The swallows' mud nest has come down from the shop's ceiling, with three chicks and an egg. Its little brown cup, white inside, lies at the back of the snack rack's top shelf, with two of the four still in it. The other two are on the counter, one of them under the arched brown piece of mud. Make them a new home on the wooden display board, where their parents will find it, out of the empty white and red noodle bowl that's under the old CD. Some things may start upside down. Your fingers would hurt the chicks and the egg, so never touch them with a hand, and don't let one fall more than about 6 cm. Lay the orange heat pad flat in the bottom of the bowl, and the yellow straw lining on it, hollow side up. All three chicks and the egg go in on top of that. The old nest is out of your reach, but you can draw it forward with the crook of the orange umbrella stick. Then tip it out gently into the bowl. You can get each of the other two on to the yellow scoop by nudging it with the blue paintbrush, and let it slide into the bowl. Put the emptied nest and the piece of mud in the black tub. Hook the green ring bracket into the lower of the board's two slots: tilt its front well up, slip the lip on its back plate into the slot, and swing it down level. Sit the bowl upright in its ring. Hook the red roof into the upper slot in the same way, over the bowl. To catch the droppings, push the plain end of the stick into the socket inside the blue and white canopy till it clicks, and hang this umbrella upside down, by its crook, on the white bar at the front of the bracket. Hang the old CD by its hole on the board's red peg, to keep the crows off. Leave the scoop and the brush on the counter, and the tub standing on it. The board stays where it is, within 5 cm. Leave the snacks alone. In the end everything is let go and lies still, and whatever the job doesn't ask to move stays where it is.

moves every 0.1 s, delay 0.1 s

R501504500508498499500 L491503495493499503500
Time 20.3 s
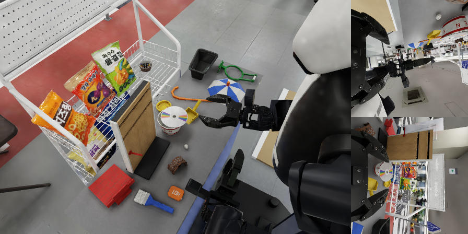C553 R521680401408514537537496593093e664647371 L557687356539497592513401491094e587655258

R501508501516496497500 L481507491486498506500
R501512501519495496500e499501526 L473507489484496509500
R501510501518495496500e498501527 L473506490484496509500
R500510500518495496500 L474505489484497508500e473498470
R501510500519495497500 L471507484482497508500e467496465
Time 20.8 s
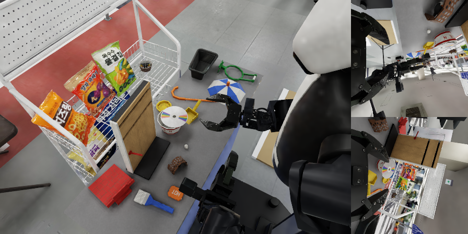C553 R521683402406508534530469590093e664647380 L549690353534522591523404514094e585655256

R501511500519495497500 L468508482480497509500e468497472
R501512501519495496500 L466508482479496509500e471498480
R501511500518495496500 L465508482479496510500e473498485
R501511501518495496500 L466508482479496510500e472495481
R501511501519495496486 L469507484480497509500
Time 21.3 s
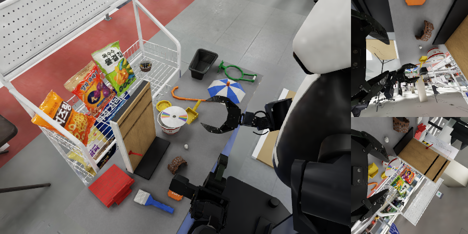C553 R522688402404504528520438576093e662647387 L536695346525552582533416543094e573654246

R501511502519496497486 L476507487483498507500
R501511501519496497461 L479507489484498507490e468487476
R501512501519495496467 L479506489484498508490e468487479
R501511502518495496460 L481507488483500508481
R502510502518496496463 L479506490484499507485
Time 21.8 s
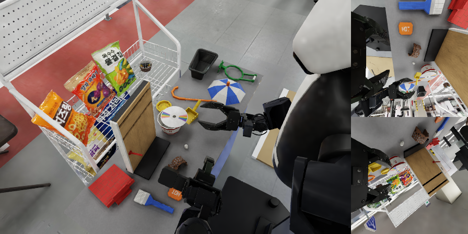C553 R522693402402501520510415552058e660647393 L523699339511578561540440569086e559649237

R502510501519496496467 L477505491484498508480
R501511501519495496478 L477505490484498508486
R501511502519495497489 L478504491485499507491
R501510502519495497500 L477505491485498507500e467493503
R501507500511498498500 L486503496491499505500e473489496
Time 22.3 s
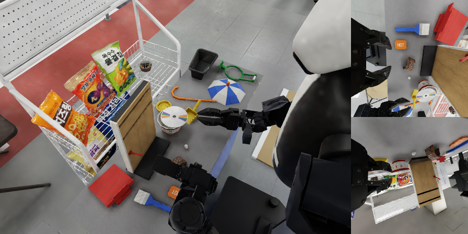C553 R523698403401502512501402520020e659646398 L511703333498593536542468585065e547648238

R501506501509498498500 L488502494491500505500
R501507499511497498500 L487503493490499505500
R501507502512497497500 L486503495490499504500e476493504
R500505501506499498500 L492502499495500502500e477488498
L491501496495500503500
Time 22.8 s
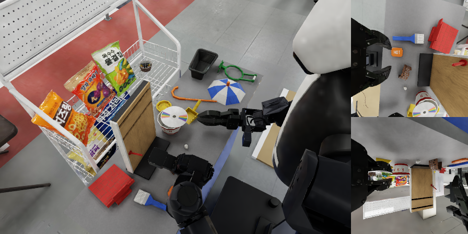C553 R524701403400503508497400501020e658646400 L505705330491597520542485590064e536645239

L492502496495499503500
L492502497495499502500e483491501
L493502498495500502500e480488500
L492501496495500503500
L493501497495500503500
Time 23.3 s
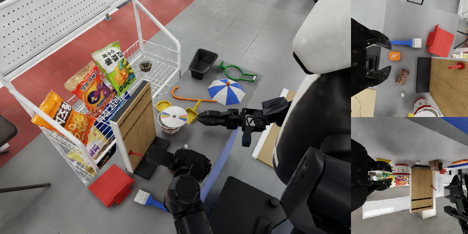C553 R524701403400504508497400501020e658646400 L502706328487598512541494591064e529641239

L494502497496499502500e485491502
L497500500e487491500
L498499499
hold
hold
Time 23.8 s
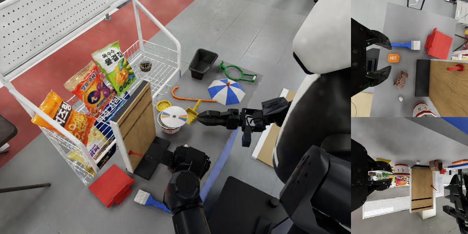C553 R524702403400504508496400501020e657646400 L500706327484598507540500592064e525639240

hold
R490500501
R480501501
R475499502
R477500501
R479500501
R481500501
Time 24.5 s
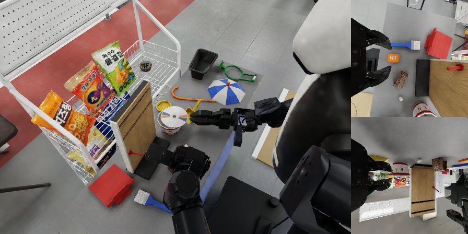C553 R515702404400504509496400501020e652650399 L499706327484598507540500591064e525639240

R489500500500499500479
R496500500500499500479
R500501499500499500486
hold
hold
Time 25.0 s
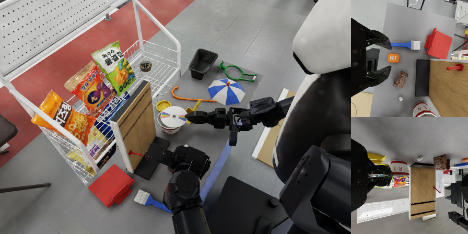C553 R510702405400503508497400501001e648651400 L499706327484598507540500591064e525639240

hold
R501492499
R501483499
R500475501
R499473503
R499474502
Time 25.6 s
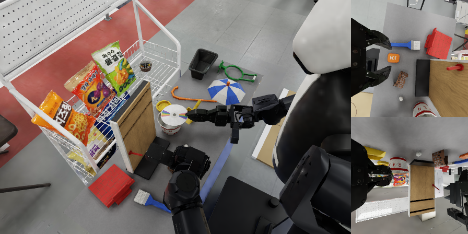C553 R511696404400504507496400501001e651649401 L499706327484598507540500591064e525639240

R500475502
R500483502
R500492503
R500498502
R500499503
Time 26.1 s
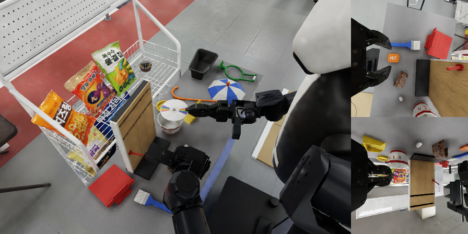C553 R510689404400504507496400501001e653648402 L499706327484598507540500591064e525639240

R500499503
R500498503
R500498502
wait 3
R503497486506496500499
R505494473513492501499
R507494464515489502499
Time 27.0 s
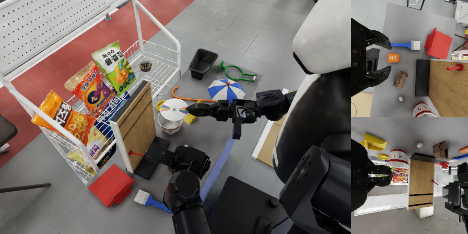C553 R511688402400503504497400494001e654647403 L499706327484598507540500591064e525639240

R507493464515489502499
R505493466516489502499
R503493466516489502499
R499493469516489502499
R497491471515489502499
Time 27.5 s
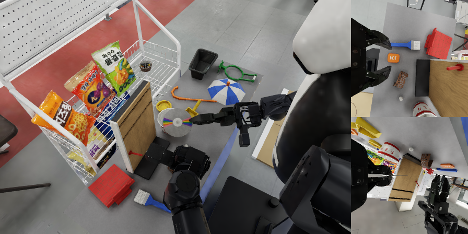C553 R514685386401501487503405468001e655645406 L499706327484598507540500591064e525639240

R494491472515489502499
R492492473516489502499
R491492474516489502499
R490491475516489502499
R488491476516489502499
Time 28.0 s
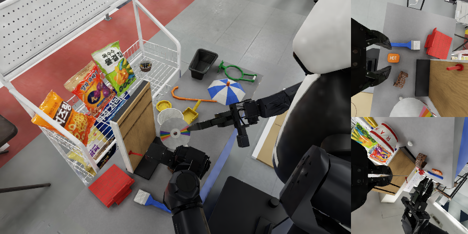C553 R510681372405505468516420442001e650644412 L499706327484598507540500591064e525639240

R487491476516489502499
R486491477516489503499
R485490478516489503499
R483491480516489502499
R481489481516489503499
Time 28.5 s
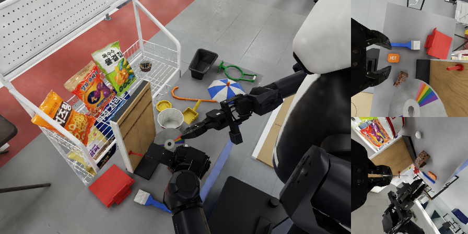C553 R504677361413513453531440426001e640644418 L499706327484598507540500591064e525639240

R477489483516489503499
R475490484516489502499
R474490487515490503499
R477492490513492503499
R482495492511493501499
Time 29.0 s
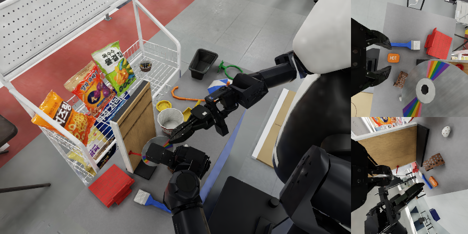C553 R493673353422524443547463420001e624644423 L499706327484598507540500591064e525639240

R490497495506496500499
R491497497505497501499
R492501496505496501499
R490498495505496501499
R492499497505497500499
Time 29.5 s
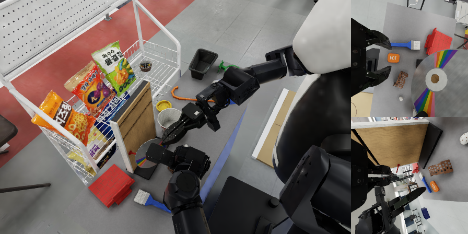C553 R487671351426529440554473420001e615643424 L499706327484598507540500591064e525639240

R493498496504498500499
R493498497504498501499
R493499497504497501499
R494500498503498500499
R496500498
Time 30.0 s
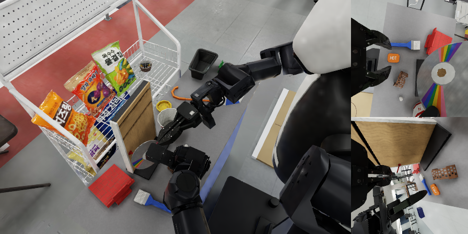C553 R484670350428533439557478421001e610642424 L499706327484598507540500591064e525639240

R499501499
R500502499
hold
hold
hold
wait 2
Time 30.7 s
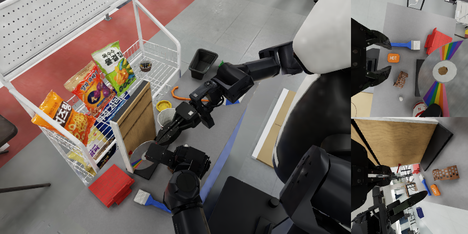C553 R483670349428533439557479421001e608642424 L499706327484598507540500591064e525639240

hold
R498503501
R495506502
R491507503
R488506505
R487506506
R487505507
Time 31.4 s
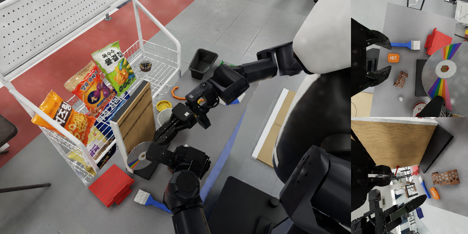C553 R480674351428534439557479421001e606642423 L499706327484598507540500591064e525639240

R492504504
R493503503
R493503503
R493503504
R495502503
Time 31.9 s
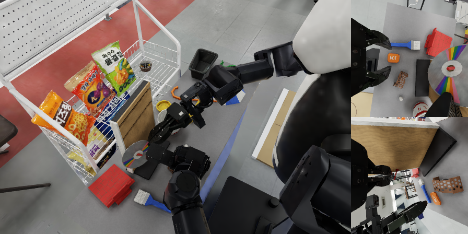C553 R475676353428534439557479421001e603642422 L499706327484598507540500591064e525639240

R495503502
R495505502
R495506502
R498504501
R499504502
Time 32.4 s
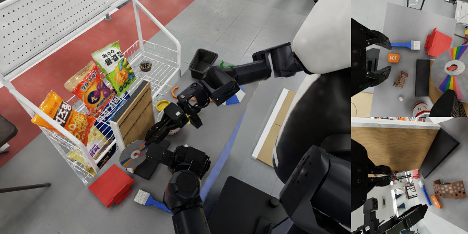C553 R473677354428533439558479421001e601643421 L499706327484598507540500591064e525639240

R500504502
R500504502
R500504502
R500504502
R501504502
R501504502
R500504502
R500504502501500499517
R501503502501500499517
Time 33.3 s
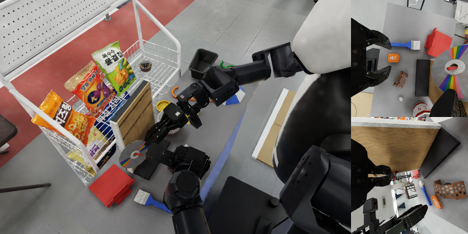C553 R473677354428533439558479421002e601643421 L499706327484598507540500591064e525639240

R501502501500500500514
R500499499500500500506
hold
hold
R500498499
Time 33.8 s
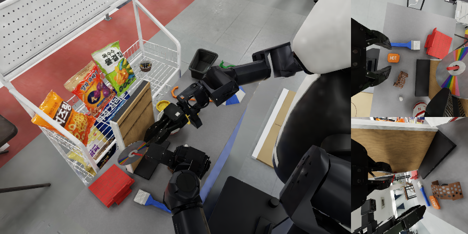C553 R473678355428534439557479421016e601642421 L499706327484598507540500591064e525639240

hold
R509494507 L498511500500503500500
R518491515 L497521500500505500500
R522491522 L497525499499503500500
R522490520 L498522501e492496502
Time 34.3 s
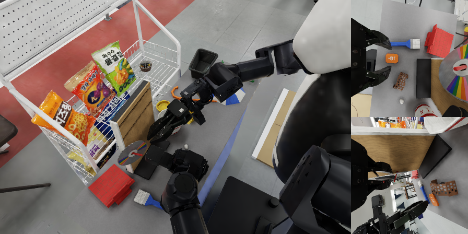C553 R477676358428534439557479421016e604641424 L498711327484598508544500590064e525639240

R513493512 L499519502e491494502
R505498504 L496516499
L498511500
L500508502
L501504502501501499462
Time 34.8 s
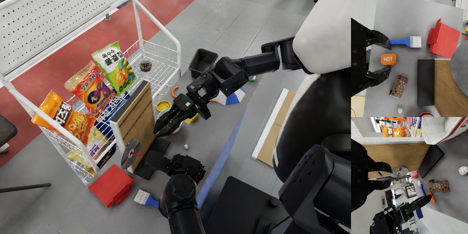C553 R482673362428534439557479421016e610639428 L497719327484598507544501590064e523638241

L501502501501501499462e497498500
L500500500500501500469
L500500500499500500484
L500500500500500500484
L500500501500500500484
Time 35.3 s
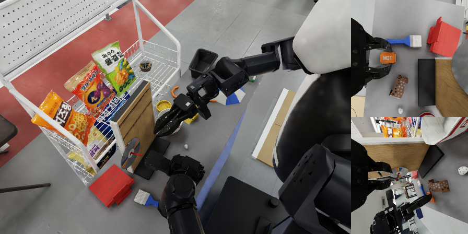C553 R482674362428534439557479421016e610639428 L497720327485599508545500589043e522637242

L500491500
L500483500
L498479502
L497487501
L498490500e491489496
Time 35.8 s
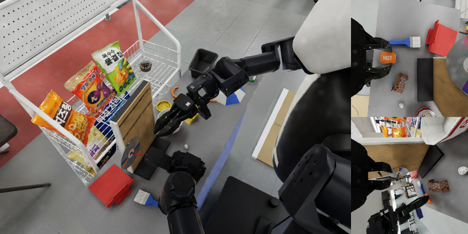C553 R482674362428534439557479421016e610639428 L498715327485599507545500589043e521637241

L499490500e489487496
L499489500
L500491500
L499492500
L498491500
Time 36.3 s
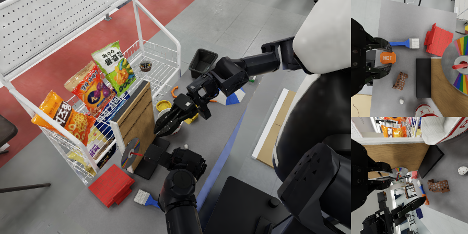C553 R482674362428534439557479421016e610639428 L498710327485599507545500589043e518633240

L498491500e491488497
L498493500e490487497
L499497500
hold
hold
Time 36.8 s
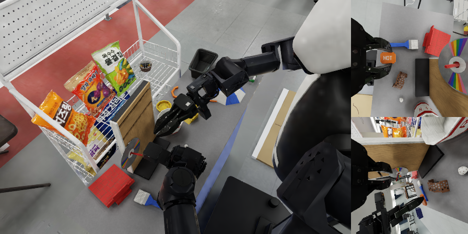C553 R482674362428534439557479421016e610639428 L497707327485599507545500589043e515630240

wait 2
R503506514504498499500 L505492508501505501490
R506512527508496498500 L511485515501510502490
R505516537510496497500 L514481520502513502490
R503510521506498498500 L509489513501508501490e490493507
R503510521507498498500 L507490512501507501490e488492508
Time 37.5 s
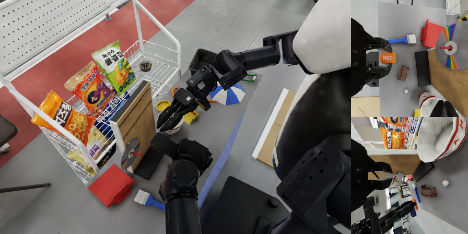C553 R484677370432541439561484422016e610635431 L501703332484598511555500584043e514630242

R506513525509496497500 L509487515501511502490
R506515536510496497500 L511483520501513502490
R503509522506497498500 L507489513501508501490
R504510521506498498500 L505492515501508502490e488492511
R506512526508496497500 L506492518501510502490e485490516
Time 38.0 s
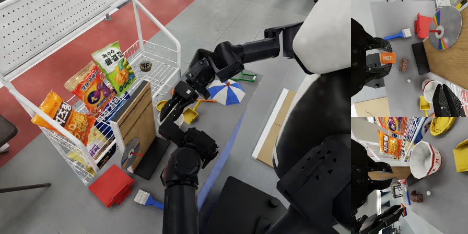C553 R487683383438552442565492424016e610630436 L505697339484598515568500574043e509628247

R507516536510496496500 L506489523501512503490
R503509523507498498500 L504493515501508502490
R504507522507497498500 L502496516501508501490
R507508528509495497500 L502497521501511501490e486491521
R506508538511496497500 L502495527501512502490e484488526
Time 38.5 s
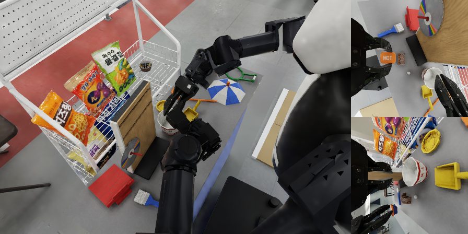C553 R490689396445563445570499429016e609625438 L508694348484597519579501561043e504625255

R506508537511496497506 L499495527501513503490
R507508535510496497506 L499497529501514503490
R506507533509496497500 L498498527501512503490
R506512532509496497500 L498499527501512502490
R505516531510496497500 L497500527501512502490e492490527
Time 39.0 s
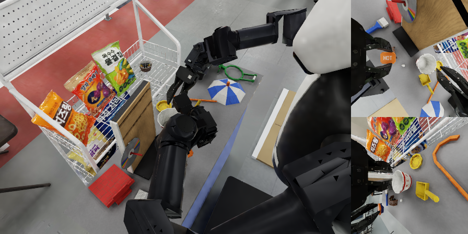C553 R494693414453575454575508435022e608620441 L508693361485596525591503542043e499622268

R507520532510496497500 L496499528501512503490e492489528
R503512519505497498500 L497498518501508502490
R503514519505498498500 L496499519501507502490
R504518523507496498500 L495502524501510502490
R507523528508496497500 L495500530501512502490
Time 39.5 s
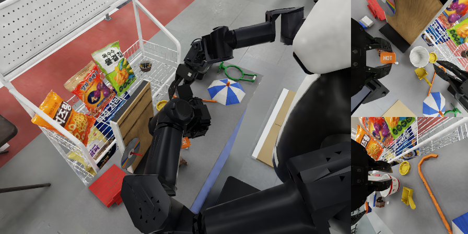C553 R496701427458583462580513441022e605619442 L507693372487595529597505525043e496619278

R504515518505498498500 L496499518500507502490
R500505505 L493500522501508502490
R498500499e496492503 L491503529501512502490
R499500499e497491504 L489500532501511503490
R500500502 L488500532501510503490
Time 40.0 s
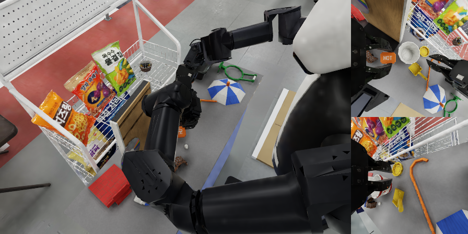C553 R498706432461586466581514444022e603618441 L504694385491594533599507507043e496616291

L486502532501511503490
L485502531500511503490
L490500520500507502490e500482519
L492500517500506502490
L491502515500506502490
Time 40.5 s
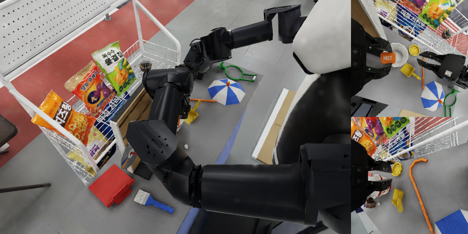C553 R498706432461586466582514444022e603617442 L499695399494593535599510491043e497609303

L491501517501505502490
Re499494503 L493501513500504501490
Re499493503 L495501510500503501490
L496500509500503501490
L496501507500503501490
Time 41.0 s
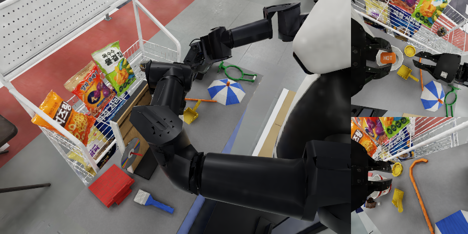C553 R498706433461586466582515444022e602616442 L496695405495593536598512483043e498605308

L496500507
L497500507500502501490
L497500508500503501490
L497500505
L498500502
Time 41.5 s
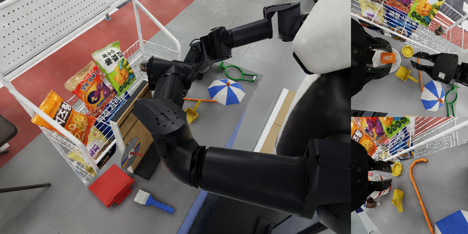C553 R498706432461586466582515444022e602616442 L494695408496593537597513479043e499603311

hold
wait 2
L501511502
L501522502499500499490
L503529498
L502525498
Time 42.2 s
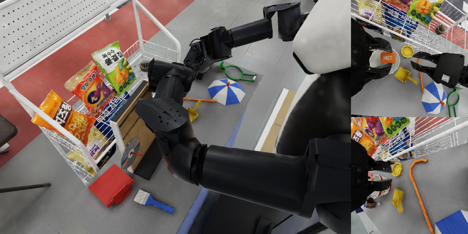C553 R498706433461586466582515444022e602615442 L494700410496593537597513478043e500605312

L502520498
L502512499
L502510499
L501510500e503510499
L502512498e504512498
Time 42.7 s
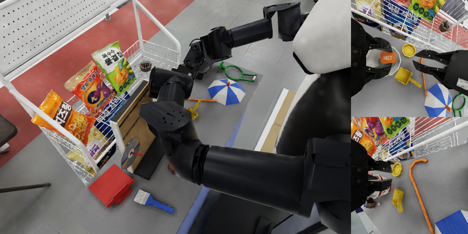C553 R498706433461586466582515444022e602615442 L493706410496593536597513479043e502608314

L504510499
L503509499
L502508500
L502509499
L503506499
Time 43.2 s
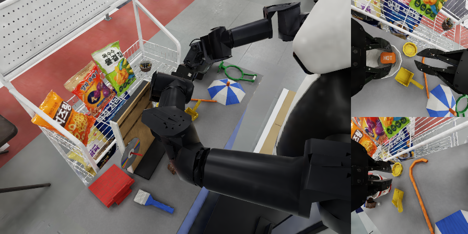C553 R498706433461586466582515444022e602615442 L493711409496593536597513479043e503612314

L502503499
L502502499
L502502499
L501502500
L501502500
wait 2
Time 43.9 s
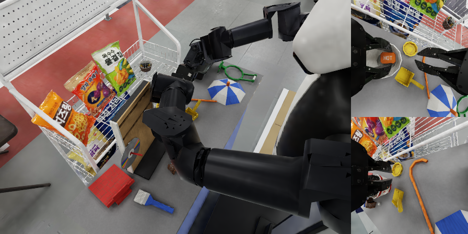C553 R498706433461586466582515444022e602615442 L494712409496593536597512478043e504612314

hold
hold
L500500500500500500514
L500500500500500500506
hold
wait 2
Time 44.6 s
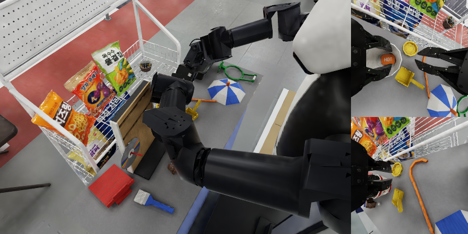C553 R498706433461586466582515444022e602615442 L494712409496593536597512478049e504612314

hold
hold
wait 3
R495509496500499500500 L500498500500500500488
R491518493500498500500 L500496500500500500488
R491522490 L500482500500500500488
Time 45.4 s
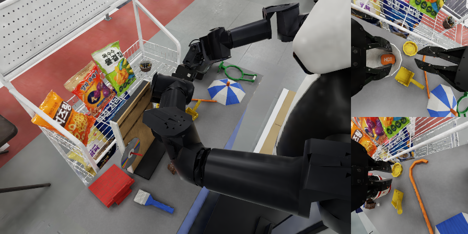C553 R496707432461586466582515445022e601616442 L494712409497593536597512478044e503612314

R493522493 L498468500501500501493
R494518495 L495458503
R496515494 L496458502
R499510496 L496469502
R499507497 L496484502
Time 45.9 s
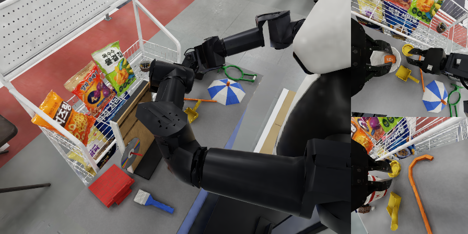C553 R492715429462586465582515445022e594620437 L495698409497593536597512478035e500606312

R499506497e494498498 L497496500e501503500
R499505497500499500477e495497499 L498498500e501504500
R500502499501499500477
R500500500500500500484
R501501499500500499495
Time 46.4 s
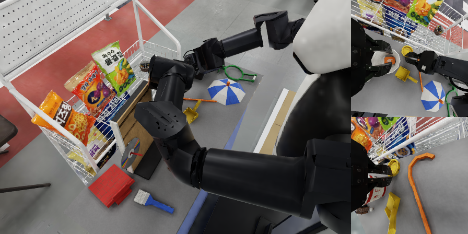C553 R492717428461586465583515446005e593620437 L494695409496593537597513478035e500606311

R501502500500500499495
R501502499500499499495
R502492499
R502484499
R499479500
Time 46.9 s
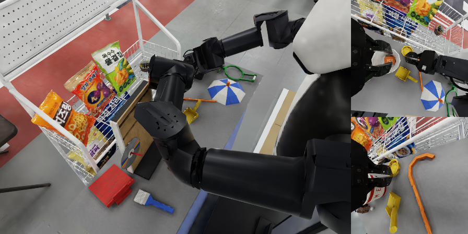C553 R492717428463586465583514446005e593620437 L494695409496593536597513478035e500606311

R497485499
R497487499
R498488500
R497487500
R497488500
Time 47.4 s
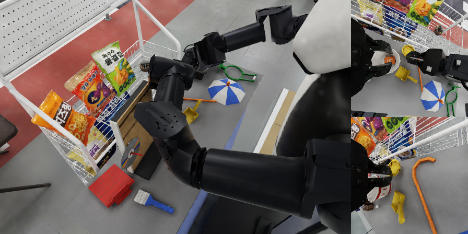C553 R493710428463586465583514446004e595617440 L494695409496593537597513478035e500606311

R498489500
R497489500
R497489500
R498491500
R498494501
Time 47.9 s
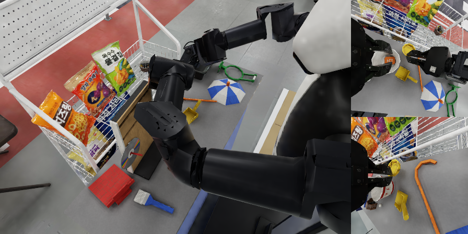C553 R493706428463586465583514446004e596615441 L494695409496593537597513478035e500606311

R498497500
R498497499
R498497499
R497497500
R498498501
R499498500
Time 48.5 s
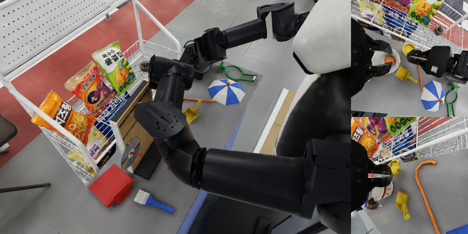C553 R492705428463586465583514446004e596615441 L494695409496593537597513478035e500606311

hold
hold
hold
hold
R502487493500500498496 L501497486503495501500
R504474486499500496496 L502494472506490502500
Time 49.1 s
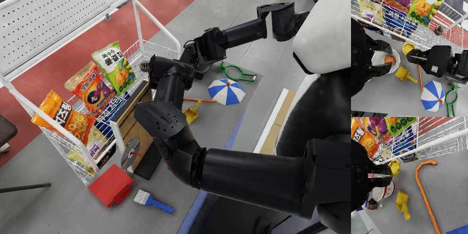C553 R493704428463586465583514446004e596614441 L494695408494593537597514480035e500607309

R501470483499499497496 L505496469506490500500
R502475481499499496496 L507495470507490500500
R505479478499500494496 L507494467508489501500
R504481479499499494496 L507497469506490500500
R505489474499499493496 L507497470507490500500
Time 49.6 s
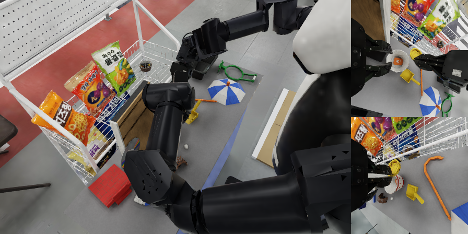C553 R495694420470588464584506445004e596609443 L494691395483588545598520498035e497617290

R507496469499500491496 L506495468508489501500
R508499468498499491496 L505499468506490500500
R508500469498498491496 L507499469507490500500
R510502469499499490496 L505497467508488502500
R508502470499499491496 L507501468506490501500
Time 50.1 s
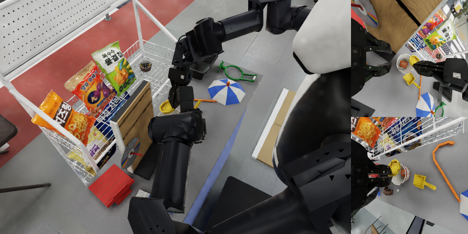C553 R498690405485591461584490446004e588607440 L495688378470580552595522522035e501625267

R504501484499499496496 L508502469506491500500
R501501498 L504500466507489502500
R501502502 L505502468506490501500
L507504468506490501500e522503463
L505502465507488502500e525500461
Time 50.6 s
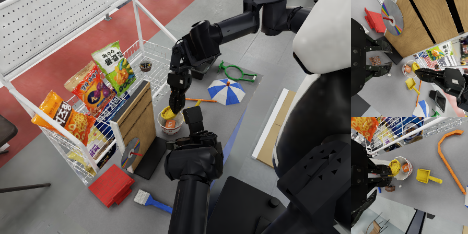C553 R500690399490591459584486447004e584607438 L496687363457571555588521542035e509627246

L508506468505490500500
L508507468505490500500
L505506465507489502500
L509509467505491501500
L509513467505491500500
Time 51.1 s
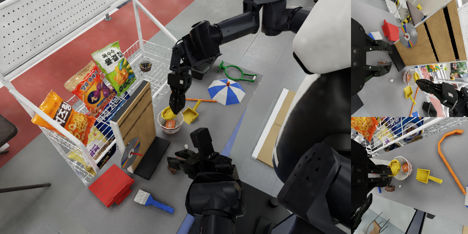C553 R500691399490591459584485447004e584607438 L496687349444562554578519560035e518625231

L507513466507489501500
L508517467504490500500
L509521469504491499500
L506520468506490501500
L507525465505490501500
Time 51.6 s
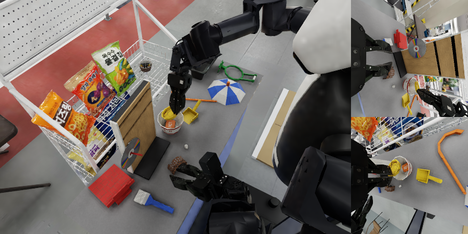C553 R500691399490591459584485447004e584607438 L498692333431553550564512576035e527623223

L508527468504491500500
L507527470505491500500
L507527472505491501500e523515498
L506521480503494500500e519512499
L505517484503494500500
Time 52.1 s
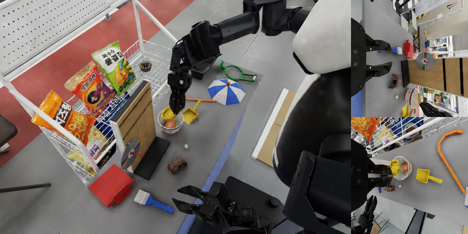C553 R500691399490591459584485447004e584607438 L499703318423547543551506586035e535627220

L502512486503495501500
L504514486502495500500
L502511488502496500500
L502510491502497500500
L502508493502498500500
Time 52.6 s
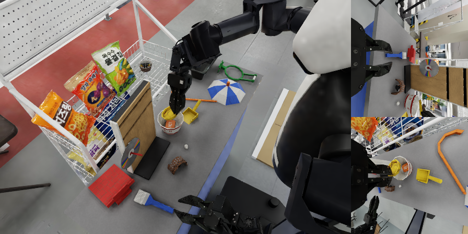C553 R500691399490591459584485447004e584607438 L500708311419544538544503590035e541630221

L502506495502498500500
L502506495
L501506495501498501500
L501506495502498501500
L501504497
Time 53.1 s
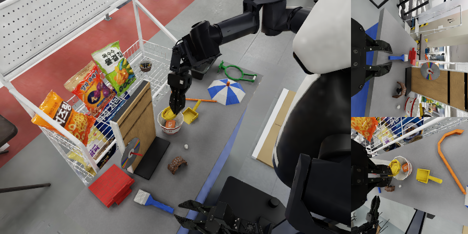C553 R500691399490591459584485447004e584607438 L500711308417542537541501591035e543632222

L501502500
hold
hold
hold
hold
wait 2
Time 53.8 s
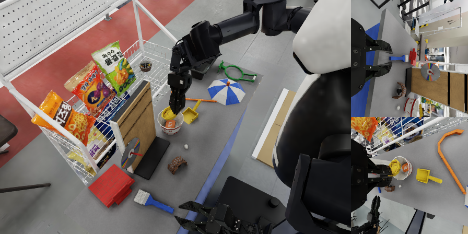C553 R500691399490591459584485447004e584607438 L501712308417542536540500592035e544633222

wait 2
R500508500
R500516499
R501522499
R501522500
R501514500
R501512500
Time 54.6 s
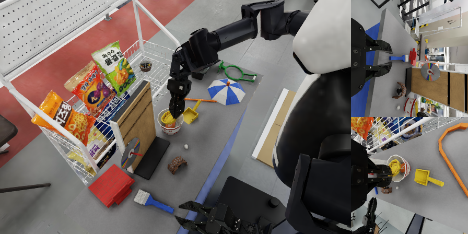C553 R500698399490591459584485447004e583611437 L501712308417542536540500592035e544633222

R499512500
R501514500
R501508501
R501506500
R500506500
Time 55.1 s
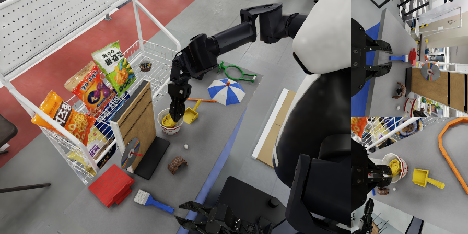C553 R500703399490591459584485447004e583613435 L501712308417542536540500592035e544633222

R500508500
R500508501
R500508501
R501506500
R501503500
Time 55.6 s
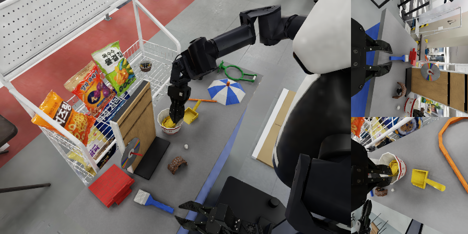C553 R500707399490591459584485447004e583614434 L501712308417542536540500592035e544633222

hold
hold
hold
R500500500500500500514
R500500500500500500506
hold
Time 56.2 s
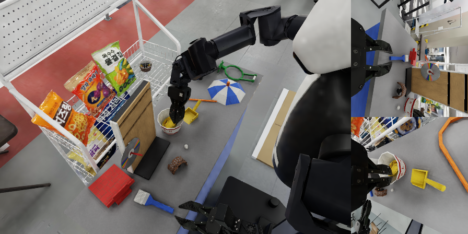C553 R500708399490591459584485447005e583615434 L501712308417542536540500592035e544633222

hold
hold
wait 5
R500482500
R500464500
R497455497501501501500
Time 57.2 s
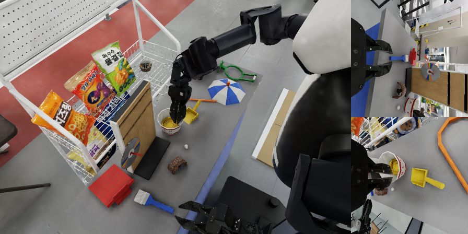C553 R501704399491591459584485447010e583614435 L501712308417542536540500592035e544633222

R497457492
R500476477502504501500
R501491468504507501500
R505499464503505500500
R505501465503505500500
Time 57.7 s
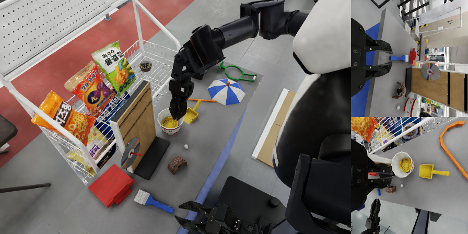C553 R500692393487593465580488441010e582609436 L501712308417542536540500592035e544633222

R504502466504507500500
R505502460503506500500
R504502461503507500540
R504503463504507500540e485523471
R505503463503506500539e485515474
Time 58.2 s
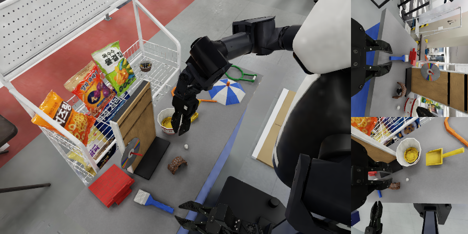C553 R502694374483595475571495430026e576620426 L501712308417542536540500592035e544633222

R502501479502504500522
R502501485501504500511
R502501486502504500500
R502501484501503499500
R501502488502503499500
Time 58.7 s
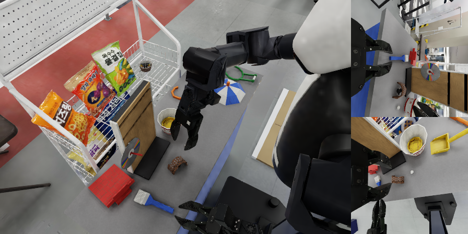C553 R504695363480596480566498425057e571624417 L501712308417542536540500592035e544633222

R501502491
R502501492501501500500
R502501493501502500500
R502501492e495493500
R501501492500501499500e494489503
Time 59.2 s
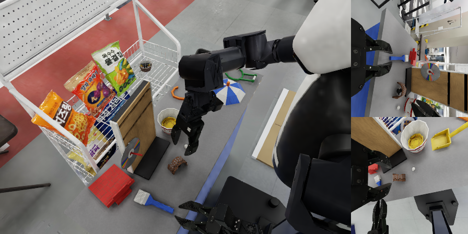C553 R504696359479596483563500422057e568625413 L501712308417542536540500592035e544633222

R500501498502501500500
hold
R501500498e498496502
Re499496502
hold
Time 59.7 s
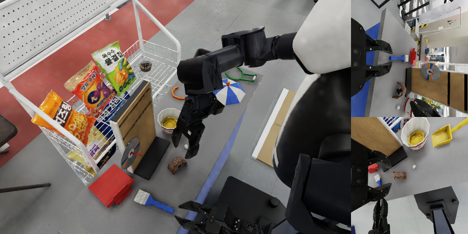C553 R504696356480597484562500421057e567623414 L501712308417542536540500592035e544633222

hold
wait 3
R497509499
R496519497
R497525494
R499526494e495492500
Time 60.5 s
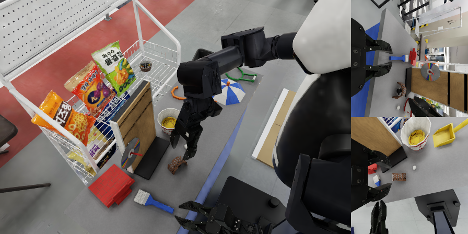C553 R502701356479597484562501421057e566622413 L501712308417542536540500592035e544633222

R498523495e493489501
R497520501
R499512500501500500461
R501504498500500500461
R501501498500500500469
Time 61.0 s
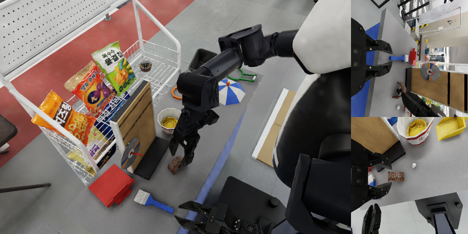C553 R501709355479597485562501421042e565621413 L501712308417542536540500592035e544633222

R501501498499500499486
R501501497499500499486
R501501498500500500486
R501491499
R501481499
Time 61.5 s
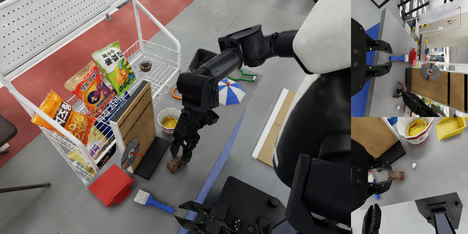C553 R502709354480597485562500421033e564620413 L501712308417542536540500592035e544633222

R498474500e493480507
R496472501e492476508
R496474504
R498475503
R498484501
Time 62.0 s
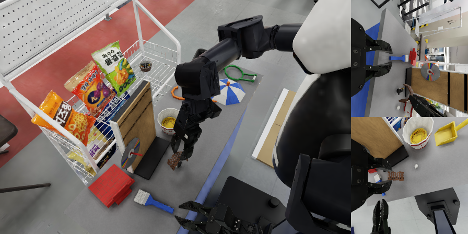C553 R502699354480597484562500421033e562614415 L501712308417542536540500592035e544633222

R497493501e497490503
Re498492503
R499499502
hold
hold
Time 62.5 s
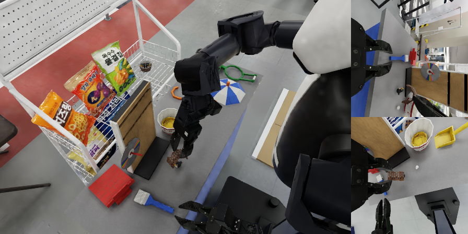C553 R502695354480597484562500421033e562611417 L501712308417542536540500592035e544633222

hold
R503495514500503501490
R507490528500506501490
R508488535500508502490
R506492520500504501490
R506492519500504501490e513489518
R508490526500505502490e518487523
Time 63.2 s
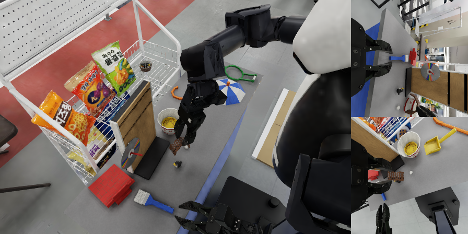C553 R505691366477596486555501416033e569609426 L501712308417542536540500592035e544633222

R507489538501507503490
R507493522500505501490
R505492520500505501490
R506490526500506502490
R507489536500507502490
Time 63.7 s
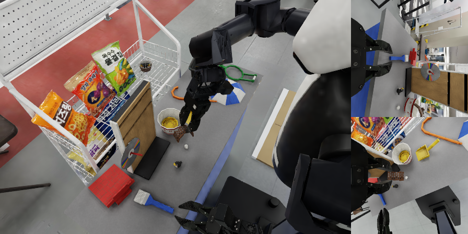C553 R509687379473596489546503411033e578605435 L501712308417542536540500592035e544633222

R505492522500504502490
R505493522500505502490
R507493527500506502490
R509493536500508502490
R506496520500504501490
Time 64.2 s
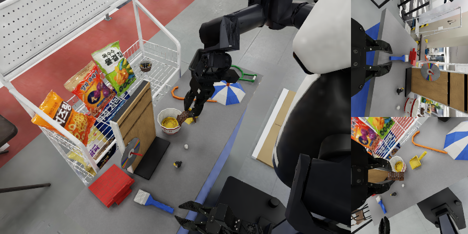C553 R512683395469595493536505407033e589603442 L501712308417542536540500592035e544633222

R506497521500505501490
R508496527500506502490
R509496537500508502490
R505498520500504501490
R505498521500504501490
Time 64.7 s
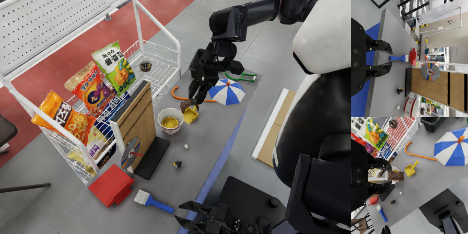C553 R516681409467594496526506404033e600601447 L501712308417542536540500592035e544633222

R508498527500506502490
R510498538501508502490
R506500521500505501490
R505499521500505501490
R507499528499506502490
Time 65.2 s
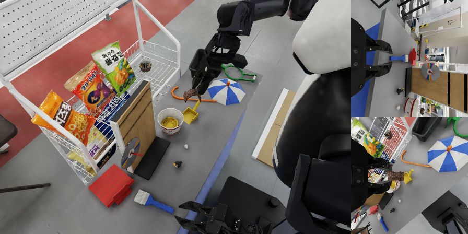C553 R519680421464593500517507402033e609599449 L501712308417542536540500592035e544633222

R509499538500508502490
R506500523500505501490
R506500522500505501490
R507500529500507502490
R510501538501508502490
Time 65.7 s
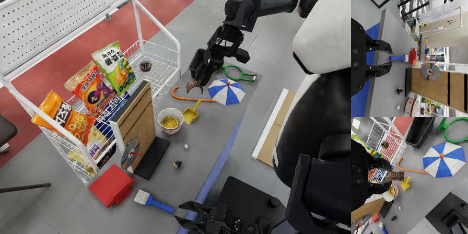C553 R523679435462592504507507400033e617597450 L501712308417542536540500592035e544633222

R506501523500505501490
R506501523500505501490
R506500528500506502490
R510501538501508502490
R506501524500506502490
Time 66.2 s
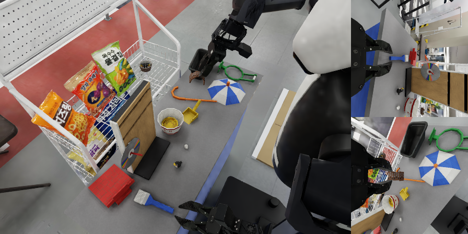C553 R527680450460591509496508400033e625595450 L501712308417542536540500592035e544633222

R507502524500506501490
R507502529499506502490
R510502538500508502490
R507501525500506501490
R506502523500505501490
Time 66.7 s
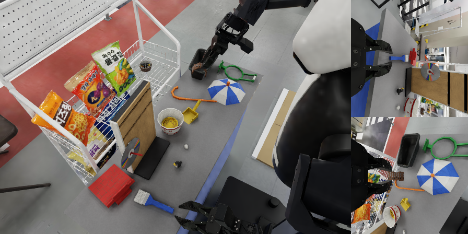C553 R531680465459590513485507401033e630593450 L501712308417542536540500592035e544633222

R507502529500506502490
R511503538501508501490
R508503524500505501490
R507504523500505501490
R509505530500507501490
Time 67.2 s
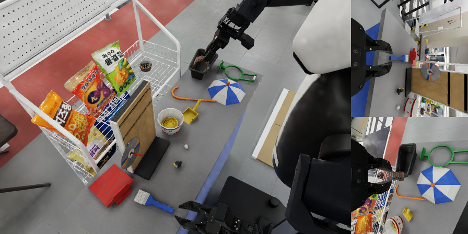C553 R534680478458589517475507403033e633593450 L501712308417542536540500592035e544633222

R511505538500508501490
R508503525500505501490
R508504524501505501490e502506499
R509505529500506501490e500507499
R511505534500508502490
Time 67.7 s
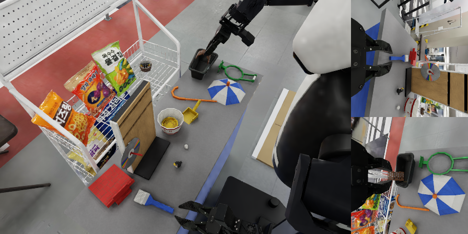C553 R538682492458588522466507406033e633594450 L501712308417542536540500592035e544633222

R507503524500506501490
R505503519500504501490
R504502518500504501490
R505501519500504501490
R503501514500503501490
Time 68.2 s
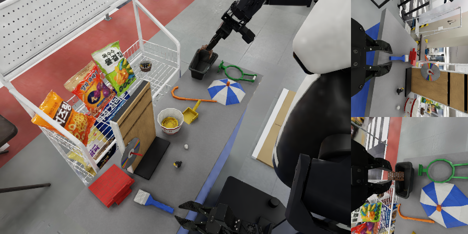C553 R541683504458587526457506410033e632595450 L501712308417542536540500592035e544633222

R501501512
R501501509500502501490
R501501508
R501501507500502500490
R501501508
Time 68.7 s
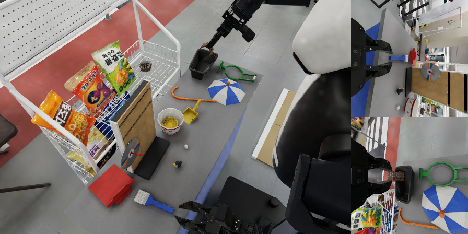C553 R543684509458587527454505411033e631596450 L501712308417542536540500592035e544633222

R501501507500502501490
R501501505
R501501502
hold
hold
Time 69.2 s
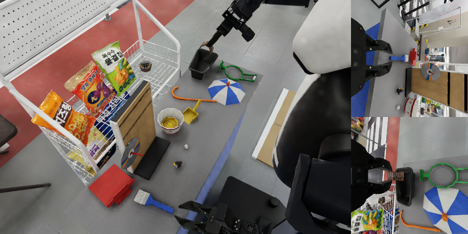C553 R543684511458586528452505413033e631596450 L501712308417542536540500592035e544633222

hold
R501513498
R502525496501500501490
R504532495
R503530496
R501525499
R501521499
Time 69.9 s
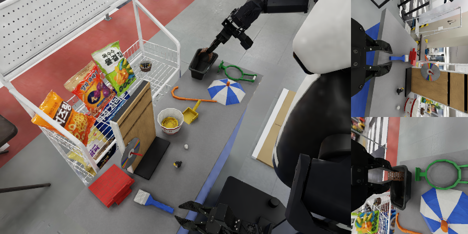C553 R543694511457586529452505413033e630599449 L501712308417542536540500592035e544633222

R502517499
R501510499
R501509499
R500509500
R500510499
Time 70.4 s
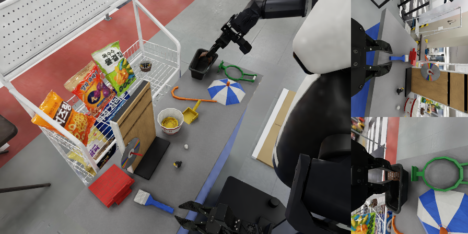C553 R543700511457586529452505413033e629602449 L501712308417542536540500592035e544633222

R500509499
R500509499
R501509499
R501507499
R500504499
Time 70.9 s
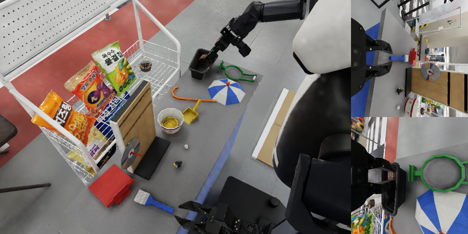C553 R543704511457586529452505413033e628604449 L501712308417542536540500592035e544633222

R500502499
hold
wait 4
R500500500500500500514
R500500500500500500509
R500500500500500500507
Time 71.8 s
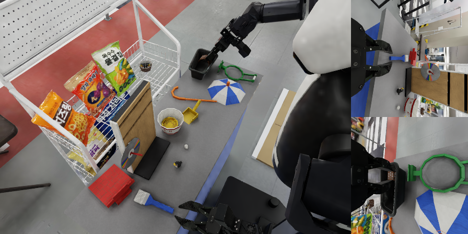C553 R543705510458586529452505413034e627604448 L501712308417542536540500592035e544633222

hold
hold
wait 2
R500478500
R500456500
R497452494501498502500
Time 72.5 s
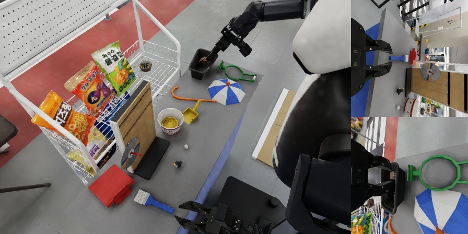C553 R545701510459587528452505413041e629602449 L501712308417542536540500592035e544633222

R495464484501496502500
R499489470500495502500
R498500466500494503500
R502510464499494502500
R502512464499494502494
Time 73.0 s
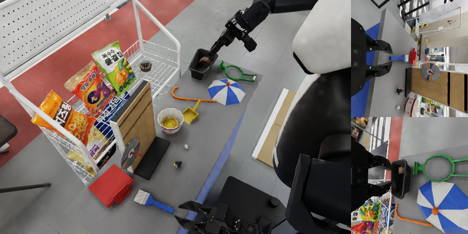C553 R543690499453584526458504409041e638595448 L501712308417542536540500592035e544633222

R502511464500494502494
R503512463500494501495
R503512462500494502495
R503512463500494502500
R504512463499494502500
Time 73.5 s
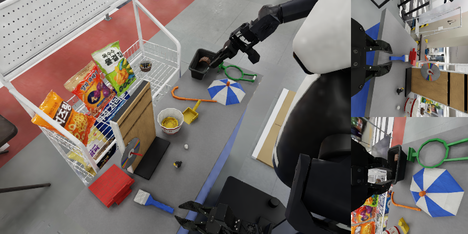C553 R544696482447582521467503406034e645593447 L501712308417542536540500592035e544633222

R502511464500494502500
R503512464500494502500
R503512463499494502500
R504511464500494502494
R503511464500494502494
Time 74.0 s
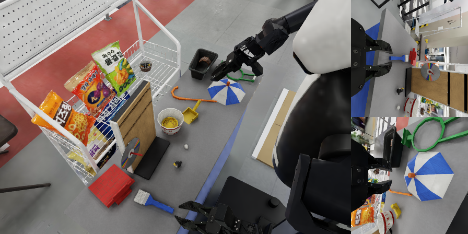C553 R544701464441579515478502403032e648593446 L501712308417542536540500592035e544633222

R503511466499494501495
R503507478499497501500
R501505483500498501500
R501505483501497501500
R501505482500497501500
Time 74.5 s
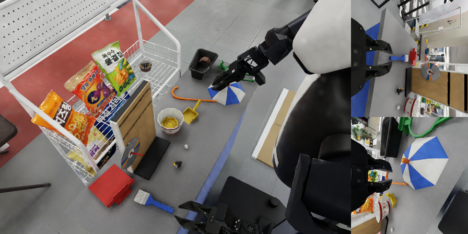C553 R545705452438578510485501401027e648594445 L501712308417542536540500592035e544633222

R501505486
R501504490500498501500
R500503491
R502503492
R500502491500499500500
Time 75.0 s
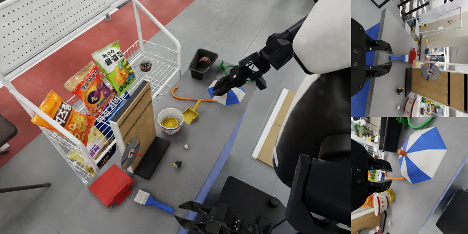C553 R545707446437577508488501401027e648595445 L501712308417542536540500592035e544633222

R500502492
R500502493500499500500
R501501496
hold
hold
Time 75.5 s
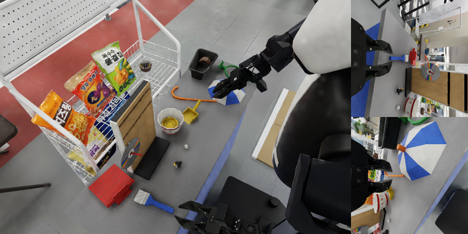C553 R545707443436577507490501401027e648597445 L501712308417542536540500592035e544633222

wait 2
R494508501
R488516502
R485519502
R487518504
R490515503
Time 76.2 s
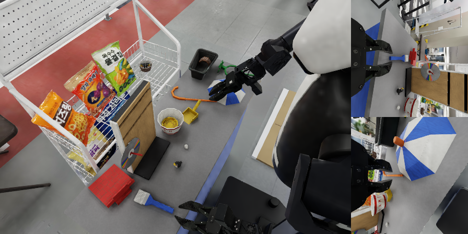C553 R541713443436577507490501401027e644602445 L501712308417542536540500592035e544633222

R491513503
R494509502
R495506501
R498503501500499500472
R499501501500499500472
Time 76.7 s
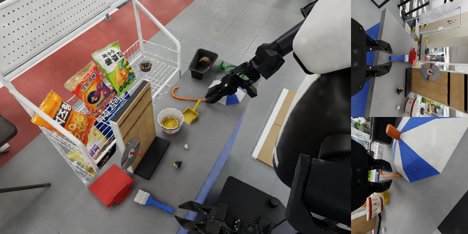C553 R537718444436577507490501401024e640606445 L501712308417542536540500592035e544633222

R500500502500500500480
R499500501500500500492
R499500501500500500492
R499500501500500500492
R500487500
R500475500
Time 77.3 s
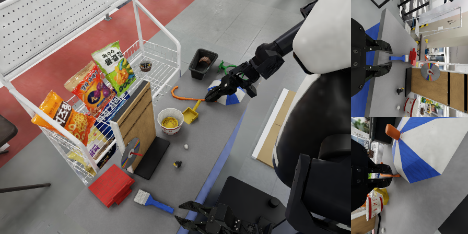C553 R537717444436577507491501400008e640606445 L501712308417542536540500592035e544633222

R497466501
R496466500
R497479500
R497491500
hold
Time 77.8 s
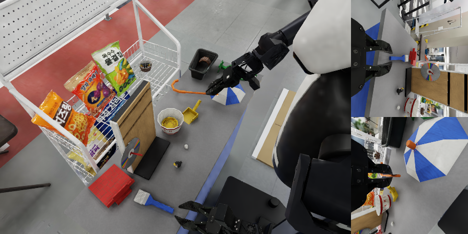C553 R537706444436577507491501400008e644599446 L501712308417542536540500592035e544633222

hold
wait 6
R492484511499502499492
R483469522497504498492
R471455532498505499492
R470456534498505498492
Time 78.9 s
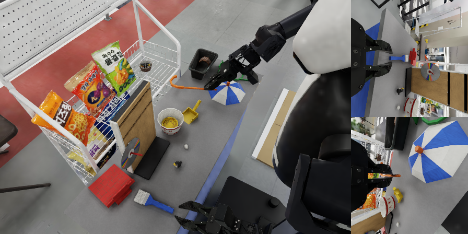C553 R535701447439579506488498401008e643597447 L501712308417542536540500592035e544633222

R467463531497505498492
R466469530497506498492
R466481525497506498492
R466488524498506498492
R473494518499505498492
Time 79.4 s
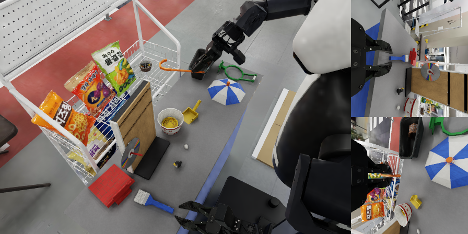C553 R518685461444582507478493403008e630599449 L501712308417542536540500592035e544633222

R472496517500506499492
R469500517500507500492
R468501515501507500492
R469504515502508500492
R467506512502508501492
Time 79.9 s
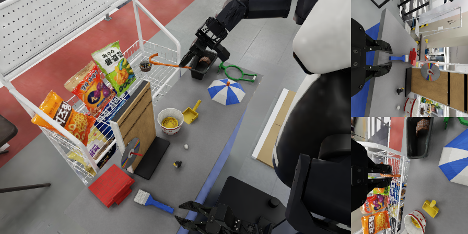C553 R503684469446583514467494406008e613604448 L501712308417542536540500592035e544633222

R471507509501507501492
R472509508502507500492e470514489
R470512508503507500492e467515486
R471514502501506501492
R483511504501505500492
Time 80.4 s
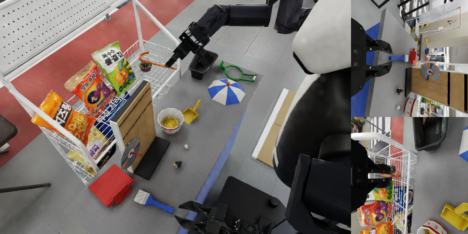C553 R487688472447582523457497410008e598609444 L501712308417542536540500592035e544633222

R487509505501504500492
R486508504501503500492
R486508502501503500492
R489507503
R492506503501502500492
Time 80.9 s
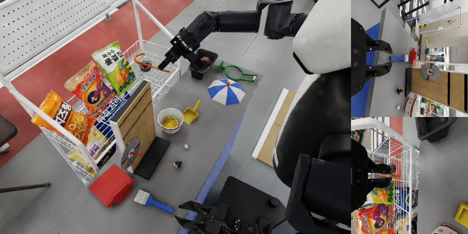C553 R479692473448581527451498413008e588612439 L501712308417542536540500592035e544633222

R494505503
R494504502501502500492
R494504502
R494504501
R495503502501501500492
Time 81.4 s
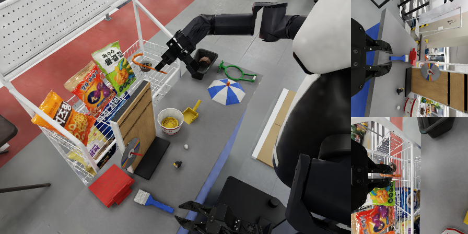C553 R475694473449581529449498414008e584612436 L501712308417542536540500592035e544633222

R497502502
R500502502
R501501502
R501501502
R501501502
R501501502
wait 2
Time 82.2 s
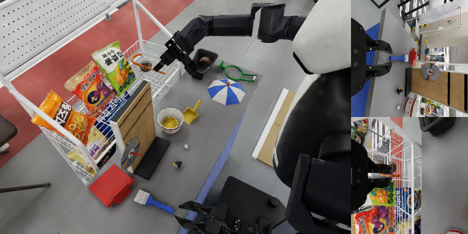C553 R474694473449581530449499414008e582612435 L501712308417542536540500592035e544633222

hold
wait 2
R500510500
R500519499
R501527497
R501527497
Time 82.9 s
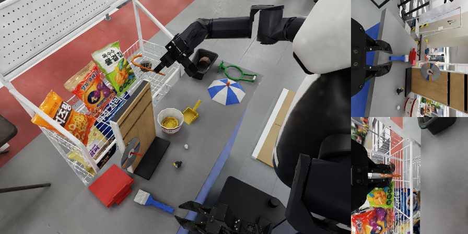C553 R474699474449581530449499414008e581614434 L501712308417542536540500592035e544633222

R504521498
R507516498500501500492
R510508497
R513503496
R514499494
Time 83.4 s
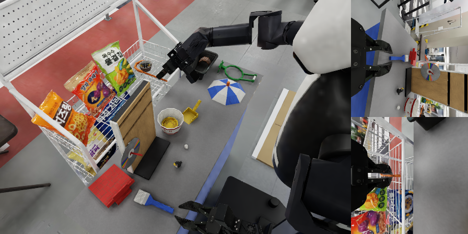C553 R478707473450581531448500415008e583618433 L501712308417542536540500592035e544633222

R514499492
R514500489
R514500487
R515500485
R516500485
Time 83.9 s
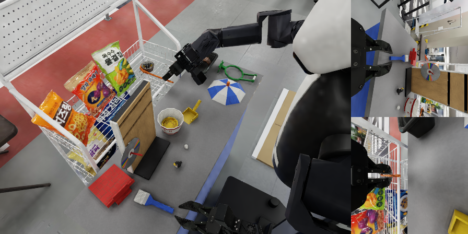C553 R485706470449581531448500415008e594619437 L501712308417542536540500592035e544633222

R516500485
R516500485
R516500484
R516499485
R516499485
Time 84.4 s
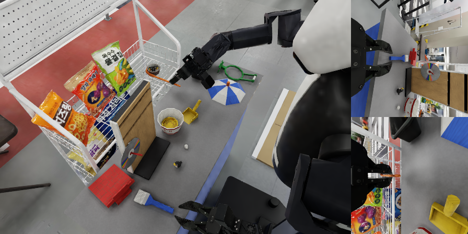C553 R494707464449581531448500415008e604621440 L501712308417542536540500592035e544633222

R517499485
R517500485
R517500485
R517500485
R517500485
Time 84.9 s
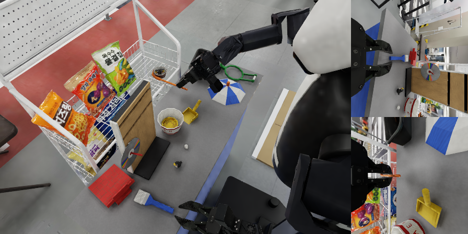C553 R503707458449581531448500415008e612621442 L501712308417542536540500592035e544633222

R502499491
R487499498
R482492502
R486486504
R491480503
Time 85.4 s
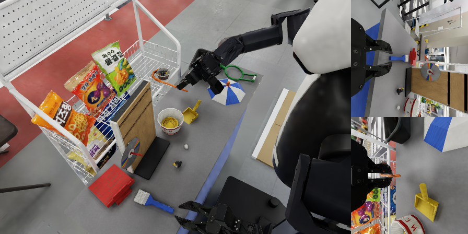C553 R502706455449581530448499415008e613621442 L501712308417542536540500592035e544633222

R493475502
R495473501
R495473502
R496483500
R497492500
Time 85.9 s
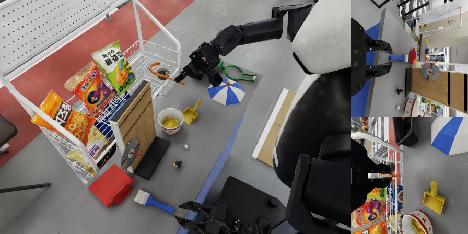C553 R499695456449581530448499415008e612617444 L501712308417542536540500592035e544633222

hold
hold
R513499493500498501492
R527499487500497501492
R535503483501497501492
R533502480501497501492
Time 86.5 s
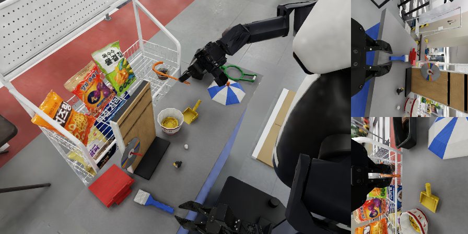C553 R506694454448580530450499414008e619615445 L501712308417542536540500592035e544633222

R533502480500496501492
R534502482500496501492
R535503482500496501492
R535504480500496501492
R534503480500497500492
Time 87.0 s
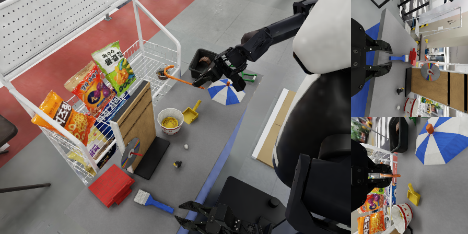C553 R522694446444578528455499411008e635608446 L501712308417542536540500592035e544633222

R535504480500497500492
R535503481500497501492
R535504481500497500492
R529512483500497500492
R524519485500497501492
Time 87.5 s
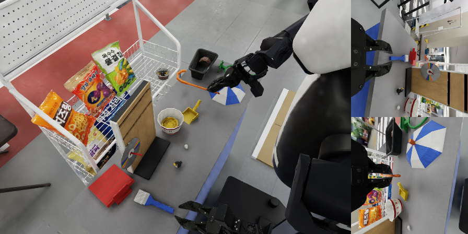C553 R538695439441576526459500409008e646600445 L501712308417542536540500592035e544633222

R517531490
R509534494
R504527498
R503521500
R501519500
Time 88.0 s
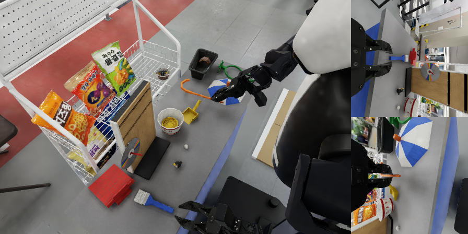C553 R543707436440576525461500408008e646604444 L501712308417542536540500592035e544633222

R501518499
R502515499
R502513499
R501509499
R501508499
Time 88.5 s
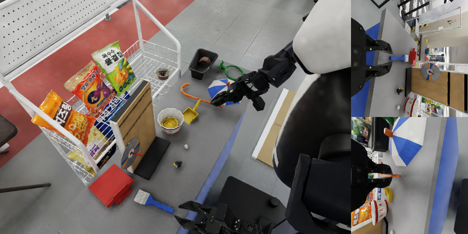C553 R543714436440576525461500408008e645609443 L501712308417542536540500592035e544633222

R500508499
R501509499
R501509499
R501506499
R501503499
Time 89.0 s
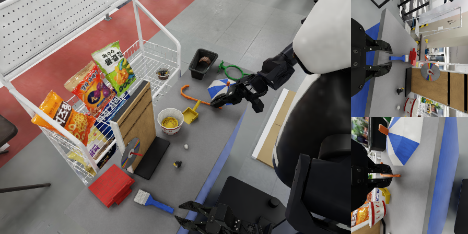C553 R543717436440576525461500408008e644611442 L501712308417542536540500592035e544633222

hold
Re503503498
Re503503498
hold
hold
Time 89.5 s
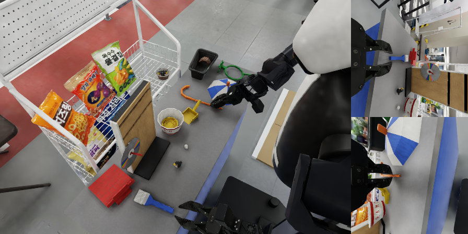C553 R543717436440576525461500408008e645612442 L501712308417542536540500592035e544633222

hold
hold
R500501500500500500518
R500501500500500500518
R500500500500500500516
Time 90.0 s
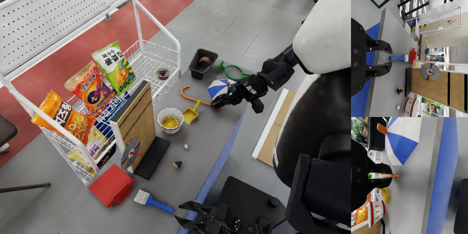C553 R543717436440576525461499408013e645612442 L501712308417542536540500592035e544633222

R500500500500500500507
hold
hold
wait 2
R511486495
R521472491
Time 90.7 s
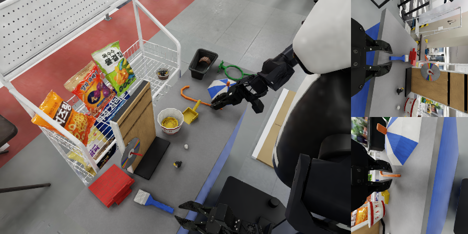C553 R543718436440576525461499408024e645612442 L501712308417542536540500592035e544633222

R514472498500501501500
R502479504501501502500
R486486515502502503500
R474490522502502504500
R470493525502502504500
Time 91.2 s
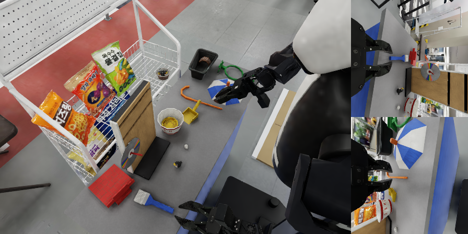C553 R545707438439574527459500409024e648604443 L501712308417542536540500592035e544633222

R471495525502502503507
R470495524501501503507
R474495521501501503506
R474495523501502502533
R472496522501501502531
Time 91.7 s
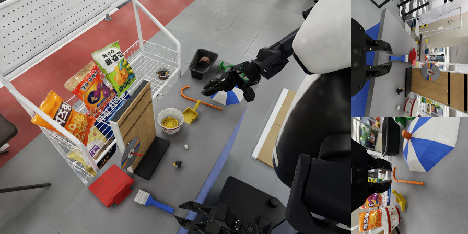C553 R532705448436571530458500409033e643609444 L501712308417542536540500592035e544633222

R470494523502501503524
R472495524502502502536
R470496523501501502529
R475495520501501502522
R475496521501501501510
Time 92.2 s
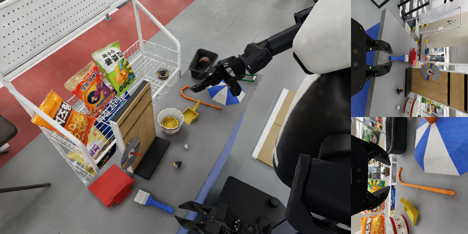C553 R518704458434568532457500410081e635615443 L501712308417542536540500592035e544633222

R472497521501501501500
R469494524501502502500e479514496
R470495524e478514495
R471496524501501502500
R473496523
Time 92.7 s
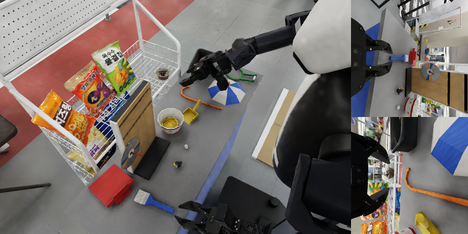C553 R504703467433567533456500410087e625621442 L501712308417542536540500592035e544633222

R483497516
R485497513501501501500
R486498511
R487498510
R490499509
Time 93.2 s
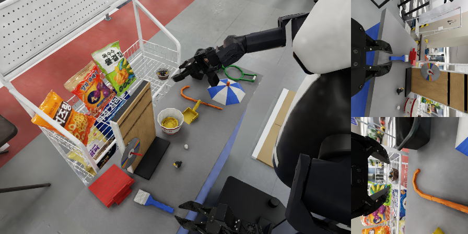C553 R495702474432565534455500411087e617623441 L501712308417542536540500592035e544633222

R492499507500501500500
R493500505
R493499505
R494499505
R494499505501500501500
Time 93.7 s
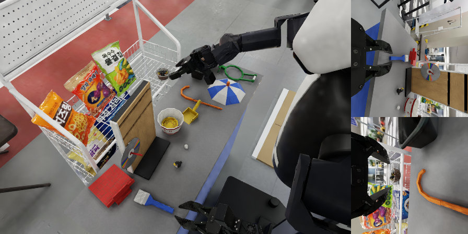C553 R491701477432565534455500411087e613624440 L501712308417542536540500592035e544633222

R495500504
R498501502
hold
hold
hold
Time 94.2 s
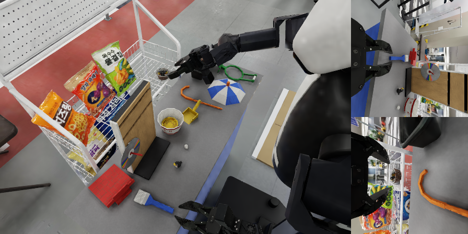C553 R490701478432564535455500411087e611624440 L501712308417542536540500592035e544633222

R493506504500496500500
R487513507500491500500
R486516511500493500500
R487516512501497500500
R487514508
R488513507
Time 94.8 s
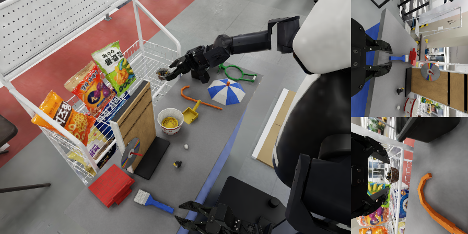C553 R484707480428564528464500407087e603625437 L501712308417542536540500592035e544633222

R493507506500501500463
R498501504500501500463
R500499502500500500468
R500499501500500500482
R500500501500500500482
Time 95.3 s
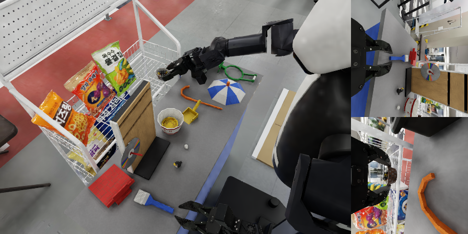C553 R481710482428564528464500407069e598627435 L501712308417542536540500592035e544633222

R500500500500500500482
R500490500
R500480500
R498472501
R497471500
R497482499
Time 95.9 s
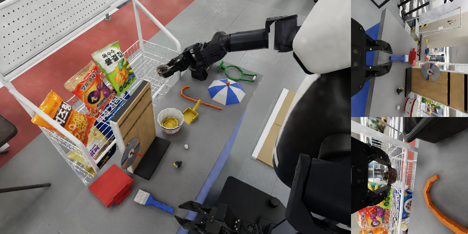C553 R481703482429564528464500407069e601624437 L501712308417542536540500592035e544633222

R498492500
hold
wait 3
R504489484497505497490
R507479467495509495490
R502473457495506496490
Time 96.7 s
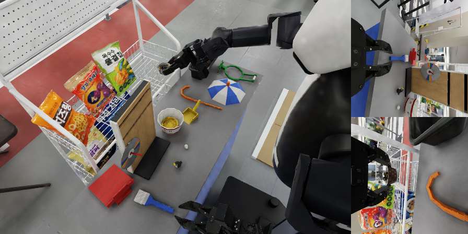C553 R483698479433567531458499409069e603622439 L501712308417542536540500592035e544633222

R503479461495505496490
R505484470496506496490
R504485469496506497490
R504488465495507496490
R503491467496506496490
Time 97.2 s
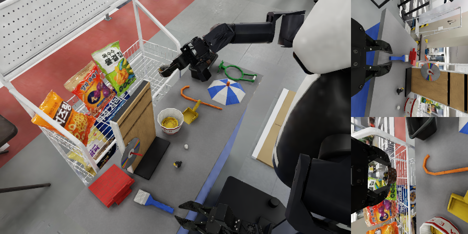C553 R486689462442575533446496416069e605622440 L501712308417542536540500592035e544633222

R503493467496506497490
R506495466495507496490
R504497468495506496490
R503497468496506497490
R505499466497508497490
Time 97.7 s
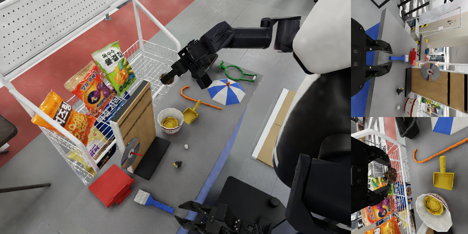C553 R489686447453581534436495423069e601626436 L501712308417542536540500592035e544633222

R504501465496507497490
R505502465497507498490
R506502466498508498490
R505503465498506498490
R505506466497507497490
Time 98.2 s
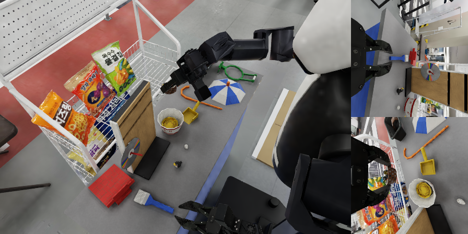C553 R492686431462585537425495434069e597632430 L501712308417542536540500592035e544633222

R507508465496508496490
R506509465495506497490
R506511467494507496490
R507512469494508494490
R506512468493506494490
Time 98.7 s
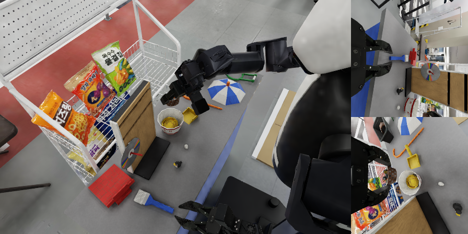C553 R495689415473590535417496445069e593638422 L501712308417542536540500592035e544633222

R504509481496504497490
R503508486497503497490e495498499
R504508486496503497490e493496500
R503506487497503497490
R503505489497503497490
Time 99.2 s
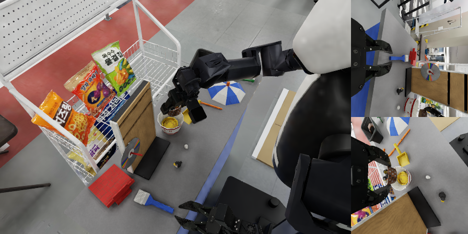C553 R497693405481594529413498451069e589639418 L501712308417542536540500592035e544633222

R501504489497502498490
R501504492498502498490e495495503
R502504492498502498490e495493505
R501503494499502499490
R501504494
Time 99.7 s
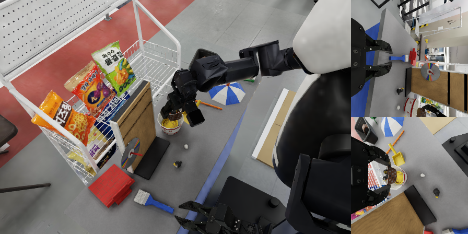C553 R498695401486596526411499454069e586638418 L501712308417542536540500592035e544633222

R501503494499501499490
R502503496e497495504
R501502498e497494505
hold
hold
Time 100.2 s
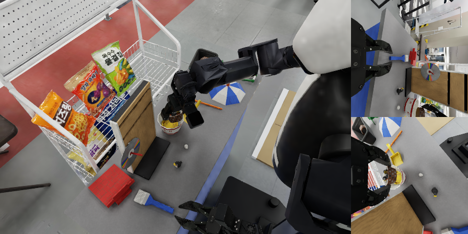C553 R499696399487596525410499456069e585637418 L501712308417542536540500592035e544633222

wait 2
R498504499496505499490
R496509500491509498490
R495511501489512498490
R497512502489513497490e494495502
R496512500489512497490e493493503
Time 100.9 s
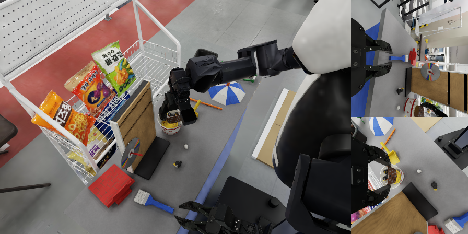C553 R497699398492599514406497467069e584637417 L501712308417542536540500592035e544633222

R495510504491511497490
R496511502490511497490
R495511501490512498490
R497510501489512498490e496495502
R498508499489511498490e497494504
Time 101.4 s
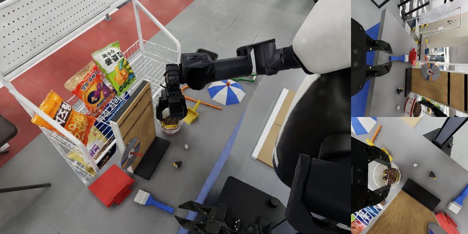C553 R495704398497600496401497487069e582636416 L501712308417542536540500592035e544633222

R497504504490511498490
R497502500488511499490
R497499499488510500490
R499499498488510500490
R499498499487510501490e507499508
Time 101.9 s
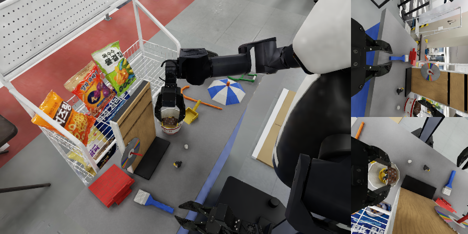C553 R494705397496597476400498506069e582635417 L501712308417542536540500592035e544633222

R499499500487510501490e509499509
R499499504489510501490
R498498500488510502490
R499499501488510503490
R499499502488510503490
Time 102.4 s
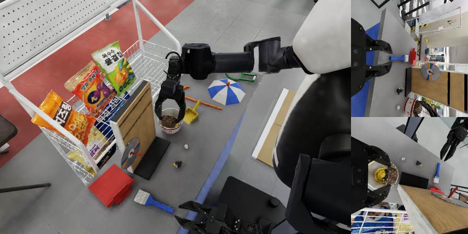C553 R492704396487589456403498523069e586636419 L501712308417542536540500592035e544633222

R499499502488510503490
R499499502488510504490
R500500503488509504490
R501499503488509505490
R501499504488510505490
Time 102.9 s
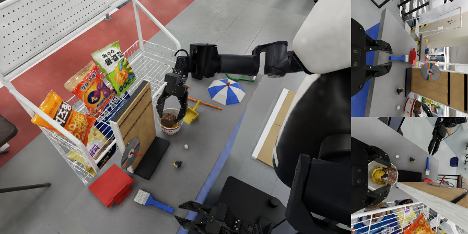C553 R491703397473576442408498540069e593640419 L501712308417542536540500592035e544633222

R502500505488510505490
R501500505489510506490
R502501506489510506490
R503502503493506503490
R502502502497503501490
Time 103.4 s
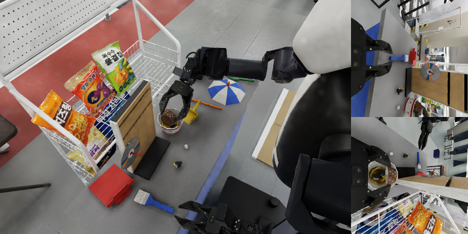C553 R491702398456561434416498554069e601645418 L501712308417542536540500592035e544633222

R500492501
R500485500
R500478500
R500477500
R500476500
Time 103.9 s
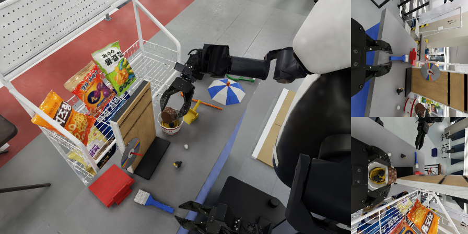C553 R491696399454560434417499556069e603645418 L501712308417542536540500592035e544633222

R500476500
R500485500
R500494500
hold
hold
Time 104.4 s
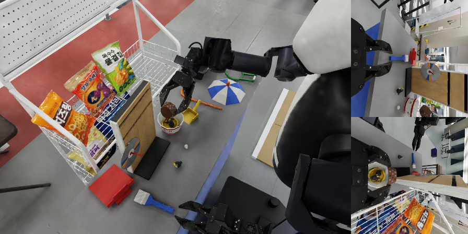C553 R491689399454559434417498556069e605644420 L501712308417542536540500592035e544633222

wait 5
R505497514500504498490
R511494528501508497490
R513492537502511497490
R507494521501507498490
R507495520501506498490
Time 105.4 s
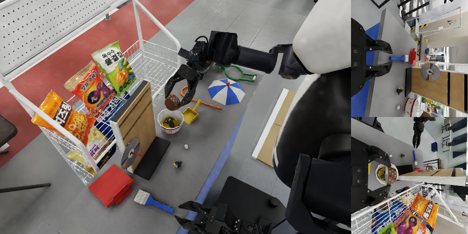C553 R495687408450562439423501564069e609644422 L501712308417542536540500592035e544633222

R510494526501508497490
R513493536501511497490
R508495522501507499490
R508497521501507498490
R511497527501509497490
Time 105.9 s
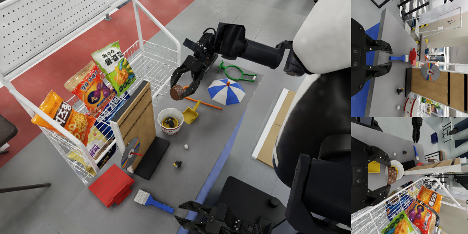C553 R500685421445565447433504574069e615642425 L501712308417542536540500592035e544633222

R513496536502511496490
R508497522501507498490
R507498521501506498490
R511500528501509497490
R513498537502511497490
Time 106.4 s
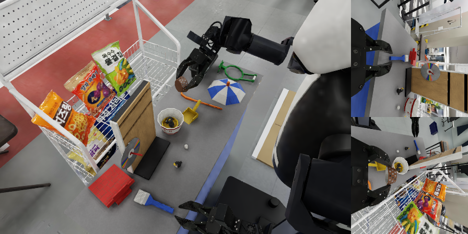C553 R505684432443568455443506582069e619641427 L501712308417542536540500592035e544633222

R508499523502507498490
R508500523502507498490
R511500528501509497490
R514500537502511496490
R508500524501507498490
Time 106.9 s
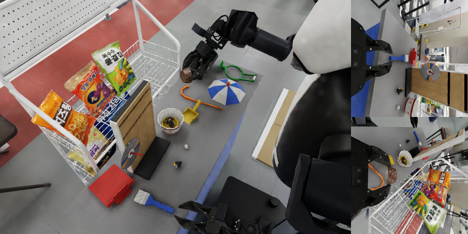C553 R511683448440573467459507591069e622639429 L501712308417542536540500592035e544633222

R508501523501507498490
R511502529501509497490e504492507
R514502537502511496490e504491509
R508500524502507497490
R507501523501507498490
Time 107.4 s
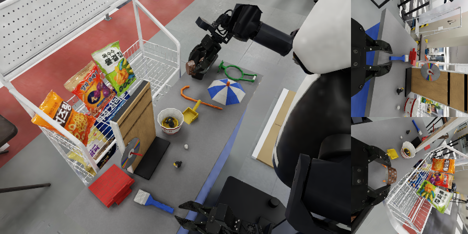C553 R516684462440577477473507596069e624636432 L501712308417542536540500592035e544633222

R510503530501509497490
R514505538502511496490
R508502523502507498490
R508503522501507498490
R511506529501509497490
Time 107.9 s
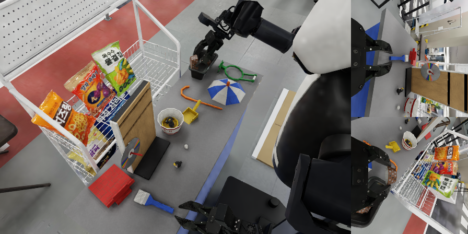C553 R521686474441580487486506599069e624634433 L501712308417542536540500592035e544633222

R513507535502510496490
R508504524502507498490
R506504519501506498490
R506505517501505498490
R506504518501505498490
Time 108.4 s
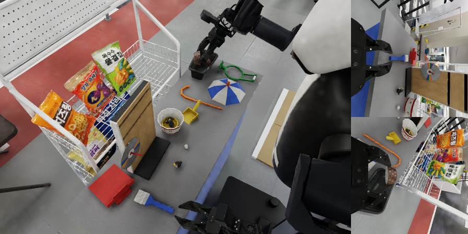C553 R526688486444583496499505600069e622633434 L501712308417542536540500592035e544633222

R505504514501504499490
R504503512501504499490
R503502509501503499490
R502501508
R502501508500502499490
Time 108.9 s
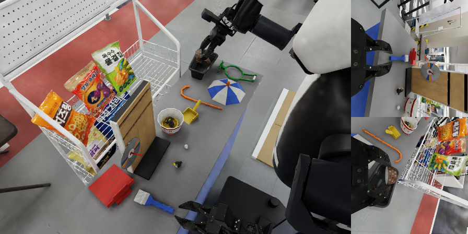C553 R528690492445584500506504600069e621632435 L501712308417542536540500592035e544633222

R502502508500502499490
R502502508501502499490
R501502505
R499500502
hold
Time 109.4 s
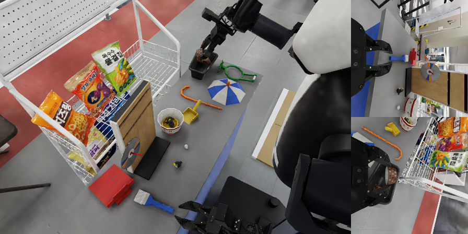C553 R530691495446584501508504600069e620632435 L501712308417542536540500592035e544633222

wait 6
R500515500
R499527500500499500490
R501524498
R502520499
R501518500
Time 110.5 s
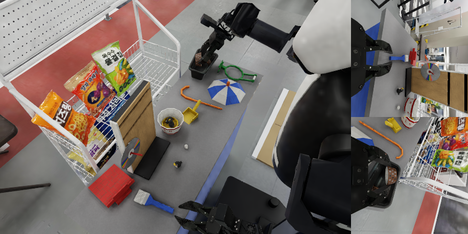C553 R529698495446584501508503600069e618634434 L501712308417542536540500592035e544633222

R502520499
R502512500
R501509500
R500509500
R500509499
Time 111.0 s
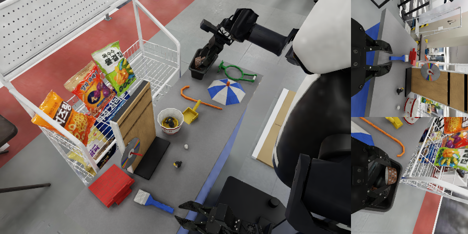C553 R529705495446584501508503600069e617635432 L501712308417542536540500592035e544633222

R500508499
R500507500
R501508500
R500507500
R500504500
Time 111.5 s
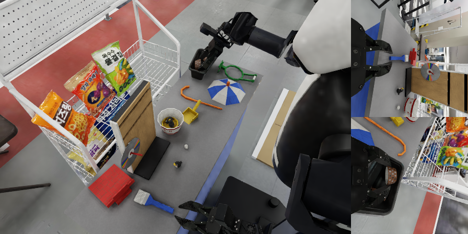C553 R529709495446584501508503600069e616636432 L501712308417542536540500592035e544633222

hold
hold
hold
R500500500500500500514
R500500500500500500509
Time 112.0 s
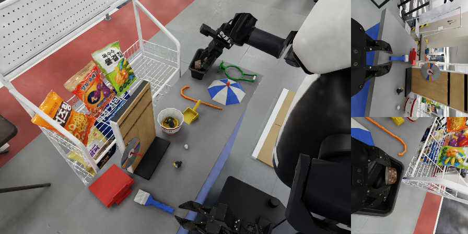C553 R529709494446584501508503600070e616636431 L501712308417542536540500592035e544633222

R500500500500500500507
hold
hold
hold
hold
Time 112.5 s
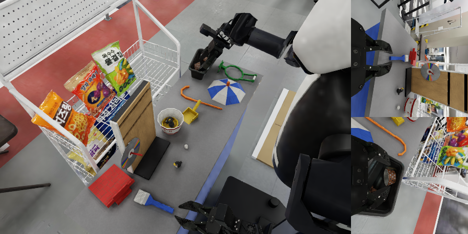C553 R529709494446584501508503600077e616636432 L501712308417542536540500592035e544633222

R500485500
R500470500 L500499499
R499460501
R499475500
R499481490500495502500
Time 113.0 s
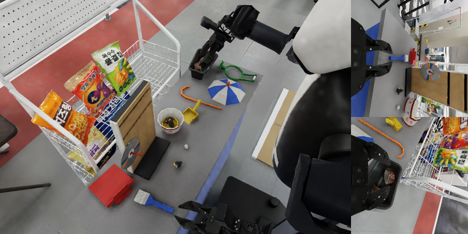C553 R529700495447585501508503600077e618634433 L501712308417542536540500592035e544633222

R501480480499492503500
R503487472499488505490
R503499465498485505490
R505507470498488503492
R504506472499489504490
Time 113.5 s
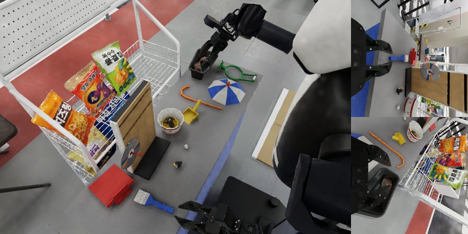C553 R529694483442581490489505599070e627634433 L500712308417542536540500592035e544633222

R503505467499486505492
R504506471498488503494
R504506472498489504490
R503505468498486505492
R504507471498489503494
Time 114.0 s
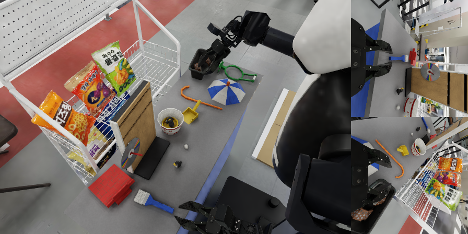C553 R530695470439576477470504595061e633636430 L501712308417542536540500592035e544633222

R504507471499489503491
R503506465498486505493
R504507470498488504494
R504508471498489503491
R504506470498488504492
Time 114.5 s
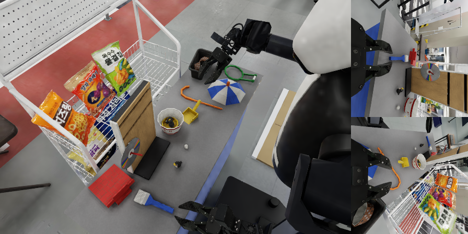C553 R531698454441570461448503585049e637638427 L501712308417542536540500592035e544633222

R503507470498488503494
R503506483499494501500
R502504486499495501493
R502503486499494502493
R502504485499494502494
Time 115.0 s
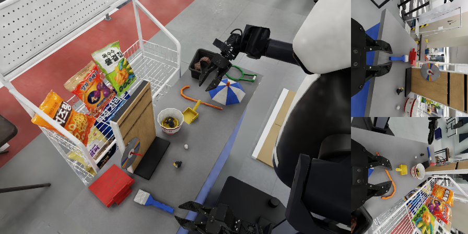C553 R532700444444567451435501576040e637639426 L501712308417542536540500592035e544633222

R501503488499495501500
R501502490499496501500
R501502491499497501500
R502502491499497501500
R502502491499496501500
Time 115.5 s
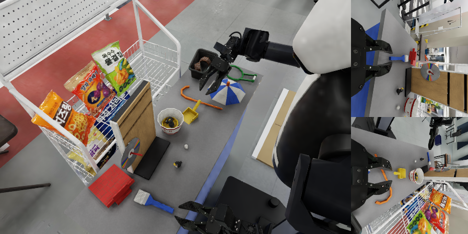C553 R532701439446565447430500571035e636640425 L501712308417542536540500592035e544633222

R502502491499497501500
R500501494
R501501497
hold
hold
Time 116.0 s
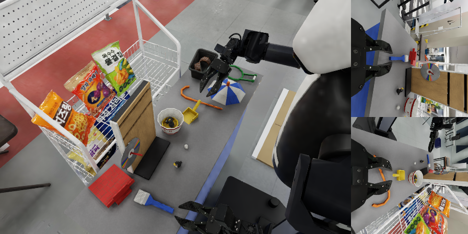C553 R533701436447564445428500569035e636640425 L501712308417542536540500592035e544633222

hold
L491505504
L482510508
R495507493 L477510511
R490514487 L478508511
R487518483 L482507509
R487516485 L484506508
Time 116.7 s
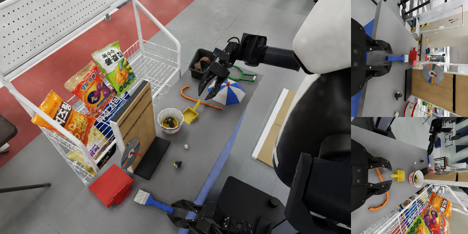C553 R530705433447564444428500569035e635642424 L493716311417542536540500592035e543636225

R488513488 L488504506
R489512489 L491503505
R493507494501500499464 L495502503500500500465
R498502498500499499464 L497500502500500500465
R499499501500500500472 L498499502500500500473
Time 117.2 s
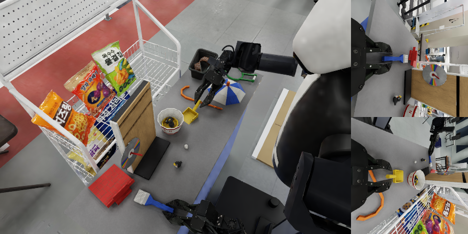C553 R526711428447564444428501569020e631644421 L490718313417542536540500592022e542637226

R500499501500500500487 L498500501500500500484
R500499500500500500487 L498499501500500500484
R500499501500500500487 L497499501500500500483
R500490501 L498489501
R500480501 L499479501
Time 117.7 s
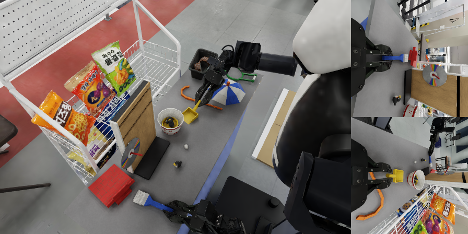C553 R526710428448564444428501569013e631644422 L489717313417543536540500592017e542636226

R499473501 L499474501
R499474500 L500475501e497487489
R500474499 L500475500e498487490
R500475500 L501475498
R500484500 L502486499
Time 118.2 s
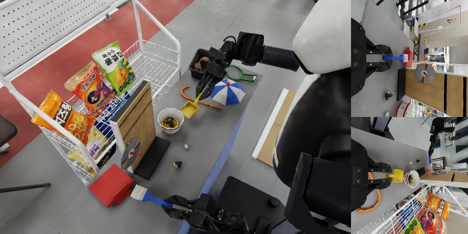C553 R526698428448564444428501569013e634642423 L489705313417542536540500592017e539631222

R500494500 L501496500
L502502499
L502501499
L502501499
L502501499
hold
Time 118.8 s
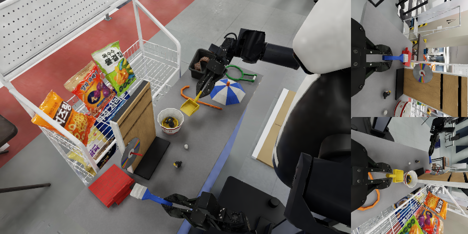C553 R526696428447564444427500569013e636641424 L489703313417542536540500592017e538628220

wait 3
R509501488 L500494501501498496490
R519502477501499500490 L501487502502496491490
R524503469501498499490 L499480504503495490490
R516501479 L497484504503496494490
R514501478501499499490 L497484504503496493490
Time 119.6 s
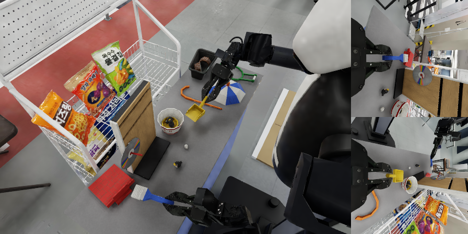C553 R532696420449565444427501568013e644641421 L490699313421551533534494594017e535624219

R516501474502499499490 L499483502503495490490
R519502468 L497476505504495490490
R511503466502498499490 L498478506503495490490
R505504464503498498490 L498479508503495489490
R501502463502497499490 L498480508504495490490
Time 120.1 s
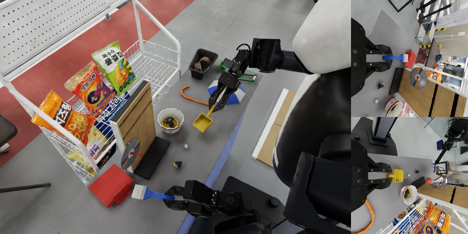C553 R539697408451568445426500567013e652640417 L491692314428563528525485596017e531619217

R487503473502497499490 L498481510504495491490
R472504483502497498490 L499484512504495490490
R464501488502497499490 L499484513504495490490
R478500493 L500484518504494488490
R492500497 L501484524505493486490
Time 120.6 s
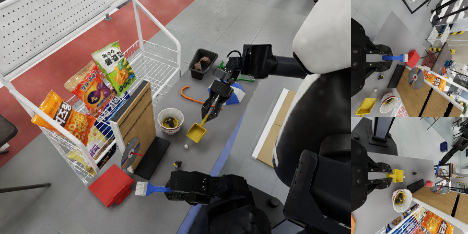C553 R530698396455571446423500563013e644644418 L492685318441577525510476597017e527617219

L501484532506492485490
L502487534506492485490
L502489536507492485490
L502491535506492484490
L502492535506491484490
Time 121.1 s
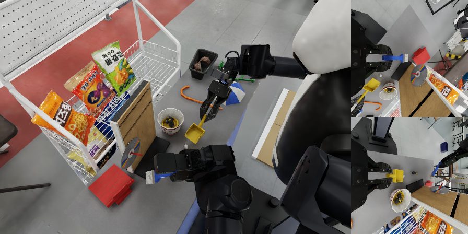C553 R529699396456571446422500563013e642644418 L496681332463590524488470595017e523628231

L501493536506491484490
L503495536506492484490
L502495535505493485490
L505496534505492484490e480500532
L504497533504492485490e484500530
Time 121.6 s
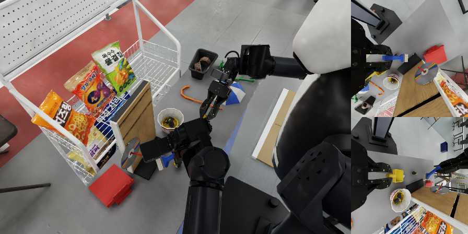C553 R529699396456571446422500563013e642644418 L499680348488595528464469588017e515634246

L501496522503496492490
L501497519503496491490
L502499518504494488490
L500498517504494490490e490493509
L500498514503494490490e488489506
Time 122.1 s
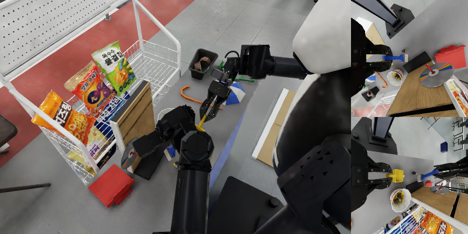C553 R529699396456571446422500563013e642644418 L502680358505594533450474583017e512635256

L499498511502495490490
L498498511503495491490
L498498508502496494490
L500500506503495491490e494493500
L502500508504494487490e497496499
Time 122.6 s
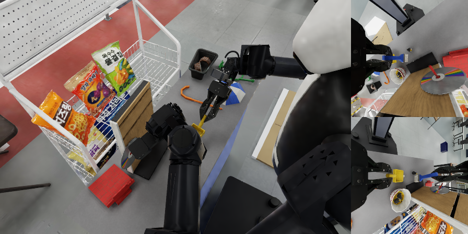C553 R529699396456571446422500563013e642644418 L503680363518591538440480578017e509634258

L496499504502495491490
L498499506503494489490
L501500506504492485490
L499500505504491483490
L500500505505491483490
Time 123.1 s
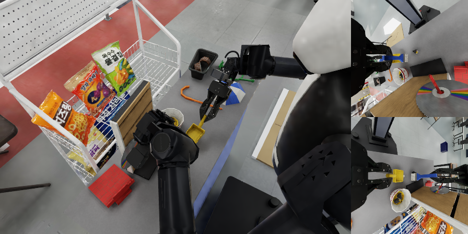C553 R529699396456571446422500563013e642644418 L503680364532584544430490571017e510635258

L499500504503495490490e515517506
L499501502501498497490e511513506
L501499503
hold
L499499502
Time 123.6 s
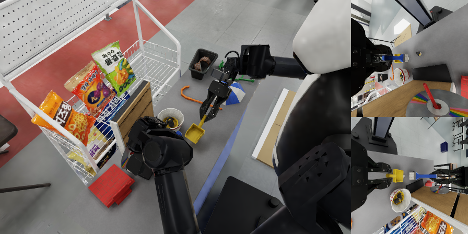C553 R529699396456571446422500563013e642644418 L503680365540577549424498565017e515640259

L499499502
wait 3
R500514500 L499515500
R500528500 L498530501499500500490
R502525500 L501528498
R502516500 L504517499e510510505
R500512501 L502512500e511510505
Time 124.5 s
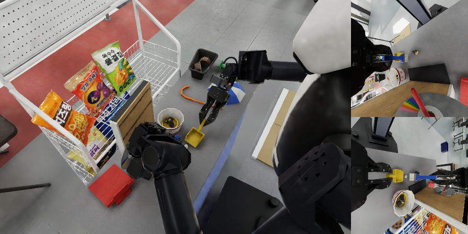C553 R529706396456571446422500563013e641645416 L502688366539578549424498565017e516641260

R500508499 L506509503
R500502500 L507504505
L509500508
L510500509
L509499509
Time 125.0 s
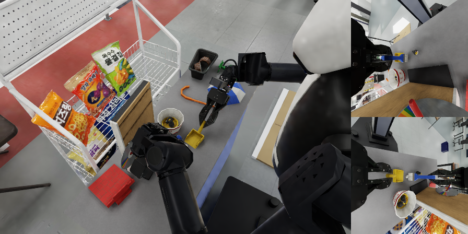C553 R529709396456571446422500563013e641646416 L504691368540578549424498565017e519644262

L508499509
L508499509
L508499509
L509498509
L510498510
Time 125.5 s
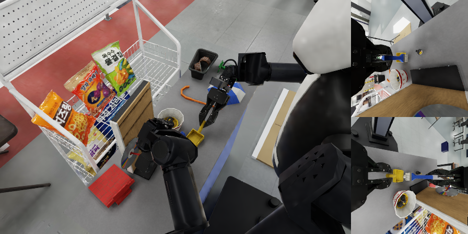C553 R529709396456571446422500563013e641646416 L508691372540578549424498565017e520645265

L510498511
L510498511
L509497510
L510497510
R502504503494501505490 L505497505
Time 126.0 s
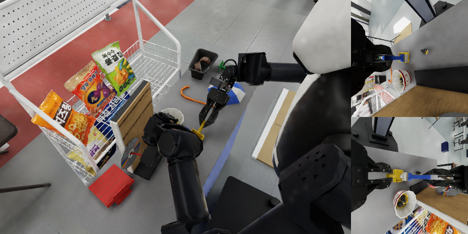C553 R529709396456571446422500563013e641646415 L512690377540578549424498565017e520646269

R504508505488501511490 L501496500
R507510507486501510490 L496489494
R506507507488501508490 L493482490
R504502507490501508490 L490477490
R503500506490501508490 L490477490
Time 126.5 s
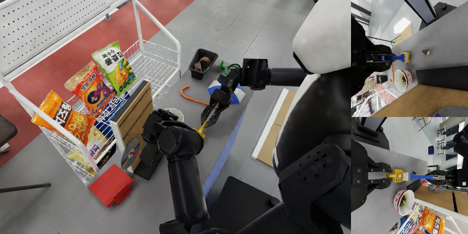C553 R531710397447554435422499563014e642647413 L512686376540577549424499565017e519645269

R502493505493501505490 L488478487
R501487505496501503490 L486479484
R501480504497500503490 L484480482
R503479502498499502490 L484480482
R502487501 L490488489
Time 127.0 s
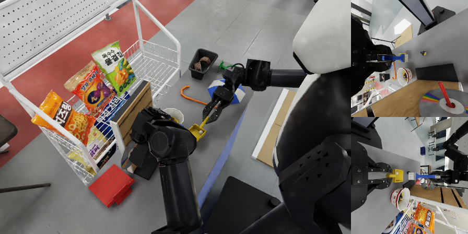C553 R532704399441541430423499564013e642648412 L505675368540577549424499565017e515642265

R500495500 L496495496e495494496
Le496496498
hold
hold
hold
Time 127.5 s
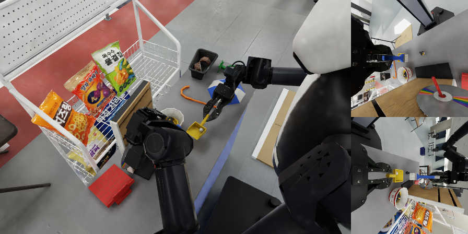C553 R532702400441540430423498563013e644647412 L503673367540577549424498565017e513640263

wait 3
R497487506500502499490
R493474513501504499490
R490466521502505500490
R489467522502505499490
R488478525502506499490
R486485528502507500490
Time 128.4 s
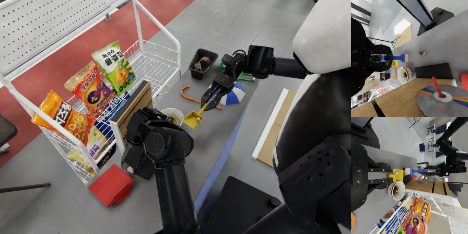C553 R528690407438542434427500569013e646644416 L503673367540577549424498565017e513639263

R486496529501507500490
R487501528501506500490
R489504524501506499490
R491506518502505498490
R493506514502503498490
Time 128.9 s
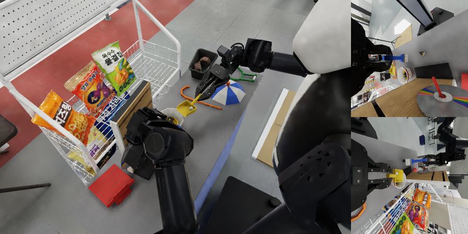C553 R522689419432544442435500576013e642644418 L503673366540577549424498565017e513639263

R494506511502502498490
R496506509502502498490
R496505507
R497505507501502499490
R497504507501502499490
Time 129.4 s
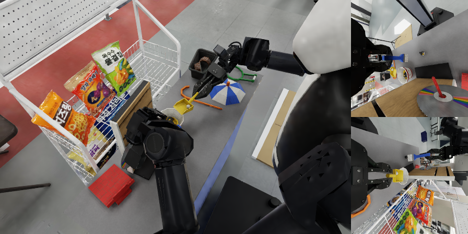C553 R520692423431547445437500578013e640644419 L503673367540577549424498565017e513639263

R497504507502502499490
R497503505
R499502502
R500501501
R500501502
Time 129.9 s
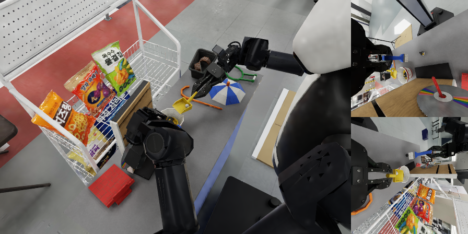C553 R519693425431549447439499579013e639644419 L503673366540577549424498565017e513639263

hold
hold
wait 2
R499501499502500497490
R499501498504500494490
R498499496505500493490
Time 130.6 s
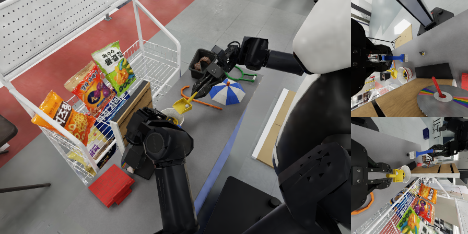C553 R519694425432552449439500580013e639643420 L503673366540577549424498565017e513639263

R498499496506500493490
R497496496506500492490
R496492496506500492490
R496490496506499492490
R496490495506499492490
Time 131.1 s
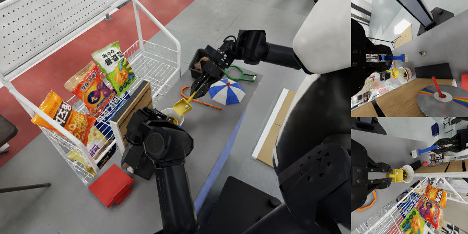C553 R518692424440566455440500580013e637640424 L503673367540577549424498565017e513639263

R496490496507499492490
R496490495507499492490
R495490495506499492490
R494490494506499491490
R494490494507499491490
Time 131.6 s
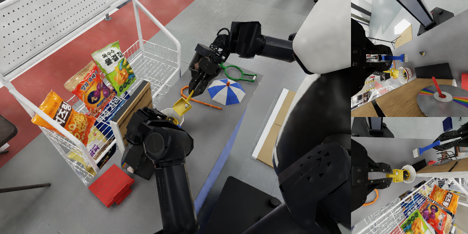C553 R516688423452579463440500580013e629637430 L503673367540577549424498565017e513639263

R494490494508499491490
R496494496504499495490
R498497497
hold
R501501498
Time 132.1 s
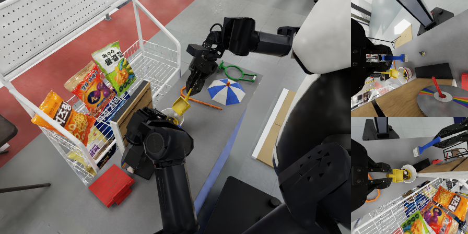C553 R514685422459586470439499580013e620633434 L503673367540577549424498565017e513639263

hold
hold
hold
hold
hold
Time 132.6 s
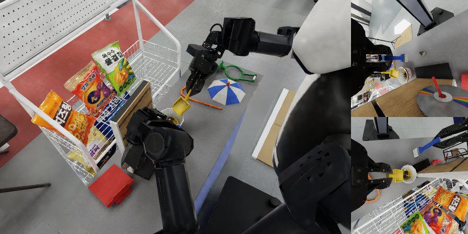C553 R515686422459586469439500579013e620633434 L503673367540577549424498565017e513639263

hold
hold
hold
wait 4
R500496495497501504490 L494501487
R500493490494501508490 L487501473
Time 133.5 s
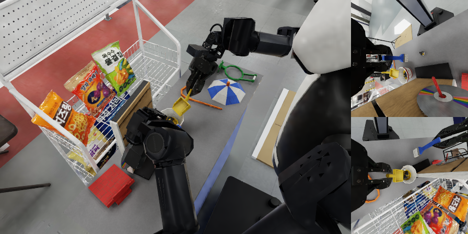C553 R515686421459586468439500580013e621634433 L503672366540577549424498565017e513639262

R500492492495501509490 L486502471
R501494483496502509490 L488503473
R502495470495502510490 L489503473
R504497463494501510490 L487505471
R504497466495501509490 L488514473
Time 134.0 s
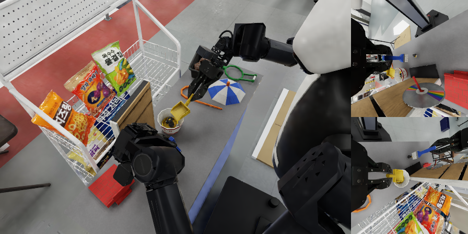C553 R515683410446575462441499581013e630641426 L497673353540577549424497565017e515637251

R504496465495501509490 L489522473
R503496469496501508490 L491523477e513505489
R505501469498496504490 L495513486e509506496
R505503468500492501490 L500505496
R503503473500493500490
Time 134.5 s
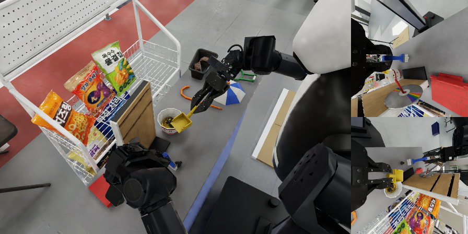C553 R517683394439566456440498580013e639646416 L492680343540578549424498565017e519637245

R502510476501492499490
R502517477502491498490
R503520478502491497490
R502518484502493498490
R501516490502495499490
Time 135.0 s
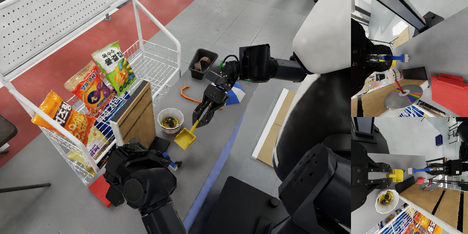C553 R519690381448568449429499570013e636646417 L492680343540578549424498565017e519637245

R501514492501496499490
R501510494501497499490
R500508496
R499506496501498500490
R499506497
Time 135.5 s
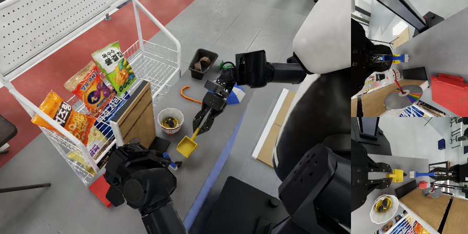C553 R520696377453570447425500566013e634647417 L492680343540577549424498565017e519638245

R499505497500498500490
R499505497
R499505498501498500490
R499502499
hold
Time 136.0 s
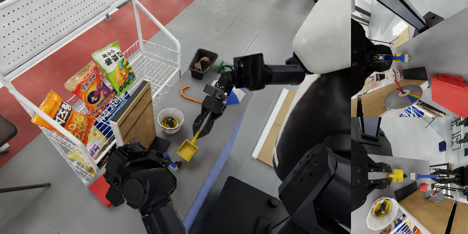C553 R521699375455571445423500564013e633647417 L492680343540577549424498565017e519638245

R498499502
R498499502
R499499502
hold
hold
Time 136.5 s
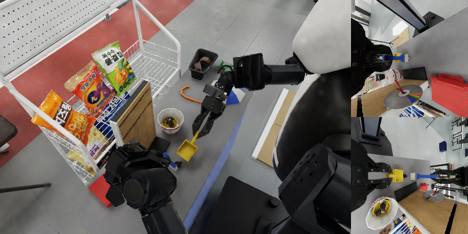C553 R520699375455571446423500564013e633647417 L492680343540577549424498565017e520638245

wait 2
R499514500 L500515501
R499528501 L500530501
R503526499 L502526500
R503517499 L503516500
R500512499 L500511501
R501509499 L505509504
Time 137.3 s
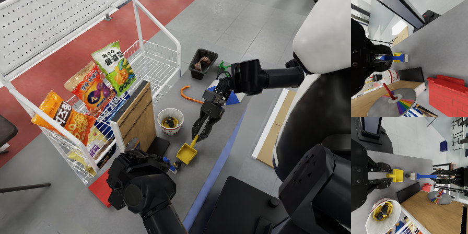C553 R520707376454571446423499564013e633648415 L492689344540577549424498565017e521639246

R501505499 L508504509
L510500512
L510499512
L509498513
L509498513e501506510
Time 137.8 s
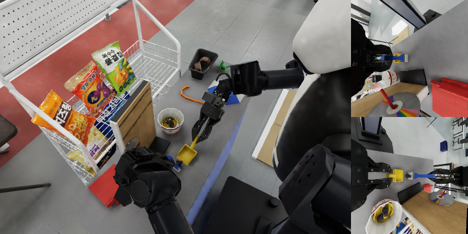C553 R520709376455571446423499564013e633648415 L496691347540578549424499565017e522641248

L509498513
L510498512
L510499511
L508498512
L508497512
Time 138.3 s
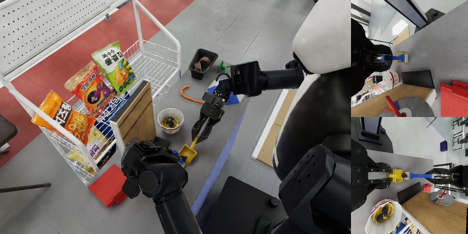C553 R520709376455571446423499564013e633648415 L501691353540577549424499565017e523644251

L508497512
L508497511
L508497511
R502504502495501503490 L503495506
R503508503491501507490 L499493501
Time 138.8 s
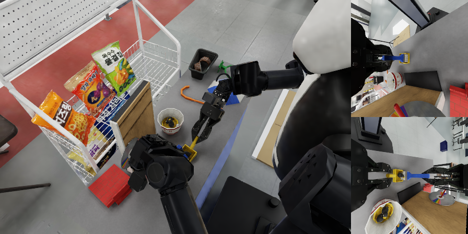C553 R520709376455571446423499564013e633648415 L504690357540578549424499565017e524645254

R505508507488501509490 L494487495e491492496
R505504509487501510490 L491481492e489489494
R505501510488501510490 L488477490
R505500509489501509490 L489477490
R503492507492501506490 L486478488
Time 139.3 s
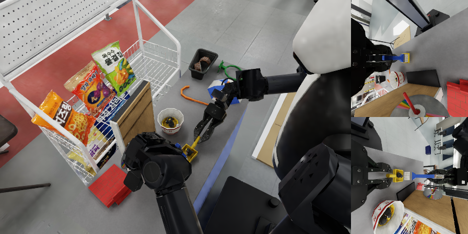C553 R522710377444548433423500564013e639649412 L502683354541577549424499565017e521642252

R503486506495501504490 L484479485
R501477504497500504490 L482479483
R501476504498500503490 L483479483
R500484503 L489487490
R500493502 L495495497
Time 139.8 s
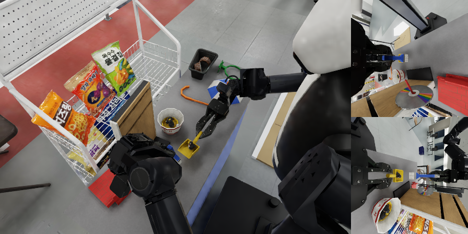C553 R523704379441539430424500564013e642648411 L496674347541577549424499565017e518638248

R500498500
R500497501
R500497501
R500498501
hold
hold
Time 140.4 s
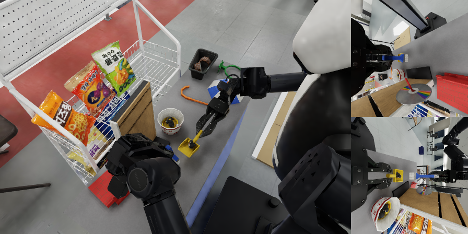C553 R523702379440539430424499564013e642648412 L495673346540577549424498565017e518637247

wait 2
R498487511501500499490
R497474523501501499490
R493466533502503500490
R494468534502503500490
R494476535502502500490
R493485537502503500490
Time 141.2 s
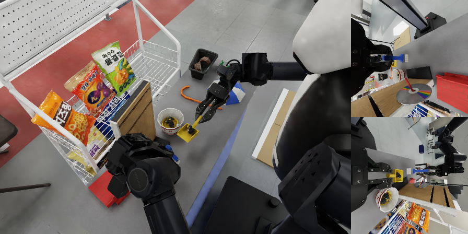C553 R522691391439541432425500567013e644643418 L495673346540577549424498565017e517637247

R495494524
R496498524
R496500530500502500490
R495499530500503500490
R495502528501503499490
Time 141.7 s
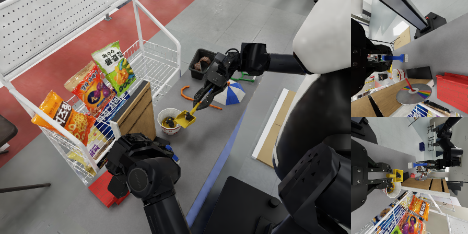C553 R520688405437542435428500569013e641642421 L495673346540577549424498565017e517637247

R495503528
R495504528502502500490
R496502517
R497503513501501499490
R497503513502501499490
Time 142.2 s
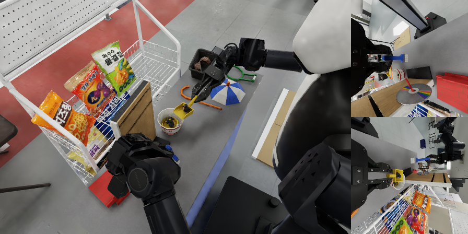C553 R519690416436544437430500571013e637641423 L495673346540577549424498565017e517637247

R497504513502501499490
R498503510501501499490
R498503509501501499490
R499503508
R499503507501500499490
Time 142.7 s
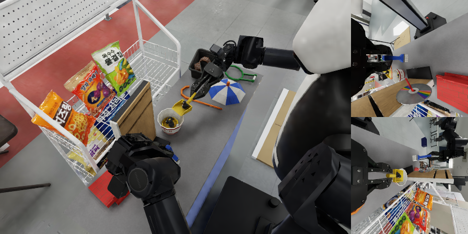C553 R518691422436546439431500573013e635641425 L495673346540577549424498565017e517637247

R499503507502500499490
R498502506
R499502504
hold
hold
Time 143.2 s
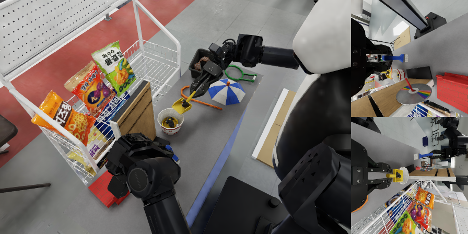C553 R518692425436548440432500573013e634640426 L495673346540577549424498565017e517637247

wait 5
R499499499504500496490
R498498498507500492490
R495493496509500491490
R495494495509500491490
R496494495509499492490
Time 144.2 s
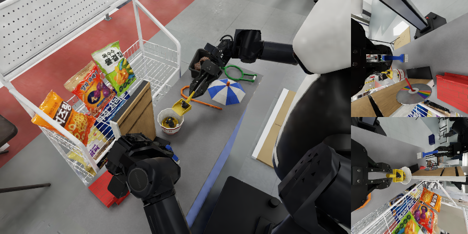C553 R517692424442561446432500573013e634637429 L495673346540577549424498565017e517637247

R496494496510499492490
R495492496510500491490
R494491494509500491490
R494490494509499491490
R494491494509499491490
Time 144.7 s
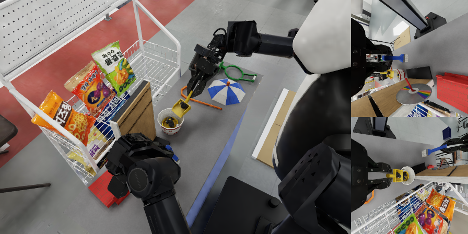C553 R515689422454577457432500573013e627633433 L495673346540577549424498565017e517637247

R493491494509499492490
R493492493508499491490
R493492492508500491490
R492492493509500491490
R493494492508499492490
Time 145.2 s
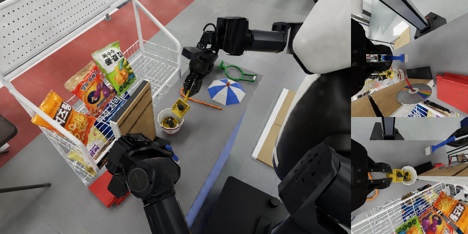C553 R513686420468590470432500573013e614629437 L495673346540577549424498565017e517637247

R493495494507499493490
R495497497506500494490
R495496497506500494490
R496497497506500494490
R495497497506500495490
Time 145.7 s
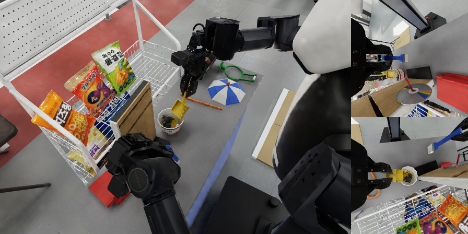C553 R510684417479596480431500573013e600624438 L495673346540577549424498565017e517637247

R498498499503500497490
hold
hold
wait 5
R502489500 L500504496498503506490
R503478500500501501490 L500509492496506513490
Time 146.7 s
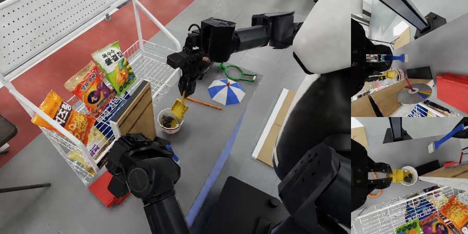C553 R509683417483597484431500573013e597621438 L495673346539578548424497565017e517637247

R511483498496502507490 L502512489496508516490
R522495494492503511490 L503514489496508515490
R534503493489504513490 L504515488495508515490e497484482
R535501490488504514490 L504514488496508515490e495481481
R536501493489505514490 L503512487496508516490
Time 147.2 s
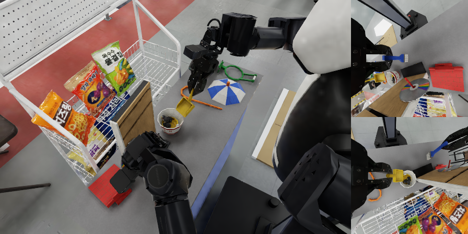C553 R519678415467591474435498576013e615627437 L495679341521589539436482575017e517632240

R536502494489505515490 L503513488495507515490
R535509495489505514490 L505514489495508515490
R533517497490506511490 L504514489496508515490e497483487
R528526498492505508490 L505513489496507512490e496483488
R523532499494504507490 L503510490496506511490
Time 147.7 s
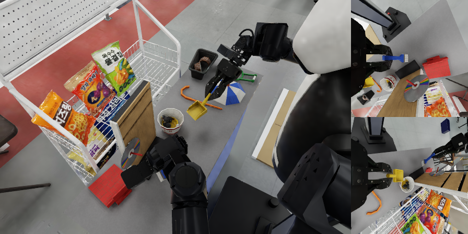C553 R533681411447576462440498580013e648638422 L495684337502595532452472583017e517625234

R521535499494503506490 L501508493497505510490
R514523500496502503490 L502505495499503506490
R511524501497503503490 L503507495498503506490
R509527500498502505490 L502508493497504509490
R516536498496502503490 L505510492497505509490e500494496
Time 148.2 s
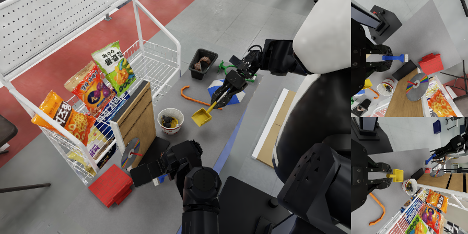C553 R541695410437565459444498583013e660641407 L494687333486595528465469588017e517622231

R511533500497502502490 L505511490497506511490e501494494
R506532500 L502510489496507514490
R503525499 L504511489496507515490
R500517500 L506512488495507514490
R499507501500500501514 L508512487495508514490
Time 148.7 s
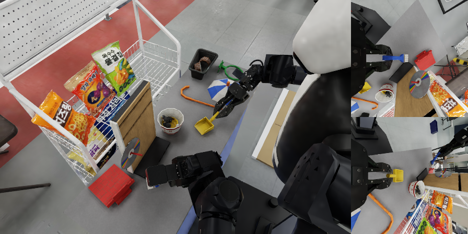C553 R544709410435562457445500584013e662643402 L494691329466590526483467593017e519622228

R499502501 L506511488495508514490
R499499500500500500516 L507511487495507514490
R499499500500500500510 L505511487495507514490
R507487505500500500505 L506512488496507512490
R515476511 L505511489496506512490
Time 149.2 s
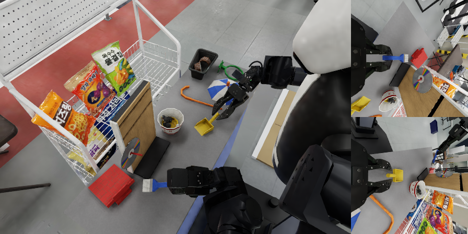C553 R545710410434562457445500584029e662643402 L495694324446580526504472596017e523623226

R515476514 L504510490497504509490
R515483520502503499500 L505511491497504508490
R516487527502505499500 L503510492497505511490
R515489527502504499500 L504511492497505509490
R514493528501505498500e508490506 L505512493497504508490
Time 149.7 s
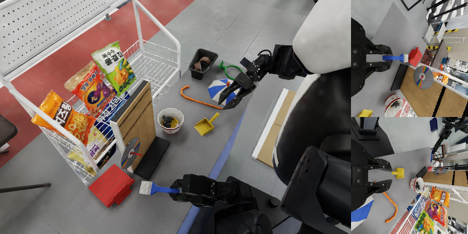C553 R552700419433563461448499586029e667638403 L496697320433569528518479596017e527625224

R514495532502506498500 L503510493497504509490
R516497537503506497500 L504513492497504509490
R511498523501504498500 L503509494499503505490
R510498523501504499500 L504510495498503506490
R513499529501505498500 L502509494498504509490
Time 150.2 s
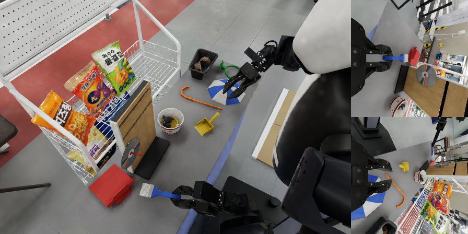C553 R557698432432566467455498589029e670634405 L496701318426560530527486595017e530627224

R516498537502507498500 L504515491497505510490
R510499523501505498500 L503510494498503506490e512506498
R511500522501504498500 L504511494498503506490e513508499
R513499528501505498500 L502511494498504509490
R516498538502506498500 L503517491497504510490
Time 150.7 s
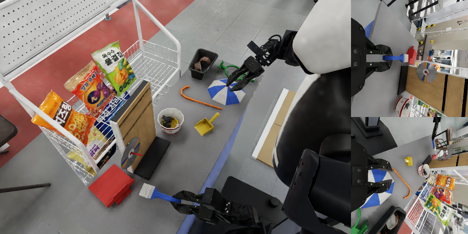C553 R563698445432568474463497593029e670633406 L496705315420549534536494593017e535631224

R509499523502504499500 L503511495498503506490
R509499524502504499500 L503510497499502503490
R512500529502505499500 L502510498500502503490
R515499538502507498500 L503513497499501503490
R509499523501504499500 L503508498
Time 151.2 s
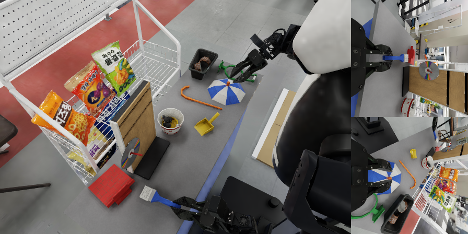C553 R569698459431571482471495596029e670632408 L497711313417542537540500591017e538634226

R509499523501504499500 L502508500
R512501529501505498500 L501512499
R515500537502506498500 L502515500
R509499523502504499500 L502509499
R509501522502504499500 L502505500
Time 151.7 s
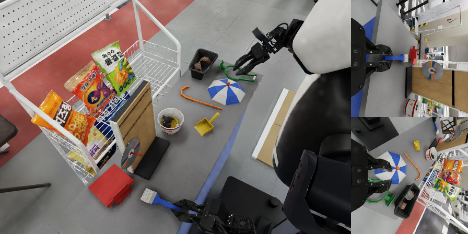C553 R574698473432573489478494597029e668631412 L497716313416541537541501591017e540637228

R512503529502505498500 L502504500
R515504537502507498500 L502505500
R515505537502507498500 L502504500500500500514
R515507537502506498500e492495514 L501502499500500500507
R514508536502506498500 L501501500500500500505
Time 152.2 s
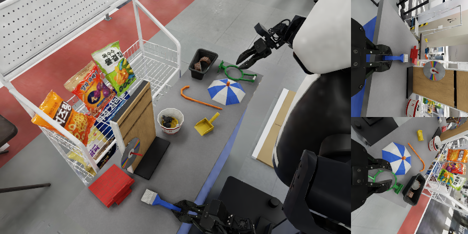C553 R581700487434575497487492599029e665630416 L497718313416541537541501591020e540638228

R509506521501504499500
R509507520501504499500 L503498499500500500511
R511508526502505498500 L505496498500500500511
R513508530502505498500 L506496497500500500509
R509506522501504499500 L505498497
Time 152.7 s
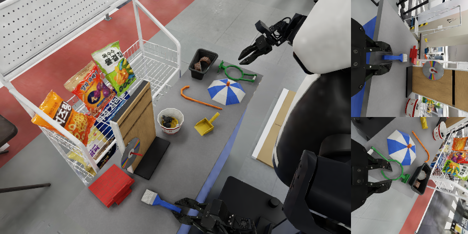C553 R586703501435576505495489599029e662629421 L498716313416540537541501591031e540638228

R505504511 L508494495
R501502503 L510491494
R500500501 L511492495
L510494496
L508495496e506496493
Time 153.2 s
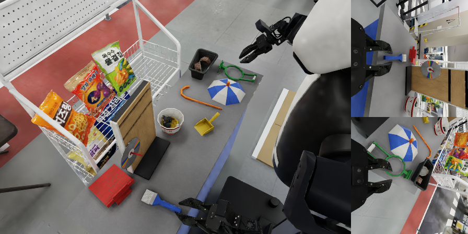C553 R588705505436577507498489599029e659629423 L501713311416540537541501591034e540636226

L507496496e507496493
L505495496
L505495497
L505495496
L503497497
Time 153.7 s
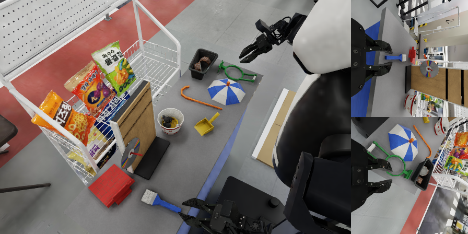C553 R588704505436577507498489599029e659629423 L504710310416541537541501591034e542634224

L502500498
hold
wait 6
R494508501
R488517501
R485521500
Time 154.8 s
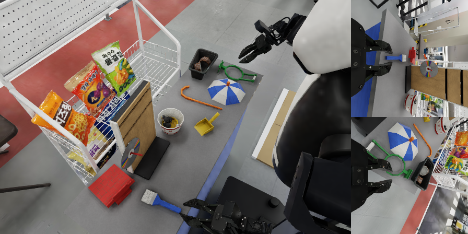C553 R586706505436577508498488599030e658630424 L505710310416541537541501591034e542634223

R485520499
R486517500
R487516500
R493510500499500501470
R497504499499500501470
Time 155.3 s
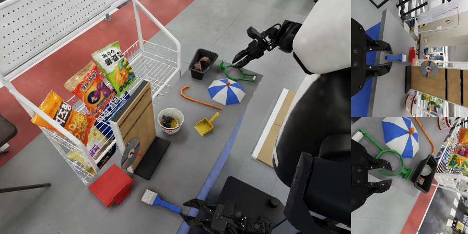C553 R580714506436577507498489599026e651633426 L505710310416541537541501591034e542634223

R500501499499500500477
R499500498499500500494
R499500499499500500494
R500500499500500500494
R500488499
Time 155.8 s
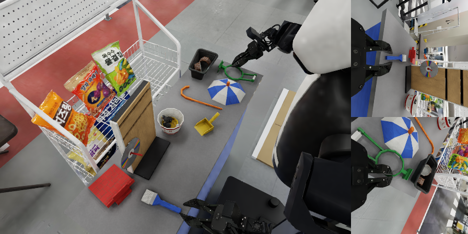C553 R579715506436577507498489599006e650633426 L505710310416541537541501591034e542634223

R500476499
R499467501
R499466501
R500480500
R500492501
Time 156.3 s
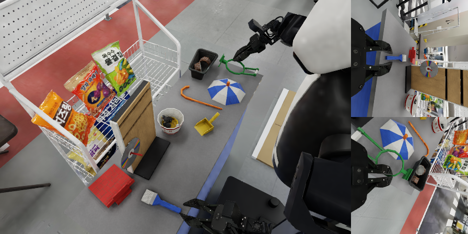C553 R579703506436577507498489599006e655630425 L505710310416541537541501591034e542634223

hold
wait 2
R494495487498500498494 L500494505499504502500
R487489476497500496494 L500489509498508505500
R479483470497499496494 L498485511497511507500
R485488480499499497494 L497490508498507504500
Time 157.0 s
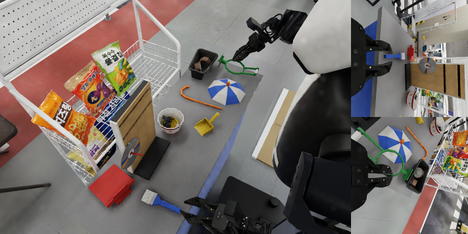C553 R577700500439579505498493600006e658629424 L505708312418538542547505588034e541632222

R486488480499499497494 L497489508498507504500
R485488476498500496494 L498487511498509505500
R479484471498499496494 L497485511498510507500
R485488480499499497494 L498489508499507505500
R485491478498499496494 L498489508498507504500
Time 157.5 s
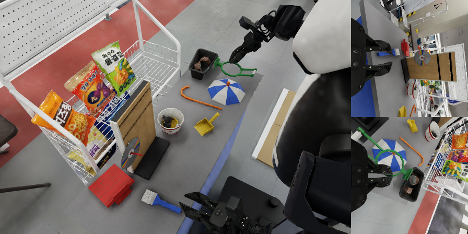C553 R569695488445583501498497600006e659627425 L505702316421533552558513580034e537628221

R483490474498500495494 L499487511497509505500
R478486469498499496494 L497484512497510507500
R484490479498499498494 L498489508499507505500
R484493479498499497494 L498489508499507504500
R483494474498499495494 L499487511498509505500
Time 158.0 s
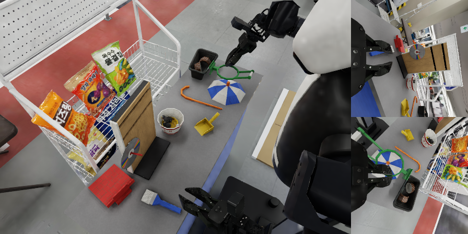C553 R562691476451587498498502600006e656626428 L505697320427530561568522570034e534624219

R478490467498498495494 L497484512497510507500
R485493480499499497494 L497489508498507505500
R484494479498499497494 L497489508498507504500
R483496474497500496494 L498486510498509506500
R477494468497499496494 L497483512498510507500
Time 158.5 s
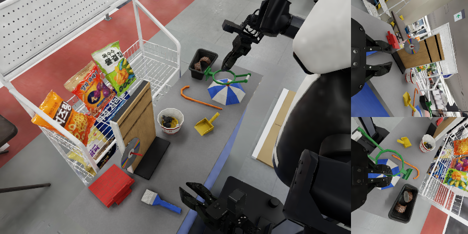C553 R555688464458591493498507600006e649626432 L506692325434527570575531559034e531619218

R485496480499499497494 L497489508498507505500
R484495479499499497494e480498509 L497488508499507505500
R483495475498500495494 L498486510498509506500
R479492470497499495494 L496483512497510507500
R486492483499500496494e482469523 L496487509498506504500
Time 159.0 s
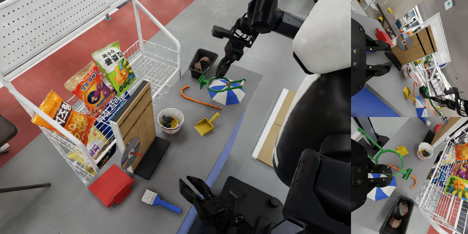C553 R547687450465593488498511599006e638624437 L506687329443525579580540545034e528614217

R484490477498500495494e475471521 L496487508499506504500
R481490474498501495494 L499487510498509506500
R478490473497501495494 L497484512497510508500
R485494483498500496494e476486508 L497488509498507505500
R487495484499500496494 L496487508499507504496
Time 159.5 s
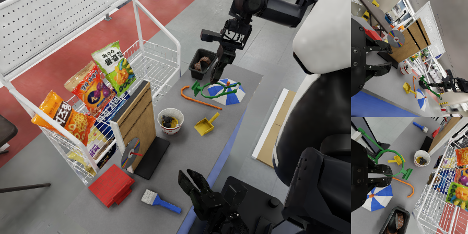C553 R539684437472595484499517599006e625614445 L506682334453524585581549532034e526608216

R485493478499500495494 L498486510498509506500
R480492470496500495494 L497482512498510507500
R486495484498500496494e480484505 L497487509499507505500
R486495484499500496494e480481505 L496487508498507505500
R485492478499500495494 L498487510497509506500
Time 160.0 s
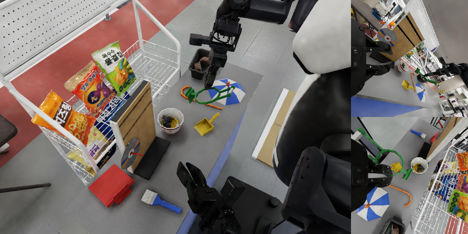C553 R533681426479595479500521598006e614610447 L506677337462524589581556520030e524604216

R481492471498500495494 L497482512498510507500
R487496483499500497494 L497487508499506505500
R487495483499500496494 L497487508499507505494
R484493477498500495494e473483497 L499487510497509506494
R480491469497500495494e468481495 L497482512498510508500
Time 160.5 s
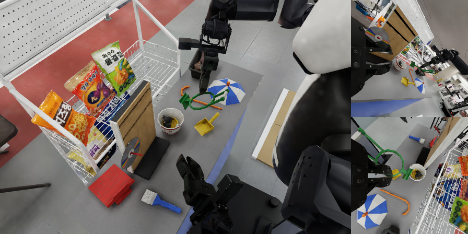C553 R525677413487596475502525597006e601605446 L507672342475526593577563504028e523600215

R488494484499500497494 L497486508499507505500
R488496484499500496494 L497487508499507505500
R484494477498500495494 L499487510498509506500
R479491470498500495494 L498483512498510507500
R487494483499501497494 L497487508498506505500
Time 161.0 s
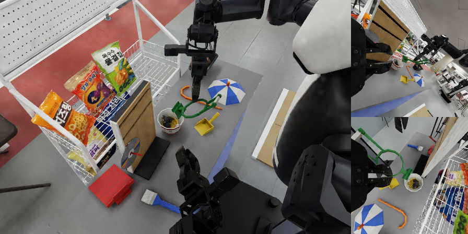C553 R517673400495595470504530595006e587599442 L507667346487528595571570489025e521597215

R488495485499500497494 L497486508499506505500
R487495482499500496494e476487488 L499488508498508505500
R486494478499500496494e475485486 L497487508499508505500
R488495487499501497494 L497488507499506505500
R491497490 L498490506499504504500
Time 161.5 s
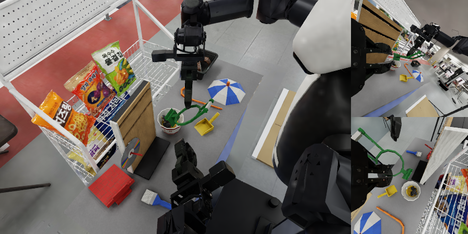C553 R511670389501594467506533594006e576594436 L507662350496531595563574479025e520596216

R495498494500500499494 L499492505500503502500
R498499498e494491496 L500492505499504503500
Re496490498 L499492506499505504500
R499500503 L499489507499505504500
L499490507499505503500
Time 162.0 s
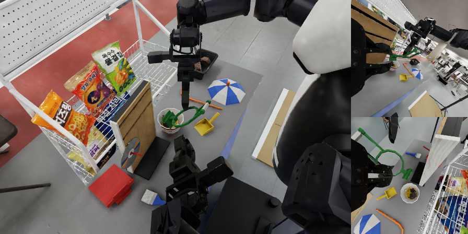C553 R509669387502594466507534594006e573591434 L507660352501533594558577472025e520596217

L499490507499505503500
L499491506500505503500
Re497492498 L498492505500504503500
Re497492499 L498494503500502502500
L499495502
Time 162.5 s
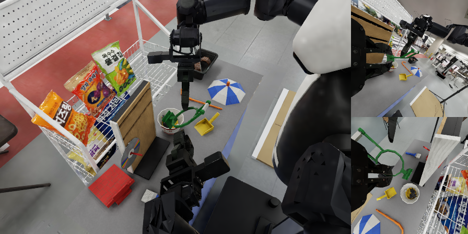C553 R509669387502594466507534594006e573590434 L507657354507535593553578467025e519597217

L500497501
L500497501
L500497501
L500498501
hold
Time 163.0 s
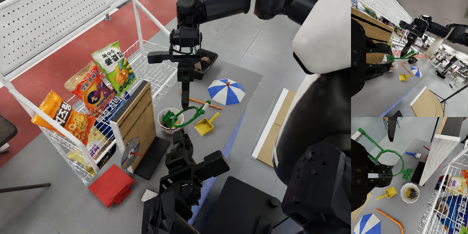C553 R509669387502594467507533594006e572589434 L506656355507535593552579467025e518597218

hold
hold
L501504510
L502507519501500501500
L501506515
L501506512
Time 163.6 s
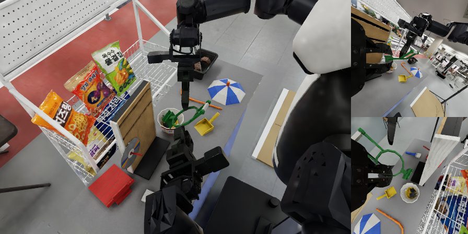C553 R509669387502594467507533594006e572589434 L507657359507534594551579468025e517602220

L499507512
L501506513
L500505508
L500505506
L500505506
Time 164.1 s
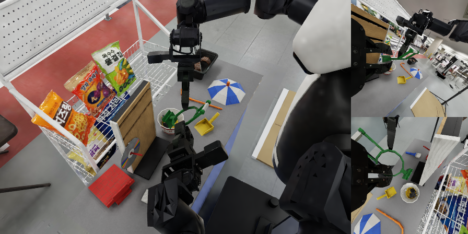C553 R509669387502594467507533594006e572589434 L508659364507533594551580468025e516607223

L500505507
L500505507
L500505506
L500504504
L499503502500500500475
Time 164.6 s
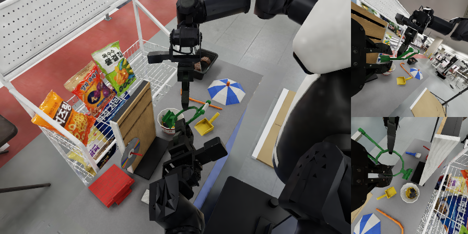C553 R509669387502594467507533594006e572589434 L508661368507534594551580468025e515611225

L499503500500500500475
L500502499500500500482
L500500500500499500493
L500500500500499500493
L500500500500500500493
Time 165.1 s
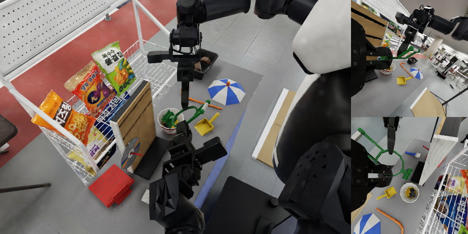C553 R509669388502594467507533594006e572589434 L508661368507534594551580468008e515612225

hold
hold
hold
hold
R500501499500500499522
R500501499500500499522
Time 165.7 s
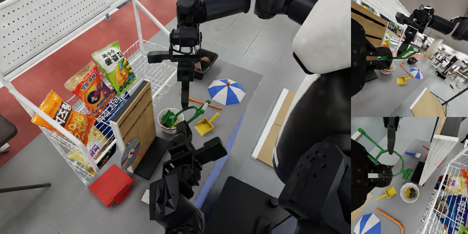C553 R509669387502594467507533594006e572589434 L508661368507534594551580468008e515612225

R500500500500500500519
R499500503500500501509
R499500501
R499499499
hold
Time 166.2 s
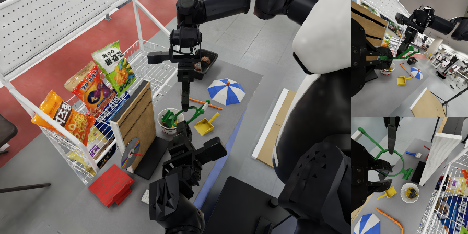C553 R509670387502594467506533594026e572589434 L508661368507534594551580468008e515612225

hold
R499477509
R498454517
R496465516
R498490509e500487499
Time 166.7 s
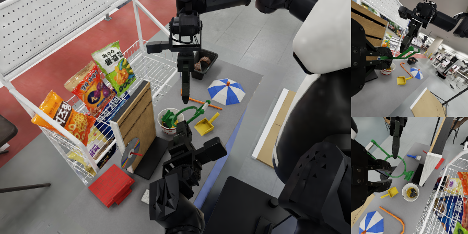C553 R509659390502594465506534594026e572584434 L508661368507534594551580468008e515612225

R503503502e499495499
hold
hold
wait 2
R511495509
R521490518
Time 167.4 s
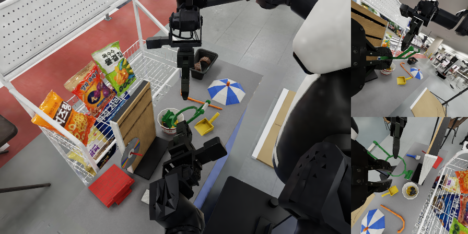C553 R509658392502594466506534594026e573580435 L508661368507534594551580468008e515611225

R518490518
R508495506e506484502 L491491493499499496493
R502499500e499484497 L481481485497498493493
R500499503 L473476481496498493493
R501500502 L482483487498499496493
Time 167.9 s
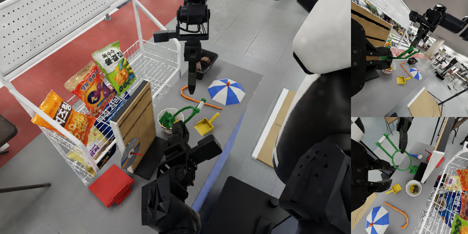C553 R514655396502594466506534594026e578575438 L505658365508535593556575467008e515608224

L482484487498498496493
Re498489497 L481481484497498493493
Re498487496 L475477482497498493493
L481483487498498495493
L484487489498498496493
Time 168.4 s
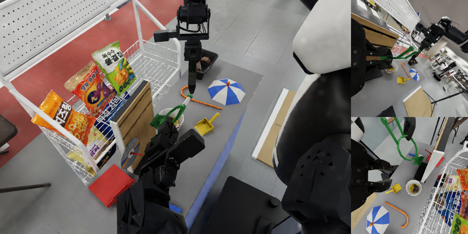C553 R515655397502594467506533594026e578572437 L495647357510539592567566464008e516598220

L487488490498499496493
Re498489496 L486488490499499497493
Re497487495 L489490492499499498493
L491493493499499498493
L492494494499499498493
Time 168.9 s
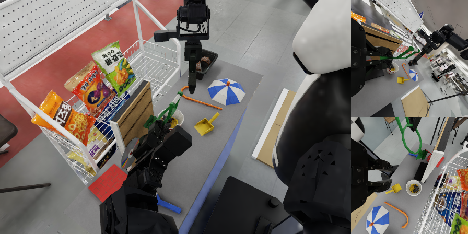C553 R515655396502594466506533594026e578570436 L490642353512541591571560464008e517594218

L493495495
L493495496499499499493
Re497489495 L494495495
Re497488495 L493495495499499498493
L495497496
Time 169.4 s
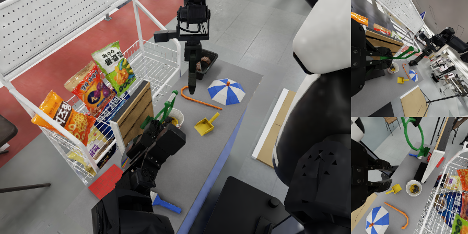C553 R515655396502594466506534594026e577568436 L487639351512541590573557464008e517593218

L496499498
L498500499
hold
hold
hold
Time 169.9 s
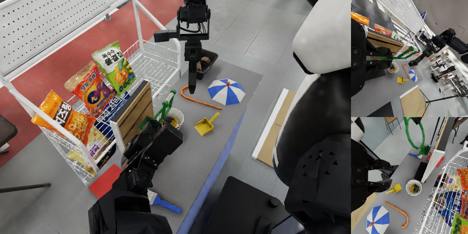C553 R515655396502594466506534594026e577567435 L486639351512542590574557464008e517592218

hold
hold
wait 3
L497500501
L495500503
L494499505
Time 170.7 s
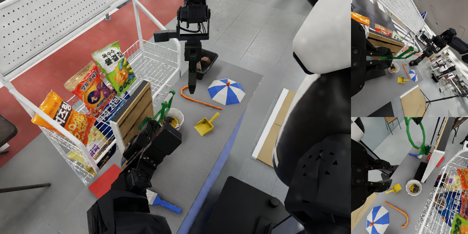C553 R515655396502594466506533594026e577566435 L485639351512542590574556464008e517593218

L494498505
L493498505501501500493
L493498505
L496498503
L496498503501500503493
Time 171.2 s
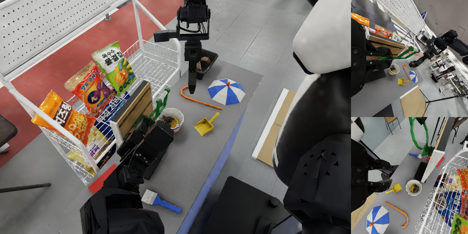C553 R515655396502594466506533594026e577566435 L482639352513542590574556464008e515596220

L495498504502500504493
L497497504502500502493
L499499502
hold
hold
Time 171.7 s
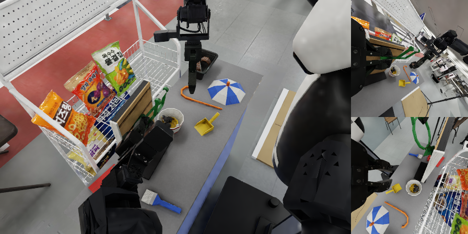C553 R515655396502594466506533594026e578566436 L480638353511541591572559464008e515596220

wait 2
R498508504502504503500 L502502500502500504493
R496517508503508506500 L504505499504500508493
R500522509504509506500 L506510497504500509493
R501522508504509507500 L505510497504500509493
R501522507504508507500 L505510497504500508493
R501522507503509507500 L505509497504500508493
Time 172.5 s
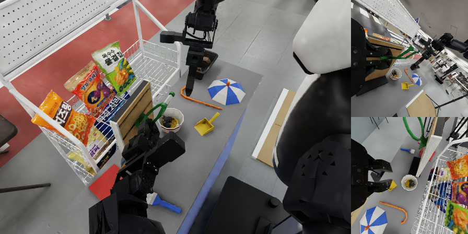C553 R512663401486596474516528595026e587569442 L482640353506535593562572469008e516596219

R501522506503509507496 L504510497504500508493
R502523507503509506500 L504510497503500507493
R501522506503508506495 L504510497503500507493
R500522507504509507500 L504510496503500508493
R501523507504509507500 L504511497504500508493
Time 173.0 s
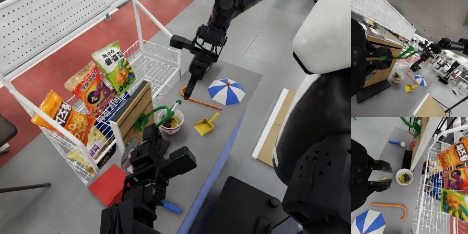C553 R510673406469594484528525593023e598575447 L484644352502529596551582474008e517596219

R502524506503509506500 L503511497504500507493
R502523506503509506500 L503511498504499507493
R501523507503509507500 L504512498503500507493
R502524507503509506500 L505512498503500507493
R502524507504509506500 L504511498503500507493
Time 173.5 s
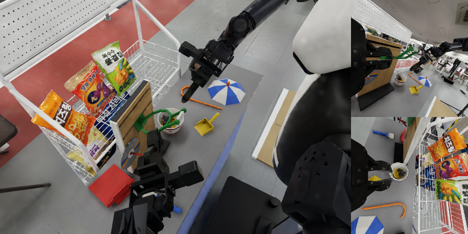C553 R508684411455589497540523589022e604583449 L485648351497522598538591481008e518598219

R501523507504509506495e507526500 L505512498503500507493
R502524507503510506495e506528499 L504512498504500508493
R502516504501506504500 L504513498504500507493
R503507499 L504513499503500507493
L503513499503500507493
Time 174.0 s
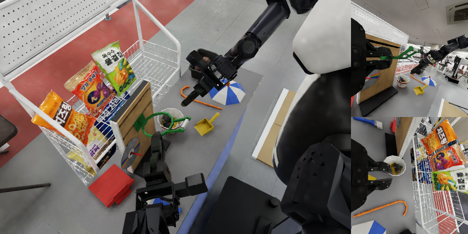C553 R508693414447584508548523585017e606593449 L486652351495514599524596488008e518601219

L502513499503499507493
L502513499503499507493
L501513499503500507493
L500509498501500503493
L500508499501499503493
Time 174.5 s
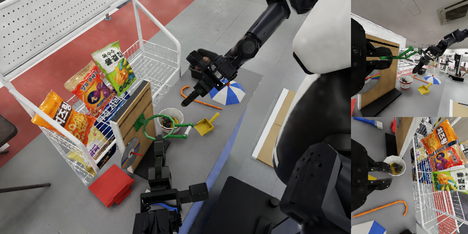C553 R508693414446584508548523585017e606593449 L487657351494507600511599494008e518605220

L500509499502499505493
L500509499502499504493
L500509499502500504493
L500510499502500505493
L499509499502499505493
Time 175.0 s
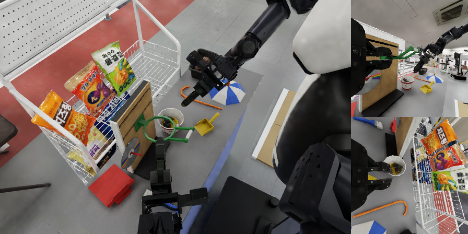C553 R508693414446584508549523584017e606593449 L487659350494502600503600498008e518608221

L499507499
L498505499
L498504499
L498504499
L498504499
L498504499
L498504499
L498504499
L498504499499499500518
L498504499499499500518
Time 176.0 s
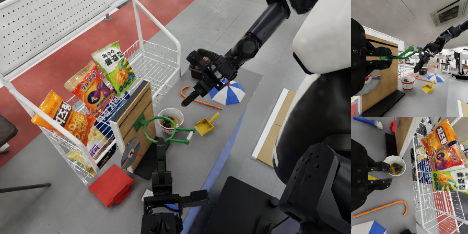C553 R508693414446584508549523584017e606593449 L488660351493500600500600500008e518610222

L499504499499500500515
L502502499500501499507
hold
hold
hold
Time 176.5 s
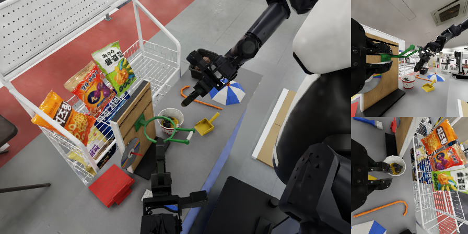C553 R508693414446584508549523584017e605594449 L487662350493501600500600499024e518609222

hold
R496509500 L501499488
R491519500 L501499475
R488523501500501500500 L502502467
R489522502 L503503468
R490520502 L503503481
R491518502 L501503493
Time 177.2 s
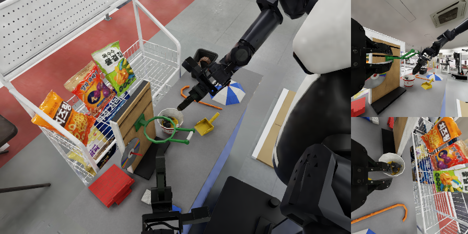C553 R503701414446584509549523584017e600597447 L488661339493500600500600500024e520603218

R495511502500500500482 L501501498
R499504501500500500482
R500501500500500500488
hold
hold
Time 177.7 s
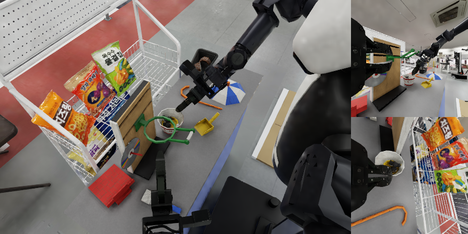C553 R501704415446584509550523584002e597599446 L488661338493500600500600500024e520602218

hold
R501494500
R502488500
R501485500
R499489500
R498490500e506500502
R499490500
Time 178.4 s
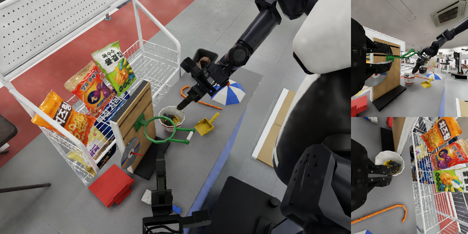C553 R502701415447584509550523584002e599597447 L488661338493500600500600500024e520602218

R499489499
R500490499
R498489500
R498490500
R498493499
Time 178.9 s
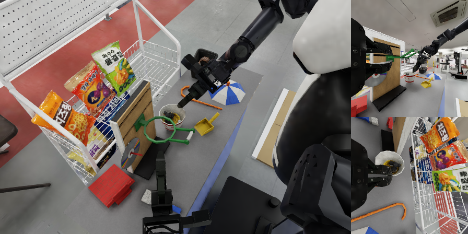C553 R503697415447584509550523584002e601596448 L488661338493500600500600500024e520602218

R498496500
R498497500
R498497500
R498497500
R498497500
R498497500
R499498500
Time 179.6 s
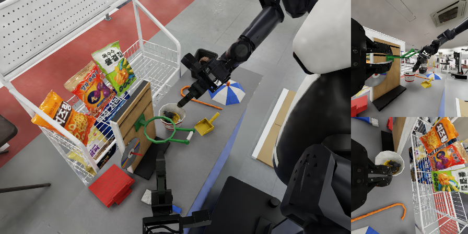C553 R503696415447584509550523584002e602596448 L488661338493500600500600500024e520602218

hold
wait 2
R502495500498500496498 L497503499498504504500
R503489499496500492498 L494506498497508508500
R500483502495500492498 L485505499497508510500
R499483502495500492498 L485503500498508510500
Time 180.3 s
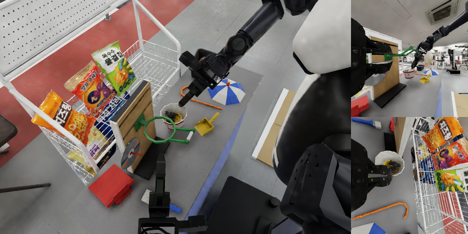C553 R505694414454588505551523583002e601593448 L488664337501504600494600496024e519603219

R501485502495500492498 L486503500498508510500
R501485501495500492498 L486503500498509510500
R501485502495500492498 L485503500498509510500
R501485501495500492498 L484502500498508511500
R501486502496501492498 L486501501498508510500
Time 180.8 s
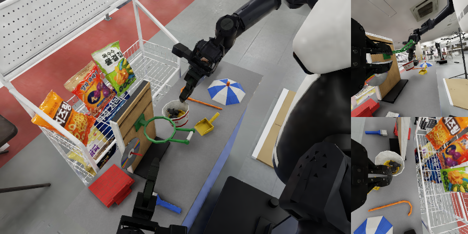C553 R507687414468595495555522581002e598587448 L484668335517511598477597493024e515608224

R500489502496500493498 L488501501499507508500
R500491501497500495498 L489500502499505506500
R499495503e498503499 L493499502499502504500
R500495500498500497498e498505499 L494498502500503504500
R502495499497500496498 L494501501499504505500
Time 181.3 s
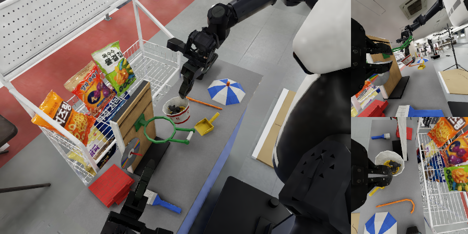C553 R507682414478597490557521580002e595585447 L481670334525516595466594493024e512611229

R501494500497501495498 L492501501499505505500
R501494500497500495498 L493500501499504505500
R499496501 L494499502500502503500
R499499502 L497498502
L499499502
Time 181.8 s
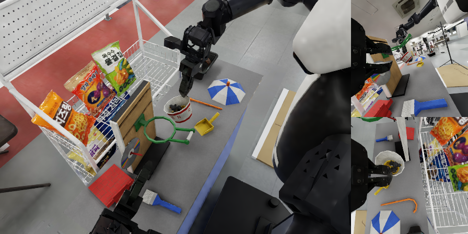C553 R508680414484598486558521579002e592585446 L478671334530519593460591494024e510612231

L499499502
L499499501
L499499501
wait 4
R502499499498500497498
R503497498496500493498
R503496501496501492498
R502496503496501492498e489508495
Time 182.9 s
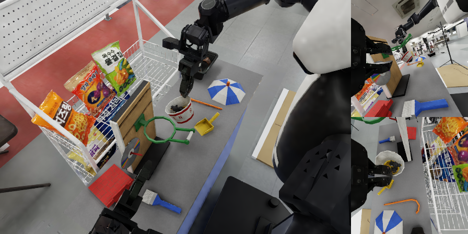C553 R509679412490598482559520578002e589586445 L478670334530519593460591494024e510612232

R503496503496501492498e489512494
R501497499495501493498
R500498500497500496498
R498500496497501499498
R498499498
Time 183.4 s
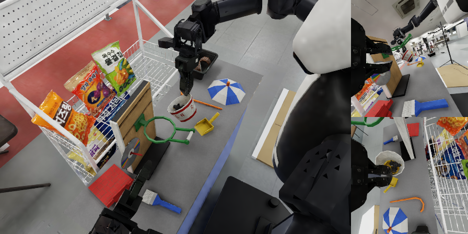C553 R511677413502597477562517577002e586594442 L478670334530519593460591494024e510612232

R498499499
R500500500
hold
hold
hold
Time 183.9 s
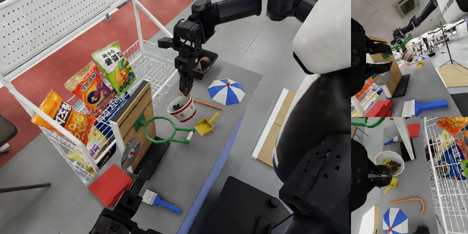C553 R511677413502597476562518577002e586596442 L478670334530519593460591494024e510612232

hold
R503503497498506499498
R507505493497511497498
R511507489496513496498
R509506486495512497498
R508505488496511497498
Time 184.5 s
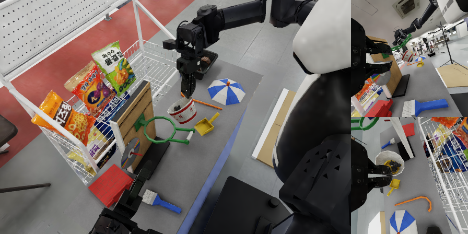C553 R513679411502596472574518565002e592603443 L478670334530519593460591494024e510612232

R507505490496510497498
R506503492497508497498
R504502496498504498498
R503501495499504499498
R504502495498506499498
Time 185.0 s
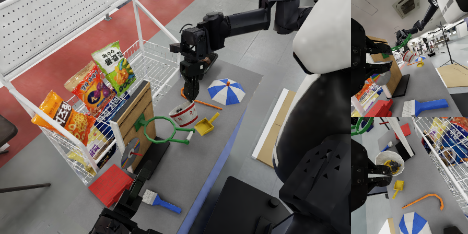C553 R516681407502595468583517553002e597609444 L478670334530519593460591494024e510612232

R505503494498506498498
R505503494498506498498
R503501495499503499498
R501500498
hold
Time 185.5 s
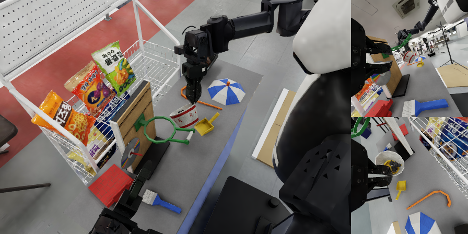C553 R518682405501594465588516545002e601612444 L478670334530519593460591494024e510612232

hold
R499502495497504499498
R499505491495508497498
R500507488493509496498
R500506487493508497498
R499506489494508497498
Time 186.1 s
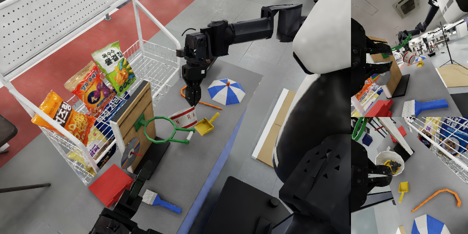C553 R517684402501591459592515535002e602617442 L478670334530519593460591494024e510612232

R500505491495507497498
R500504491495506498498
R500503492496505498498
R500503492496505498498
R499503492496505498498
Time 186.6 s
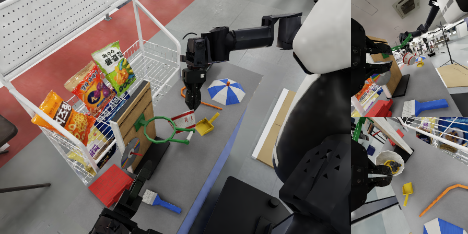C553 R517686398499587451596513523002e604623439 L478670334530519593460591494024e510612232

R500503495497504498498
R500501497
hold
hold
hold
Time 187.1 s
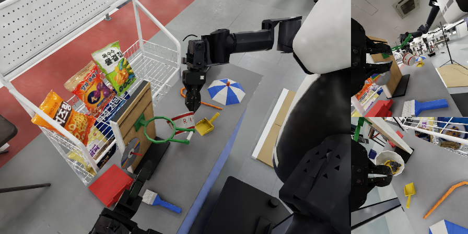C553 R517687397499586449598512518002e604625438 L478670334530519593460591494024e509612232

hold
R500494500504496504498 L495504499498505505500
R500488501509492508498 L490508497496511510500
R500483501511490511498 L486508498496513513500
R500483500510490511498 L486507498496513513500
R501484501510490511498 L487508498496513513500
R500484501511490511498 L487508498496513513500
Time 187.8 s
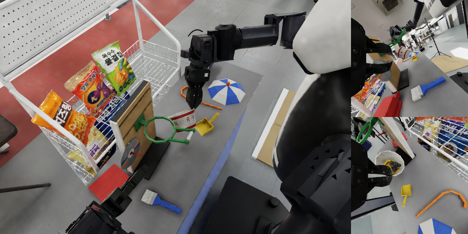C553 R517682398493591460593521531002e607623440 L474675332542530586445584497024e504613239

R500483501511490510498 L487509498496513513500
R500483499511490510498 L487509497496513512500
R500482500512490511498 L487509497495513512500
R500480500512489512498 L487509497495513513500
R499478500512489512498e507481510 L487509497496513513500
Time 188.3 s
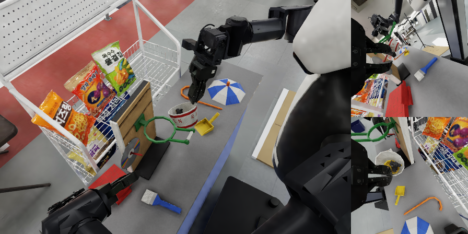C553 R517673399479595479580529553002e611617443 L468680330552549570427568508024e498611250

R499477499512489512498e506479510 L488510496496513512500
R498475499511489511498 L488510496495513512500
R498475497510490509498 L488509497495513513500
R496473497510492509498 L487509497496513513500
R495471496509493509498 L488510496496514512500e493490514
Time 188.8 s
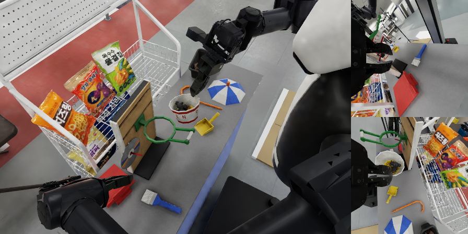C553 R516662399466594491565530570002e613611446 L462685328554564554417552520024e495610257

R493467496508493508498e495480506 L488510495495513512500e493489513
R492464496508493508498e492477506 L486510494494513513500
R489463493509493508498 L486510495495513513500
R489465490509493508498 L488510496495513512500
R492478492505495505498 L492506497497507507500
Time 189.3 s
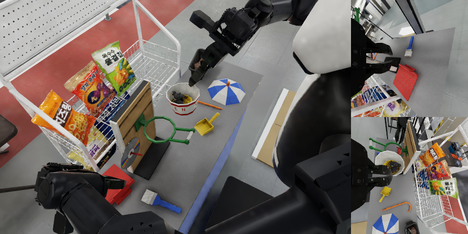C553 R512645396453588500550527582002e609603448 L455691326548581534415534539024e493606263

R490483490504496504498e487485501 L492506498497508508500
R485483485504496504498e479483499 L488509495496511511500e497490505
R480485476503497504498 L488509497496513512500e496489506
R477493473502498502498 L487509495495513513500
R486499483 L492506497497508508500
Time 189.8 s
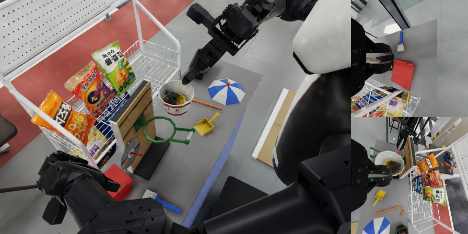C553 R506637389447585503543525587002e600599447 L450694324539589522417523551024e491603265

R486501485e480485495 L495505498498507506500
R484502484e477482494 L492506496497508508500
R484502480 L492506498497509508500
R490502490 L496503499498505504500e498491504
R492502492 Le498491504
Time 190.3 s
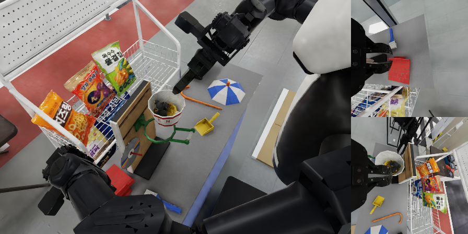C553 R498637378447585502542524587002e587595443 L446698323528595512424515563024e491602266

R491501492e489482496 L498500498
R491501490e488477496 L498500499
R492500495
R494501495
R495501495
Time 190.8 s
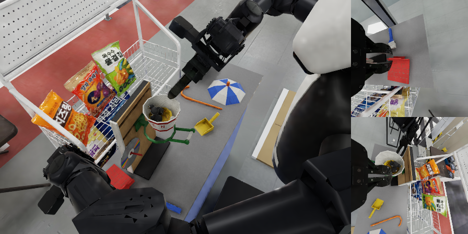C553 R495638373447585502542524587002e582589441 L446698323527596511424515564024e490600267

R494500496e494483497
R494500496e493480497
R495499498 Le499494501
R497500499 Le499494501
L499499498
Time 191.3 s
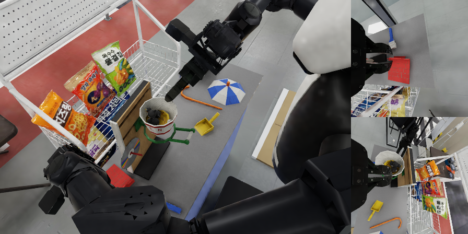C553 R492638371447585502542524587002e579585439 L446698323528595512424514563024e490599267

hold
hold
L501501499
hold
hold
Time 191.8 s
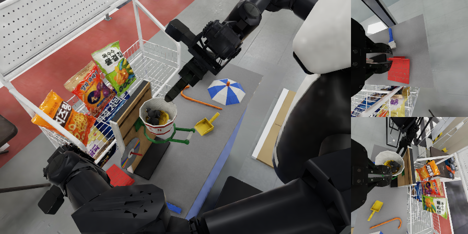C553 R492638371447585502542524587002e579585439 L446698323528596511424515564024e490599268

hold
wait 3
R500508500501500501498 L504510502
R500515500 L508520504
R503514498 L509518502
R503514498e499495499 L508517500
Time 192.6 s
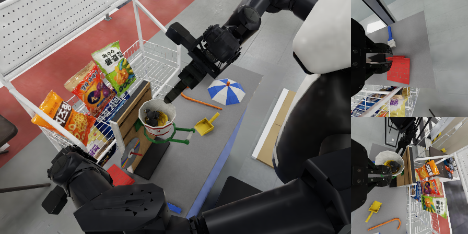C553 R492641371446584504542524588002e579586439 L447701324527596511424514564024e490600268

R501514499501500500498e499494499 L505516501
R503514500 L508516501500499499500
R501511499 L506514501
R501510499 L505512500
R502510499 L505511501
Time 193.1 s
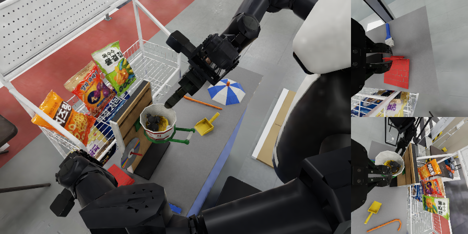C553 R492646371446584504542523588002e578586439 L449708325527596512423514563024e491603269

R501508499e500495500 L504510501
R501505499e500493500 L503507500
R501505500 L503504500
R501507499 L502502500
R501509499 L502502500
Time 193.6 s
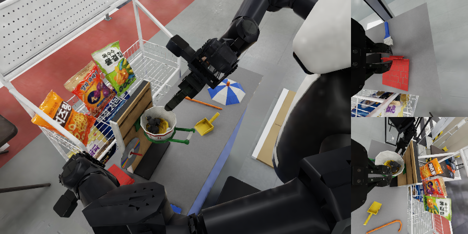C553 R492649371446584504542523588002e578585439 L450710325527596512423514563024e491605270

R501506500 L502502499
R501503500 L502502499
hold
hold
hold
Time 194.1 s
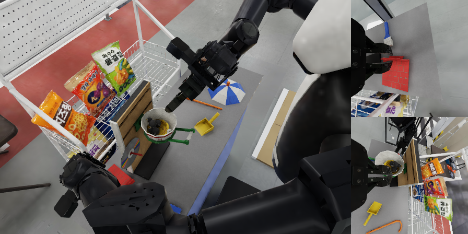C553 R492651371446584504542523588002e578586438 L450711325527595512424514563024e491605270

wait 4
R500502500500500500515 L500500500500500500475
R500502500500500500515 L500500500500500500475
R501502500500500500512 L500500500500500500482
R501501500500500500506
hold
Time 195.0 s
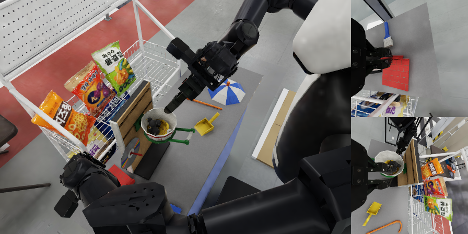C553 R492651371445584504542523588015e578586439 L450711325527595512424514563005e491605270

hold
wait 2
R508488499 L500487500
R516475499 L500475500
R520471503 L497467501
R520478507 L496469502
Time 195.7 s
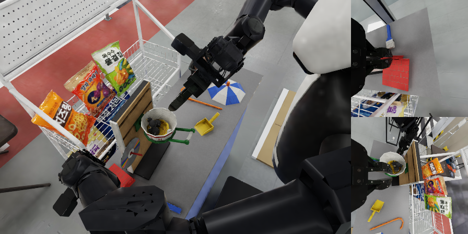C553 R497646371446584504542523588016e581584440 L451706324528595511424515563005e491602268

R516488506 L497477502
R513493506 L498487502
R513497508e515489507 L499494502
R511498508e515488506 L499497501
R509499507 L499497501
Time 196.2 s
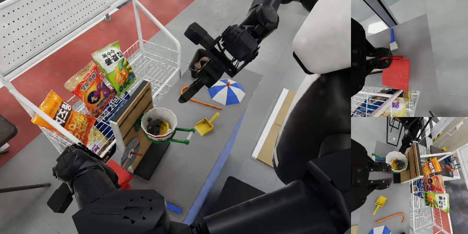C553 R504642375446584504542523588016e589581444 L450699324528595511424515563005e490598265

R507499505 L499497501
R507499504 L499497501
R506499504 L499498501
R506499504
R506499504e508493502
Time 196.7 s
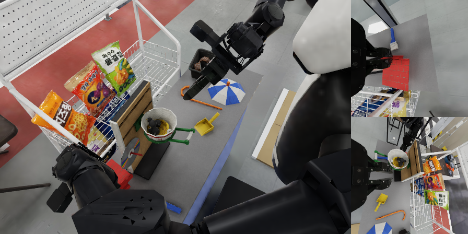C553 R508642378446584504543523588016e593579446 L450699325528595511424515563005e490598265

R503499502e505491501
hold
hold
hold
hold
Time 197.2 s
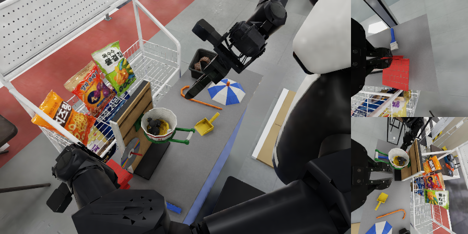C553 R509642379446584504542523588016e596578447 L450699325528595512423514563005e491597263

R499499498498494503500 L494491490504499505496
R498499497497489506500 L489483479508497511496
R499500501498491506500 L487483476507496510496
R498500498498491506500 L491482478507497510496
R497499495497488507500 L490479478509497512496
R498500497498491505500 L491483480507497509496
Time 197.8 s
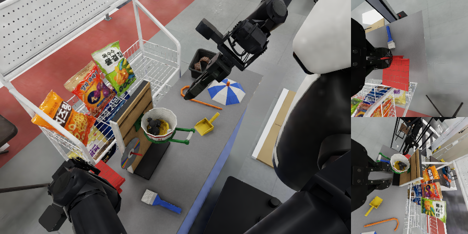C553 R507641376437577490523531592016e603579449 L445691316511596524420494560005e496593246

R494498494498491506500 L494482483508497510496
R489496485497487508500 L497476486510497514496
R484494482496486508500 L500472483511495515496
R481493478496486509500 L505472488511496515496
R479491475497486510500e486509497 L511472493512497515496
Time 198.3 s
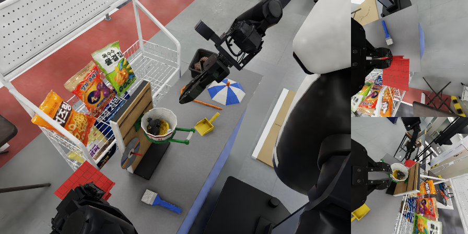C553 R502638369431567471498538592016e606580450 L443680308488591540421467551005e510590225

R479491474497486509500e483510497 L513471495512498515496
R478490474496486509507 L517471499512500514496
R478490476496486509507 L519471502512501513496
R481492480496485509509 L522473504512503512496
R483493483497486509506 L525476506512504512496
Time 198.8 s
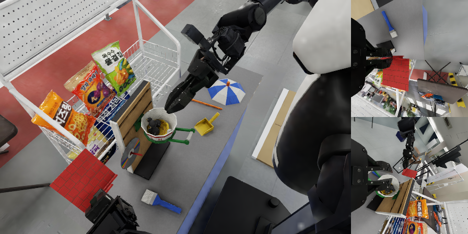C553 R492632354432551447466541584021e598583448 L450664307466574558433437540005e529589210

R490498493499493505500 L517488503507502507496
R495499496498493505500 L519490506505502505496
R496498496497490507500 L523484513507503508496e517488494
R495501499498492505500 L525486513508503507496e515485495
R496502499498492505500 L527490512506502506496
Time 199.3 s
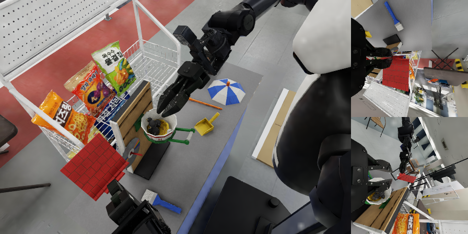C553 R488630350438540433446540574026e594586447 L459654312458557570446422532005e541586205

R498501498498491506500e498511499 L528488515506502507496
R497502501498492505500 L530487518507503507496
R498501500498495503500 L521496510503502504496
R497500502 L519500507501502502496
L516496509503502503496
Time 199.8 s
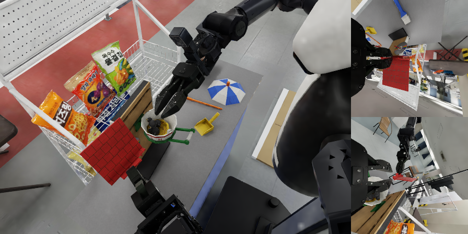C553 R488630349444533424434537565026e593589446 L470647319455544577457413525005e542575205

L516496509503502503496
L514499506501501502496
L512499505501501501496
L509499505501501501496
L507499503501501501496
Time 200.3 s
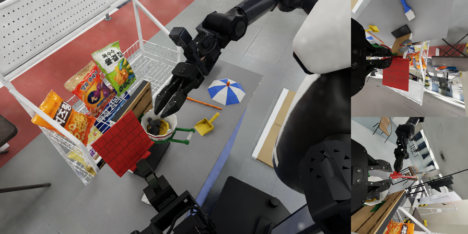C553 R487630349444533424434537565026e593589446 L475644323454539580462410521005e539568208

L508498504501501502496
L508498504501501502496
L509499504501501501496
L505501502
L502501500
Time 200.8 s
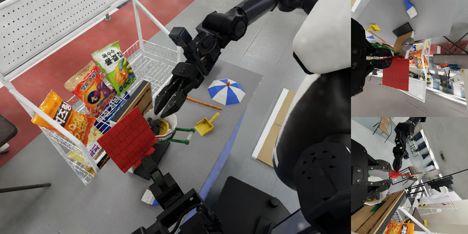C553 R487630349444533424434537565026e593589446 L478643325454536581464409520005e536564210

hold
hold
hold
R495503491
R490506484501499501500
R492504486
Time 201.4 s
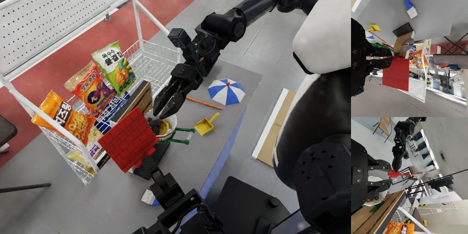C553 R487630348444533424434537565026e592589446 L479643325454536581464409520005e536563210

R492504491
R491505491
R493505490
R494504494
R495504496
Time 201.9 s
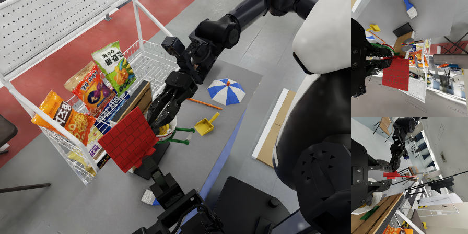C553 R483632341444533424433536565026e585591442 L479643325454536581464409520005e536563210

R496504495
R496505495
R495504495
R495504496
R496503497
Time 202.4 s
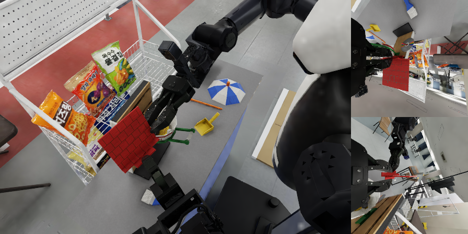C553 R480634338444533424433536565026e582592441 L479643325454536581464409520005e536563210

R498503499500500500473
R499502501500500500473
R500501501500500500481
hold
hold
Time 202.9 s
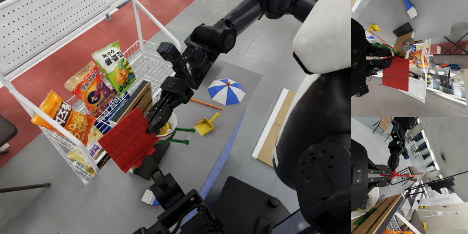C553 R480634338444533424433536565004e581592440 L479643325454536581464409520005e536563210

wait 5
L500500500500500500521
L500500500500500500521
L500500500500500500518
L500500500500500500508
hold
hold
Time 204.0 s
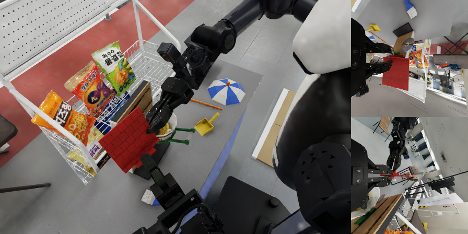C553 R480635338444533424433536565004e582592440 L479643325454536581464409520024e536563210

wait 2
L505497493
L508494486
L509496483
L507498486
L506499489
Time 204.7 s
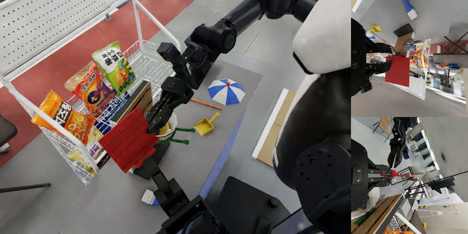C553 R480634338444533424433536565004e582592440 L481640320454535582465408519024e540556212

L505499492e499480511
L505499493e496480512
L506500493
L505500493
L504499493
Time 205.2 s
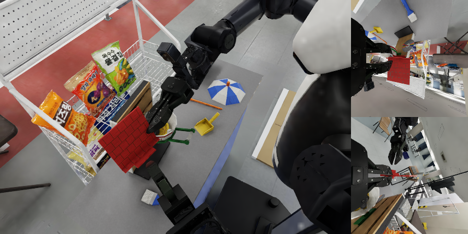C553 R480634338444533424433536565004e582592440 L483639317454535582465408520024e540548215

L503500495e494486512
L501501498e492489511
L502504500
L501502499
hold
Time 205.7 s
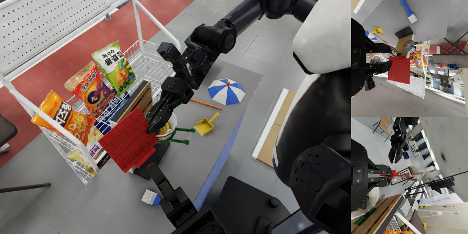C553 R480634338444533424433536565004e582592440 L484638315454535582465409520024e540544218

hold
R502494509504498506496
R504487518508496513496
R504485524508496516496
R506488522508495515496
R507493522508495514496
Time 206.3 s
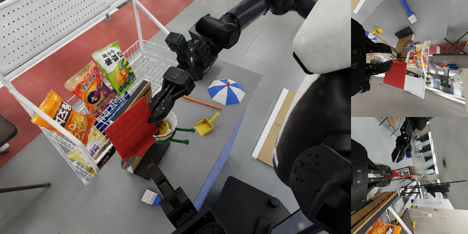C553 R481629344443531424424516563004e587590443 L484638315454536582465409520024e539544219

R506493523508495515496
R506497523508495515496
R505499523508495515496
R505502523508496515496e517511505
R505504524508496515496e517512504
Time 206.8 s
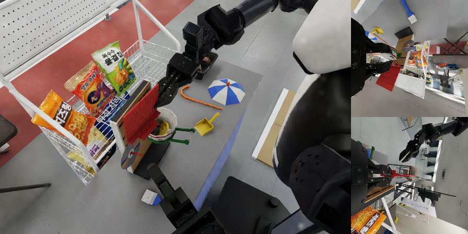C553 R484626355443527422418483555004e595590447 L484639315454536582464409520024e540544219

R505504523507495515496
R504505524507495515496
R504511524507497513496
R504513521506497511496
R504511516504497509496
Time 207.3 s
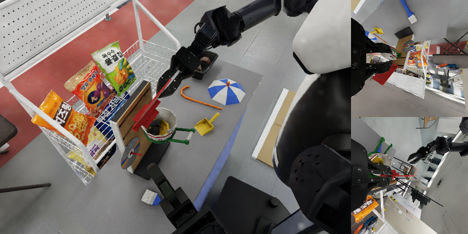C553 R487628366443522421422454543004e601595448 L484639315454536582464409520024e540544219

R502509513503498506496
R502509510503499505496
R502507509503499504496
R502506508502499504496
R502506508502499504496
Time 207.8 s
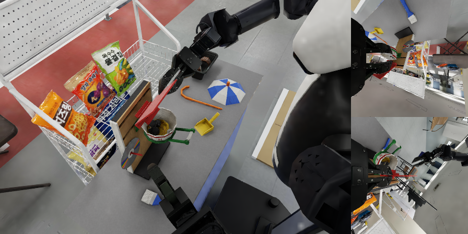C553 R488632371444521420426443536004e602597448 L484639315454536582464409520024e540544219

R501507508501499504496
R501505506501500503496
R500503504
hold
hold
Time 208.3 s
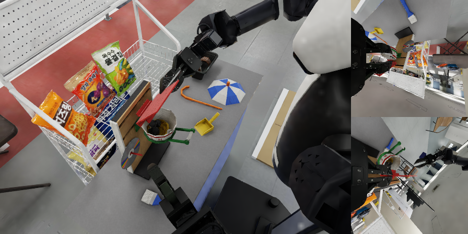C553 R488634373444520420429439534004e602598448 L484639315454536581464409520024e540544219

hold
R497500502
R494499504
R493499504
R492498504
R495499502
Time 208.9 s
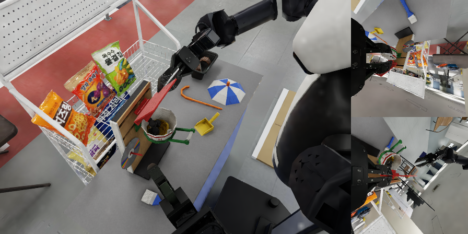C553 R487633375444520420429439534004e601599448 L484639315454536581464409520024e540544219

R495499503501500501496
R495498503
R495498502
R495497502500500502496
R494497503501500502496
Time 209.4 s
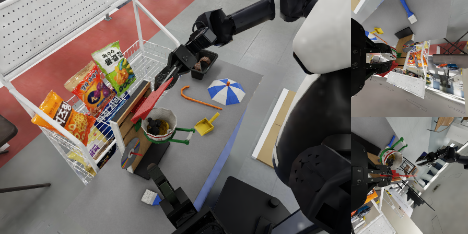C553 R484633376444520420430437534004e599599447 L484639315454536581464409520024e540544219

R495499503
R497499501
hold
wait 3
R501501500503500507496
R502504499506500513496
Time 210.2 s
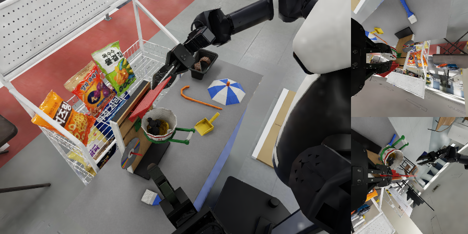C553 R482632377443520420432434533004e598599446 L484639315454536581464409520024e540544219

R503507499506500514496
R502507500506500514496
R502508500506500514496
R502508499506501513496
R502508499506501513496
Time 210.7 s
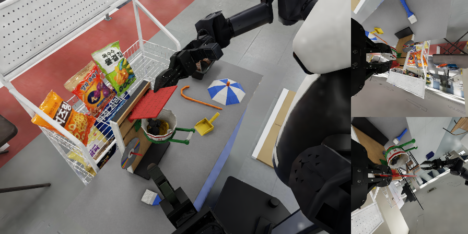C553 R483635376439514422451416523004e598602446 L484639315454536581464409520024e540544219

R503507500506500514496
R503508500506500514496
R502508500507500514496
R501508499507500513496
R501507499506500514496e503512498
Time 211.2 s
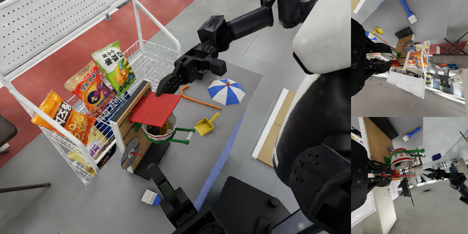C553 R485639376436508424475404511004e599604446 L484639315454536581464409520024e540544219

R501508499505500513496e503512497
R500508500504501511496
R499506500504501508496
R500506499504500509496
R500507499505500511496
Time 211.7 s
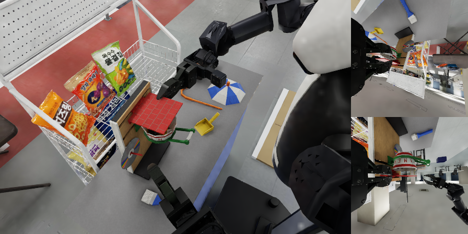C553 R485642376435502424496400501004e600608445 L484639315454536581464409520024e540544219

R500507500504500508496
R501503499501500503496
R501502499
R501502499
R501502499
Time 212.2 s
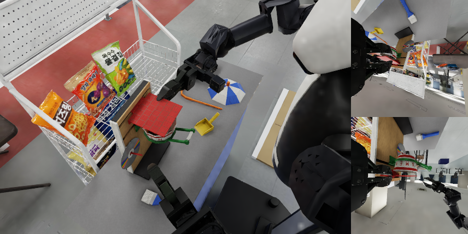C553 R485644376435499424505400497004e600609444 L484639315454536581464409520024e540544219

R501502499
R501502499
R501502499
R501502499
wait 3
R501501499500500500514
R501501499500500500508
R501501499500500500506
R498498502
R498498502
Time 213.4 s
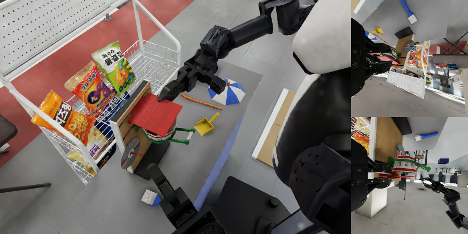C553 R485645375435499424505400498011e601610444 L484639315454536581464409520024e539544219

R498498502
R508498513 L504507504502500493500
R518499525 L508515507503501487500
R518501524501500500500 L507514507502502489500
R518507520505501498500 L507515507503502488500e482506504
R521512521509501497500 L509518510504502484500e479510504
R516509517507501498500 L507515507502501488500
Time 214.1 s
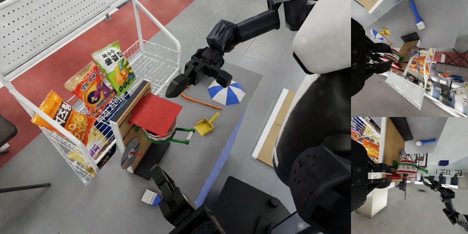C553 R493647385434503425503400493011e607607447 L488645318464540584447417516024e534548218

R514512512509501497500 L507514507502501489500
R518520514514501495500 L510517509503502485500
R513514514510501497500 L507513507502501489500
R513513512510501497500 L506513507503501489500
R517520514514502496500 L510517509504502485500
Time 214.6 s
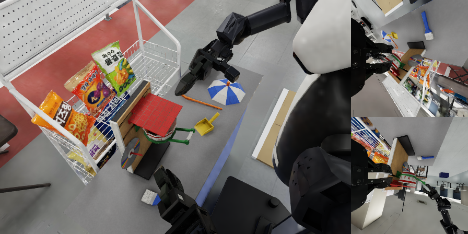C553 R500654393433521429497403475011e617602449 L492652321474544586430430515024e528555218

R513514513510502497500 L507513507503501489500
R513513510510501497506 L507512508502501489505
R517520515514502495506 L510516510503502484505e488524499
R513514512510502497505 L506512508503501489500
R513513510510501497500 L506512508503501489500
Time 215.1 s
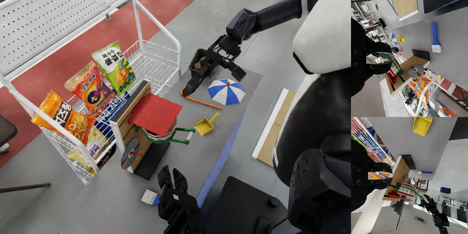C553 R508664401433541438488412454015e625598450 L496660325487544589416448513027e524565216

R517520515514501495500 L509514512504502485500
R513513513510501497500 L506510509503501489500
R512513511510501497500 L506509510503501489500
R516520516514502495500 L508511513503502485500
R513514511510502497500 L506509511503501489500
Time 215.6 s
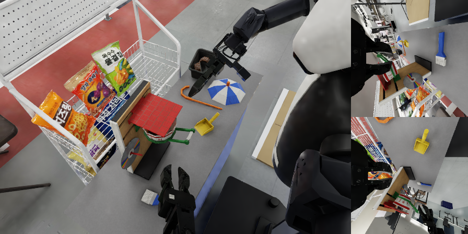C553 R514673408435558450481424437016e630596450 L500666329499541591406467513028e521576215

R513513510510501497500 L505508512503501489500
R517520516514502495500 L508510515503502485500
R513515511510501496500 L504507512503501489500
R513515509510501497506 L504506513503500489500
R518521515514502495506 L507508516503501485500
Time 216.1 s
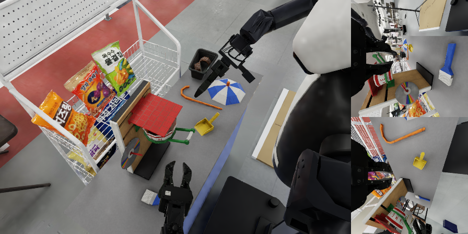C553 R521681415438570466474440424017e635594449 L503671335509536593402488514028e521590215

R515516509509501496500 L505504514503501489500
R514515509509501497500 L502502515504501490500
R517520517514502496500 L505504519504502486500
R515516509509501496500 L504503516503501489500
R514516508509501496500 L502500517503501489500
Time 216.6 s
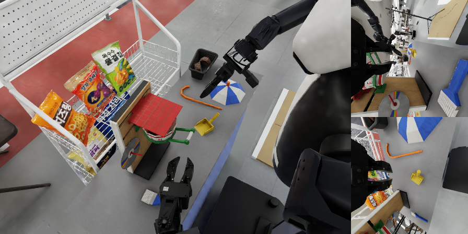C553 R529690423442580484468460414022e638594449 L507674342519529594402511517028e522604217

R517520516514502495500 L504502520504501485500
R515516508509501496500 L503500517504501490500
R514516508509501496500 L503500518503501490500
R517521517514502495500 L504502522503501485500
R515517508509501496500e501509498 L504499518503501489500
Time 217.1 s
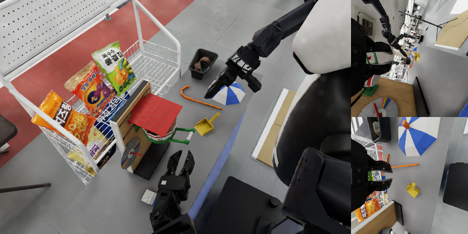C553 R534697430447585501464478409022e638595448 L508676348525521594406528519028e523614221

R515517507509501496506e501511498 L503499519503501489500
R516519516514502495506 L504500523504502485500
R513516508509501496500 L505499519504501489500
R505507500 L504499519503501489500
L505501523504502485500
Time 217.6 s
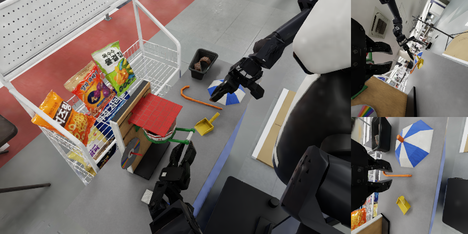C553 R542706436454587520460500408027e638600448 L511677358531508595416550522028e523627229

L504499518503502490500
L503499516502501491500
L502499517503501489500
L505499519504501488500
L503499512502501493500
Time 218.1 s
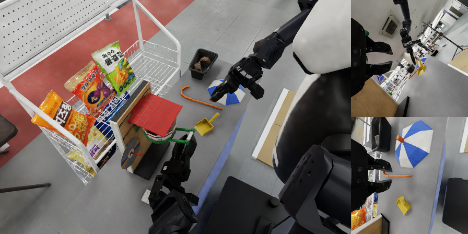C553 R542706436454587520460500408027e638600448 L513677367533497594429565527028e523635237

L502499510501501495500
L502499510502501495500
L503498510502501494500
L503499509501501494500
L502498508502501495500
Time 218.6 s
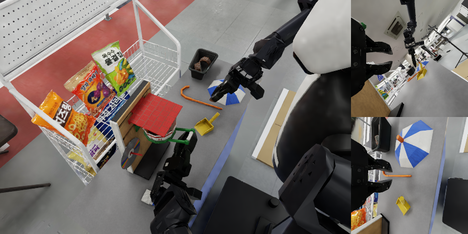C553 R542706436454587520460500408027e638600448 L514678371533492594437572529028e523639242

L502498509502501495500
L502499508501501496500
L501498505
L501498503
L501498502
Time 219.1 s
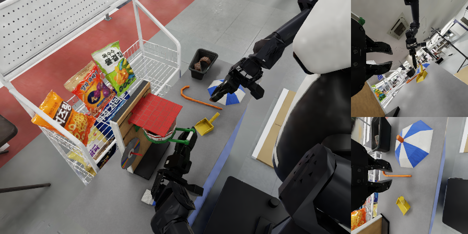C553 R542706436454587520460500408027e638600448 L514678374533488594441575530028e523641246

L501498501
L501498501
L501498501
L501498501
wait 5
R496509501
R492518503
R492522504
R492521505
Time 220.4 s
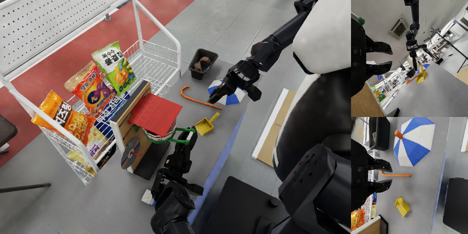C553 R540710437454587520461500408027e635603448 L515678374534488593442575531028e523641246

R493517505
R494514504
R496510504
R497507502
R499503501500500500472
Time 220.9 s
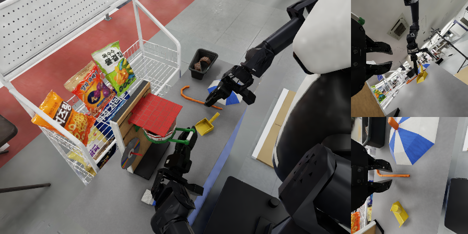C553 R537718439454587520460500408027e630607447 L515678374534488593442575531028e523641246

R500501500500500500472
R500500500500500500480
R500500500500500500492
R500500500500500500492
R500500500500500500492
R500487500
R500475500
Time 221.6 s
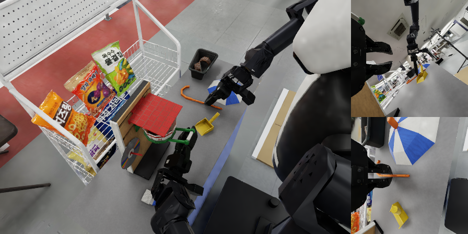C553 R537718439455587520460500408008e630607447 L515678374534488593442575531028e523641246

R497466501
R496465500
R497478500
R497490501
R499498500
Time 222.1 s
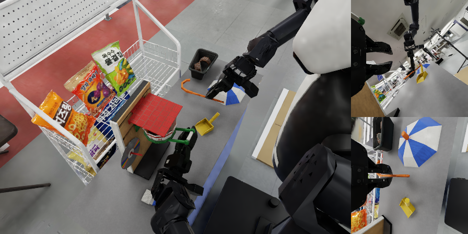C553 R537706439454587520460500408008e634601448 L515678374534488593442575531028e523641246

R499498501
R499498501
R499498501
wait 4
R498493490495496504492
R497486481489492508492
R497482479487490510492
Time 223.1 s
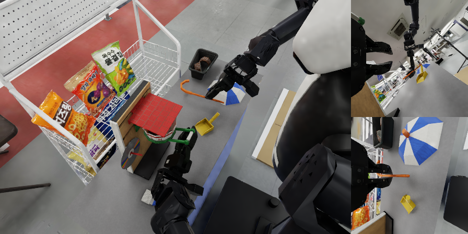C553 R536704436451586513465494407008e636600448 L515678374534488593442575531028e523641246

R496482479487490510492
R496484479487491509492
R496485479487491509492
R496487479487491510492
R498489480487491509492
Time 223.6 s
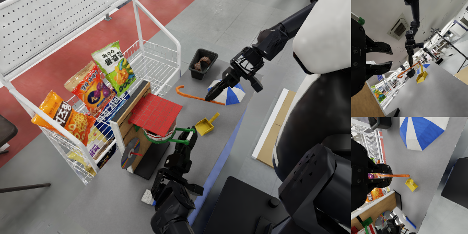C553 R533695423436575482485466407008e643595447 L515678374534488593442575531028e523641246

R500492480487491508492
R499492480487491509492
R499494480487491509492
R499495478487490509492
R499497479487490509492
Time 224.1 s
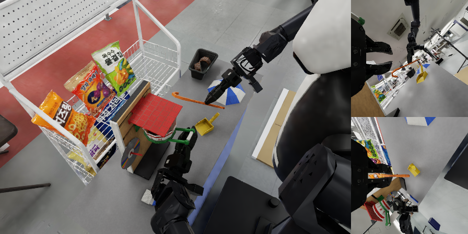C553 R532688412430555454509444418008e643597447 L515678374534488593442575531028e523641246

R499498479487491508492
R499499479487491508492
R499498478486490509492
R499500479486491509492
R499501480487491508492
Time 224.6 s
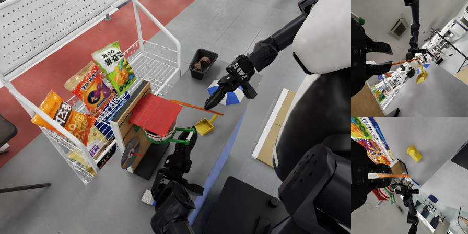C553 R530685401433532433532430436008e637604447 L515678374534488593442575531028e523641246

R500503488493495504492
R499503490494496504492
R500500487492494506492
R500501485491494505492
R500503494495497502492e495514495
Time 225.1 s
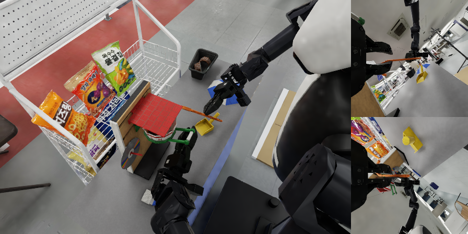C553 R529683392441510420549425455008e628613445 L515678374534488593442575531028e523641246

R500503495497498502492e497512495
R500500494496497503492
R500500491495496503492
R499500493496497503492
R499500493496497503492
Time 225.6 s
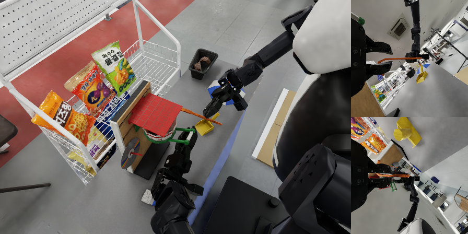C553 R529683389445501416554424464008e624619443 L515678374534488593442575531028e523641246

R499500493496497503492
R499501496497499502492
hold
hold
hold
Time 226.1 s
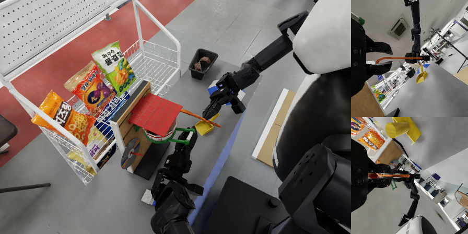C553 R529683387447495415558425469008e621622442 L515678374534488593442575531028e523641246

hold
L503498510
L507497519
L506497516
L505498512
L504499512
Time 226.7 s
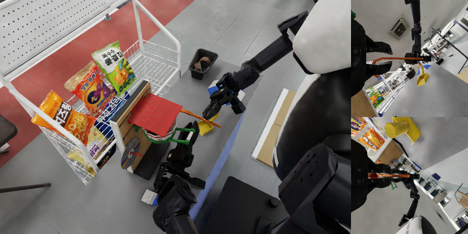C553 R529683387447495415558425469008e621622442 L517676379534487593442575531028e523642249

L505499513
L504499509
L502500507
L502501507
L503500507
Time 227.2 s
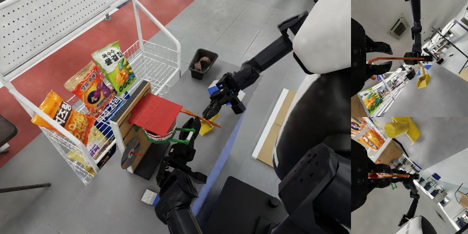C553 R529683386447495415558425469008e621622442 L518675384534488593442575531028e523644251

L502501507
L502501507
L502501505
L500502502500500500471
L500502501500500500471
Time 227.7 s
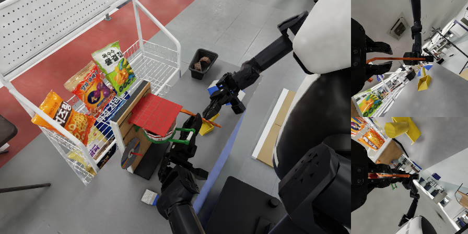C553 R529683386447495415558425469008e621622442 L520675388534487593442575531025e523645254

L500501500500500500478
L500501500500501500492
L500501500500501500492
L500501500500500500492
hold
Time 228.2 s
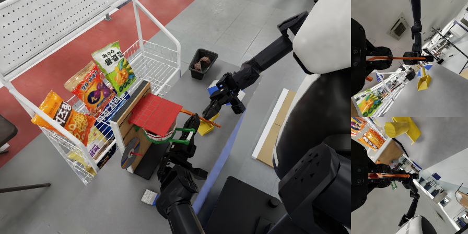C553 R529683386447494415558425469008e621622442 L520675388534487593442575532008e523645254

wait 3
R501500500500500500520
R500500500500500500520
R500500500500500500517
R500500500500500500508
hold
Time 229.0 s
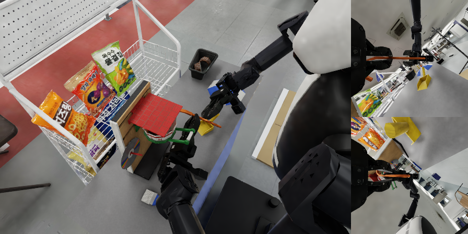C553 R529683387447495415558425469025e622622442 L520675388534487593442575532009e523645254

hold
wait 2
R508498513
R516497525
R515499527
R514501525505502500500
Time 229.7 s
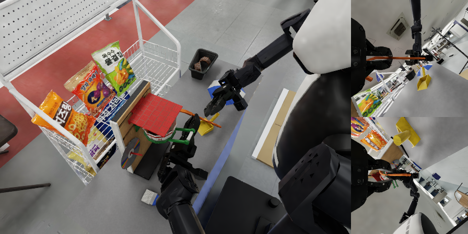C553 R533683392447495415558425469027e624620442 L520675388534487593442575532009e523645254

R516502527508504500500
R515502526508504500500
R516504523509504501500
R518507525511506501500
R516507523510506500500
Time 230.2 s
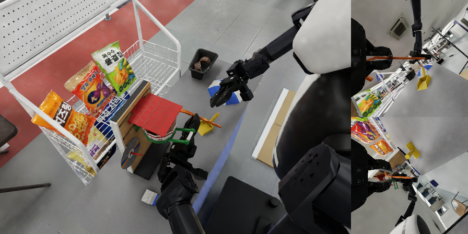C553 R540684405441506419556431454027e632614445 L520675388534487593442575532009e523645254

R517507521510505500500
R518507524511505500500
R518507523510505500500
R517506522510505500500
R518507525511506500500
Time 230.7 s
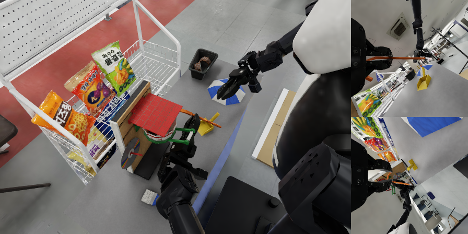C553 R547687417434519427551441438027e640607445 L520675388534487593442575532009e523645254

R517507523509505500500
R517506522510505500500
R519507526512506500500
R518505524510505500500
R518505522509505500506
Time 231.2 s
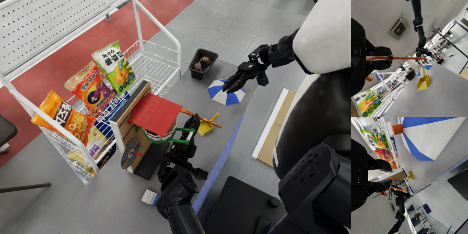C553 R556690431426532440544456422027e648600444 L520675388534487593442575532009e523645254

R519504527512507500506
R518504523510506499500
R517504521509505500505
R518506525511505500500
R519507523510505499500
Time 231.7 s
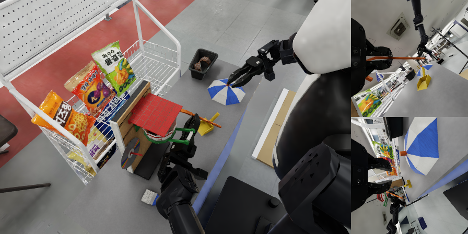C553 R563691444421541455536472411033e652595443 L520675388534487593442575532009e523645254

R518508523510505500500
R518510523510505500500
R519512523509505499500
R511507512505503499500
R509506509504502500500
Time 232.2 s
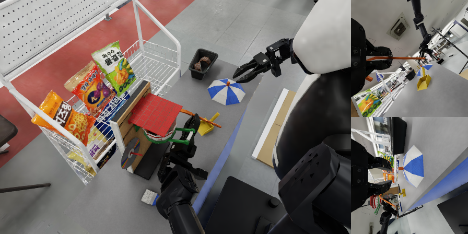C553 R571695456417548470527488405035e654594443 L520675388534487593442575532009e523645254

R508505510505502500500
R510508510505503499500
R508505508504502500500
R507505506503501500500
R506505506503501499500
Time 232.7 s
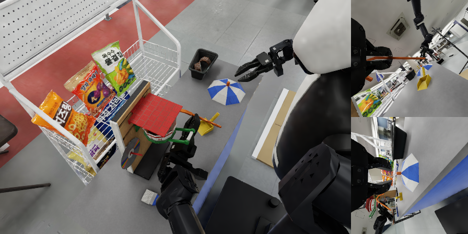C553 R574696460416549477524495403035e654595443 L520675388534487593442575532009e523645254

R506504505502501499500
R506503505502501500500
R506504506503502500500
R504504503
R502502500
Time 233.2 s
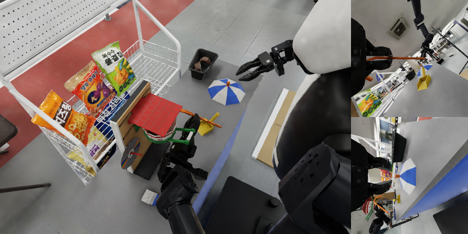C553 R576698464415550482521500402035e654596442 L520676388534487593442575532009e523645254

R501501499
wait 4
R492506497
R483512495
R477513494
R477510497
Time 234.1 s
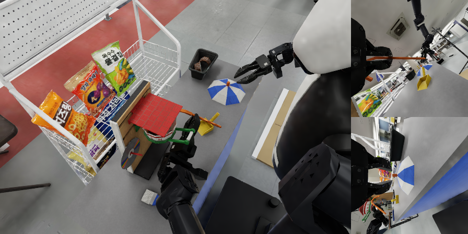C553 R573702462416551482521500402035e652599443 L520676388534487593442575532009e523645254

R480509498
R482508499
R489504500500500500464
R495500502500500500464
R498498502500500501473
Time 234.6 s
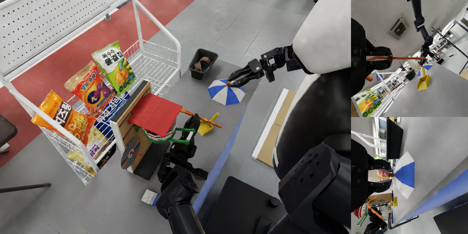C553 R565706460416551482521500402021e649603443 L520676388534487593442575532009e523645254

R499498502500500501486
R499499501500500500485
R499499501500500500485
R499489501
R499479501
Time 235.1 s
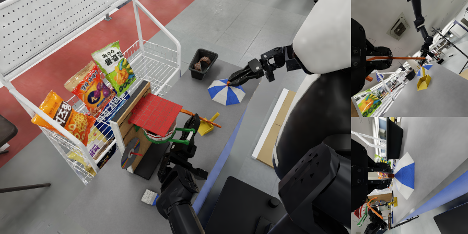C553 R565705461416551481521500402015e650602443 L520676388534487593442575532009e523645254

R499473502
R497473500
R497474499
R498474499
R498483500
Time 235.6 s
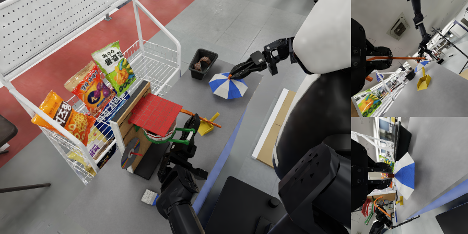C553 R566693461416551482521500402015e654593443 L520676388534487593442575532009e523645254

R498493499
R499499498
R500500499
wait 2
R501497493496501498490 L510493490502500504492
R502493485491501496490 L520487481504499509492
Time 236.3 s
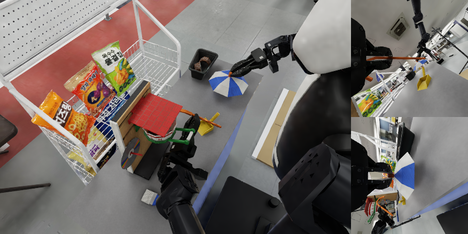C553 R565691460416551481521499402015e656589442 L520675388534487593441574532009e524645253

R501489481489501495490 L526486474504499510492
R499492487493500497490 L519492481502500505492
R499492486492500498490 L517491482503499506492
R501492483489501496490 L519486479504498510492
R501490481489502495490 L525485474504499510492
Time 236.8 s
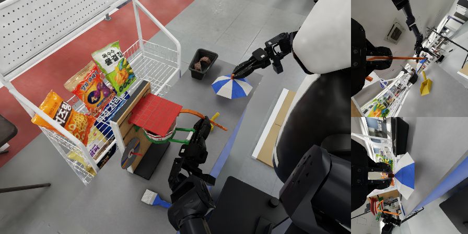C553 R567688454419553475519484403015e659584441 L528669380534486593431564535009e527642243

R499492488494501498490 L516491483503500506492
R500491485492500497490 L515490483503500507492
R502490480487501495490 L517483479505499511492
R500489482489501496490 L517485480505499510492
R499490480488501496490 L516484480505499511492
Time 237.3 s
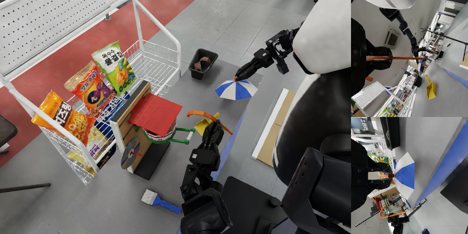C553 R568684445423554466514463408015e661578439 L538660369535484592420546539009e530635231

R500490477485501494490 L515479478506498514492
R499492482490501496490 L511484482505499509492
R498492482489501496490 L510484483505499510492
R500492477484502493490 L511478480507498515492
R498490474483501492490 L509473478508498517492
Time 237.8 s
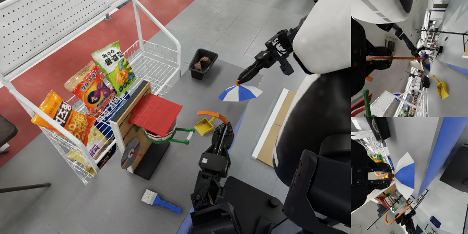C553 R569680434427553456507442419015e662576438 L543651360536482592411523540009e531627224

R497491474483501493490 L505474480507499517492
R495493475482501493490 L498474485508498517492
R495495475482501493490 L493474488508498517492
R494495478483502493490 L494483493505499512492
R494497478483502493490 L495489496503500507492
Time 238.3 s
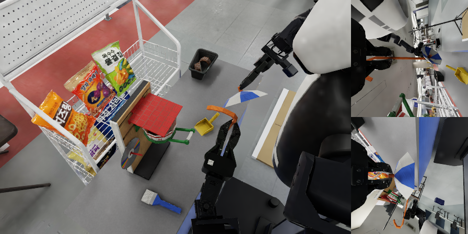C553 R567677421433546442495419441015e659579440 L543638352538480590408490537009e529618218

R493498477483502493490 L497493498502500504492
R493498478482502492490 L497495499502499504492
R493499478482501492490 L498496499501499504492
R492500479483502492490 L498497499501500503492
R492501480483502492490 L498498499501500503492
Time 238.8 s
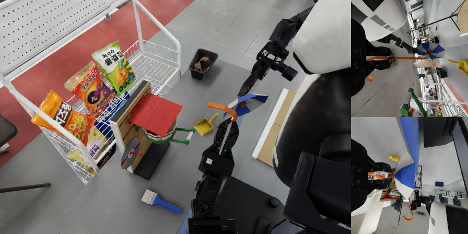C553 R564675409436535431482406470015e654587443 L541635352539480590408482536009e528616218

R493501479482502492490 L498499500
R492502480482502492490 L498499501501500502492
R493503480482502492490 L498499501
R492504480482502492490 L499500501501500502492
R492504480482501491490 L499501501
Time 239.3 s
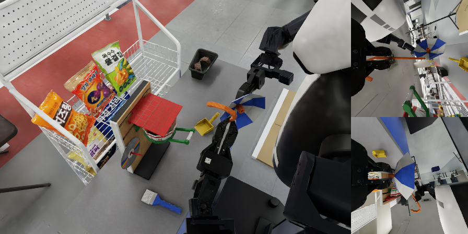C553 R559675399437520425468405501015e647598445 L540634352539480590409479535009e527616218

R491505480482501491490 L499502502
R490505481483502492490 L500503502
R489506482483502492490e486532493 L501503502
R488507482482502491490e485534491 L501504501
R485506484482502492490 L501503501
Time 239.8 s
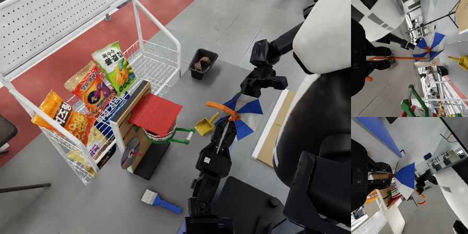C553 R554677389437504422456416531015e638612444 L540635353539480590409478535009e528618219

R485507485482502492490 L501503501
R485509485482502491490 L501503501
R484510485483502491490 L501504501
R485509486484501492490 L502504501
R487508488486501493490 L502503501
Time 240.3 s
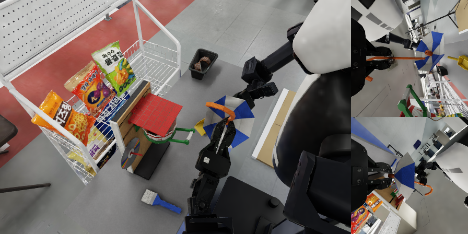C553 R545679381434489426447437557015e628627438 L540636353539480590409478535009e528619220

R490507491489501495490 L501503501
R493506493492500496490 L501502500
R493505494493500496490 L501502500
R494504495494500497490 L501502500
R496503494494500497490 L502502500
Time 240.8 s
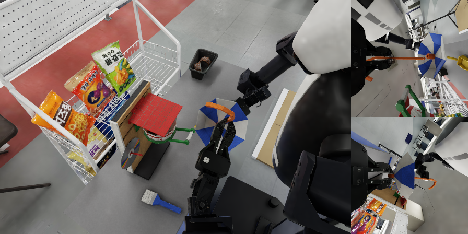C553 R540681377432481429443452567015e619636432 L540637354539480590409478535009e529620220

R495503495495501497490 L501502501
R496503495495500497490
R498502496497500499490
R500501498 L500501500
L500502501
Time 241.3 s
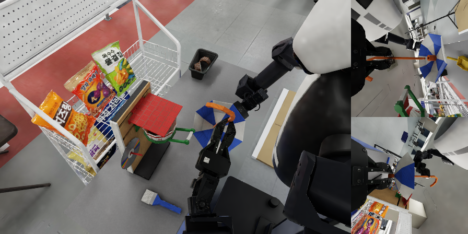C553 R538682375431479431442459571015e616639428 L540638354539480590409478535009e529621220

L500502501
hold
hold
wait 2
L501503501
L502505503
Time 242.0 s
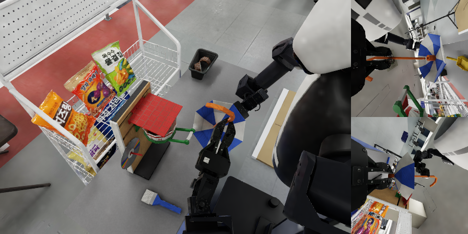C553 R538682375430479431443459571015e616639428 L540638354540480590409478535009e529621220

L502506504501500499492
L501506503
L501503502
hold
hold
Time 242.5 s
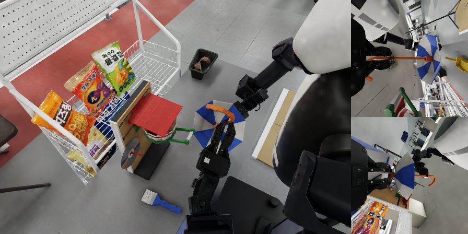C553 R538682375430479431443459571015e616639428 L541641356539479590409478535009e530625222

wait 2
L499503502
L498506505
L499510505
L499510505
L500510505
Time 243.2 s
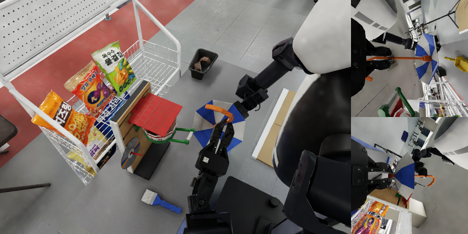C553 R538682375430479432443459571015e616639429 L540643357539479589409478535009e531627224

L500508505
L500507504
L499507503
L500508503
R500499498 L500509504
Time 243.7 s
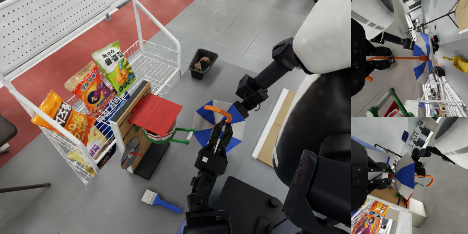C553 R538683376430479432443459571015e616639429 L540646359539479589409478535009e532631226

R500499498 L500506502
R500499498 L500504501
R501499498 L500502500
R501499498 L500502500
R501499498 L500502500
R501499498 L500502500
R501499498 L500502500
R501499498 L500502500
R500499498499499500521 L500502500
R500499498499499500521 L500502500
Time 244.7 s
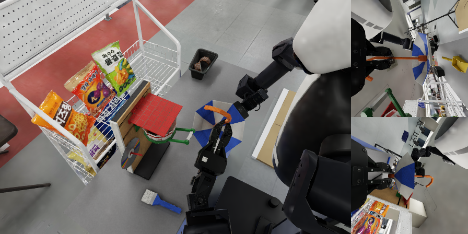C553 R538683375430479432443459571015e616639428 L540648360539479589409478535009e532632227

R500500499500500500519 L499502500
R499501504501501500509
R499501504
R499502502
hold
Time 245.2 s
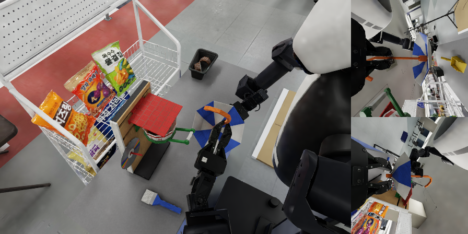C553 R538682375431478431442459571034e616639428 L540649360539479590409478535009e532632227

hold
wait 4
R511503510
R521506521
R520508521501500498500
R519507522503502495500 L498506492496500502492
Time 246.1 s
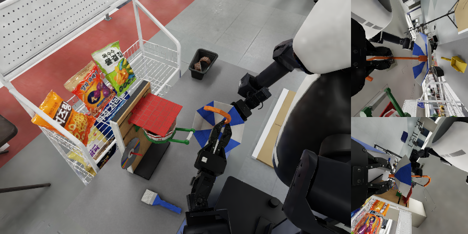C553 R543683380430479432443460571035e617639428 L540648360539479590409478535009e532632226

R524505522505502493500 L495513485492500503492
R520505517504501494500 L495512488493499503492
R520502514504501492500 L496512487493499503492
R522502518506503489500 L495515483490500503492
R530504525509504487500 L492520480488500504492
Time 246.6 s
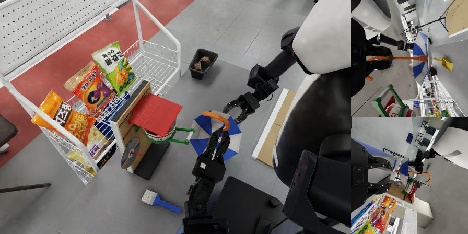C553 R552686390425493434441461571035e625630436 L538653354540491591410478537009e530624222

R526502518507503489500 L493516482490500504492
R516499511504502493500 L497512487493500503492
R507499503501501497500 L497511488493500502492
R501499498 L496512487492499502492
L495512487493499503492
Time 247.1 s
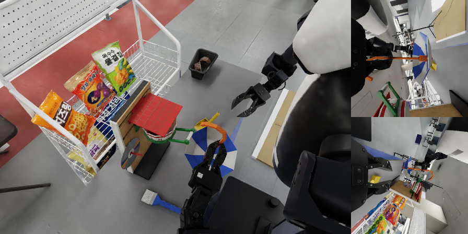C553 R560687398422509438440463570035e636616443 L535660347540507591411479541009e526613218

L498507492496500502492
L498506494496500501492
L498506494496500501492
L497507494496500501492
L498506494497500501492
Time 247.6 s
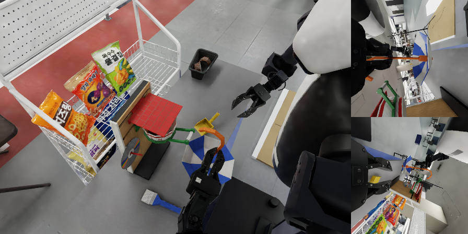C553 R560687397422509438440463570035e636616443 L534663343540515591412479542009e525607216

L498506494497500501492
L498506494496499502492
L499505495497499501492
L500503497
L500502499
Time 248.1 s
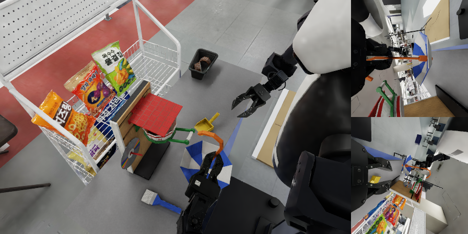C553 R560687397422509438440463570035e636616443 L533665340539520590412480543009e524603215

hold
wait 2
L493501503
L485501506
L479500509
L479499510
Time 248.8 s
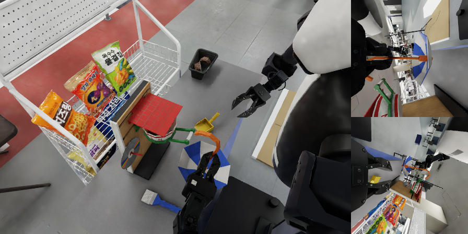C553 R560687397422509438440463570035e636616443 L530666341539520590412481543009e524605216

L480501510
L479502510500499501492
L482507508
L485509507
L491508504
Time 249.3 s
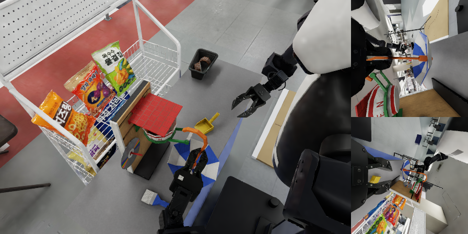C553 R560687397422509438440463570035e636616443 L521668345539521590412480543009e524612219

L494507503
L495508503
L496508503
L496507502
L497505501
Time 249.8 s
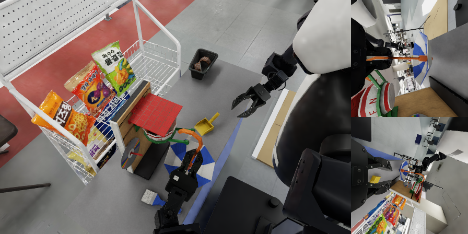C553 R560687397422509438440463570035e636616443 L518672347538521590412480542009e524617221

L498505502
L499506502
L499507501
L499504500
hold
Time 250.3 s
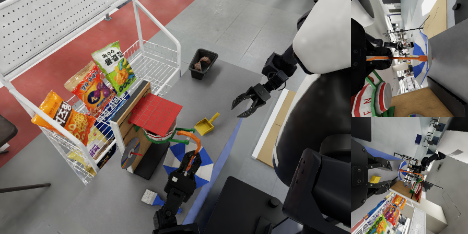C553 R560687397422509438440463570035e636616443 L518675347538521590412480542009e525620222

hold
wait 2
L500501501500500500527
L500500500500500500527
L500500500500500500523
L500500500499500500511
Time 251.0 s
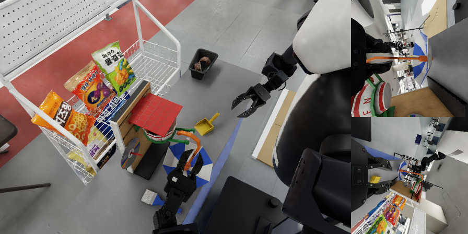C553 R560687397422509438440463570035e636616443 L517675347538521590412480542028e525620222

hold
hold
hold
hold
L494497486
L489494473
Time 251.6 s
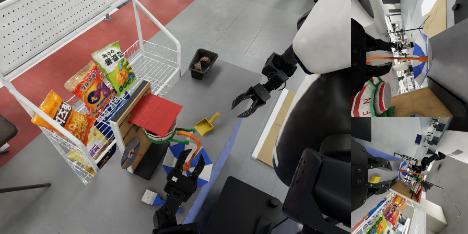C553 R560687397422509438440463570035e636616443 L517675347538521590412480542034e525619222

L490498475
L491498477
L491496476
L489498476
L495499486
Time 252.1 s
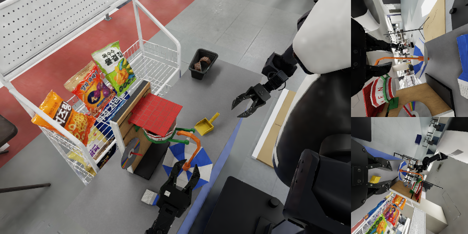C553 R560687397422509438440463570035e636616443 L512672335538521590412480542034e524612218

L496499488
L496498488
L495499487
L497499490
L497499491
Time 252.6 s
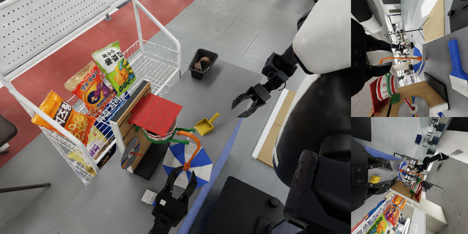C553 R560687397422509438440463570035e636616443 L510671329538521590411480542034e523608217

L497499492
L497500492
L498500492
L499500493
L500500496
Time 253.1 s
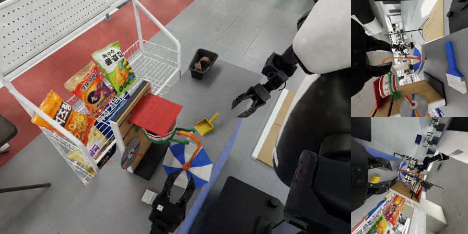C553 R560687397422509438440463570035e636616443 L508670326538521590411480542034e523606217

L501501498
hold
hold
hold
hold
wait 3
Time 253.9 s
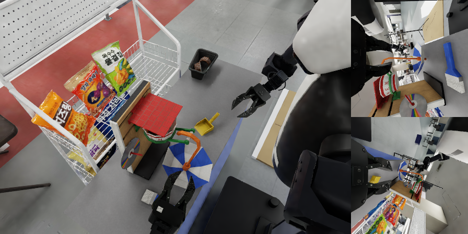C553 R560687397422509438440463570035e636616443 L508670325538521590412480542034e523606217

hold
hold
hold
hold
hold
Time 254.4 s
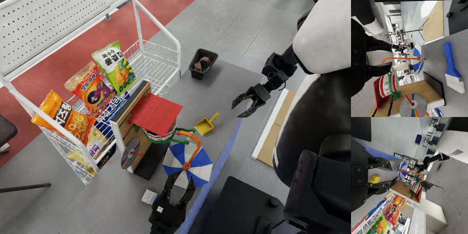C553 R560687397422509438440463570035e636616443 L508670325538521590412480542034e523606217

hold
hold
hold
hold
hold
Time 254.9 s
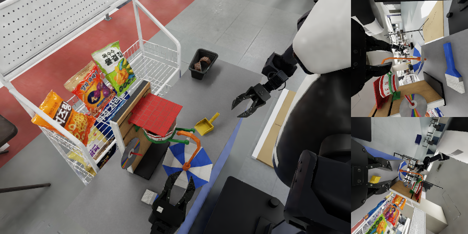C553 R560687397422509438440463570035e636616443 L508670325538521590412480542034e523606217

done
